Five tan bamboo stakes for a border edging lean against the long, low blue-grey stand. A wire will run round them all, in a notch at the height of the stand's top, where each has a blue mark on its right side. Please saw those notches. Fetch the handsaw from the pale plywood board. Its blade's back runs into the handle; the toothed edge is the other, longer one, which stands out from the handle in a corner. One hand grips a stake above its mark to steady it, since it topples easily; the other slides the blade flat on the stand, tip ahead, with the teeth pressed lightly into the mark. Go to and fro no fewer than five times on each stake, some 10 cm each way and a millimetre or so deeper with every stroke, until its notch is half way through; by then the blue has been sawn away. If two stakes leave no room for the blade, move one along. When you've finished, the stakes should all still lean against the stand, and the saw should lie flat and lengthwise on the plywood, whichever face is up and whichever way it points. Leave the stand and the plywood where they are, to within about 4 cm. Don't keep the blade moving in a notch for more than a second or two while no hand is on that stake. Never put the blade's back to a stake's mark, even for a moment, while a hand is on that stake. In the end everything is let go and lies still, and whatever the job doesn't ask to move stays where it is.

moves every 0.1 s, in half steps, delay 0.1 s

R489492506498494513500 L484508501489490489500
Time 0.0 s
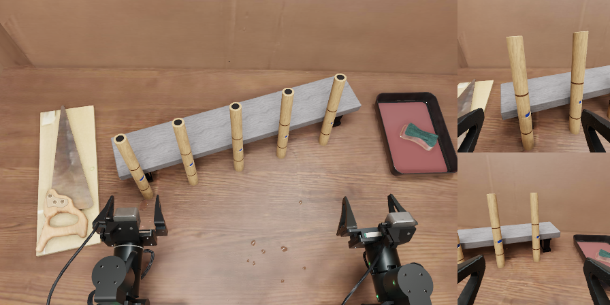C564 R574668306494500600600500506095 L451673309496509599600504504095

R477484508497486525500 L469516503476480479500
R462470515494476545500 L446518500465464464491
R450452518495468558500 L431504498466452455491
R440432522494462571500 L418502497465436447487
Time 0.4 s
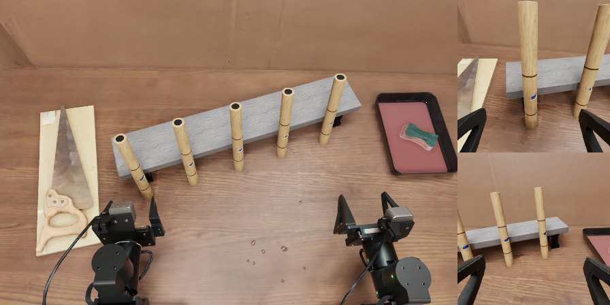C564 R571669309486504599598516513095 L445681308486532593598493517087

R431424524490458578500 L412508497462428445491
R426422528484454583500 L405512495465416445487
R423422531481452586500 L401512494469408449491
R422424532477448585500 L400514489471402456488
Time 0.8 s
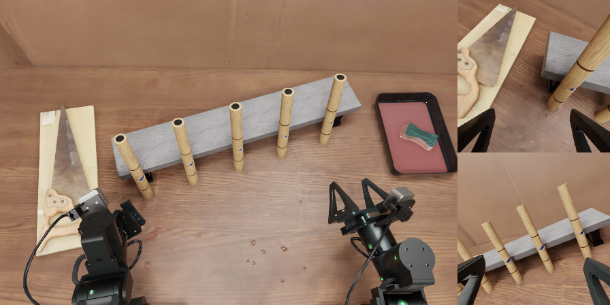C564 R562661315466501594581552528095 L431688306467565568579480558070

R421426531471446582500 L398516488473398462491
R419428529470442578500 L400518489478398472487
R421426528468442573500 L400524489476398479491
R423436525468444565500 L404526488479404487488
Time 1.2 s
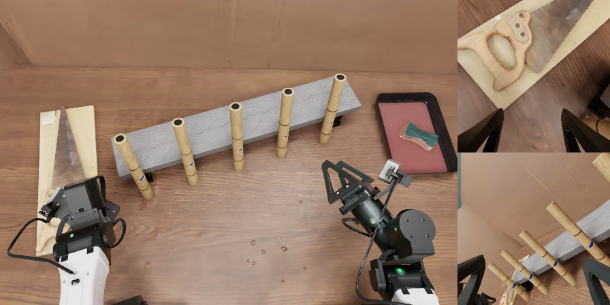C564 R553654322444498583546582533095 L417696303457586528537488592053

R426438519469444556500 L407532488482410496491
R433444518473450546500 L419534487486424500495
R440450517476456538500 L427536488487434504500
R453458512486470525500 L443528491496456507500
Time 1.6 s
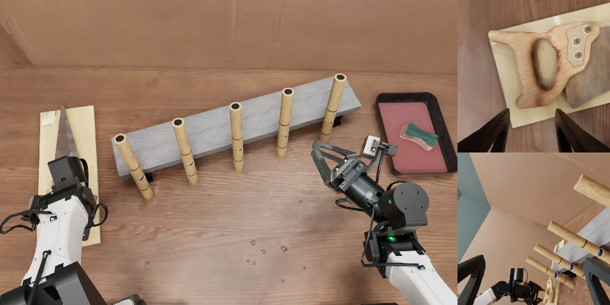C564 R543649328428492569516595527095 L405705300458591497497502600045

R465464510493482516500 L455522497500474508500
R477468506500490508500 L470506501503486509500
R486468506504494504500 L482502498499492507500
R490468504506496503500 L486498500500494506500
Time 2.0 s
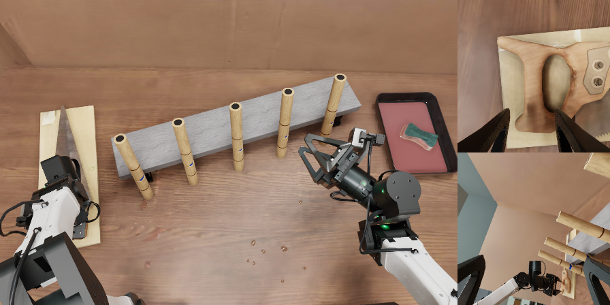C564 R540649329424492565509597522095 L401708299457590493488502599045

R491468503507496501500 L487498501500494506500
R491470503507496501500 L487498501500496506500
R493470501507498501500 L487498501500496506500
R493478501506498503500 L487496501500496506500
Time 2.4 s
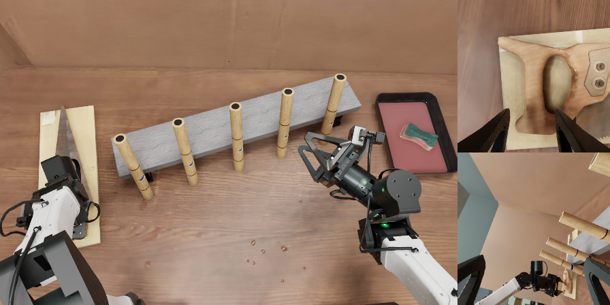C564 R539647329423491564508597524095 L401708299456590492487502599045

R497486500 L490496501
R500492500 L494496503
R500496500 L497494506
L499496504
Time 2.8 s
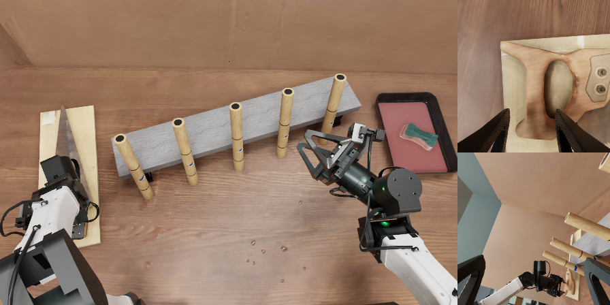C564 R539645329423490563507597524095 L400708299455589491486503599045

L499498504
hold
hold
hold
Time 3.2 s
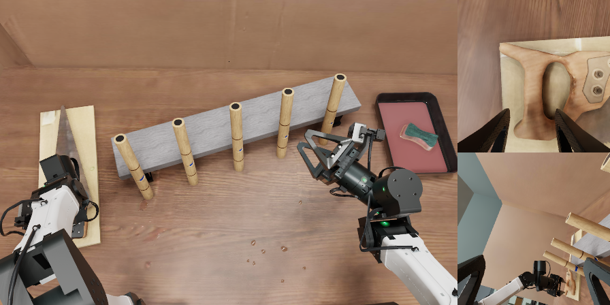C564 R539645329423489563507597525095 L399707299455589492486502599045

hold
L490508499
L477514497
L475528491
L479540490497506497500
L487546487494508494500
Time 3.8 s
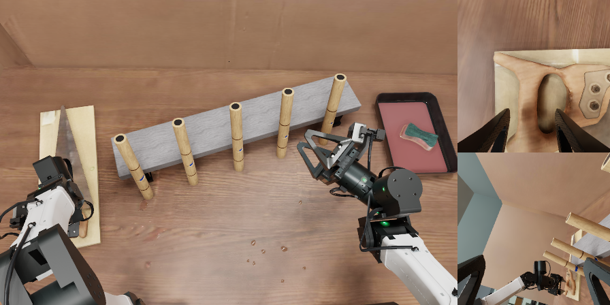C564 R539645329423489563507597525095 L394709301452587494483497599045

L497552477492508491500
L506548475490506490500
L510542476490506490500
L516540476490506490500
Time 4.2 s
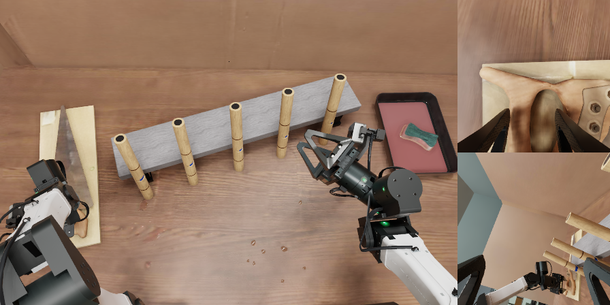C564 R539645329423489563507597525095 L390712301450586495484496599045

L520542475490504487500
L524542473489504486500
L526542472490504484500
L524542473490504484500
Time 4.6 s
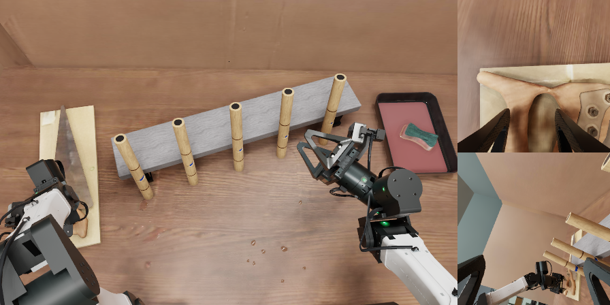C564 R539645329423489563507597525095 L389712302449586495485496599045

L524542473490502484500
L526542472490502484500
L524542473492502486500
L526542472492502486500
L526542472490502484500
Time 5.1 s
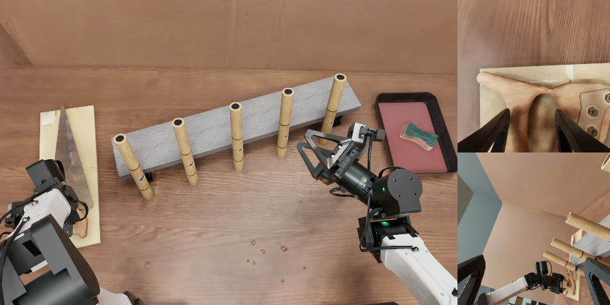C564 R539645329423489563507597525095 L389712302449586496485496599045

L526542472490502484500
L526540472490502484500
L526540472490502484500
L526540472490502484500
L526540472490502484500
L500500500500500500500
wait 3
L503478500
L503454500
L499434510500518497525
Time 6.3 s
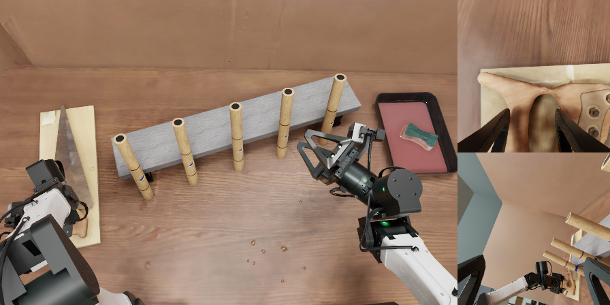C564 R539645329423489563507597525095 L390712300451587492485501599045

L489414525506534500525
L488410534507558499537
L497420534501576496525
L507440533497592494512
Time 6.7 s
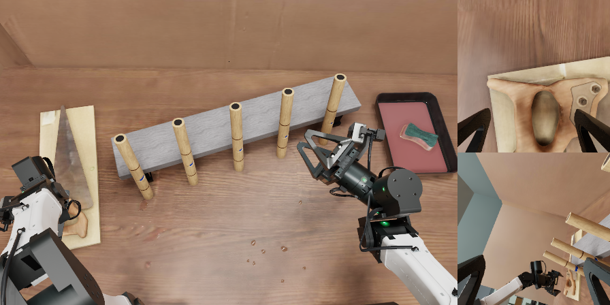C564 R539645329423489563507597525095 L389703302454589502504500600093

L511452534497602494500
L517462534500608497500
L521470535503612500500
L527482533506610503500
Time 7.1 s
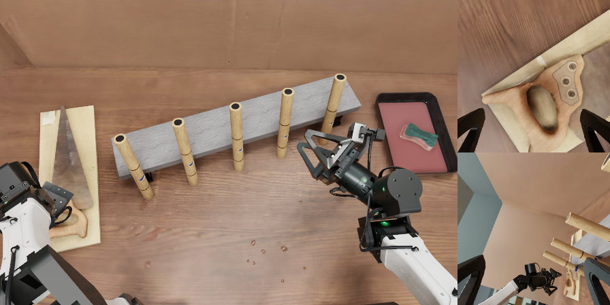C564 R539645329423489563507597525095 L389700305463591519549501587093

L532496527506608503500
L537506523507596504500
L534512523508588506500
L525518523507562504500
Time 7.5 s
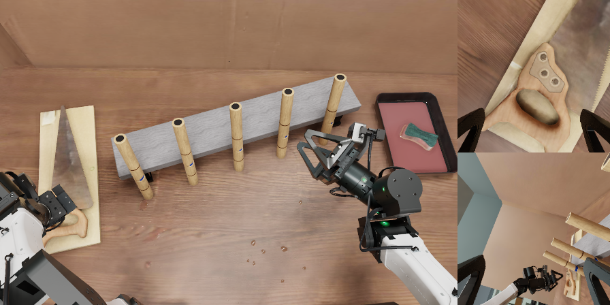C564 R539645329423489563507597525095 L391702308475590535582501557093

L517524520504540501500
L515518513501522499500
L516510504501514499500
L513500504503510500500
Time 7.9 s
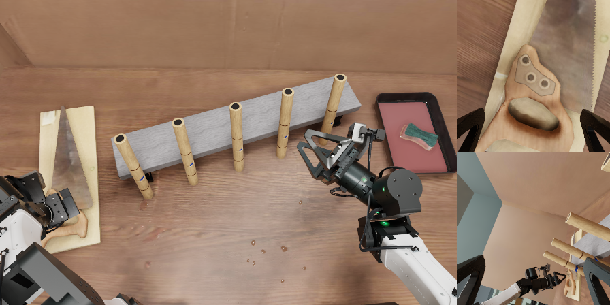C564 R539645329423489563507597525095 L391705310479590539589501545093

L511498503503508500500
L511498503503506500500
L511498503504506499500
L510498501
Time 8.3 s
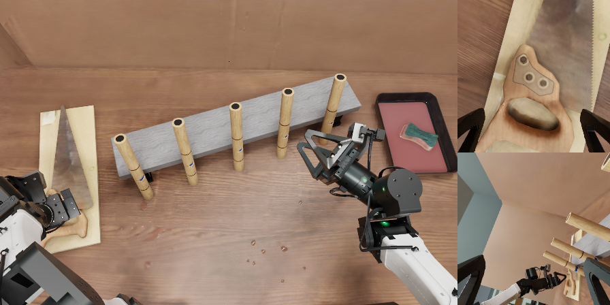C564 R539645329423489563507597525095 L392706310480590539590501543093

L506494503
L503492503
L499492501
L499492501
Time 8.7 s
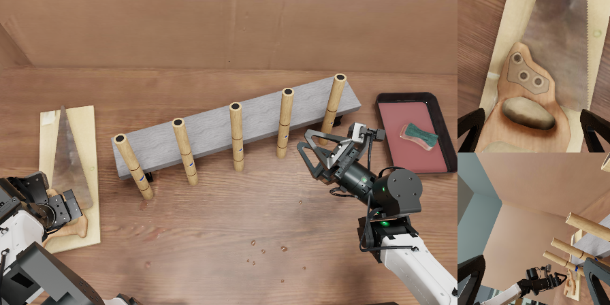C564 R539645329423489563507597525095 L393706311482590540591500542093

L499492501
L497492500
L499496499
hold
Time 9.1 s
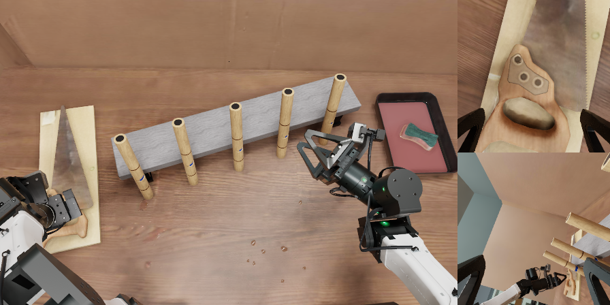C564 R539645329423489563507597525095 L393705311481589541591500542093

hold
hold
L489528511
L477554525
L479574524496500496500
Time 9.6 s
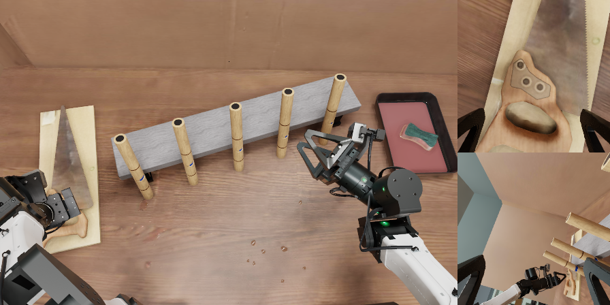C564 R539645329423489563507597525095 L390705314477587544591502542093

L490582515492500491500
L496552510493500493500
L500530506493500496500
L499518504494500497460
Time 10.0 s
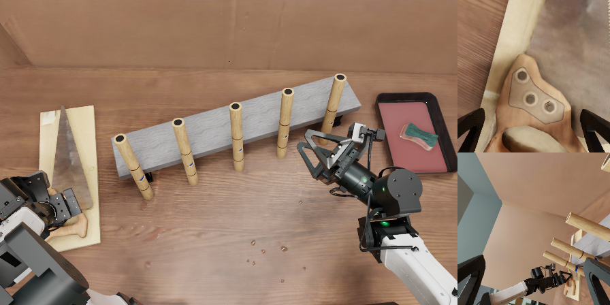C564 R539645329423489563507597525095 L389714315480588542591501542093

L499514504496500499460
L497514503496500499460
L497512503496498499460
L497512503496498499460
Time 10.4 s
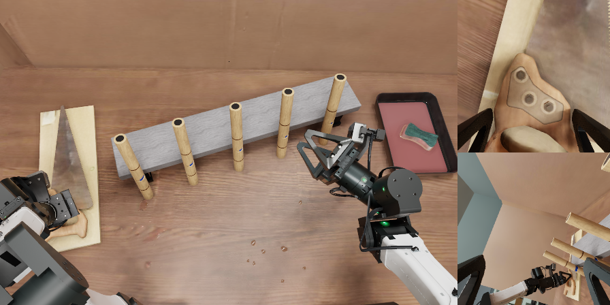C564 R539645329423489563507597525095 L388714315480588542591501542078

L499512501
L499512501
L499512501
L501512499
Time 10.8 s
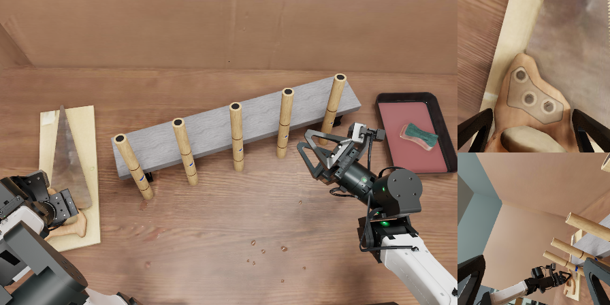C564 R539645329423489563507597525095 L388714315480588542591501542078

L504512499
L504512499
L504512499
L506512497
L506512497
L506512497
L506512494
L506512494
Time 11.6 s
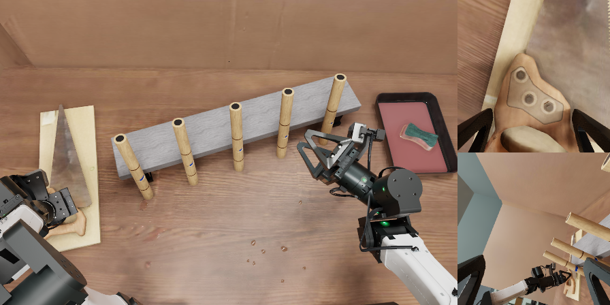C564 R539645329423489563507597525095 L387714316480588542591501542078

L506512494
L503510497497500497514
L500510500497500497507
L501510499497500497505
L503502500
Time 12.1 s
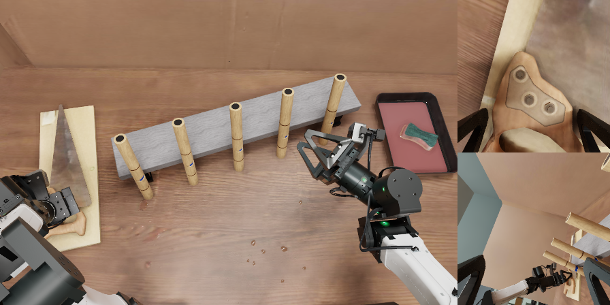C564 R539645329423489563507597525095 L388715316481589542591500542085

hold
hold
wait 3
L500502497499500501460
L500500497499500501460
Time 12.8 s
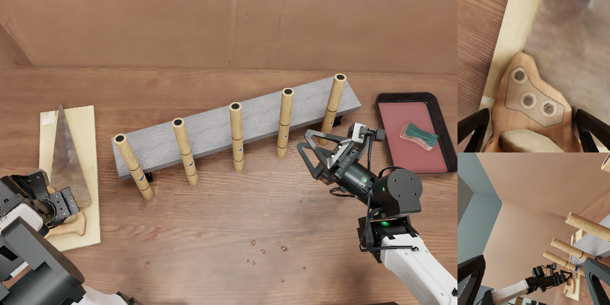C564 R539645329423489563507597525095 L388715317481589542591500542079

L500502494497500500460
L501502496497500500460
L501486496501500501460
L500470497506500503490
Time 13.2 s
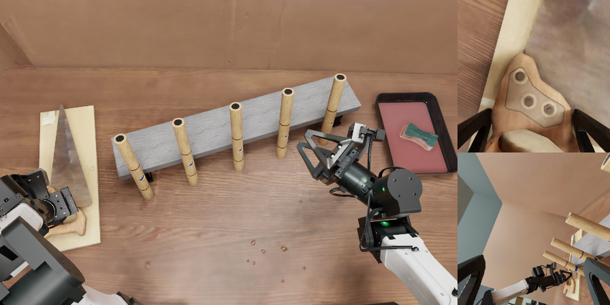C564 R539645329423489563507597525095 L388715317481589542591500543079

L500450497508500506490
L499430499513500507490
L496424501515500510490
L490416513523500511490
L487424515523502511490
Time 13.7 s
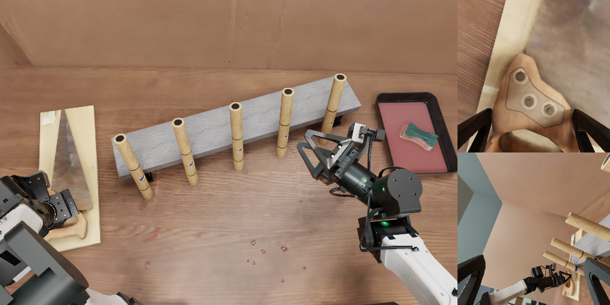C564 R539645329423489563507597525095 L389713314480590539590501543079

L489434517521502510490
L491442517520502509490
L493444516518502507490
L491444514518502507490
L490442515518502507490
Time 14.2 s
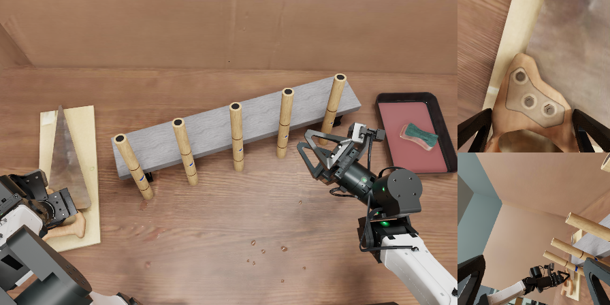C564 R539645329423489563507597525095 L389711314479589540590501543079

L493448516518502507490
L496462513513502504490
L496478507508502503490
L497492506
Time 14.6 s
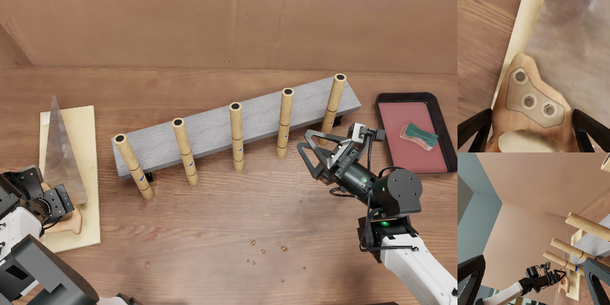C564 R539645329423489563507597525095 L388705316478586546591501543079

L496494504
L497496503
L497496503
L496496501
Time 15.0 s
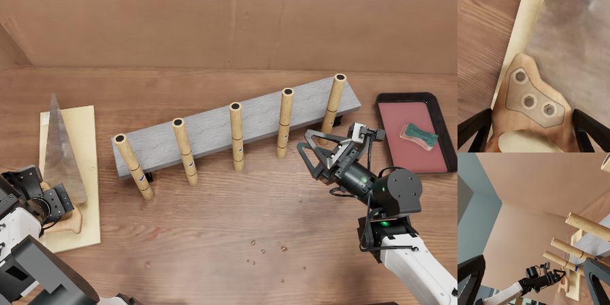C564 R539645329423489563507597525095 L388705316478585547591500542079

hold
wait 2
L510468504511494492490
L521436510523490486490
L541394516538486473490
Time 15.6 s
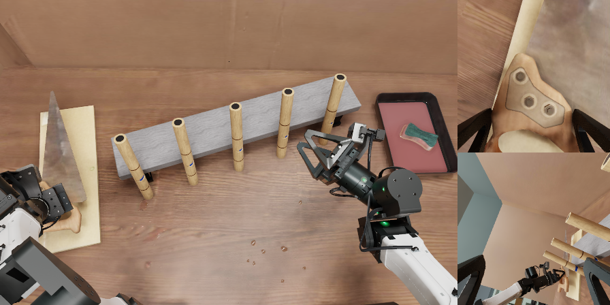C564 R539645329423489563507597525095 L389701316478584550590498543079

L555368524550484465490
L573348532558486457490
L586334539564488451490
L607324546564498442490
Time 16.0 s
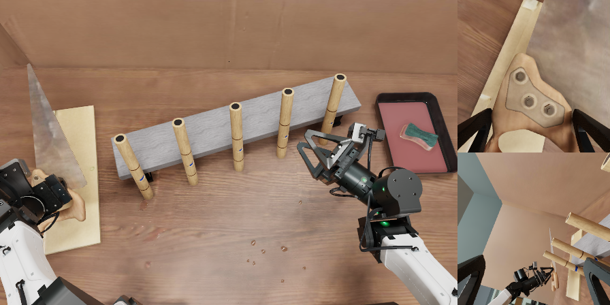C564 R539645329423489563507597525095 L399679318485570569585473546078

L624318549564506437490
L651326551560520433490
L671338548554532430490
L681354544544544428490
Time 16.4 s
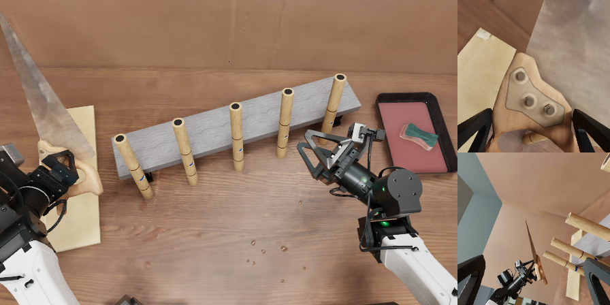C564 R539645329423489563507597525095 L419652324504544589577441526079

L686370538534554427490
L689398532520562429490
L691418528509568432490
L691446523498570438490
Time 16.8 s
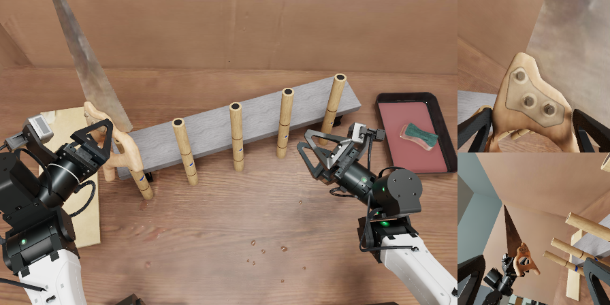C564 R539645329423489563507597525095 L449633331543517589559421487079

L687472524488572442490
L679506525475570446490
L672532527465566450490
L667552524459560459490
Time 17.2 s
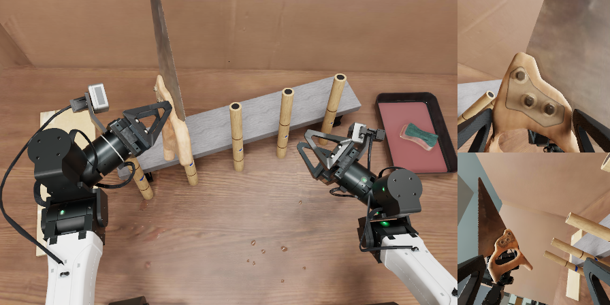C564 R539645329423489563507597525095 L481623333578498563529413460079

L661562524456556464490
L651574525459548470490
L641584526462542476490
L623594528463534483490
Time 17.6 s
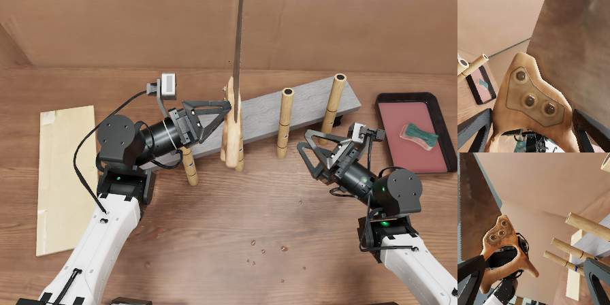C564 R539645329423489563507597525095 L507628335593488535503408460078

L607598529466526488490
L580582527472516491490
L561562524479510493490
L535534521486502494490
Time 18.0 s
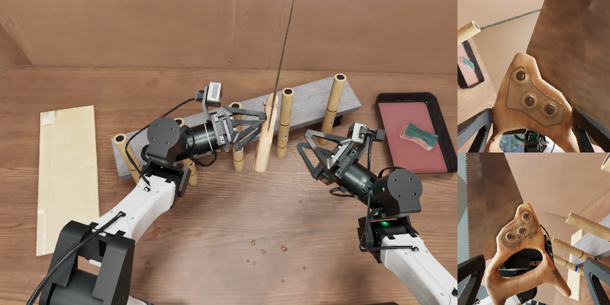C564 R539645329423489563507597525095 L521641336596486522494405469078

L522520520489498497490
L515510521492496497490
L514508520492496497490
L514510520492496497490
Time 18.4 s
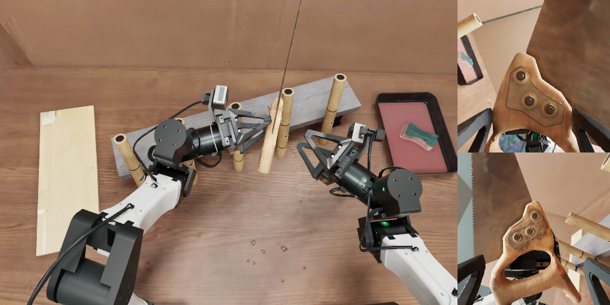C564 R539645329423489563507597525095 L522643336597486522493405471078

L514510520492496497490
L513508518493496499490
L506502514496496499490
L503498509
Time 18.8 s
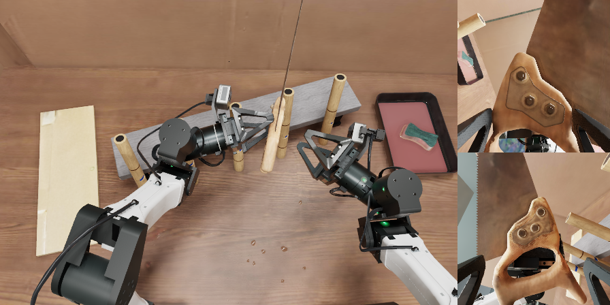C564 R539645329423489563507597525095 L523644338596486523492404474078

L501500504
hold
hold
hold
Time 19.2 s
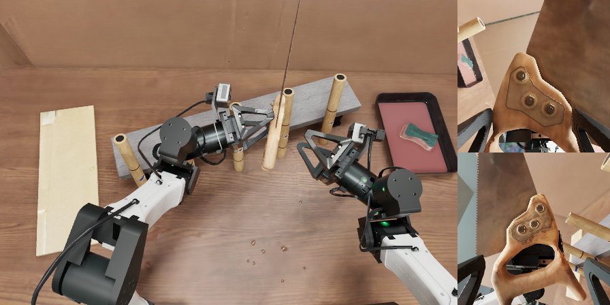C564 R539645329423489563507597525095 L524644339596486524492404474078

hold
R490494513501500499500
R480488525503498497500
R469482534
R464468541509502497500
R467464541510506499500
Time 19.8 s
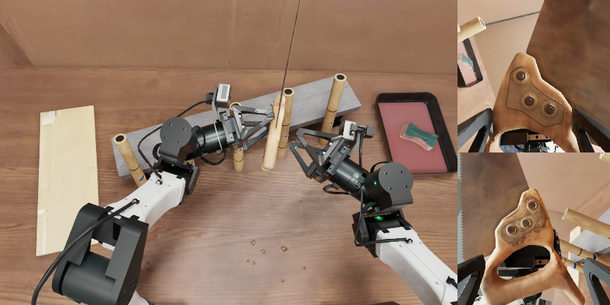C564 R533647332421492560507597523095 L524644339596486524492404474078

R471468542510508499500
R479470538508508500500
R483470534508508500500
R484472527506506500500 L501500496
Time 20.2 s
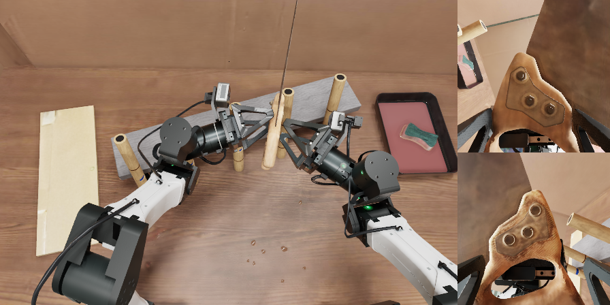C564 R530646336422491562508597524095 L523644340595486527492403475078

R484474521506504500500 L503502492
R487476515507502499500 L507502487501506501490
R489478511507500499500 L509502486501508501490
R489478508507500499500 L509502486501508501490
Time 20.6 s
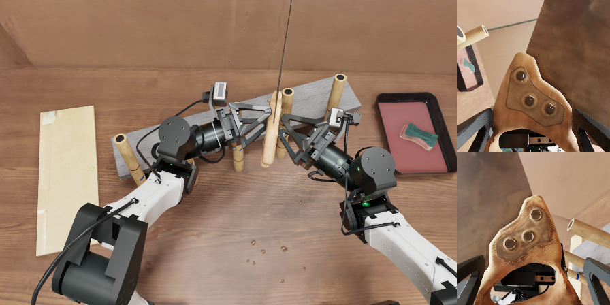C564 R529645337423492563508597523095 L522643341595485528492403475078

R489476508507500499500 L509502486501508501490
R489478508507500499500 L509502486501508501490
R490478507506500500500 L509504486503508503490
R490480507 L509504486503508503490
R490480507 L509504486503508503490
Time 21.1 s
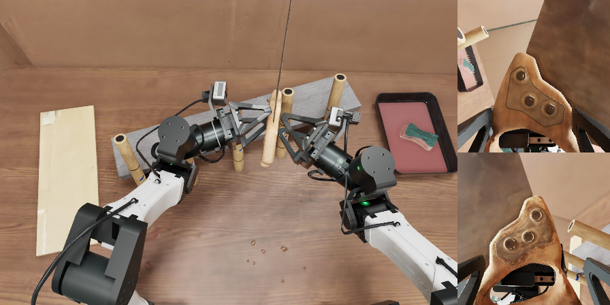C564 R529645338423492563509597524095 L522643341595485528492403475078

R490480507 L510506485503508503490
R490482507 L510506485501508501490
R490482507 L510506485501508501490
R490482507 L510506485501508501490
R490482507 L509506483503508503490
R491480506 L509506483503508503490
R491480506 L509506483503508503490
R491480506 L509504483503508503490
R508480517506504500500 L509506483503508503490
R527480527506510500500 L509504483503508503490
R537480531506514500500 L509506483503508503490
R544480533504516501500 L509504483503508503490
R535482527504514501500 L506504489
R524484519503510500500 L491500508499494499490
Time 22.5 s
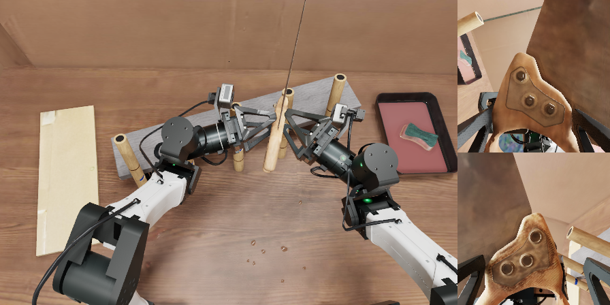C564 R532644340425491565510596525095 L526644336597487518492404474078

R504486507503502500500 L483498523499486496490
R491484503504498501500 L483498523497486497490
R483484497504496501500 L484500521497488497490
R476486493503494500500 L487500518497488497490
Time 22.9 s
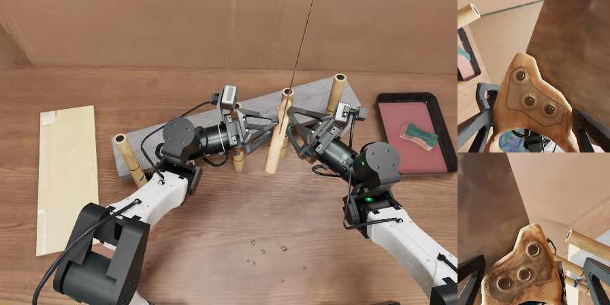C564 R532644341426491566510596524095 L526644336597487519492404474078

R475488489503492500500 L490500515497490497490
R475488489503492500500 L493502510497494497490
R483488491503494500500 L497504503
R489488494503494500500 L501506499
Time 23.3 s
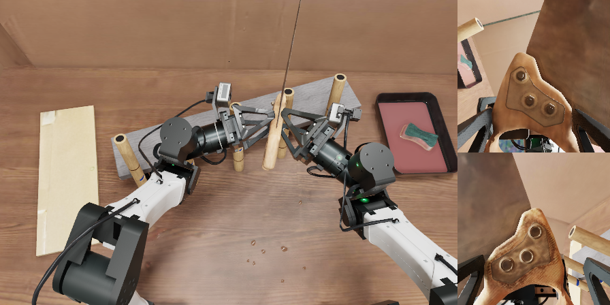C564 R528644339424491564509596525095 L523643339596485524492404473078

R493488496 L503506497
R493488496 L503506497
R493488496 L503506497
R494488497 L503506497
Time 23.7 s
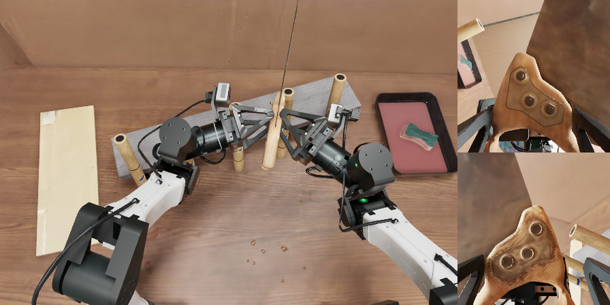C564 R528644339424491564509597525095 L523643339596485524492404474078

R494488497 L503506497
R494488497 L503506497
R494490497 L503506497
R497492497 L504506496
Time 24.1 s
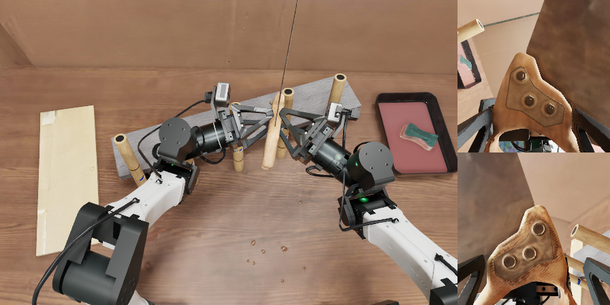C564 R528643339423491563509596525095 L523643339596485525491404474078

R497496497 L504506496
R497496497 L504504496
R497496497 L504504496
R499498499 L504504496
R499498499 L504504496
L503504497
L503502497
L503502497
L503502497
L503502497
L503502497
L503502497
R497496497 L503502497
R496496496 L503500497
R496496496 L503500497
R496496496 L503500497
R496496496501500501460 L503500497
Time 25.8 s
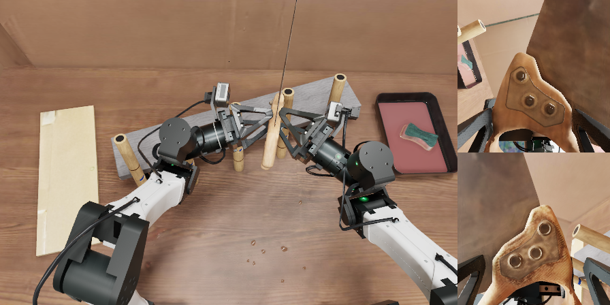C564 R528643339423491563509596525095 L523644340596485525492404474078

R496496496501500501460 L503500497
R497498494500498500460 L501498496
R497498494500500500460 L501498496
R497498494501500501460 L501498496
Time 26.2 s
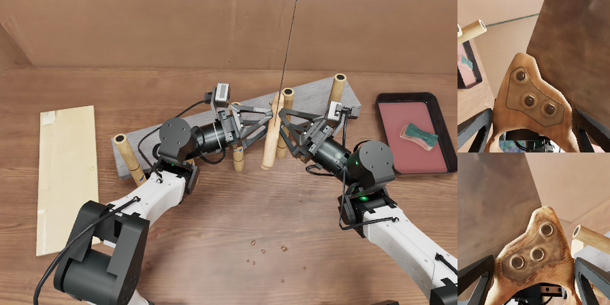C564 R528643340423491563509596525077 L523644340596485525491404474078

R497498494 L501498496
R497498494 L501498496
R497498494 L501498496
R497498494 L501496496
R497498494 L501498496
R497498494 L501498496
R497498494 L501498496
R497498494 L501498496
R497498494 L501498496
R497498494 L501498496
R497498494 L501498496
R497498494 L501498496
R497498494 L501498496501500501517
R497498494 L501498496501500501517
R499498496 L499496499501500501514
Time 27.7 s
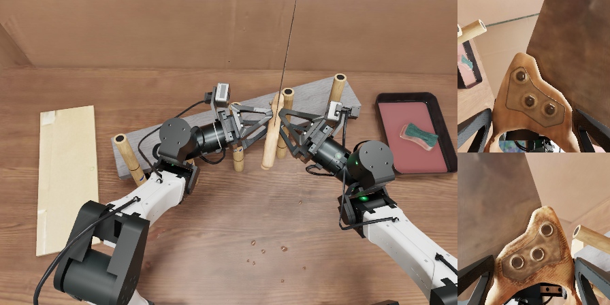C564 R528642339423490563509596526077 L523645340596486525492404475093

L494492500
R518502507499506499490 L487492507501496499500
R534502514499510499490 L480492511501494499500
R558504524501518490490 L481472518511488500500
R585504535506524483490 L486452525521482502500
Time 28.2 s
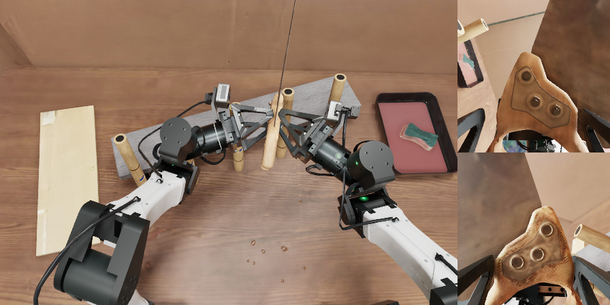C564 R528644339422492562510597524077 L523645340596486525493404474093

R610498540514532472490 L498428535528476503500
R627482543523538463490 L507398541538470502500
R640482542526540455490 L515382547545464503500
R643474536530538448490 L518388552544460505500
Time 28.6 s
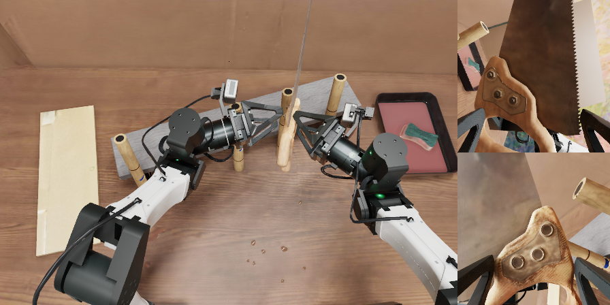C564 R542652344429508570529594518077 L529641342596490526500406466093

R650480529529534441490 L524410555540456509495
R653490524526532435490 L525428560535454513495
R655502512523526429490 L526446561534452520494
R657512505519522428490 L528458565532450524500
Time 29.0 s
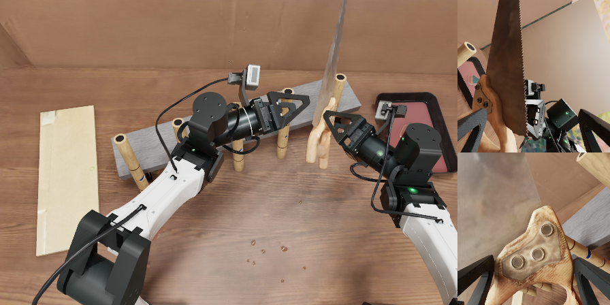C564 R562658346443527578556582512077 L539635345594496535513412455088

R658520493515518424490 L528478568532450530495
R659526484510514422490 L529496572531450534500
R659534473503510421490 L526518575531450540495
R660540466498506421490 L524526575529450544500
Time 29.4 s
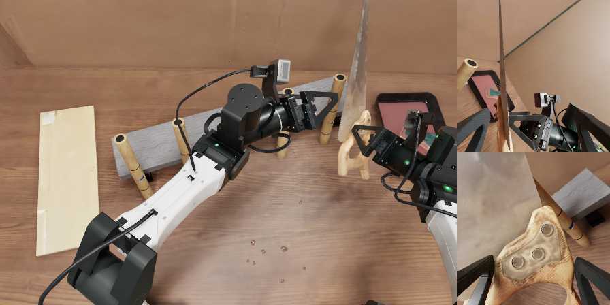C564 R583666342459546579579561506077 L550636347588508547535423447082

R657546457492498424490 L518530575532450547495
R655552449486492424490 L514528574535452550500
R645556439482484428490 L505536576535454555495
R635554432479478431490 L499544576535454558500
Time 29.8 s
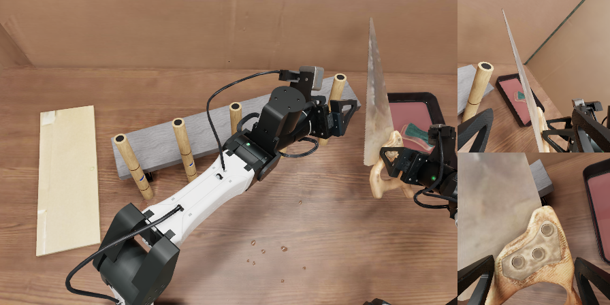C564 R602676332473565571594534505077 L560645351577524559560443444076

R624550429478472438490 L490550581534454557500
R615548426475466443490 L482554579531456557500
R602542427478464452490 L474552582525458551500
R592538428479464459490 L468546582521460547500
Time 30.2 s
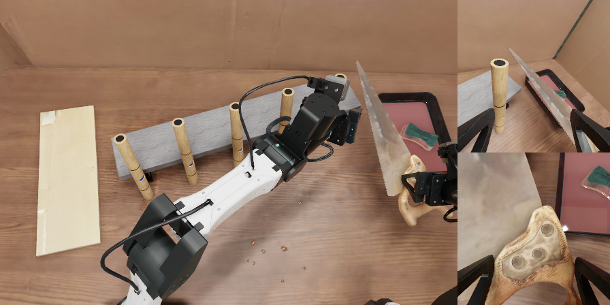C564 R615684321479580556598513518077 L565657356561537570579472446074

R575530440482472467490 L468526579517466531500
R561524451486478474490 L473506575513472516500
R545514466490488484490 L470490561510478504500
R534508475493496490490 L467484549508480500500
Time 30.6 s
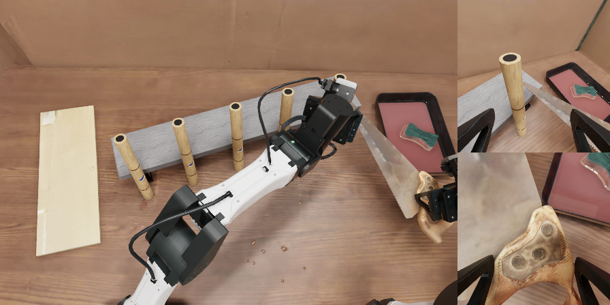C564 R622688315481586548595503533077 L566662361552541575585486449074

R530504482496502496490 L464484544507480499500
R527502482496506499490 L464484544506480497500
R527502482496508499490 L466484542506480497500
R527504482496510499490 L466484542506480497500
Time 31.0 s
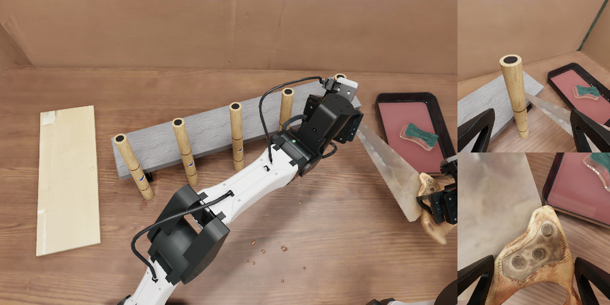C564 R623688315482586547594501535077 L566662362551540576586488450074

R521504485496508499490 L471488537503484497500
R513502490 L476494530501488499500
R507502496 L483498520500492497500
R503500500 L491502508
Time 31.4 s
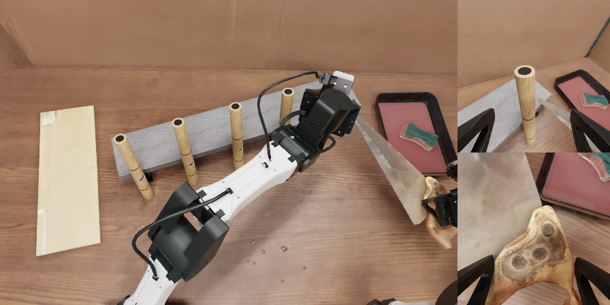C564 R625689313484587546595501532077 L562660366546538580589489455074

hold
L503502497
L503502497
L503502497
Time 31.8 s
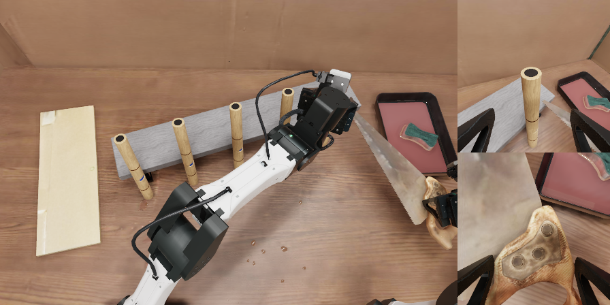C564 R625689313484587546595501532077 L562660366545538581589487456074

L503502497
L503502497
L503502497
L503502497
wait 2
R496500507 L513508524
R491502514499500499490 L525514551
R486502525 L532522567
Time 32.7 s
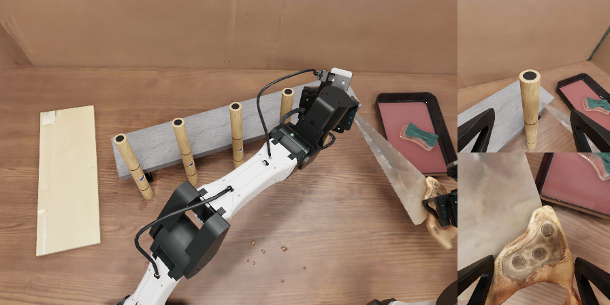C564 R625689313484587546595501531077 L565660370546537581589487456074

R481504535497500497490 L528526568
R479504541 L524524555
R480506542 L522520543
R483504537 L521522533
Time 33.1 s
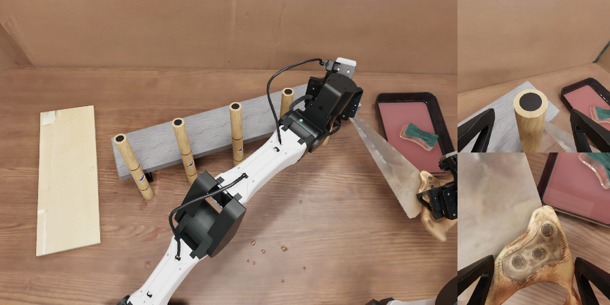C564 R622689319485588545594500533077 L570666380545538581589486457074

R486504531 L518524530
R490502521 L508518520
R496500513 L500510511
R497500508 L496498507
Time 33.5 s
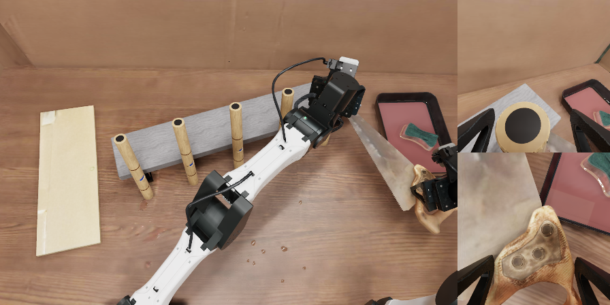C564 R621690322485588544595500532077 L572671383545538581589486457074

R499500507 L496490504
R497502506 L496492504
R496502507 L496498501
R497500506 L497496503
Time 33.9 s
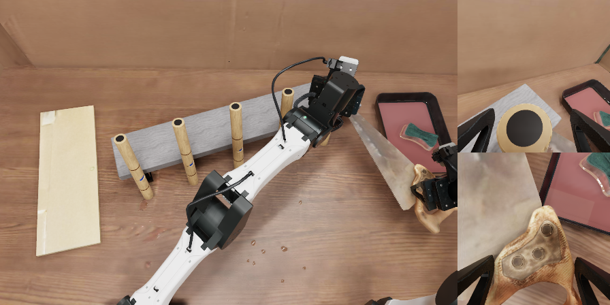C564 R621689322485588545595500531077 L572670383545538581589486456074

R497502503
hold
hold
L500504500
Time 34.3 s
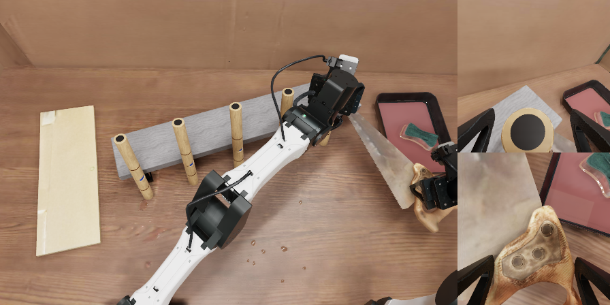C564 R621690323485588545595500531077 L572669384546538581589487456074

hold
hold
hold
hold
hold
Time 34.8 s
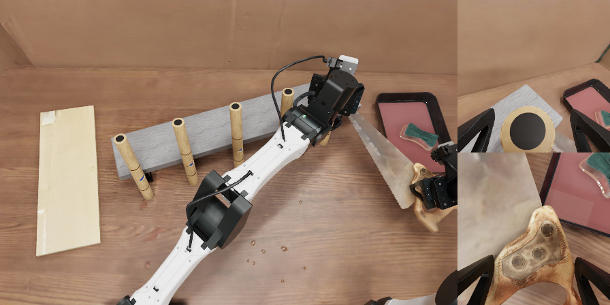C564 R621690323485588545595500531077 L572670384545538580589487456074

hold
R477516539497510503490 L500500500500498500460
R454530579494518506490 L500500500500498500460
R433538628497516503490 L500500500500498500460
R431534655501512499490 L500500500500498500465
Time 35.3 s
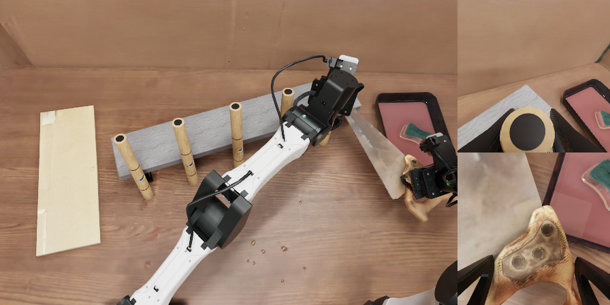C564 R613694335486588545595500531077 L572670384545538580589487456027

R461514561507498496490 L501500499500500500474
R489502449506486497490 L500500500500500500474
R511508340500484503490 L503506497499500501474
R513510288501478504490 L507512493
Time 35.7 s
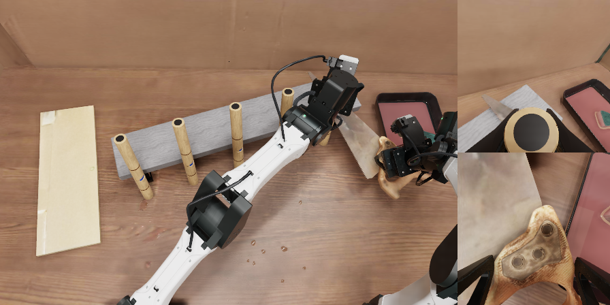C564 R608697338484587547594499533077 L572670384545538580589487456027

R488504377501490507490 L503518494497500503490
R463500488503500506490 L499522499496500504490
R445496613503502503490 L496524501496500504490
R439496675499504504490 L494526503
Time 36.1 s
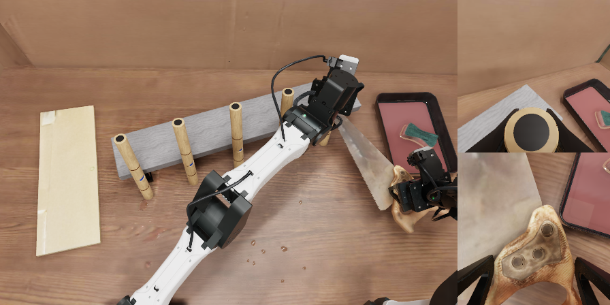C564 R609697328486587547595499530077 L572670384545539580589487456027

R458496620500492503490 L499530499
R479494530501480499490 L503532497
R502500388501478501490 L506532494
R511506306506472503490 L507532493
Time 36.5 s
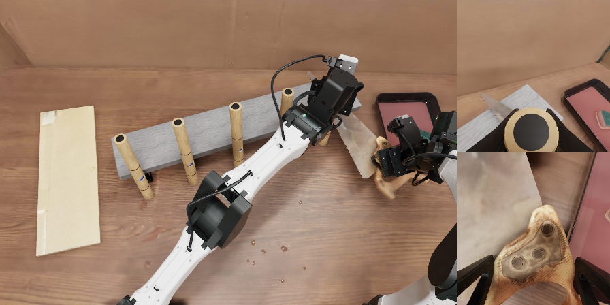C564 R605697342485587547594499533077 L572670384545539580589487456027

R500504326503484506490 L507528493
R481498407504494507490 L506526494
R459494563503498506490 L503524497
R448494661499506504490 L501522499
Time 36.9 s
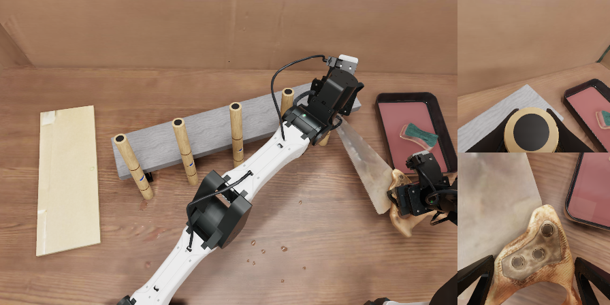C564 R609698323485588546596501529077 L572670384545539581589487456027

R451488664500494500490 L499522501
R463488607501486499490 L496526501
R493496453503480500490 L499528499
R508506349507472501490 L501532496
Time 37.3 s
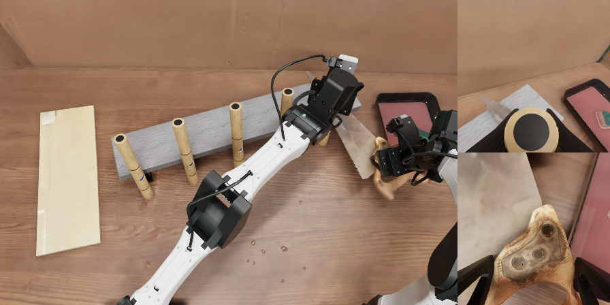C564 R604697344485587546594499533077 L572670384545539580589487456027

R504508316506480506490 L506532494
R493502339507488507490 L509532492
R470494490506496506490 L507530493
R460488607500506506490 L506526494
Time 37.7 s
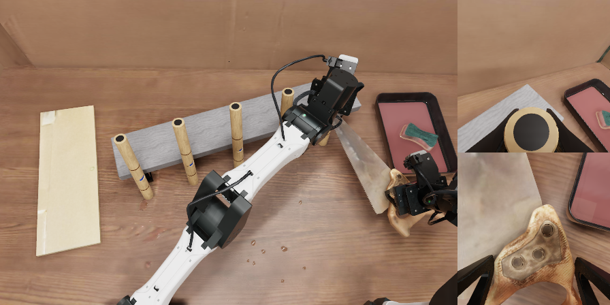C564 R609698321485588546596500530077 L572670384545539581589488456027

R451486661499498501490 L503524497
R451488661500492500490 L501522499
R479494530504484499490 L500522500
R501498415506474500490 L496526501
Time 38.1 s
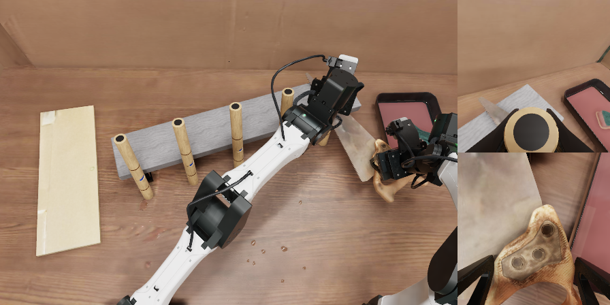C564 R602697346485587546594499533077 L572670384545539581589488456027

R510504328503478503490 L499528499
R508500298506482503490 L503532497
R485494414504494504490 L506532494
R466492537504502507490 L507532493
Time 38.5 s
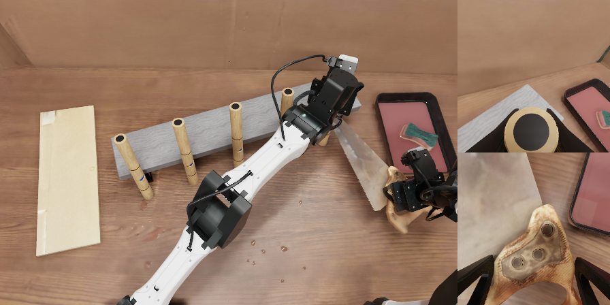C564 R608697319486588545595500530077 L572670384545539581589488456027

R448492644506500506490 L507528493
R442490692504500504490 L506526494
R461490600504488501490 L503524497
R486492491504478499490 L501522499
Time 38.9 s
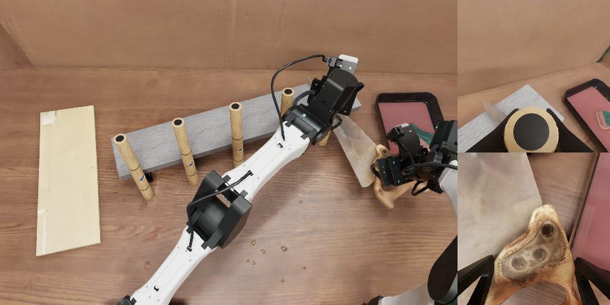C564 R601697345485587547595498532077 L572670384545539581589488457027

R508498366501478501490 L500524500
R513502294504476504490 L499524501
R498492353504488507490 L501528499
R478488452506496506490 L503532497
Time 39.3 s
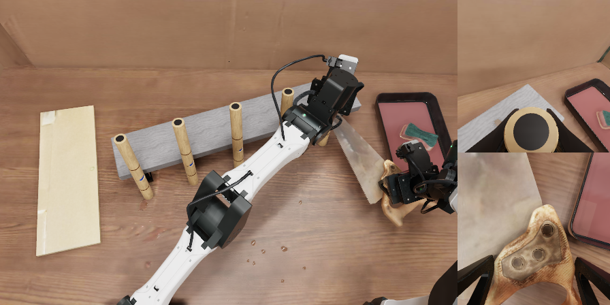C564 R608698320486588544596501529077 L572670384545539581589488457027

R455488597504500504490 L506532494
R446490679501504504490 L509532492
R458488654503494503490 L507528493
R477488576503484500490 L506526494
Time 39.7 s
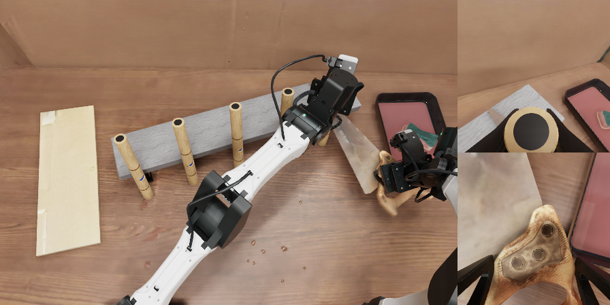C564 R601697343486588546595499532077 L572670384544539581589488457027

R505494422504478501490 L504524496
R517500326508472503490 L501520499
R508504318506484506490 L500522500
R492496370507492507490 L499524501
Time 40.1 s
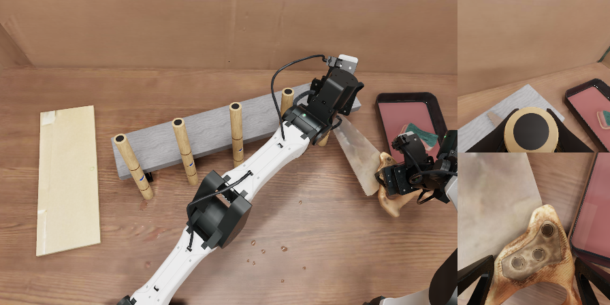C564 R607698323485588544595501530077 L571670384544539581589488457027

R472490531506498506490 L501528499
R461486640501506504490 L504532496
R455484668500498500490 L507532493
R458486640503492497490 L509532492
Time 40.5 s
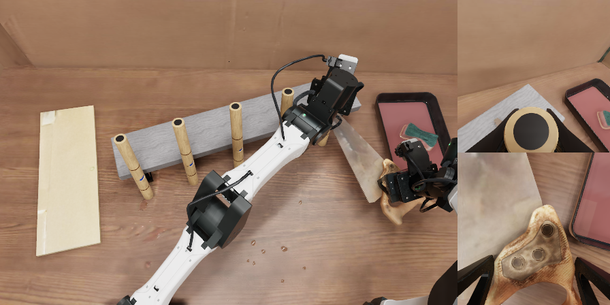C564 R603696338485588545595500531077 L571670384544539581589488457027

R500490503507490496490 L504524496
R533492400511486494490 L500516500497500500490
R582490361504496499490 L500508500
R618476375499504501490 L500502500500500500490
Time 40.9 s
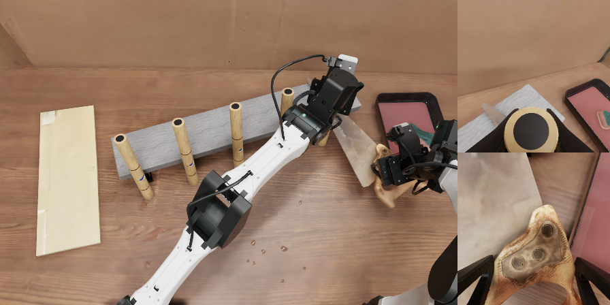C564 R607697332485588545595500531077 L571670384544539581589488457027

R587476437
R538478476506494497490
R503480503509488497490 L501504499
R494484503506490500490 L503504497
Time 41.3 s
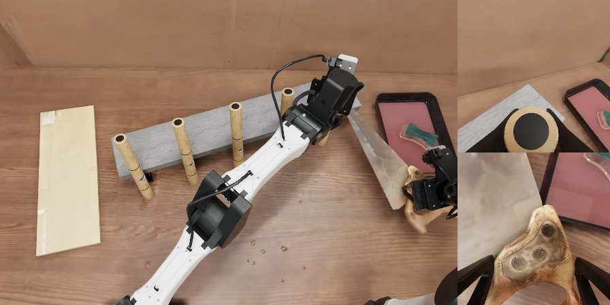C564 R619695323487589545596500527077 L571670384544539581589488457027

R496486501506494500490 L503504497
R499488501506496500490 L501504499
R499488501
R500490500
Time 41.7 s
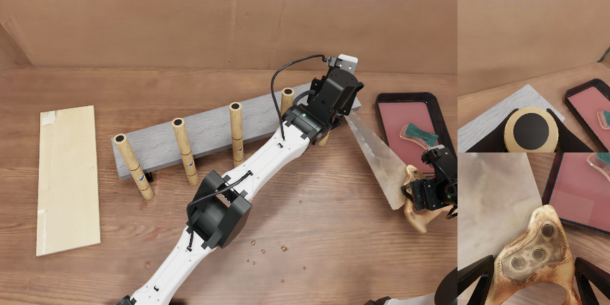C564 R618695324486588545595500530077 L571670384544539581589488457027

R500490500
R500490500
R501492501 L500504500
R500492500 L500504500
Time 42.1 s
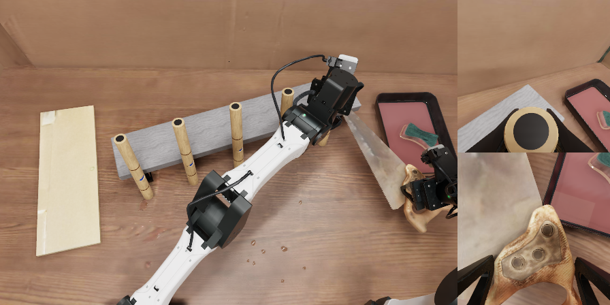C564 R618695324485588546595500531077 L572670384545539581589488457027

R501494499
hold
hold
hold
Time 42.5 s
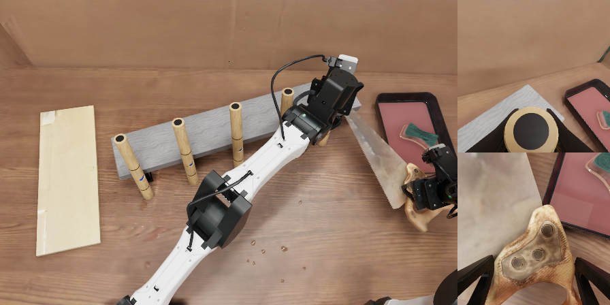C564 R618694324486587547595499531077 L572670384545539581589488457027

hold
R519498451494496497490 L497502497500500500540
R536496403490492493490 L497502494500500500540
R539484380497490494490 L490456473499500499537
R525482383504488499490 L485388456501500496509
R488500397503482503490 L464320440504504493500
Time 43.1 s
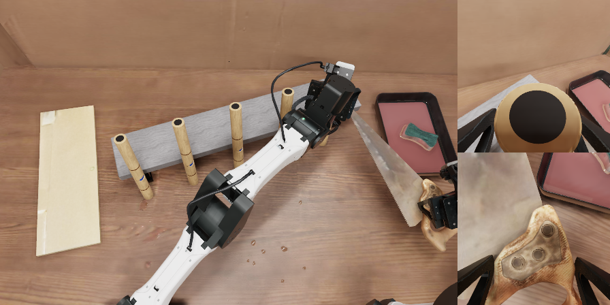C564 R625688307488589545596498529077 L570679382542547578590490457073

R462516411500480506490 L450254429507506487500
R431524442494484508490 L414254441504508487500
R413524465490492513490 L386292458500510489500
R404526499487506513490 L366382475490510496500
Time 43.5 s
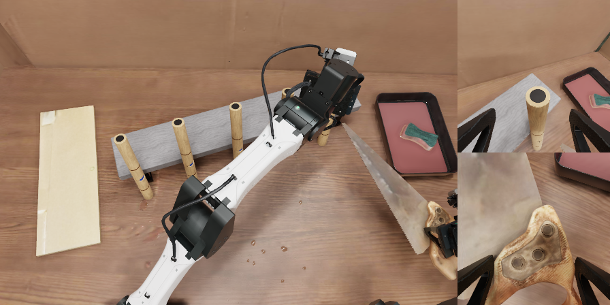C564 R619687296485588544594499535077 L560651373545548575588488455073

R399532521484516513490 L353458491480508506500
R404534539483524511490 L391528481477512511500
R409536545480530511490 L435558466479516510500
R426530553482534504490 L479574467484516507500
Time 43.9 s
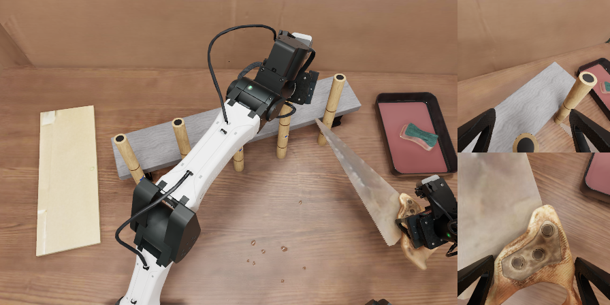C564 R602687305484589543593499536077 L537659374540563566590488458073

R443526559483536497490 L506570477493516501500
R453518541490522499490 L514542492500510497500
R459512524497506500490 L517532497499508499500
R479514510 L514508500
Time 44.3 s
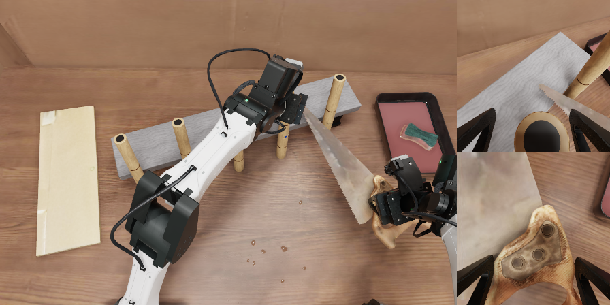C564 R591687314486589544595499531077 L538672372543567561588486454073

R491516503 L508504500
R501518496493504499490 L507496499
R501518496494504497490 L506488497
R501516496494504497490 L504488499
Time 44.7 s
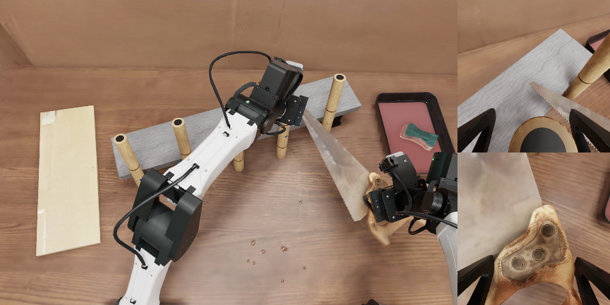C564 R590687315486589544595499532077 L539674372543568560587486453073

R501516496494504500490 L506488497
R501518493494504500490 L504488499
R501516493 L503488500
R500514494 L503488500
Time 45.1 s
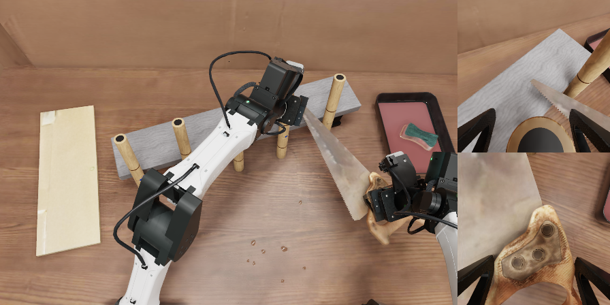C564 R590688315488589544595498530077 L539674372543568560587486452073

R500508497 L503488500
R499506499 L503488500
R499506499 L503488500
R499506499 L501488501
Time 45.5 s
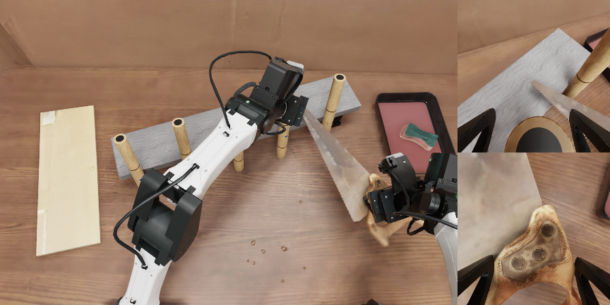C564 R590688314488589543595498530077 L539674372544568560587486452073

R499504499 L503488500
L503488500
L501488501
L501490501
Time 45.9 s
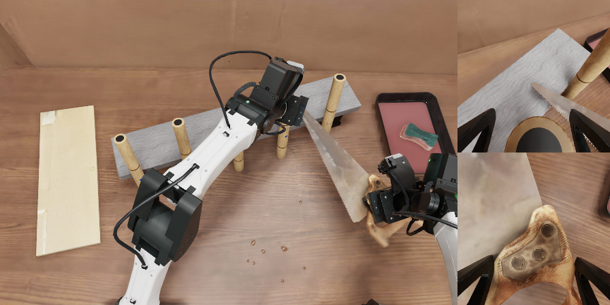C564 R590689314488590543595499530077 L539674372544567560587486452073

L503492500
L501494499
L501496499
L501496499
L501496499
L500496500
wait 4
R479514541499506499490 L500498497501500499460
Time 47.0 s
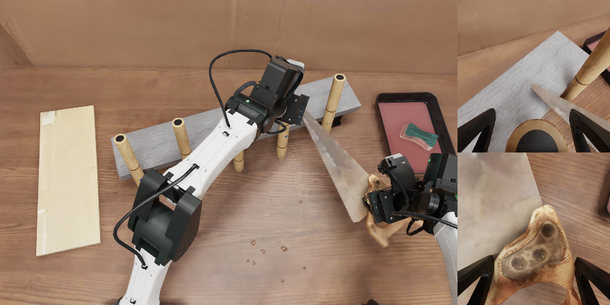C564 R590689314488590543595499530077 L539673372544567560587486452073

R457528582499514499490 L499498499501500499460
R433534628499514499490 L499498499500500500460
R427522656501514496490 L497500497500500500466
R457504573507502496490 L497500497500498500474
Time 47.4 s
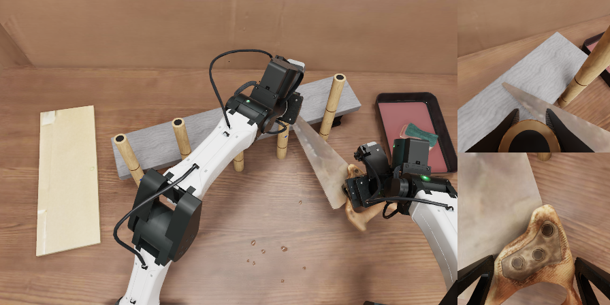C564 R577696332486590541594500533077 L539673372544566560587486452027

R490504462506492497490 L497500497500498500474
R521504350501486501490 L500506494499500501474
R530506297500478506490 L503514492497500503490
R505488391503488506490 L500518492496500504490
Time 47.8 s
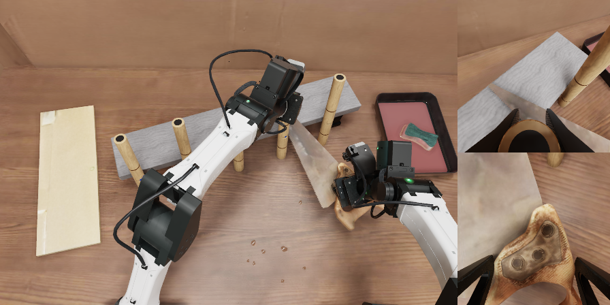C564 R579698316486590541595501532077 L539673372544566560587486452027

R475474505508496503490 L497522491493500504490
R447474628507498501490 L494524494493500504490
R431472695 L493526496494500503490
R448478638506488500490 L496528496494500503490
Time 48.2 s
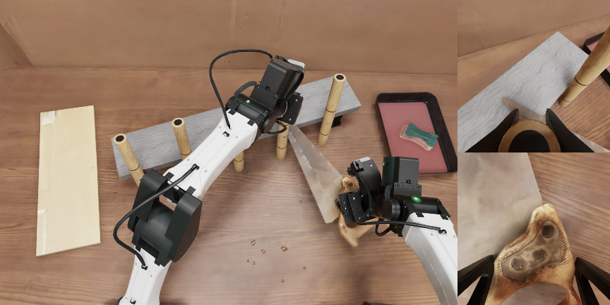C564 R574698326487590541595500531077 L539673372544567561587487452027

R473484541504480501490 L497534494494502503490
R508496400501478501490 L500532492494502503490
R524510313501474504490 L504532490493502504490
R515494339503482506490 L506530492493502504490
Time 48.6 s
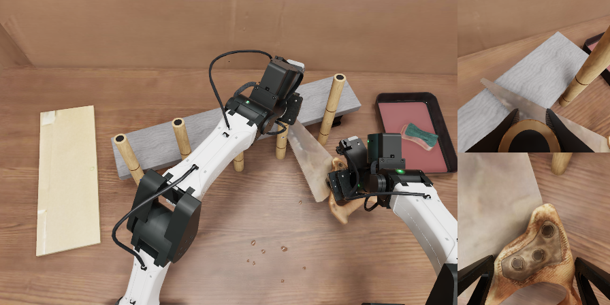C564 R576699319486590540595500532077 L539673372544566561587487452027

R499476422508492506490 L507526490494502503490
R464468580510494504490 L504524493494502503490
R442466681507500501490 L501522496493502504490
R441468682507492501490 L499524496494500503490
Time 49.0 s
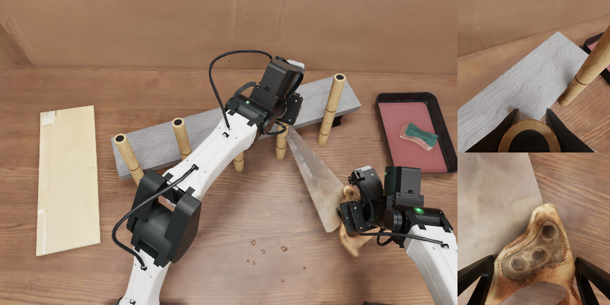C564 R575699320487591539595501531077 L539673372543566561587487452027

R454472624506486500490 L499524499494502503490
R496492467504480501490 L500530497493502501490
R519508363507474504490 L500532497493502501490
R524504328508482506490 L503532494493502501490
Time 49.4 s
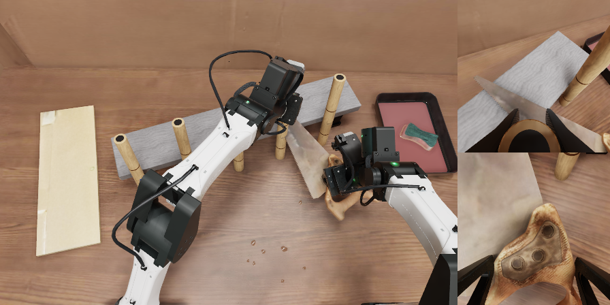C564 R573699325486590540594500533077 L539673372543567561587487452027

R511490354510488507490 L506532492493502501490
R482468507510494504490 L506528492493502501490
R458454628508500503490 L507526490493502501490
R444456682506494500490 L504524493494502503490
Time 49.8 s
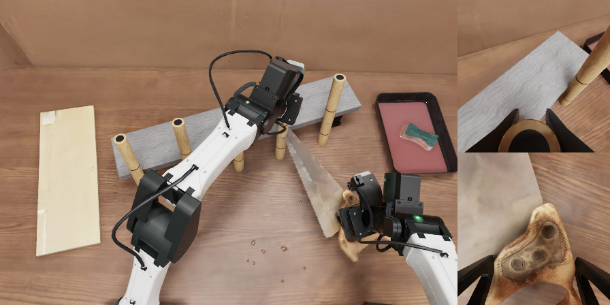C564 R575699315486591539595501531077 L539673372543567561587487452027

R444464676506490500490 L503522494494502503490
R477484545507484501490 L501524496494502503490
R508498431508478503490 L499526499493502501490
R525496343507480504490 L500528497493502501490
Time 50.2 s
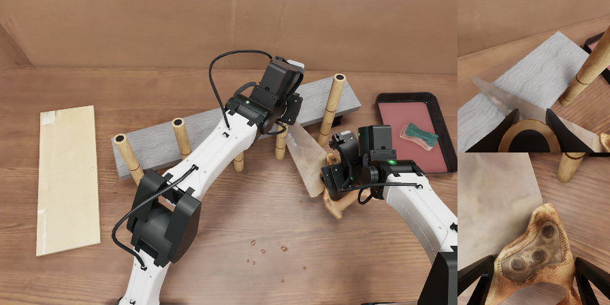C564 R571699329486591540594500533077 L539673372543567561587487452027

R527490314506480506490 L501532496493502501490
R500474435510492504490 L503532494493502501490
R473462558513498504490 L507532493493502501490
R444466659510498504490 L507528493493502501490
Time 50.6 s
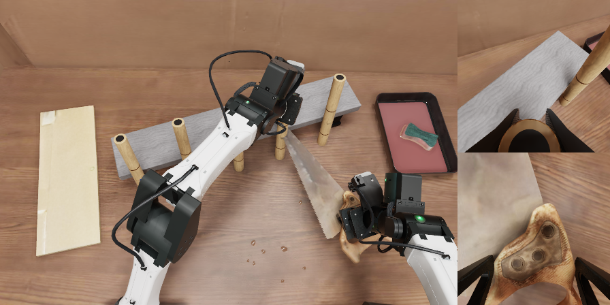C564 R576699311487591539595500531077 L539673372543567561587487452027

R431462706508498503490 L509526492493502501490
R457476616508488503490 L507524493493502501490
R487488507507480501490 L504520496493502501490
R519496380504480501490 L503522497493502501490
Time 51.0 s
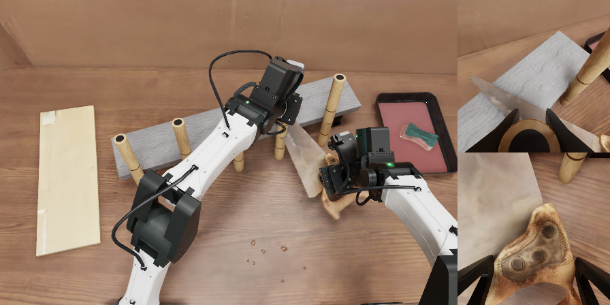C564 R569698332486590541594500533077 L539673372543567561587487452027

R532502311506478503490 L501524499493502501490
R516482374508488503490 L501528499493502501490
R492464472511494506490 L503532497493502501490
R460462610510496504490 L506532494493502501490
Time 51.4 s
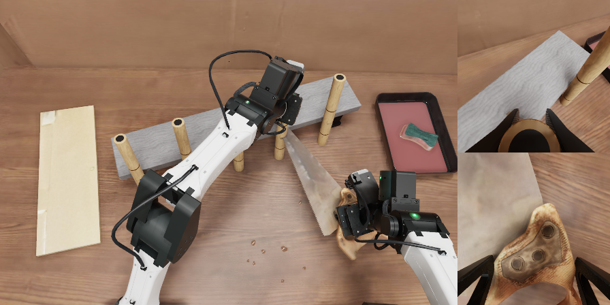C564 R575699309488591540595499531077 L539673372543567561587487452027

R439458698508500503490 L509532494493502501490
R448462672508492503490 L510528493493502501490
R470470592507486501490 L510524493493502501490
R509490435504480501490 L509522494493502501490
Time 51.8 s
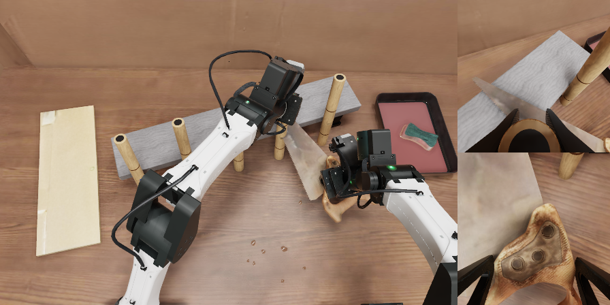C564 R569698332486591540595500532077 L538673372543567561587488452027

R532506339506476503490 L507520496493502501490
R529498330506484506490 L503522497494502500490
R509480387510490507490 L503524500494502500490
R476464547511496503490 L504528499494502500490
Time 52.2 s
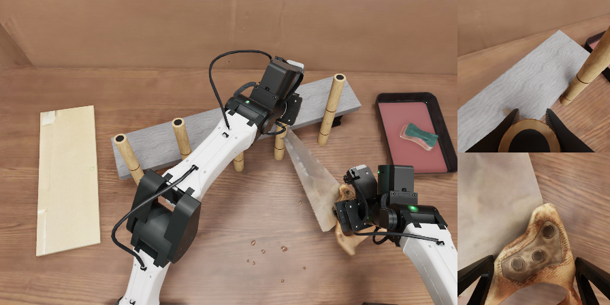C564 R576699308487591540595500531077 L539673372543567560587487452027

R455454660510502501490 L503532500
R445458689508494500490 L506532497
R451466658508488500490 L509532494493502501490
R501484516509488497490 L507524496494502500490
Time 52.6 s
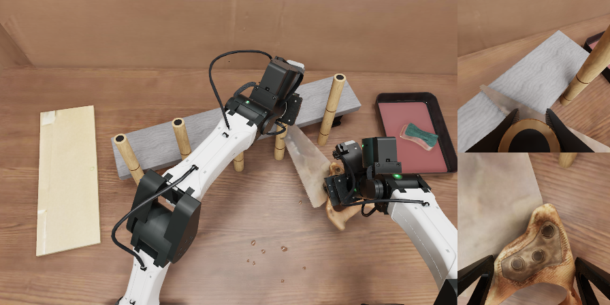C564 R569697331487591539595500532077 L539673372543567561587488452027

R543492410511488497490 L504514499497500500490
R589478373507498499490 L506508500
R617460396504504499490 L504504501499500499490
R585458461510502499490 L504504501
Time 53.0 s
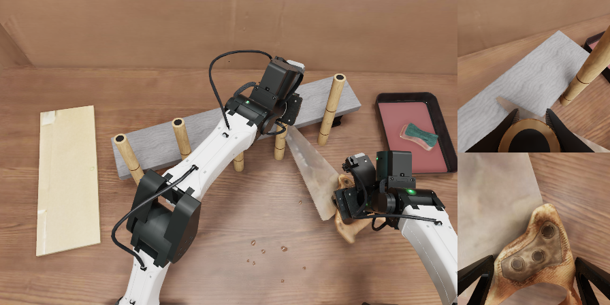C564 R581696315488591539596501529077 L539673372543567561587488452027

R537472489511494497490 L504504501
R501480501508488500490 L504504501
R496482501506492500490 L504504501
R499484501506494500490 L504504501
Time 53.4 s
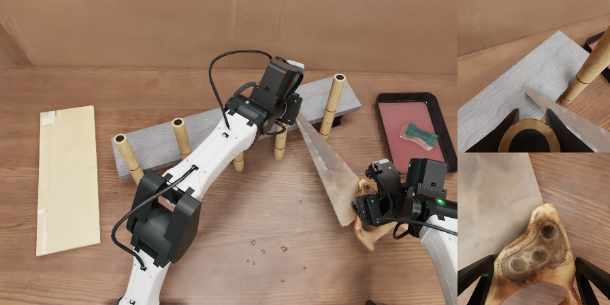C564 R586695313488591540596500530077 L539673372543567561587488452027

R501484501507496499490 L506504500
R501484501507498499490 L504504501
R503488503 L504504501
R504494501 L504504501
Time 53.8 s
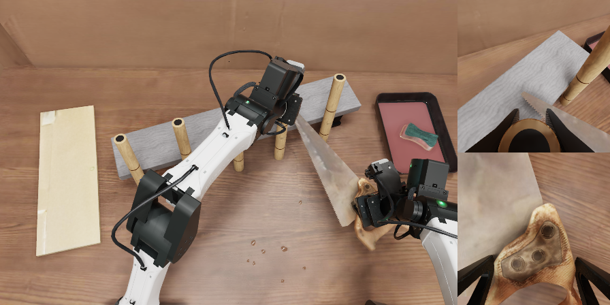C564 R585693313487590543595498532077 L539673372543567561587487452027

L504504501
L503502503
L501502504
L501502504
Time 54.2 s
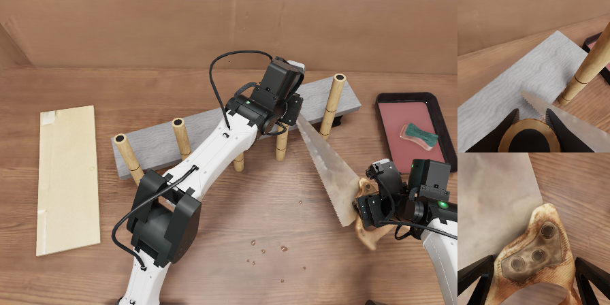C564 R585693313487590543595498531077 L539673372544567560587487452027

L501504504
L500508503
L499508501
L499506501
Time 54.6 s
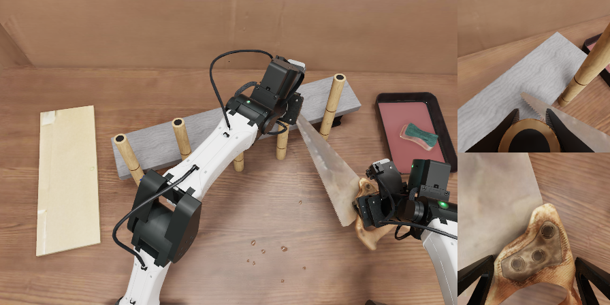C564 R586693313487590543595498531077 L539673372544567561587487452027

hold
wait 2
R536472476503488492490 L499506501
R570446451506476480490 L500508500
R566450421507472487490 L500512500
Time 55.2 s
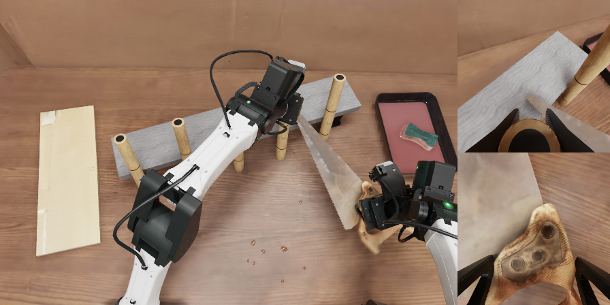C564 R591691307488591539595499531077 L539673372544567561587487452027

R540466407506470497490 L500514500
R499496411499466504490 L499516499
R475512429497462506490 L497516497
R451516470496472507490 L494516494499500501540
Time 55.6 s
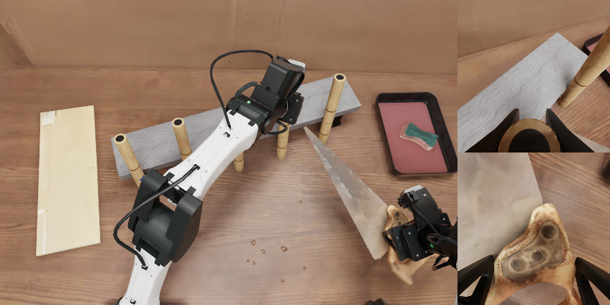C564 R596686292485592537592499540077 L540673372544566561587487452027

R436522492490488510490 L493514493499500501540
R421522522486508508490 L493474476496502501536
R415522536483526506490 L492434460496502501509
R409514547490542501490 L482384448501504499500
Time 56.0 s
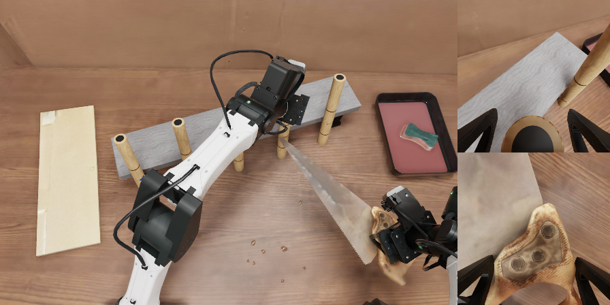C564 R585686296481592534588500548077 L539674370542570558587487452072

R408508549493552499490 L476330445513504493500
R411502549500556497490 L437326453518504490500
R416498552504558496490 L405344470521504490500
R433510526499536499490 L370406482517500494500
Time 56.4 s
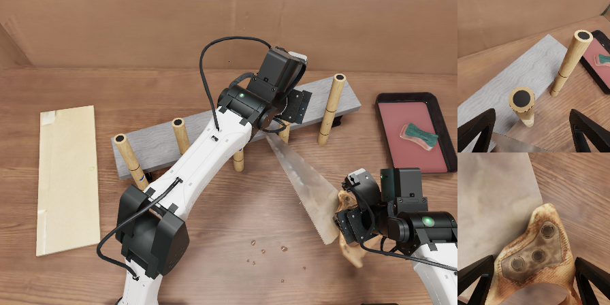C564 R566686305487592537593498537077 L534651363547564561585485449073

R448522498492514500490 L339476496508496500500
R476522490492506500490 L364546493
R490518493494504497490 L400582481497502506500
R499516496496504496490 L449614471493506507500
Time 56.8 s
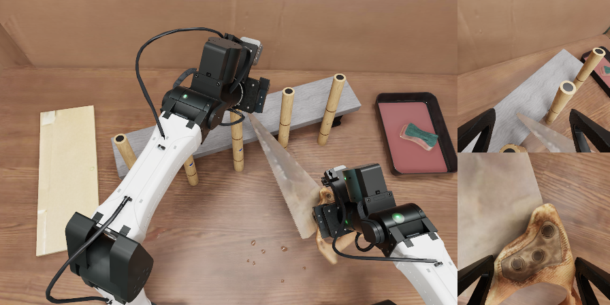C564 R559687305486592536595501532077 L511652365544561566588486454073

R500516497496502496490 L482628470490508507500
R503516497496502496490 L493608476490506507500
R503516497496502496490 L496586482491504508500
R503514497497502494490 L496556487494502506500
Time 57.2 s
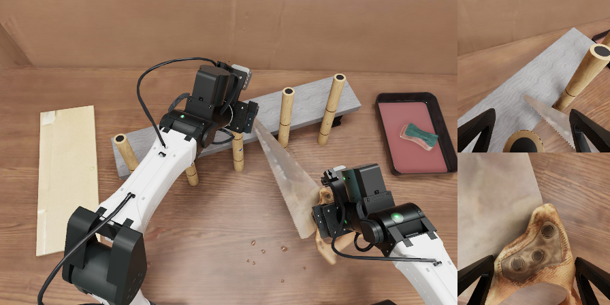C564 R559687305487592536595501532077 L510666363546563563587485452073

R503512497 L493548487493502507500
R503510497 L494542486493502507500
R503510497 L494538486493502507500
R501506496 L494538486493502507500
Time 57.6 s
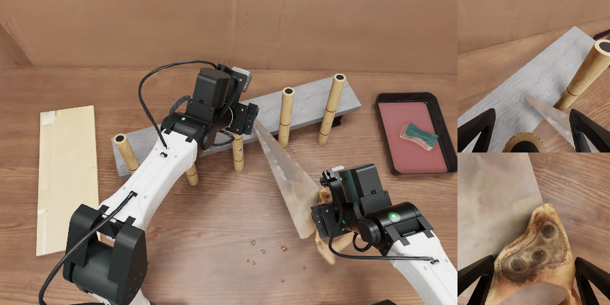C564 R559688305489593535595500531077 L510667363545563563587485452073

L494538486493502507500
L494532489494502506500
L496520493
L497508497
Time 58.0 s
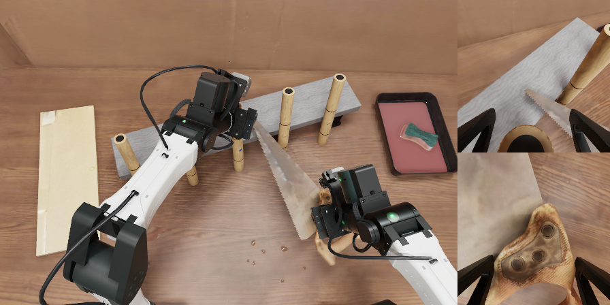C564 R559689305489593535595499531077 L510672362544566560587486452073

hold
hold
hold
R476518538500504500490 L500500500500500500460
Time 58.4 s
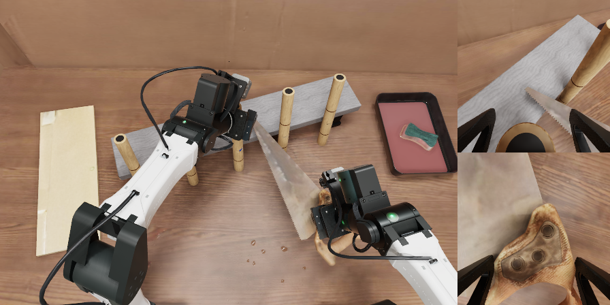C564 R559689305489593535595499531077 L510672362544566560586486452073

R453536577500508500490 L500500500500500500460
R423540624497506500490 L500500500500500500460
R408520655 L500500500500500500466
R443506570504504501490 L500500500500500500474
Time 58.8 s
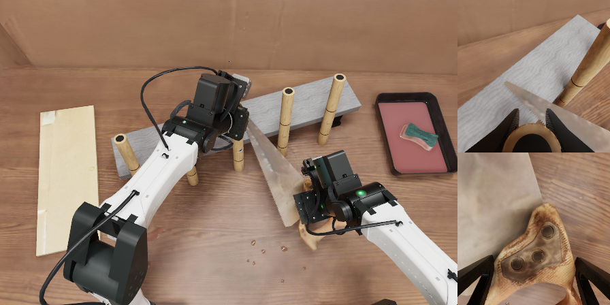C564 R547697321489594533595500531077 L510672362544566560586486452027

R488510462 L500500500500500500474
R531510349497490503490 L501506496499500501474
R548510295493478504490 L504512493
R518488393499480507490 L501516493494500503490
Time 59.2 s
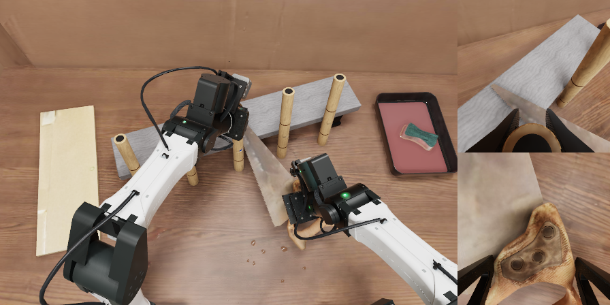C564 R550699305489594532595500533077 L510672362544566560586486452027

R476472510506486509490 L497522491493500504490
R431474630506490509490 L496522493494500503490
R410470693506494509490 L493524496494500503490
R428478630503492509490 L494528494493500504490
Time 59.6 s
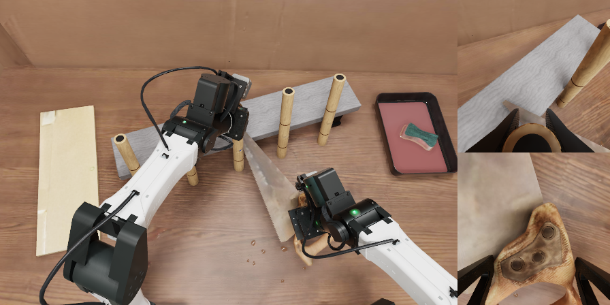C564 R545699315489594531595500532077 L510672362544566560586486452027

R462484535501490507490 L496532493493500504490
R513500397496488504490 L499532493494500503490
R545516312496486504490 L501530490493500504490
R534496343500486506490 L503528489493500504490
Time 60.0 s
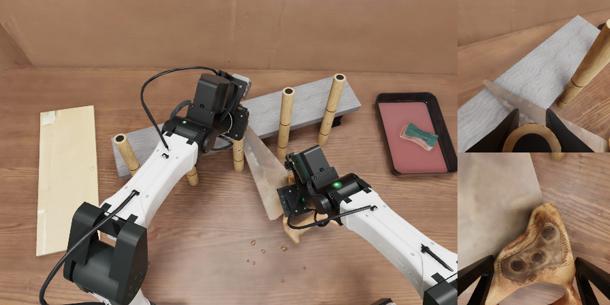C564 R547700308489594532595500532077 L510672362545566561586486452027

R503472424504486507490 L503524489491500503490
R449464579506488509490 L500522489491500503490
R415466676506488509490 L497520491491500503490
R415468676504488510490 L496522493493500504490
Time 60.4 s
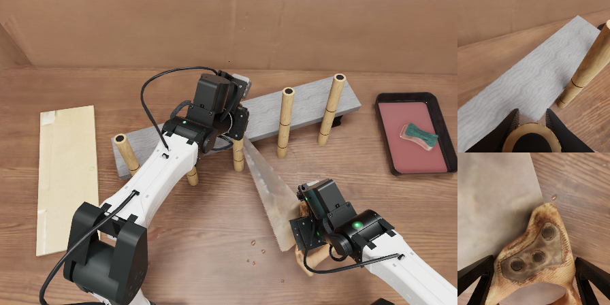C564 R545699309490595530595500531077 L510672362545566561586486452027

R438474617503486509490 L493524493493500504490
R495496463500486506490 L494528494493500504490
R529516359500488506490 L496532493493500504490
R539512329500486506490 L499530490491500503490
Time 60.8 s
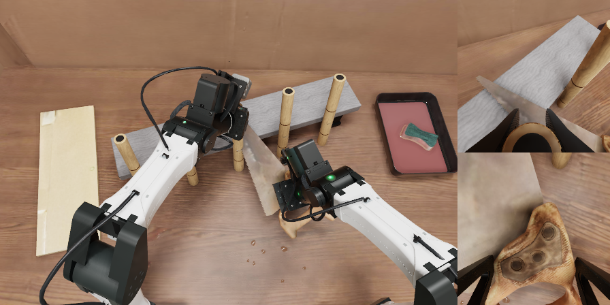C564 R544700313490594532595500532077 L510672362545566561586486452027

R531498360503486506490 L501532490491500503490
R476470507506486509490 L503528489491500503490
R434448618506486509490 L503524489491500503490
R415454671503486509490 L501522490491500503490
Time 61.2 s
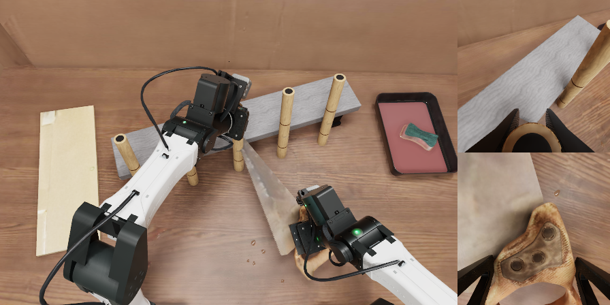C564 R546700304491595530595499532077 L510672362544566561586486452027

R421466671501486510490 L497520491491500503490
R467490541500488508490 L496522493493500504490
R505504428503490509490 L494524494493500504490
R538502342500486506490 L494528494491500503490
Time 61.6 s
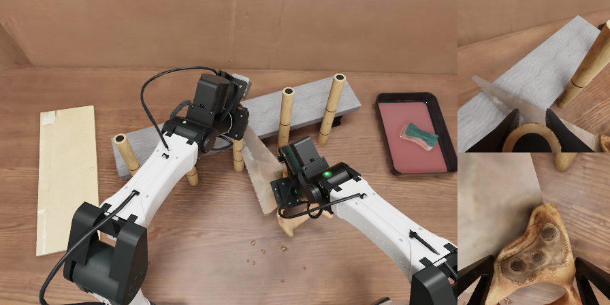C564 R542699318490594531595500532077 L510672362544566561586486452027

R549494314500482506490 L496530493491500503490
R506474435506484509490 L499530490491500503490
R459464555510486510490 L501532490491500503490
R420466658508490511490 L503528489491500503490
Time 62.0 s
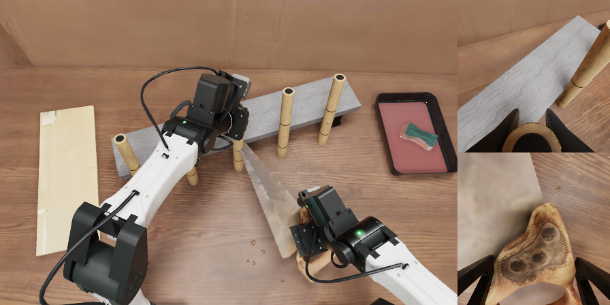C564 R548700300490595530594500533077 L510672362544566561586486452027

R405464703508494511490 L503524489491500503490
R438478608504492510490 L501522490491500503490
R476492498501492507490 L499520490491500503490
R526500379499488504490 L497522491491500503490
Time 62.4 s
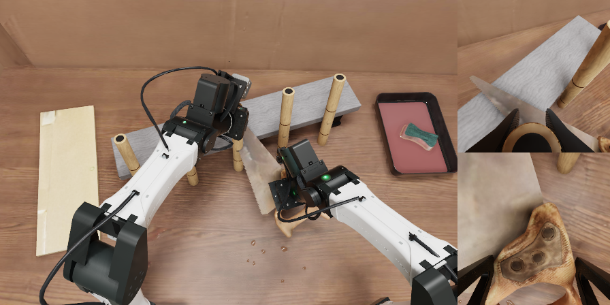C564 R539699321489594533595500531077 L510672362544566561587486452027

R554508312499486504490 L494524494491500503490
R529486376503484506490 L496528493491500503490
R492466472507484507490 L497530491491500503490
R441462606507488507490 L500530492491500503490
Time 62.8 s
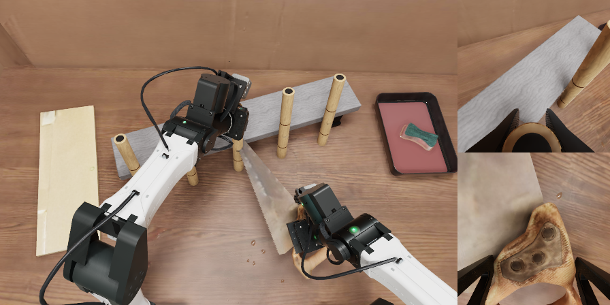C564 R548700299490594531595500532077 L509672362544566561587486452027

R411458692506488509490 L503532489491500503490
R421462662504490510490 L504528487491500503490
R450470583503488509490 L504524487491500503490
R510492431500490506490 L501522490491500503490
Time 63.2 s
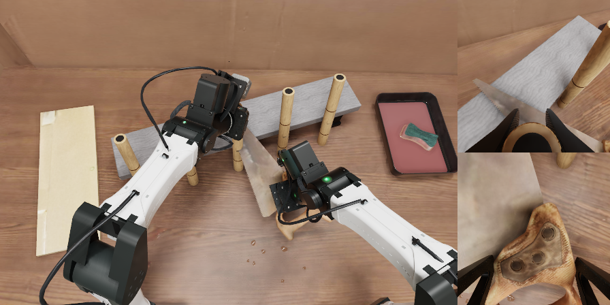C564 R539698321490594532595499531077 L509672362544566561587486452027

R545512338499490504490 L500520492491500503490
R546510333501488504490 L497522491491500503490
R525496391506488506490 L496524493491500503490
R467470544507488507490 L496528493491500503490
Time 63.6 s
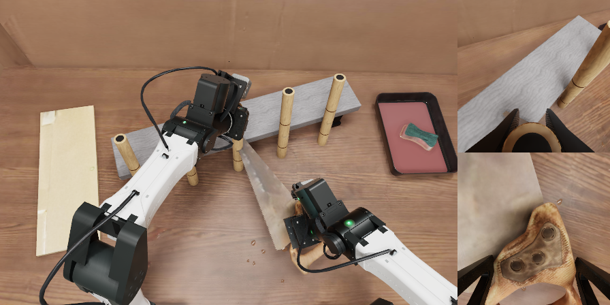C564 R547700298490594532595499532077 L509672362544566561587486452027

R427444648503486509490 L497530491491500503490
R421452676503486509490 L501530490491500503490
R434472652504486510490 L503530489491500503490
R498492516504490504490 L503522492493500501490
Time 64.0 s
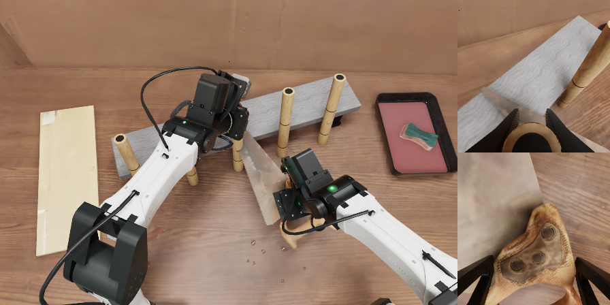C564 R540697320491595531595499531077 L509672362544566561587486452027

R549498415507498501490 L500514494496500501490
R590480380507500501490 L501508496
R604454403508502503490 L501502496497500500490
R564456462510502504490 L500502497
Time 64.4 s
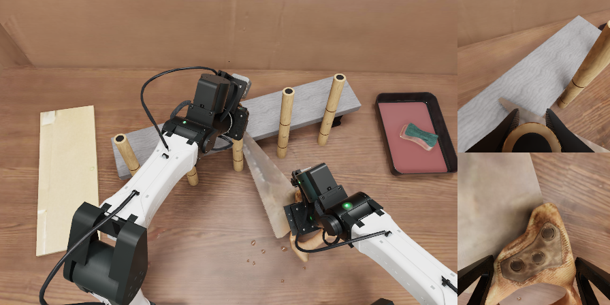C564 R551696304491594531595499530077 L509672362544566561587486452027

R528472492508498503490 L500504497
R506492500501494501490 L500504497
R504498499 L501504496
R504498499 L501504496
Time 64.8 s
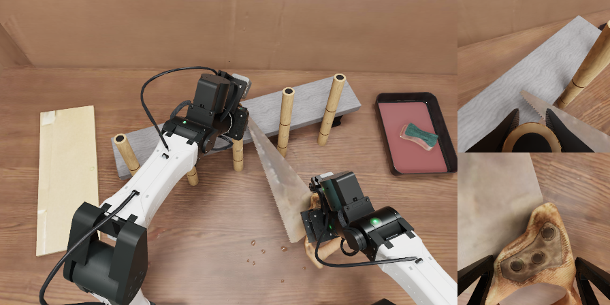C564 R555693304490593535595499530077 L509672362544566561587486452027

R503498497 L501502496
L500502497
L501502499
hold
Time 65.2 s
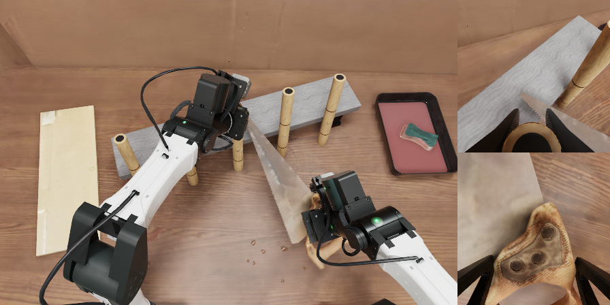C564 R555693303490593534595499531077 L509672362544566561587486452027

hold
hold
hold
hold
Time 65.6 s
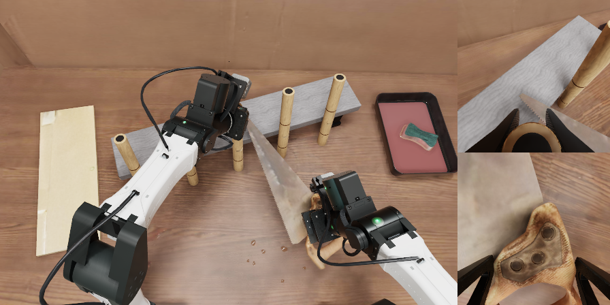C564 R555693303489593534595499531077 L509672362544566561587486452027

hold
hold
hold
hold
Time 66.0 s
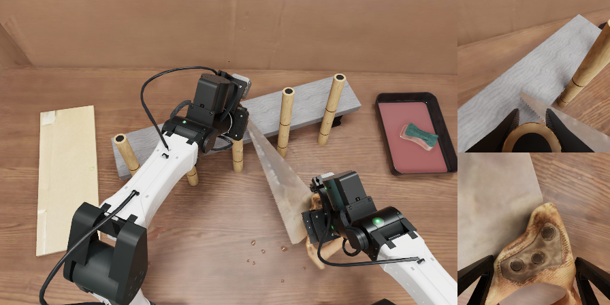C564 R555693303489593535595499531077 L509672362544567560587486452027

hold
R530486507500474497490 L500500497500500500540
R559470512499448496490 L499498496500500500540
R581456496500444497490 L492454486503502500537
R575442488506444503490 L483402474507504499509
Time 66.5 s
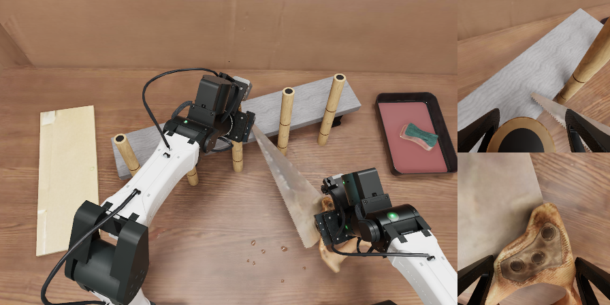C564 R566692301488596526592500539077 L509676359542571556587486452070

R560460478508446506490 L469348474517506494500
R550482476508446506490 L458296480531508492500
R520490483507448507490 L425306490537506489500
R499492487504454507490 L391344501534502492500
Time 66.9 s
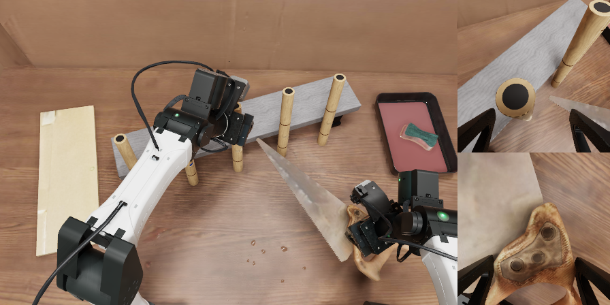C564 R578689295482596522584503555077 L504660354544572553585485450073

R466494505503472506490 L370412499525498495500
R449494519499490501490 L368454498524498496500
R421492531499510501490 L391498487521500496500
R408490535497530500490 L414530478518502496500
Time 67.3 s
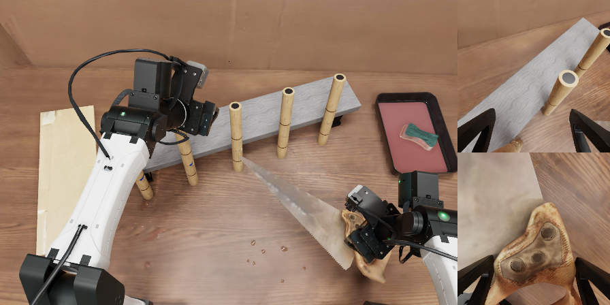C564 R571689294479596520575503566077 L482656355542568560588486455073

R397488535500546500490 L452558477511504497500
R391488532501558499490 L478572480507506499500
R382486526503566500490 L497552486508506500500
R377488523504570501490 L501532493508506500500
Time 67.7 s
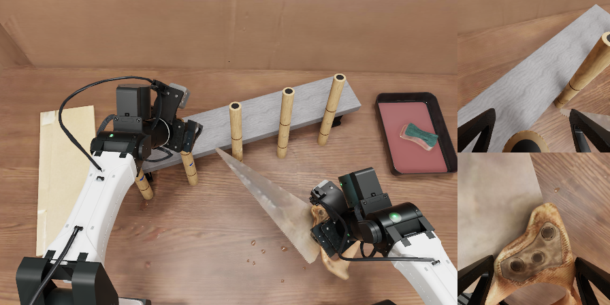C564 R551689296483596522583502556077 L478672351544568558587484453073

R381486519507572501490 L499506499510504501500
R384486516510570501490 L496494501508502500500
R409490502506546500490 L494490503508502500500
R431496490500522500490 L494490503508502500500
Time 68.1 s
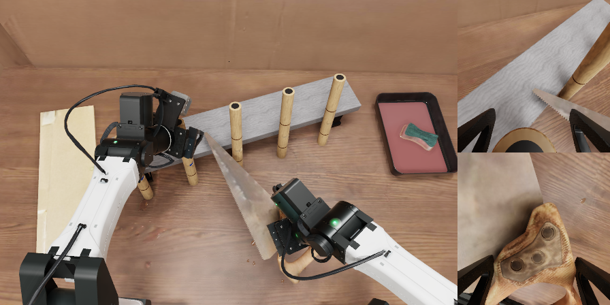C564 R532690295490596525594501535077 L478674351544568558587484453073

R462494495501510501490 L494490503510502501500
R477492506503506500490 L494490503510502501500
R486490511504506499490 L494490500507500501500
R486490511 L494488500
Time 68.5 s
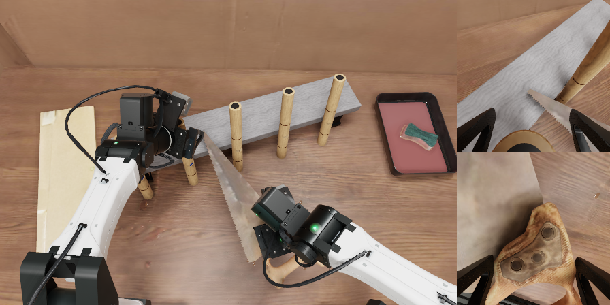C564 R529690293491597524595501532077 L478674351545568559586485452073

R484492513 L496486501
R484492513 L497486500
R490494510 L499486499
R494496506 L497488500
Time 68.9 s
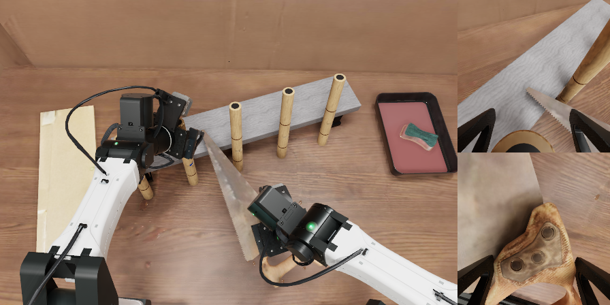C564 R528689294492597525595500531077 L478674351545567559586486451073

R497498503 L497490500
R497498503 L497496500
hold
hold
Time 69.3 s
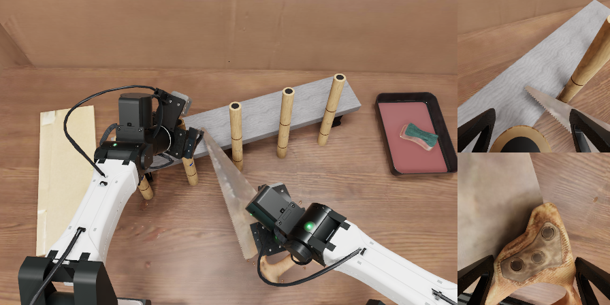C564 R527689294492596526595500530077 L478673351545566560586486451073

hold
hold
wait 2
R474518539499496501490 L497500503500500500460
R449536582497492503490 L494498506500500500460
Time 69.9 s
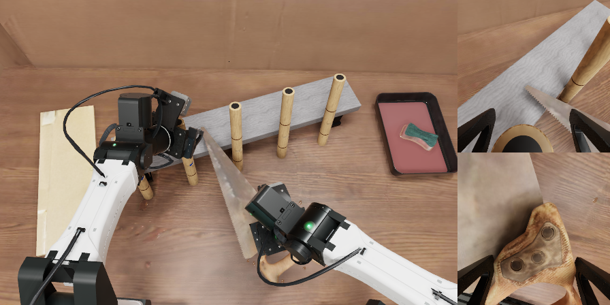C564 R526689295492596526595500530077 L478673351545566560586486451052

R416538625497492503490 L497498506500500500460
R403528644496496504490 L500498506500502500466
R440510551499502507490 L501498504500502500473
R490502450500506506490 L501498504500502500473
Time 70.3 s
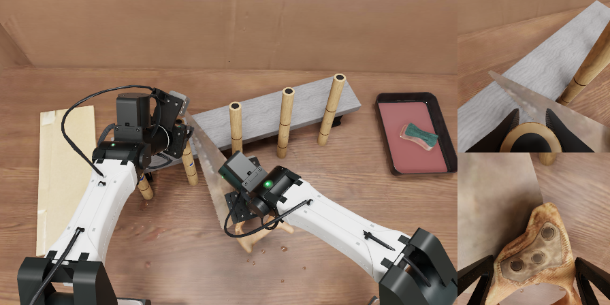C564 R510696317490596527595501530077 L477673351544566561587486452027

R553508343493496501490 L504504501497502500474
R581512291491484503490 L507510499
R543506381496480504490 L503514497493500501490
R489498491500482506490 L499520496490500501490
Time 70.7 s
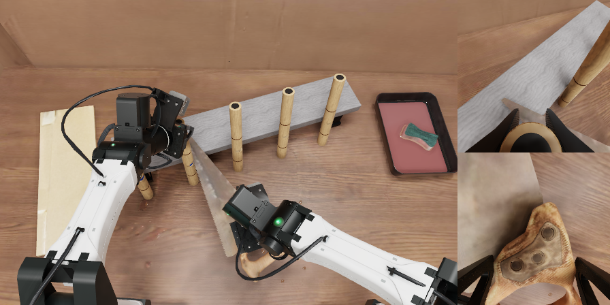C564 R519696292490597524594501535077 L477673351544566560587486452027

R433500603499488507490 L497520497492500500490
R400496666497488508490 L496522499493500501490
R423492607496492510490 L499526499493502501490
R462490512493492510490 L500530497493502501490
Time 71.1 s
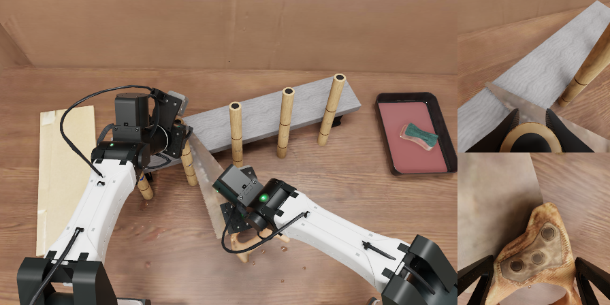C564 R509696314490596526595502531077 L477673351544566560587486452027

R529504381491492503490 L506530497493502501490
R569516305493494501490 L507530496493500501490
R562510332496488501490 L510526496491500503490
R530504408499484501490 L507522496491500503490
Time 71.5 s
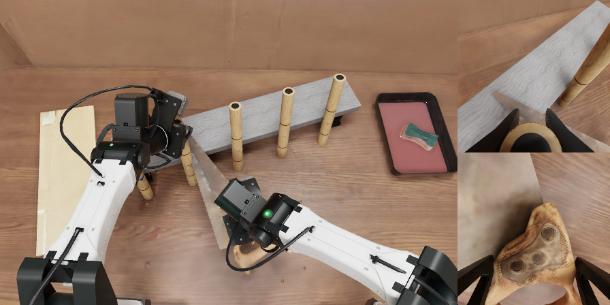C564 R516697293491596525594501533077 L477673351544566560587486452027

R464498555497484506490 L503520497493500501490
R423494644494482506490 L501518499493500501490
R420488644491484508490 L499520499493500501490
R444486589491486508490 L496522499493500501490
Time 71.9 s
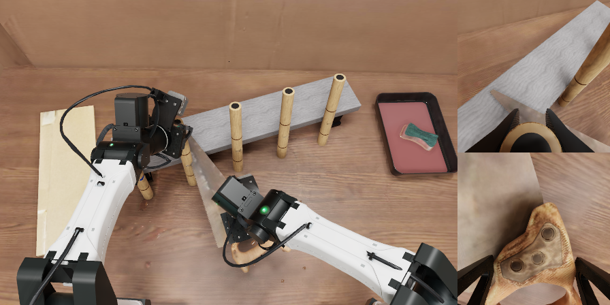C564 R509697311490596526595501531077 L476673351544566560587486452027

R507498442491490506490 L500526497493500501490
R549512345496496504490 L501528499493500501490
R562516321499492501490 L506530497491502503490
R555510348501490501490 L509530497491500503490
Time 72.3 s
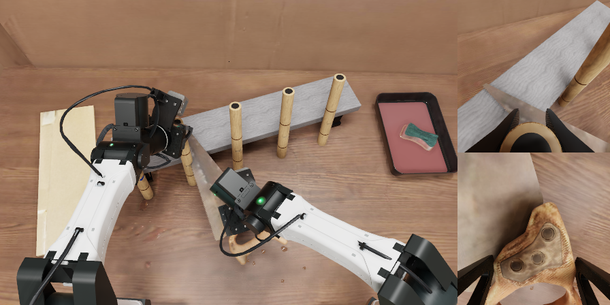C564 R514697297491596525594500533077 L476673351544566560587486452027

R493502487499486504490 L509526497493500501490
R446492593494480506490 L506522497493500501490
R423484641491482508490 L503520497491500503490
R426482635490482510490 L501518499493500501490
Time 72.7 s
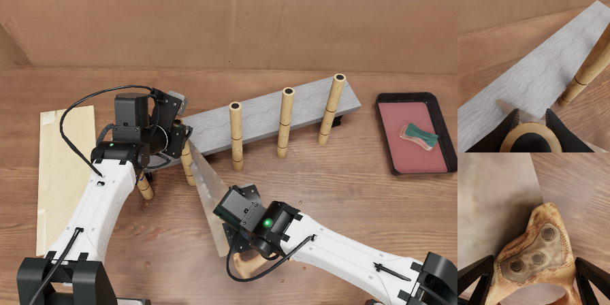C564 R509697306490596526595501532077 L476673351544566560587486452027

R479488510490490507490 L499520499493500501490
R520496407494498506490 L497522500493500501490
R558508331494492503490 L500526500493500501490
R578508305497488500490 L501528499493502501490
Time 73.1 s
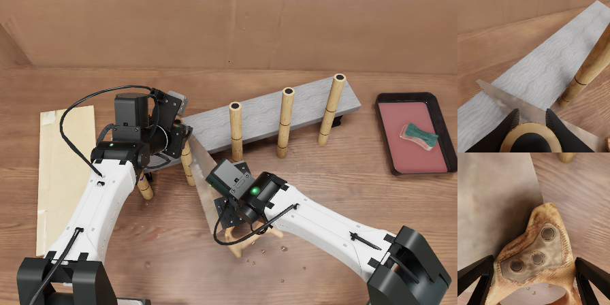C564 R511697302491597524595501533077 L476673351544566560587486452027

R529502418499484504490 L506530497493502501490
R474494534500484506490 L509530497493502501490
R428494630500488508490 L510526496493502501490
R403492675500490511490 L509522497491500503490
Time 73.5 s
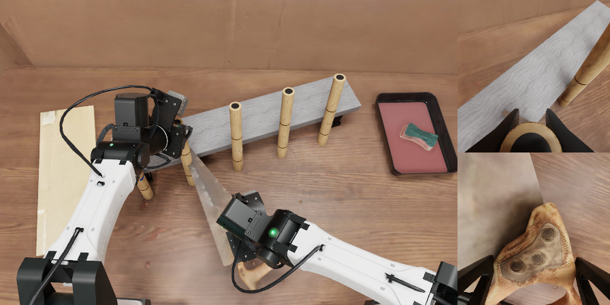C564 R512696299491597524594500533077 L476673351544566560587486452027

R440492584496492510490 L504520499493500501490
R486490477493494507490 L501518499493500501490
R543498362491492503490 L500520500493500501490
R579508301494492500490 L497522500493500501490
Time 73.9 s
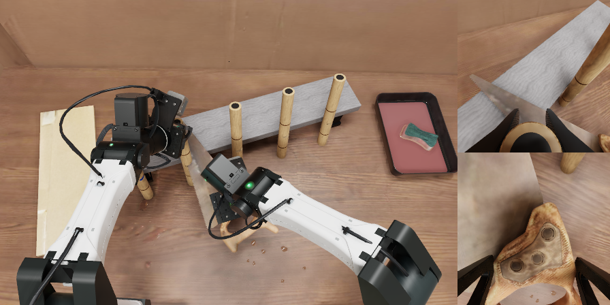C564 R508697308491596525595501531077 L476673351544566560587486452027

R558502362499486501490 L500526500493502501490
R517496455500484503490 L504528499493502501490
R457496582497484506490 L507528499493502501490
R417492661496484507490 L511530497493502501490
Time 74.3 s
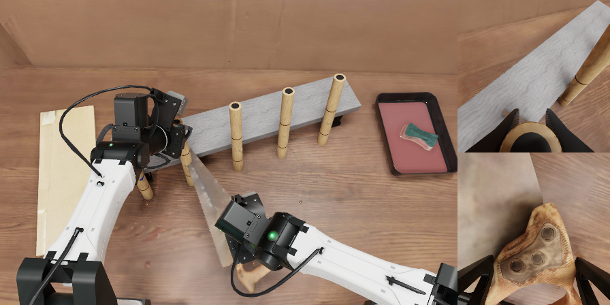C564 R513696294491597524594500533077 L476673351544566560587486452027

R421486634494488508490 L511526497493502501490
R454482556494492508490 L509522497493500501490
R523494412493494504490 L507520499493500501490
R566508328497498503490 L504518499493500501490
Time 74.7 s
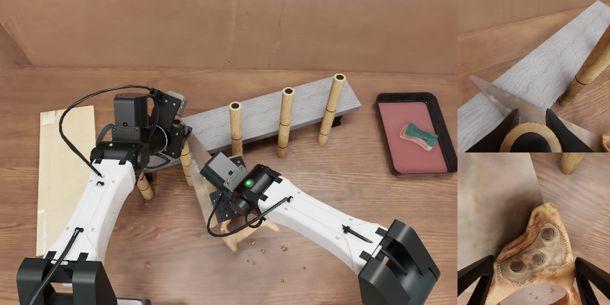C564 R506696312491596525595501531077 L476673351544566561587486452027

R570508327499492501490 L501520499493500501490
R549502379503490503490 L499522501493500501490
R481500524500486506490 L500526500493500501490
R437492624496482507490 L504528499493502501490
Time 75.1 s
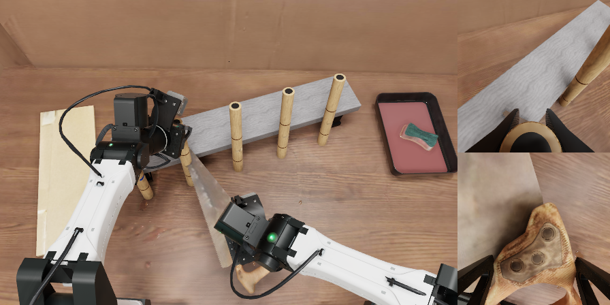C564 R514696291491596525594500533077 L476673351544566560587486452027

R423484649493484507490 L509530497493502501490
R436480623491486508490 L513528499493502501490
R507490496497498503490 L508520500494502500490
R563500404504510501490 L506512503
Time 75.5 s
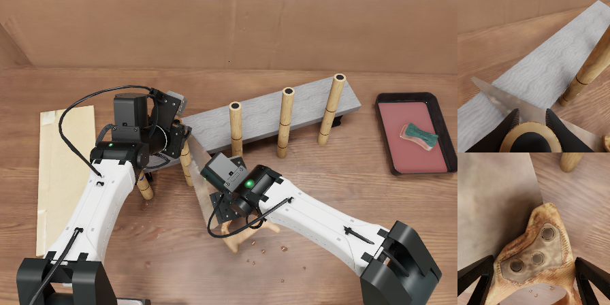C564 R506695314491597524595501532077 L476673351544566561587486453027

R604494369503506500490 L507506504497502500490
R621478381500502500490 L507500507500502500490
R581482440 L507500507
R545492475 L507500507
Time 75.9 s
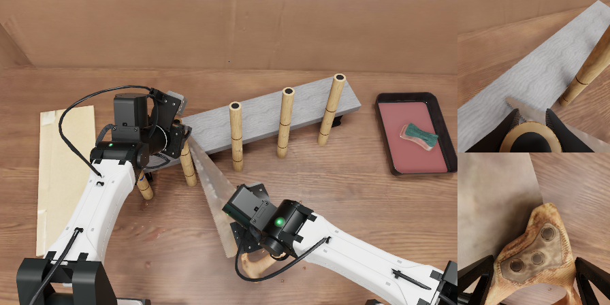C564 R520692294490596525595501533077 L476673351544566561587486452027

R523506492 L507500507
R521512490 L507500507
R521512490 L507500507
R520512492 L507500507
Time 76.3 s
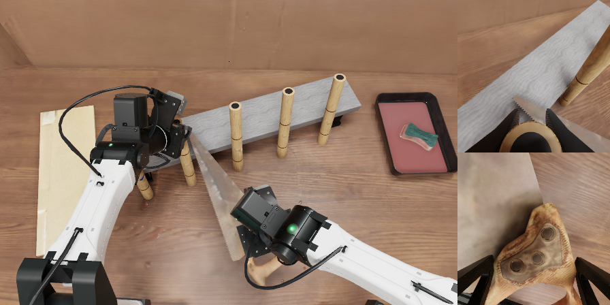C564 R521692294490596525595501533077 L476673351544567560587486452027

R517506494 L506500506
R508500500 L506500506
R504498501 L504500504
L504500504
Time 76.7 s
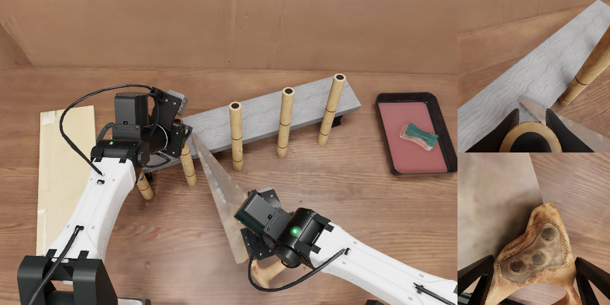C564 R522693293491596525595501532077 L476673352544567560587486452027

hold
hold
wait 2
R513496468500512500490 L499498499501500499540
R526490432500522500490 L497496497500500500540
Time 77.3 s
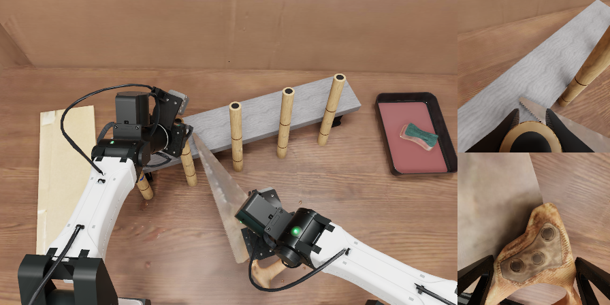C564 R523693292491596525595501530077 L477673352544566561586486452036

R532484413501520501490 L487456482500500500536
R525484411503514503490 L479418467499502501509
R523490421503506500490 L464382457503504503500
R526500424500498497490 L449354452511506503500
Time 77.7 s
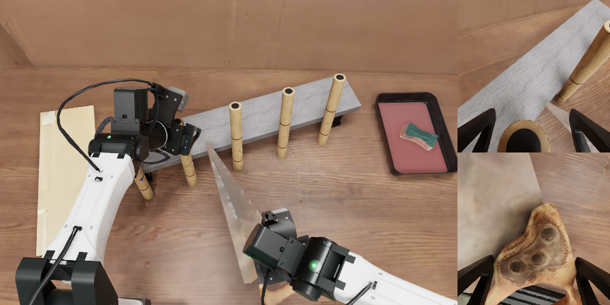C564 R528690278492596527597501525077 L476666349545570556586484451073

R519506439500482494490 L420376461516504502500
R509506452499468493490 L400414470514504500500
R489498480499458496490 L388474472507502499500
R473490498499450499490 L388510475504504499500
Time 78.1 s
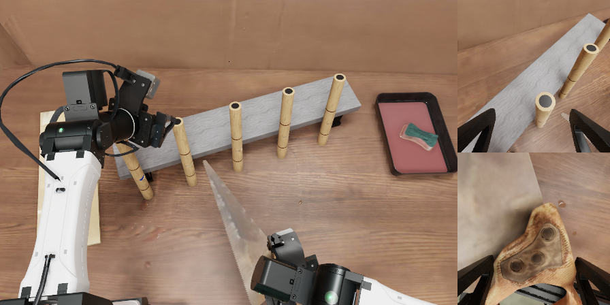C564 R530690270489596526594501535077 L460650347543566561587489452073

R460490517499454501490 L408548475503504497500
R450488532497462503490 L427576477501504496500
R432490548497476500490 L463604469496504493500
R413490557497486500490 L488622462489504491500
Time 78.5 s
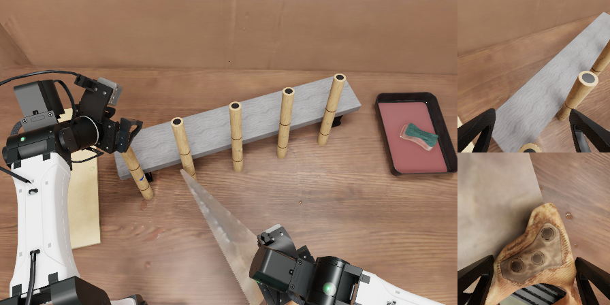C564 R525689275485596524587502549077 L445657346541563565587493452073

R395492564496498501490 L505604462486504491500
R388494569496508504490 L509580466486502491500
R389496567497512503490 L506548472490500493500
R395500564496514501490 L504534473490498493500
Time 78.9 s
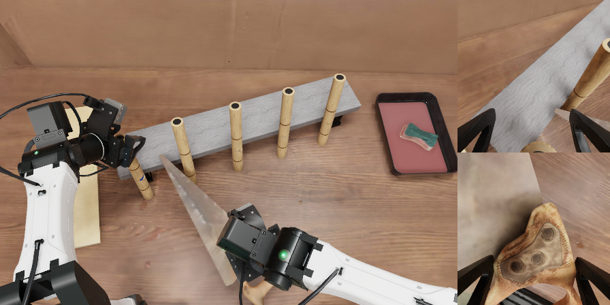C564 R510690286486596524589501546077 L446669345543565563586490450073

R421496542497510500490 L503526475490498493500
R446494519499506499490 L502522476492498494500
R470494504 L502522476492498494500
R477494503 L502522476492498494500
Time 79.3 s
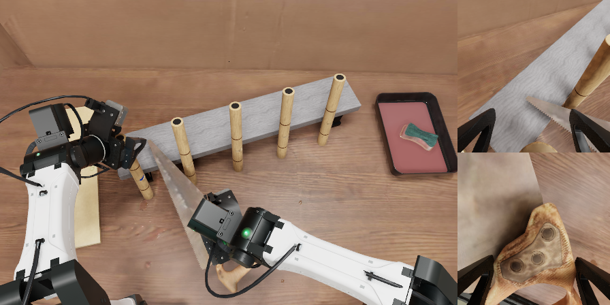C564 R501689291487596524591502541077 L446671344544565562586489450073

R482498501 L502514479493498496500
R483500503 L500502486
R482500501 L499496490
R482500501 L500494494
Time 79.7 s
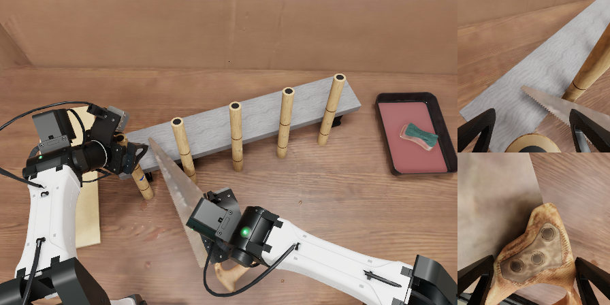C564 R501689292488596524591502540077 L447673342545566560586486451073

R486500500 L499494496
R492500497 L500494497
R494498497 L500496497
hold
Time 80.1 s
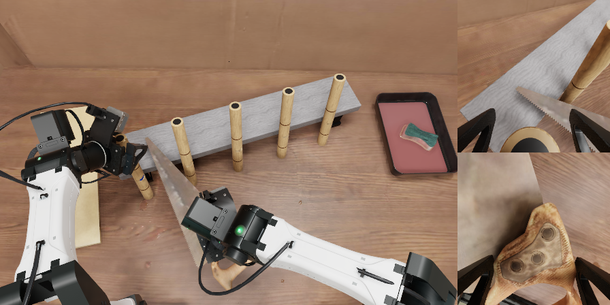C564 R499689292488596524591501541077 L447672341545566561586487451073

hold
hold
hold
R469524537501496501490 L500500500500500500460
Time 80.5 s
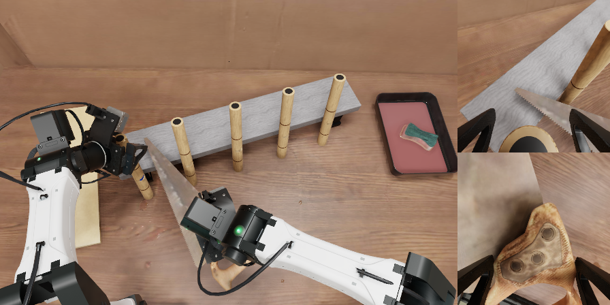C564 R499689292488596524591501541077 L447672341544566561586487451073

R434546573503492503490 L500500500500500500460
R397542610501492504490 L500500500500500500460
R386522629497492503490 L500500500500500500466
R439490546499500507490 L500500500500500500474
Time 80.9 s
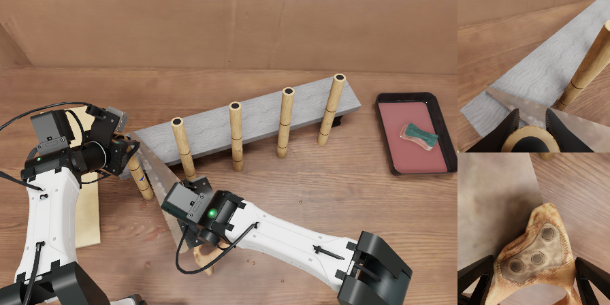C564 R483696306488596524591501542077 L447672341544566561586487451027

R499474453500506508490 L500500500500500500474
R566486353494494503490 L504506499497500500474
R602496301493482501490 L506512497494500500490
R555504387496480504490 L501516496492498500490
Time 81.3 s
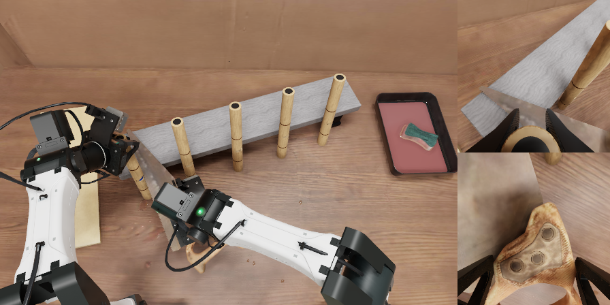C564 R489697293488596524590500543077 L446672341544566561586487452027

R490510490499480507490 L494522491490498501490
R419508594499484510490 L492522494490498501490
R373498648497484511490 L492524494493498501490
R399476588494486511490 L494526497493498501490
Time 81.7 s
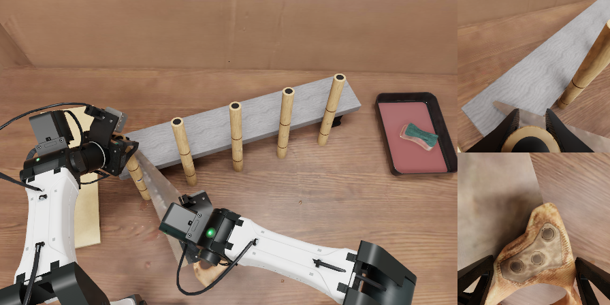C564 R483698302487596525591501541077 L446672341544566561587486452027

R449462497491486511490 L499530496492500500490
R532476379491486506490 L504530496492500500490
R582496315494490506490 L507530496492500500490
R577498345496484504490 L507528496492500500490
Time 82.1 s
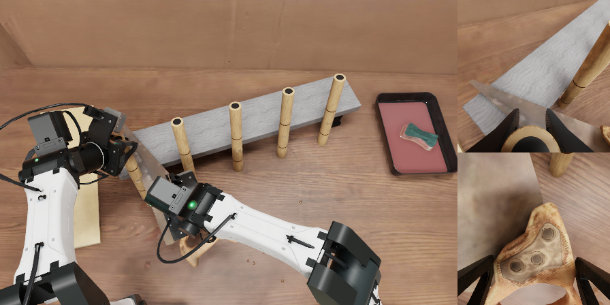C564 R485698296488596525591500542077 L445672341544566561587487452027

R542500420500484506490 L507524496490500501490
R457500553497482508490 L503522497490500501490
R403496629493480507490 L500520497490500501490
R394478627491482508490 L497522497492500500490
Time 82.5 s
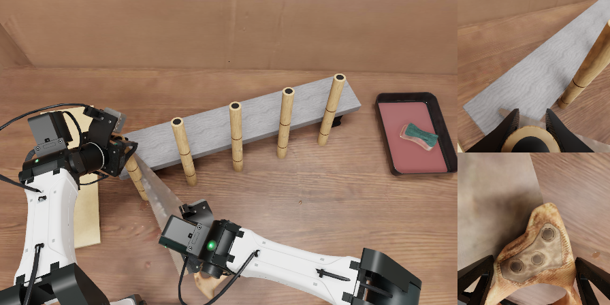C564 R484697296488596524591501542077 L445672341543566561587487453027

R420466576490482510490 L496524499493500501490
R502474439493486507490 L499526499492500500490
R553490352497494508490 L501530499492500500490
R575504334500490506490 L506532497492500500490
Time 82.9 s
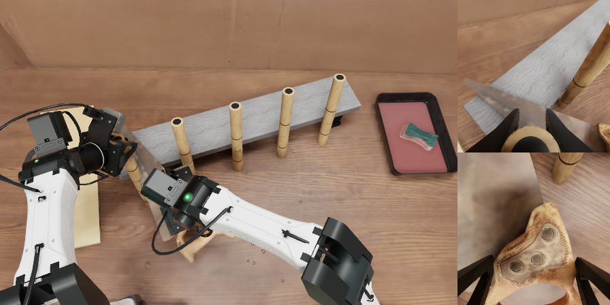C564 R481698301488596525591501542077 L445672341543566561587487453027

R570502358501488504490 L509530497492500500490
R496500487500484508490 L507528496490500501490
R439496583494478506490 L507524499490500501490
R404478622491478508490 L504522499490500501490
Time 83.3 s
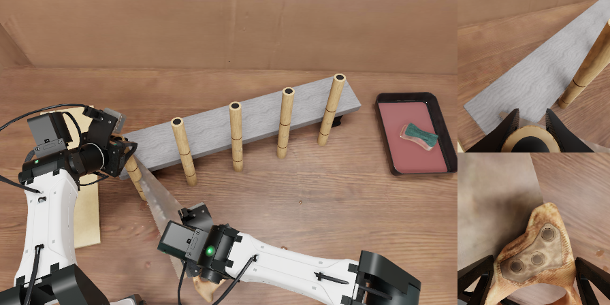C564 R486698291488596524591501542077 L445672341543566561587487453027

R396470622489478511490 L501520499490500501490
R465468507491486508490 L499522499492500500490
R518472407496494510490 L497524500492500500490
R568490341496490504490 L497526500492500500490
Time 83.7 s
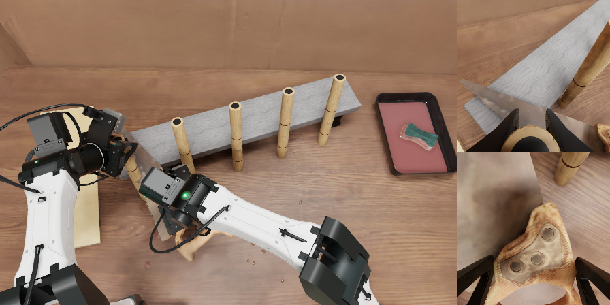C564 R479698304488596524591501542077 L445672341543566561587487453027

R596492315497486503490 L500530500492500500490
R539498422499484507490 L506530500492500500490
R477504531500482508490 L510532499490500499490
R413496617498484513490 L509528497490500499490
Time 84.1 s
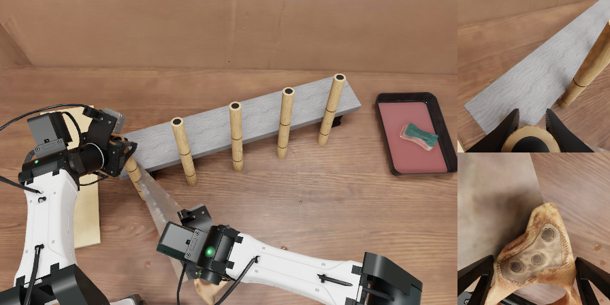C564 R488697287488596523590501544077 L445672341543566561587487453027

R373484659498486513490 L510524499490500499490
R419468572496488510490 L507522499490500499490
R475458469493490510490 L504520499490502499490
R549474365493490504490 L503522497490502499490
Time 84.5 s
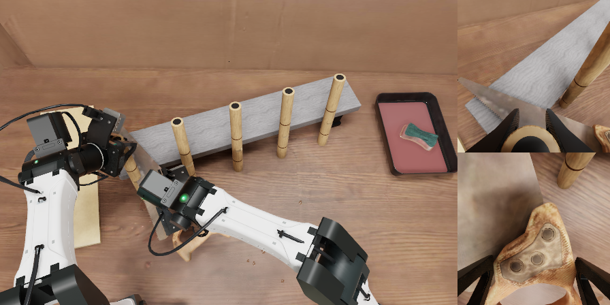C564 R476697306488596525591501541077 L445672341543566562587487453027

R593488313494490503490 L500524500492502500490
R573496372497484503490 L500526500492500500490
R529504463501484507490 L503530500492500500490
R446500579499482510490 L506530500490500499490
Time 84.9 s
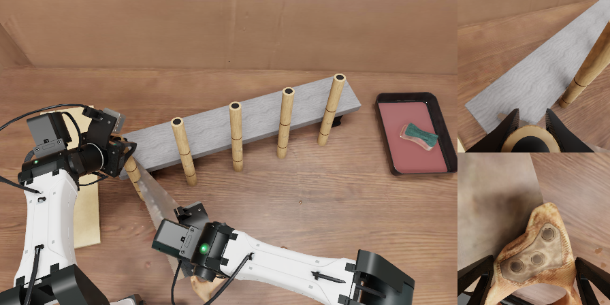C564 R487697287488596524590501543077 L445672341543566561587487453027

R394488644494480508490 L510532499490500499490
R399474614493486510490 L510528499490502499490
R436464546493488510490 L513524499490502499490
R520472412494490506490 L510522499490502499490
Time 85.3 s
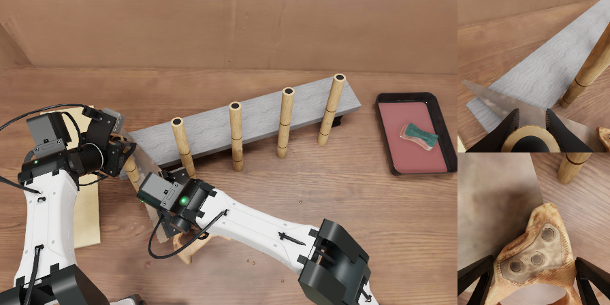C564 R476696307488597523591501542077 L445672341542566562588488453027

R575488336499496507490 L507520499490502499490
R586500339500492506490 L504522499490502499490
R566498387503488506490 L501522499492502500490
R481500524500486508490 L503526500492502500490
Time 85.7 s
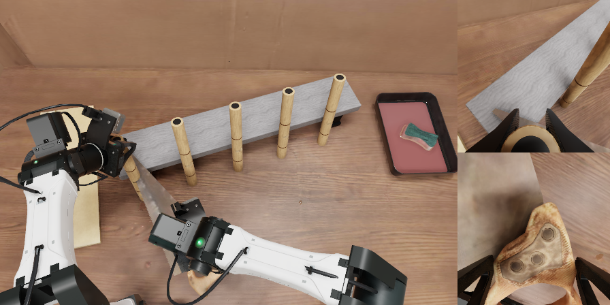C564 R487697286487596524590501543077 L445672340542567561587487453027

R424494614494480506490 L504530501493502499490
R400474632493482507490 L507530501492502497490
R409466610493484510490 L511530500490502499490
R494462497499496507490 L511522500492502497490
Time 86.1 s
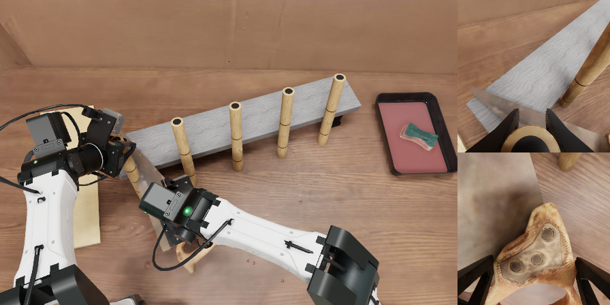C564 R476696306489597523591501542077 L445672341542567562588488453027

R560466416507508507490 L511514503494502497490
R615482392503506503490 L511508506497504497490
R644482401500504500490 L513502507499504496490
R598486454 L513504507
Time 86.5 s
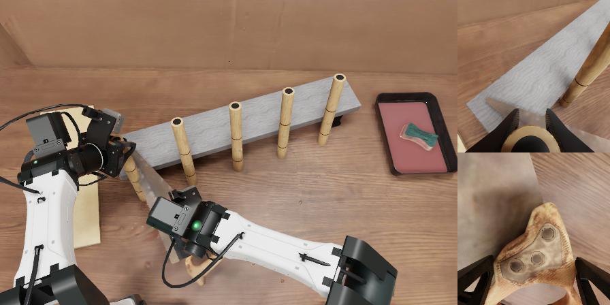C564 R489695291489597523590500543077 L445672340542567561588487453027

R554492489 L513504507
R523496503 L511504506
R520498503 L511504506
R520498503 L511504506
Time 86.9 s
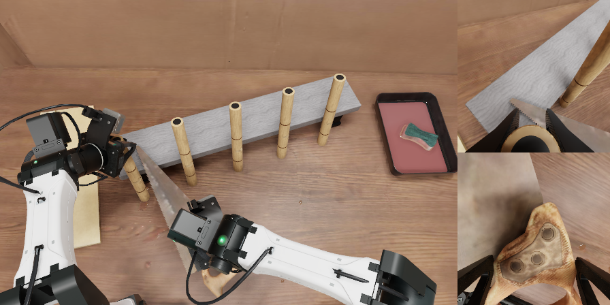C564 R494694289489597523591500542077 L445672340543566561587487453027

R520496503 L511504506
R516494504 L510504507
R510492504 L506504506
R503494503 L504502507
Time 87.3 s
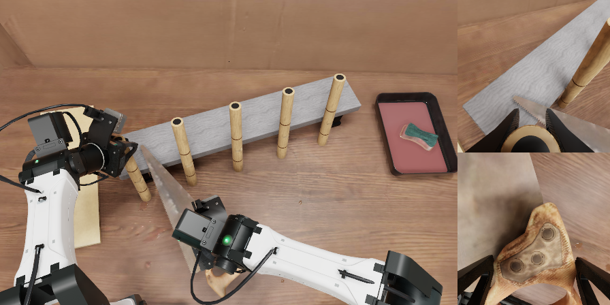C564 R496694289489596524591501541077 L446672341544566561587487452027

L503502506
L504502504
L504502504
L504502501
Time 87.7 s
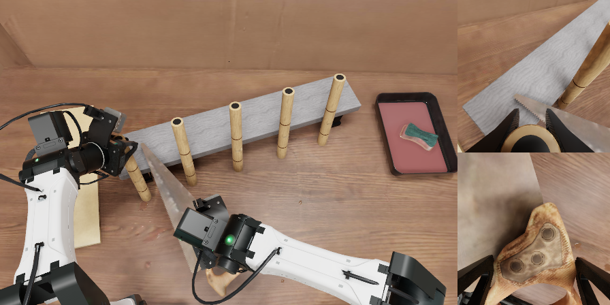C564 R496693289488596524591501541077 L446672341544566561587486452027

hold
hold
hold
R504498501497500500490 L500500497500500500540
R508494503 L497496494500500500540
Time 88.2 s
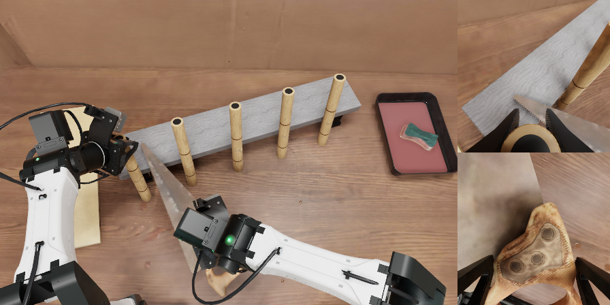C564 R496693289488596524591501541077 L446672341545566560586486452036

R500476492489506517490 L483468477501500501537
R489458477479510532490 L463436460501498504509
R466438471470518552490 L452406469510486499500
R445426470464524566490 L444388483520474497500
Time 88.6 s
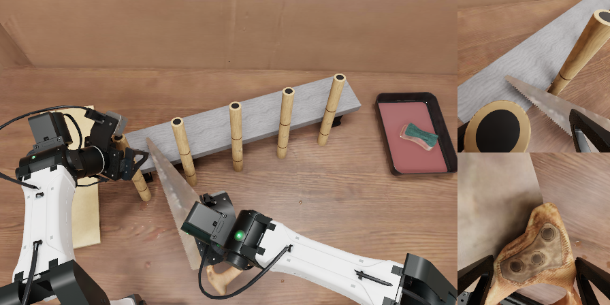C564 R496688290477595521593515535077 L446670337549567555585476453073

R431424478459524572490 L456392484517464483506
R424426485454522573490 L465398484512454469506
R421426499454520573490 L473406487507450453508
R422424507453516572490 L479414487503448443505
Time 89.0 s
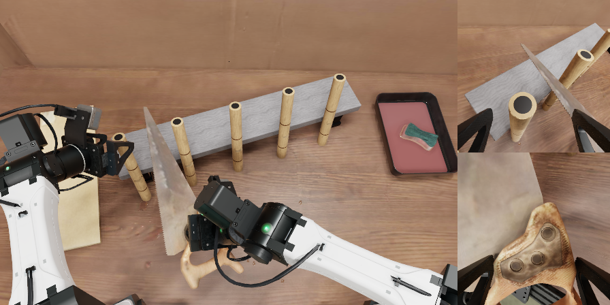C564 R485676294443580516582555516077 L441656336547556568588467466081

R431424518456510569490 L489430480495452432508
R435424528459506566490 L494442477491454425506
R442432535460502562490 L499448476489460421508
R446446539460498556490 L502452473485464416506
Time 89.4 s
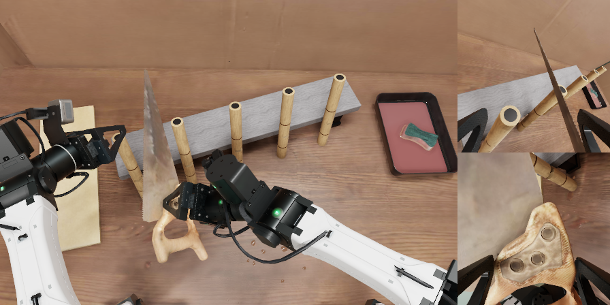C564 R474660304416552516553585502077 L441647336549538578576438482091

R453468544461492549490 L504458470481470415500
R459478549463488545490 L507462470477474416500
R467476549467486544490 L509470469475480421500
R476472549471484542490 L510476470472484423500
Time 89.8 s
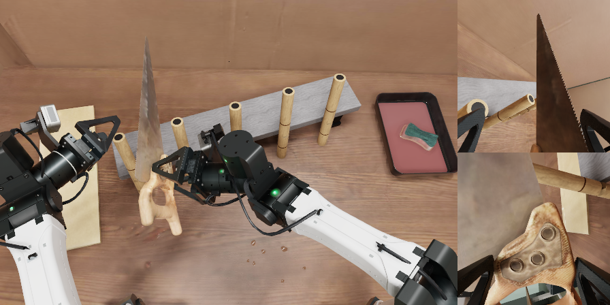C564 R469652316405526515525596492077 L444642333555523580546411494093

R483470545477480539490 L513492473469488429500
R488472542481480535490 L514500477468492433500
R493474538484480530490 L519508482469496443500
R494470534489480525490 L524510485472498452500
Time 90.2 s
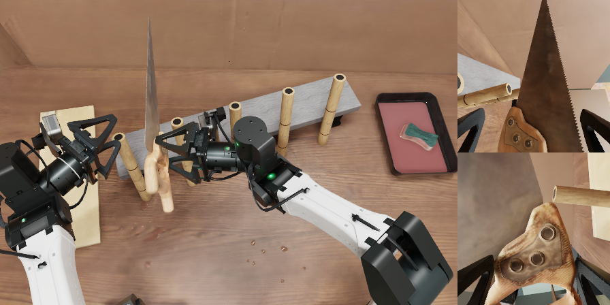C564 R469648326401505512504599486077 L448642331561514578513401508093

R494472525491482520490 L537504486480504469500
R494480517494484514490 L543498489489508483500
R490490507497486508490 L534492489497504494500
R487494501499488504490 L523490492501502501500
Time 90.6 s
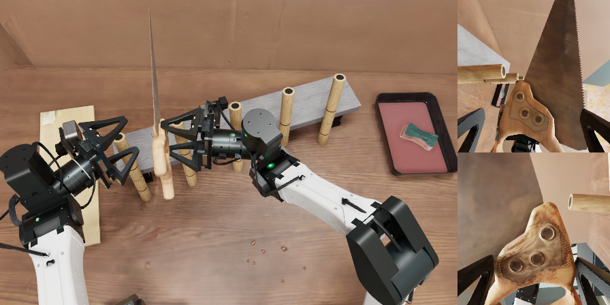C564 R471645330400497508495598482077 L456644330570512571499401517093

R486494500500490503490 L507492493504496504500
R487492501503490503490 L497490494506492506500
R486492503503492503490 L493492496506490506500
R486492503506492503490 L492492494506490506500
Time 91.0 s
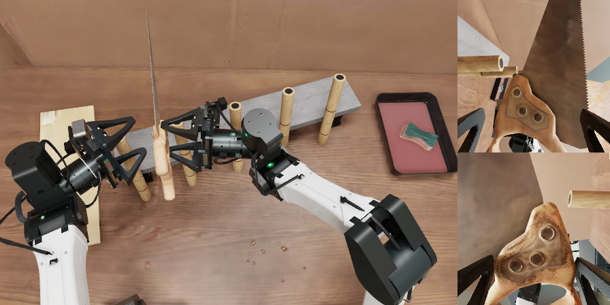C564 R470645330400496505495598481077 L458644330571512569499402518093

R490496501504494501490 L492492494506490506500
R494498500 L490492496507490507500
L490492499504490507500
L489498503503492506500
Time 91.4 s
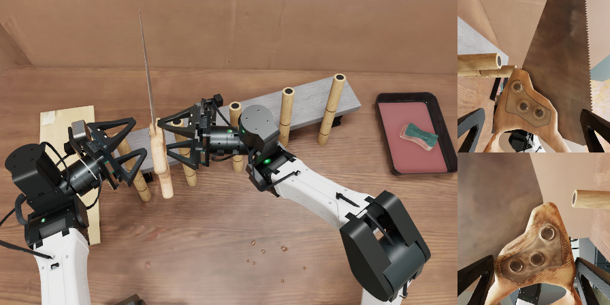C564 R469645330400495503495598482077 L458643329571511570500401516093

L489502503501492504500
L491502503
L496502501
hold
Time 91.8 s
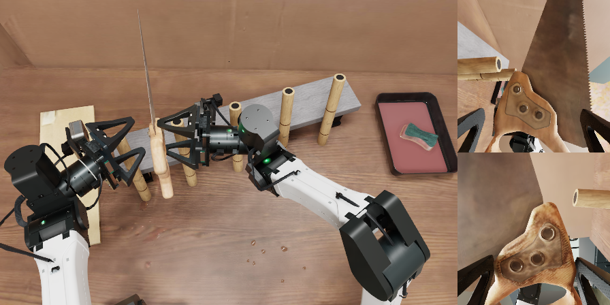C564 R469644330400495503495598482077 L457643329569512572501401516093

hold
hold
hold
L507504499501506504500
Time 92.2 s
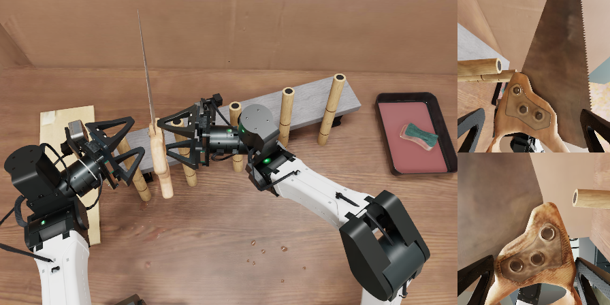C564 R469644330400495503495598482077 L457643330568512572501401515093

L516506499504510507500
L521504499504512507500
L524502499504512504500
L530498499501514501500
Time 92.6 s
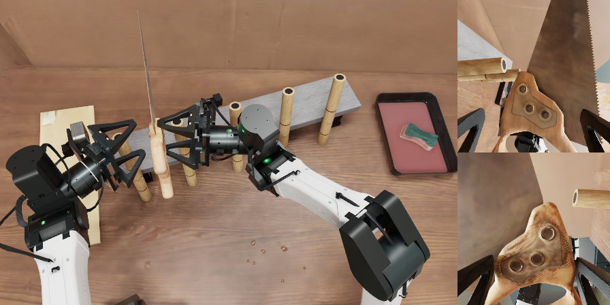C564 R469644330400495503495598482077 L458645329569514571504401515093

L531496500500514500500
L531496500499514499500
L531494500501514499500
L528496497500512497500
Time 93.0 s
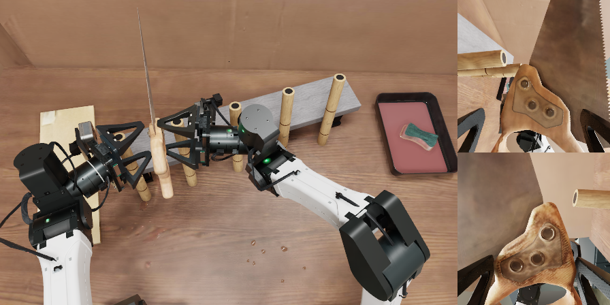C564 R469644330400495503495598482077 L462645328572515568505401516093

L528500495500512497500
L521500496500510497500
L518500496499508496500
L514496497500508497500
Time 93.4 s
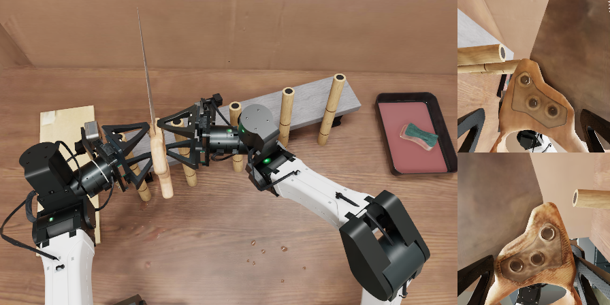C564 R469644330400495503495598482077 L464646328573515566506401515093

L514496497499508496500
L514496497500508497500
L514496497499508496500
L511496497500506497500
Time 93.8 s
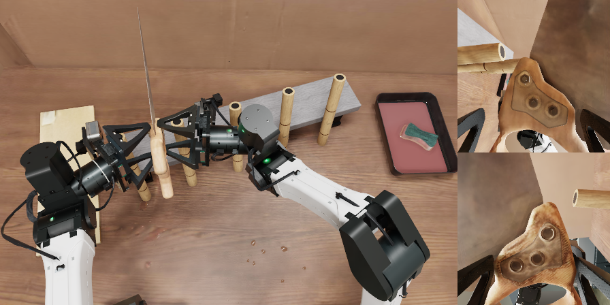C564 R469644330400495503495598482077 L465646328575514565505401515093

L507498499
hold
hold
hold
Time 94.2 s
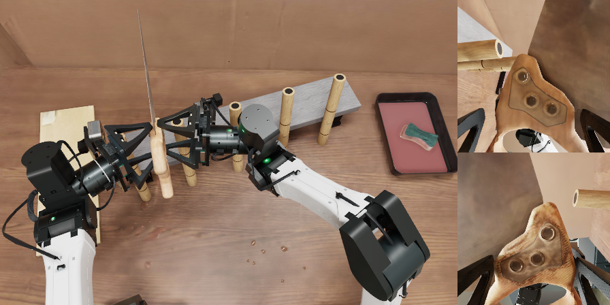C564 R469644330400495503495598482077 L465645328575514565505401515093

L503500500499502499460
L504500499500502500460
L504504499500502500460
L504502499501502501460
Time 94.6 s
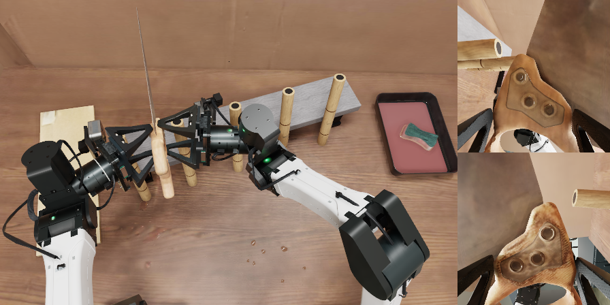C564 R469645330400495502495598483077 L465645328575513564504401516078

L504502499501502501460
L504502499
L504502499
L503502500
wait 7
R501498501499502501519
R501498501499502501519
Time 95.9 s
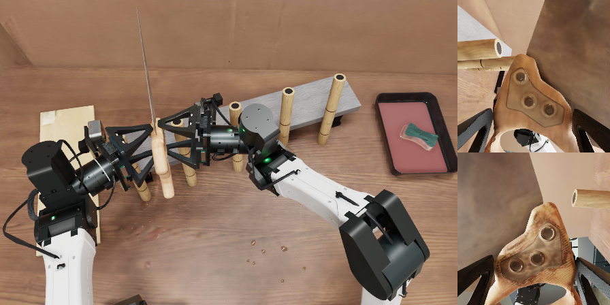C564 R469645331400495502495598483079 L465645328575513564504401516078

R503500503500502500516 L501502499
R500504494 L493494499
R511504506500500497500 L480492500499494499490
R522504520500504497500 L470492501499490499490
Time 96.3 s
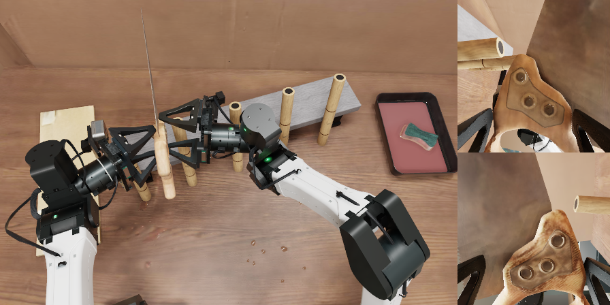C564 R470644332400495506494598482094 L466647328576514563505401516078

R535486499506502500500 L458472494506484503490
R548470481510502501500 L448450487510478504490
R570462459513504502500 L431436481517468511490
R582458444511506500500 L424420477525462520490
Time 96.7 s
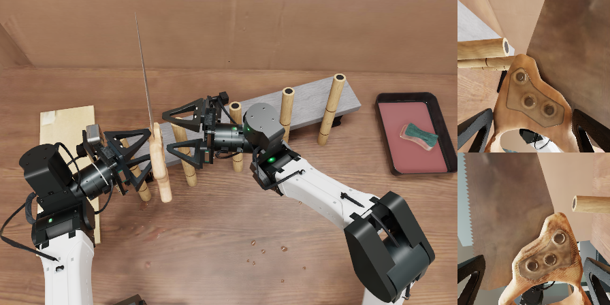C564 R475640331401494508493598484095 L462646326573515567505402517078

R582486436506506497500 L417424475529458530490
R581516440497506494500 L411428475529454538490
R578538451490508493500 L401454482525450548490
R572542457489508491500 L394474487521448555490
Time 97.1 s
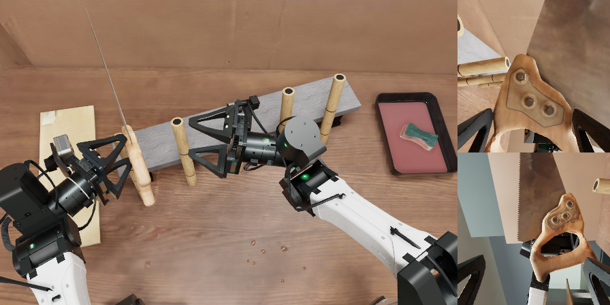C564 R488632321401491513490599489095 L451642321557518580515402511078

R558542465487506493500 L385504492514450562490
R544540473489504494500 L380524495505450568490
R527544485489502494500 L377548495495456572490
R514546492487500493500 L374572495484460575490
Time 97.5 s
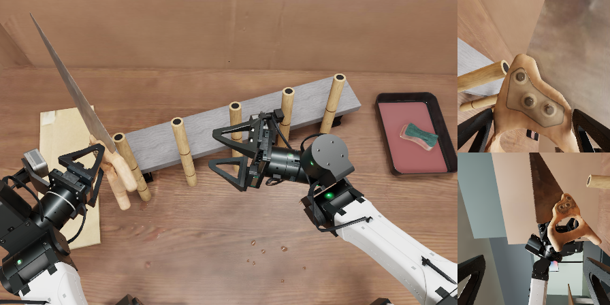C564 R495632316402491517489599488095 L436649319533530589539409516078

R507544496490498493500 L370596491473468575490
R507542496490498493500 L370612485464472575490
R506542494490496493500 L373622477456480575490
R506542494490496493500 L376624471450488575490
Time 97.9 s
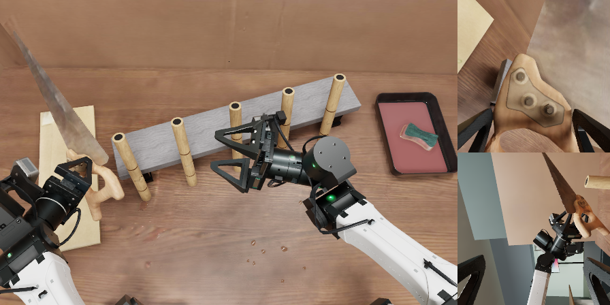C564 R496633317402492518489599487095 L421667318511553584564431535078

R506534494493496493500 L379622465447496575490
R501522493496496496500 L380620461446500573490
R500510494 L384610462447506569490
R500504494 L387602462447508563490
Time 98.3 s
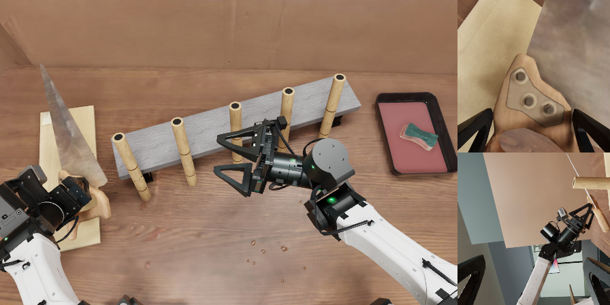C564 R497637316402495518492598483095 L408689315495575566583467544078

L396594468452508553490
L401586474456508546490
L414574490469502534490
L422560504480494522490
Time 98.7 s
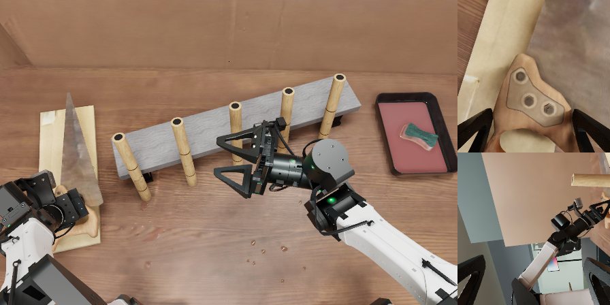C564 R497637316402495517492598483095 L398708313486587547592494538078

L433538512490490515490
L440520517494488511490
L443502517497488511490
L453506510496486507490
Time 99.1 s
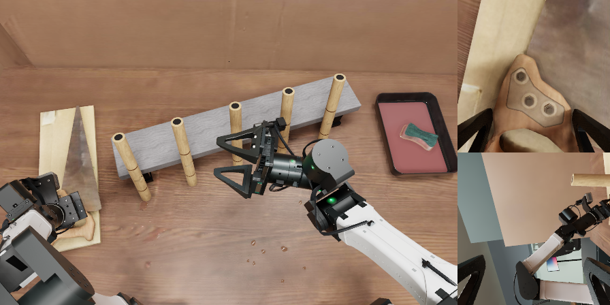C564 R497637316402495517492598483095 L394714315484588544593499537078

L462506501497484506490
L466504497496484504490
L469504491496484504490
L470504493496484504490
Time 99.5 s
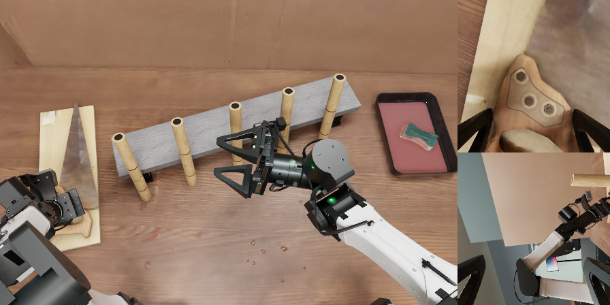C564 R497637316402495517492598483095 L392715317483588544593500536078

L472504491497484503490
L470504490497484503490
L473504490496486501490
L473504490496486501490
L480504491497488500490
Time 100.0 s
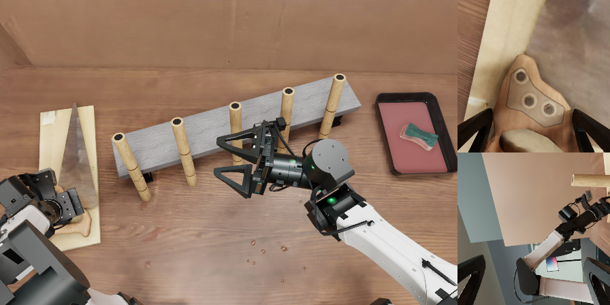C564 R497637316402495517492598483095 L391715317481588544593501537078

L486504489497490500490
L489504489497492500490
L492504489497494500490
L492504489497494500490
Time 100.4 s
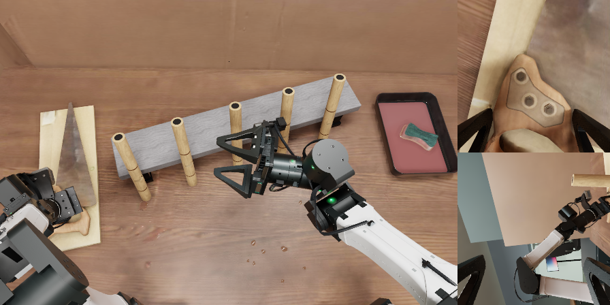C564 R497637316402495517492598483095 L390715317481588543592501540078

L493504490
L494504491
L499504493
L500504494
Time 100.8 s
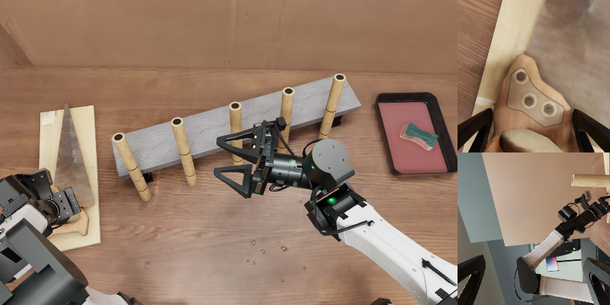C564 R497637316402495517492598483095 L389715317480588543591501541078

L500504494
L500504494
L500504494
L501504496
L501504496
L501504496
L501502496
L501502496
L501502496
L501502496499500501517
L501502496499500501517
L501500496499500501515
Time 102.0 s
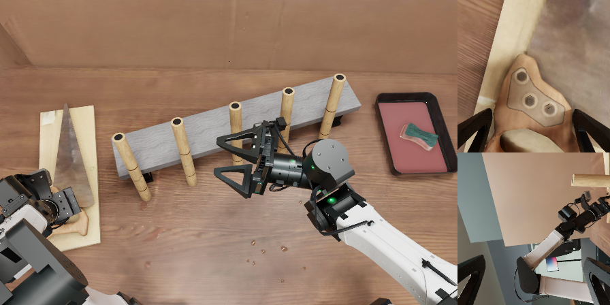C564 R497637316402495517492598483095 L388715316477588541590503544093

L511496506
L511472506
L511450506501506499500
L507410510504506501500
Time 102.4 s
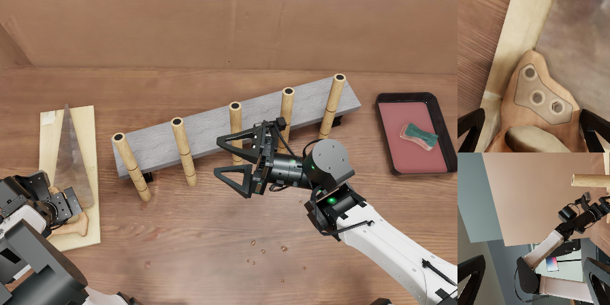C564 R497637316402495517492598483095 L390715313480591537590501545094

L496370524511506506500
L484344541521508513500
L476334552528508517500
L481374549525508514500
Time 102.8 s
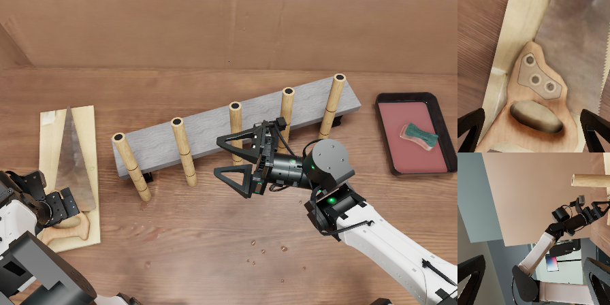C564 R497637316402495517492598483095 L391703311482593532589502545094

L488412542523508511500
L494438537520508509500
L497444534520508509500
L496442535520508509500
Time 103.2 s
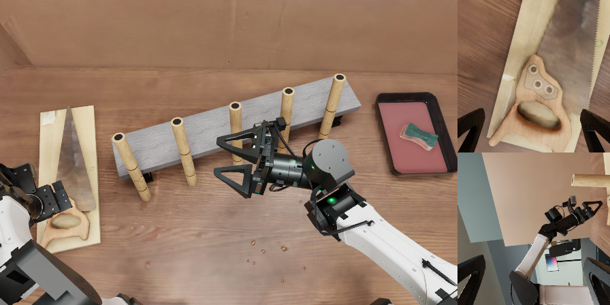C564 R497637316402495517492598483095 L390699311481593533589502545094

L497444537520508509500
L496448532518508507500
L500462525516508504500
L503482517510506501500
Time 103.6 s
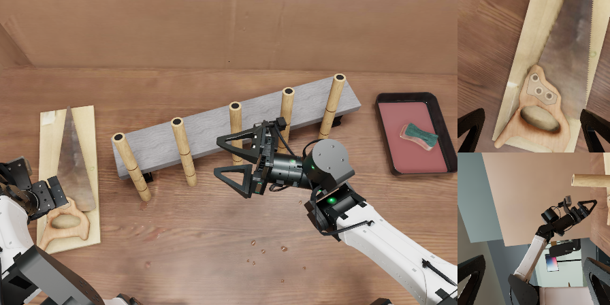C564 R497637316402495517492598483095 L388692314478589539590503544094

L504494510506504500500
L503498506
hold
hold
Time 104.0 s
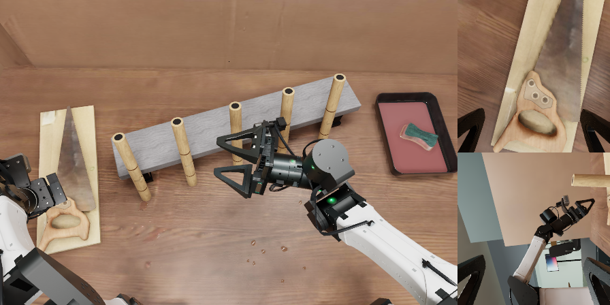C564 R497637316402495517492598483095 L388692315479589541590502543094

hold
hold
hold
hold
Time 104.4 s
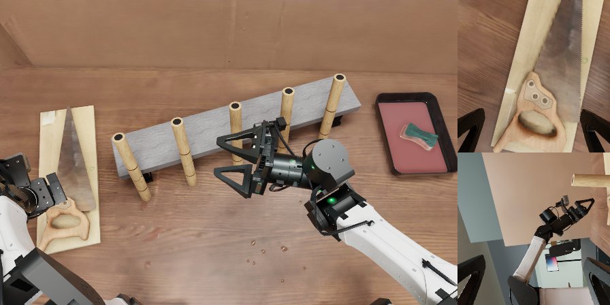C564 R497637316402495517492598483095 L388691316479588542590502543094

hold
hold
hold
hold
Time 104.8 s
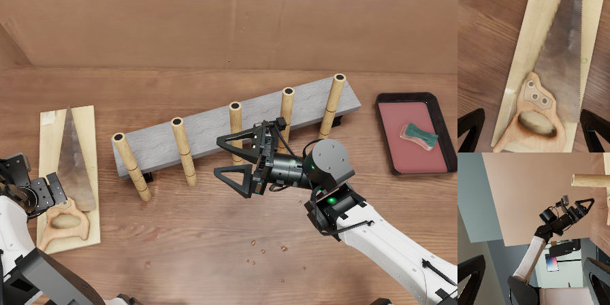C564 R497637316402495517492598483095 L388691316479588542590502543094

hold
hold
hold
hold
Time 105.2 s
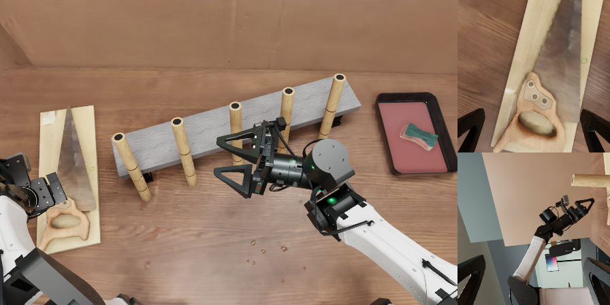C564 R497637316402495517492598483095 L389691316479588542591502542094

done
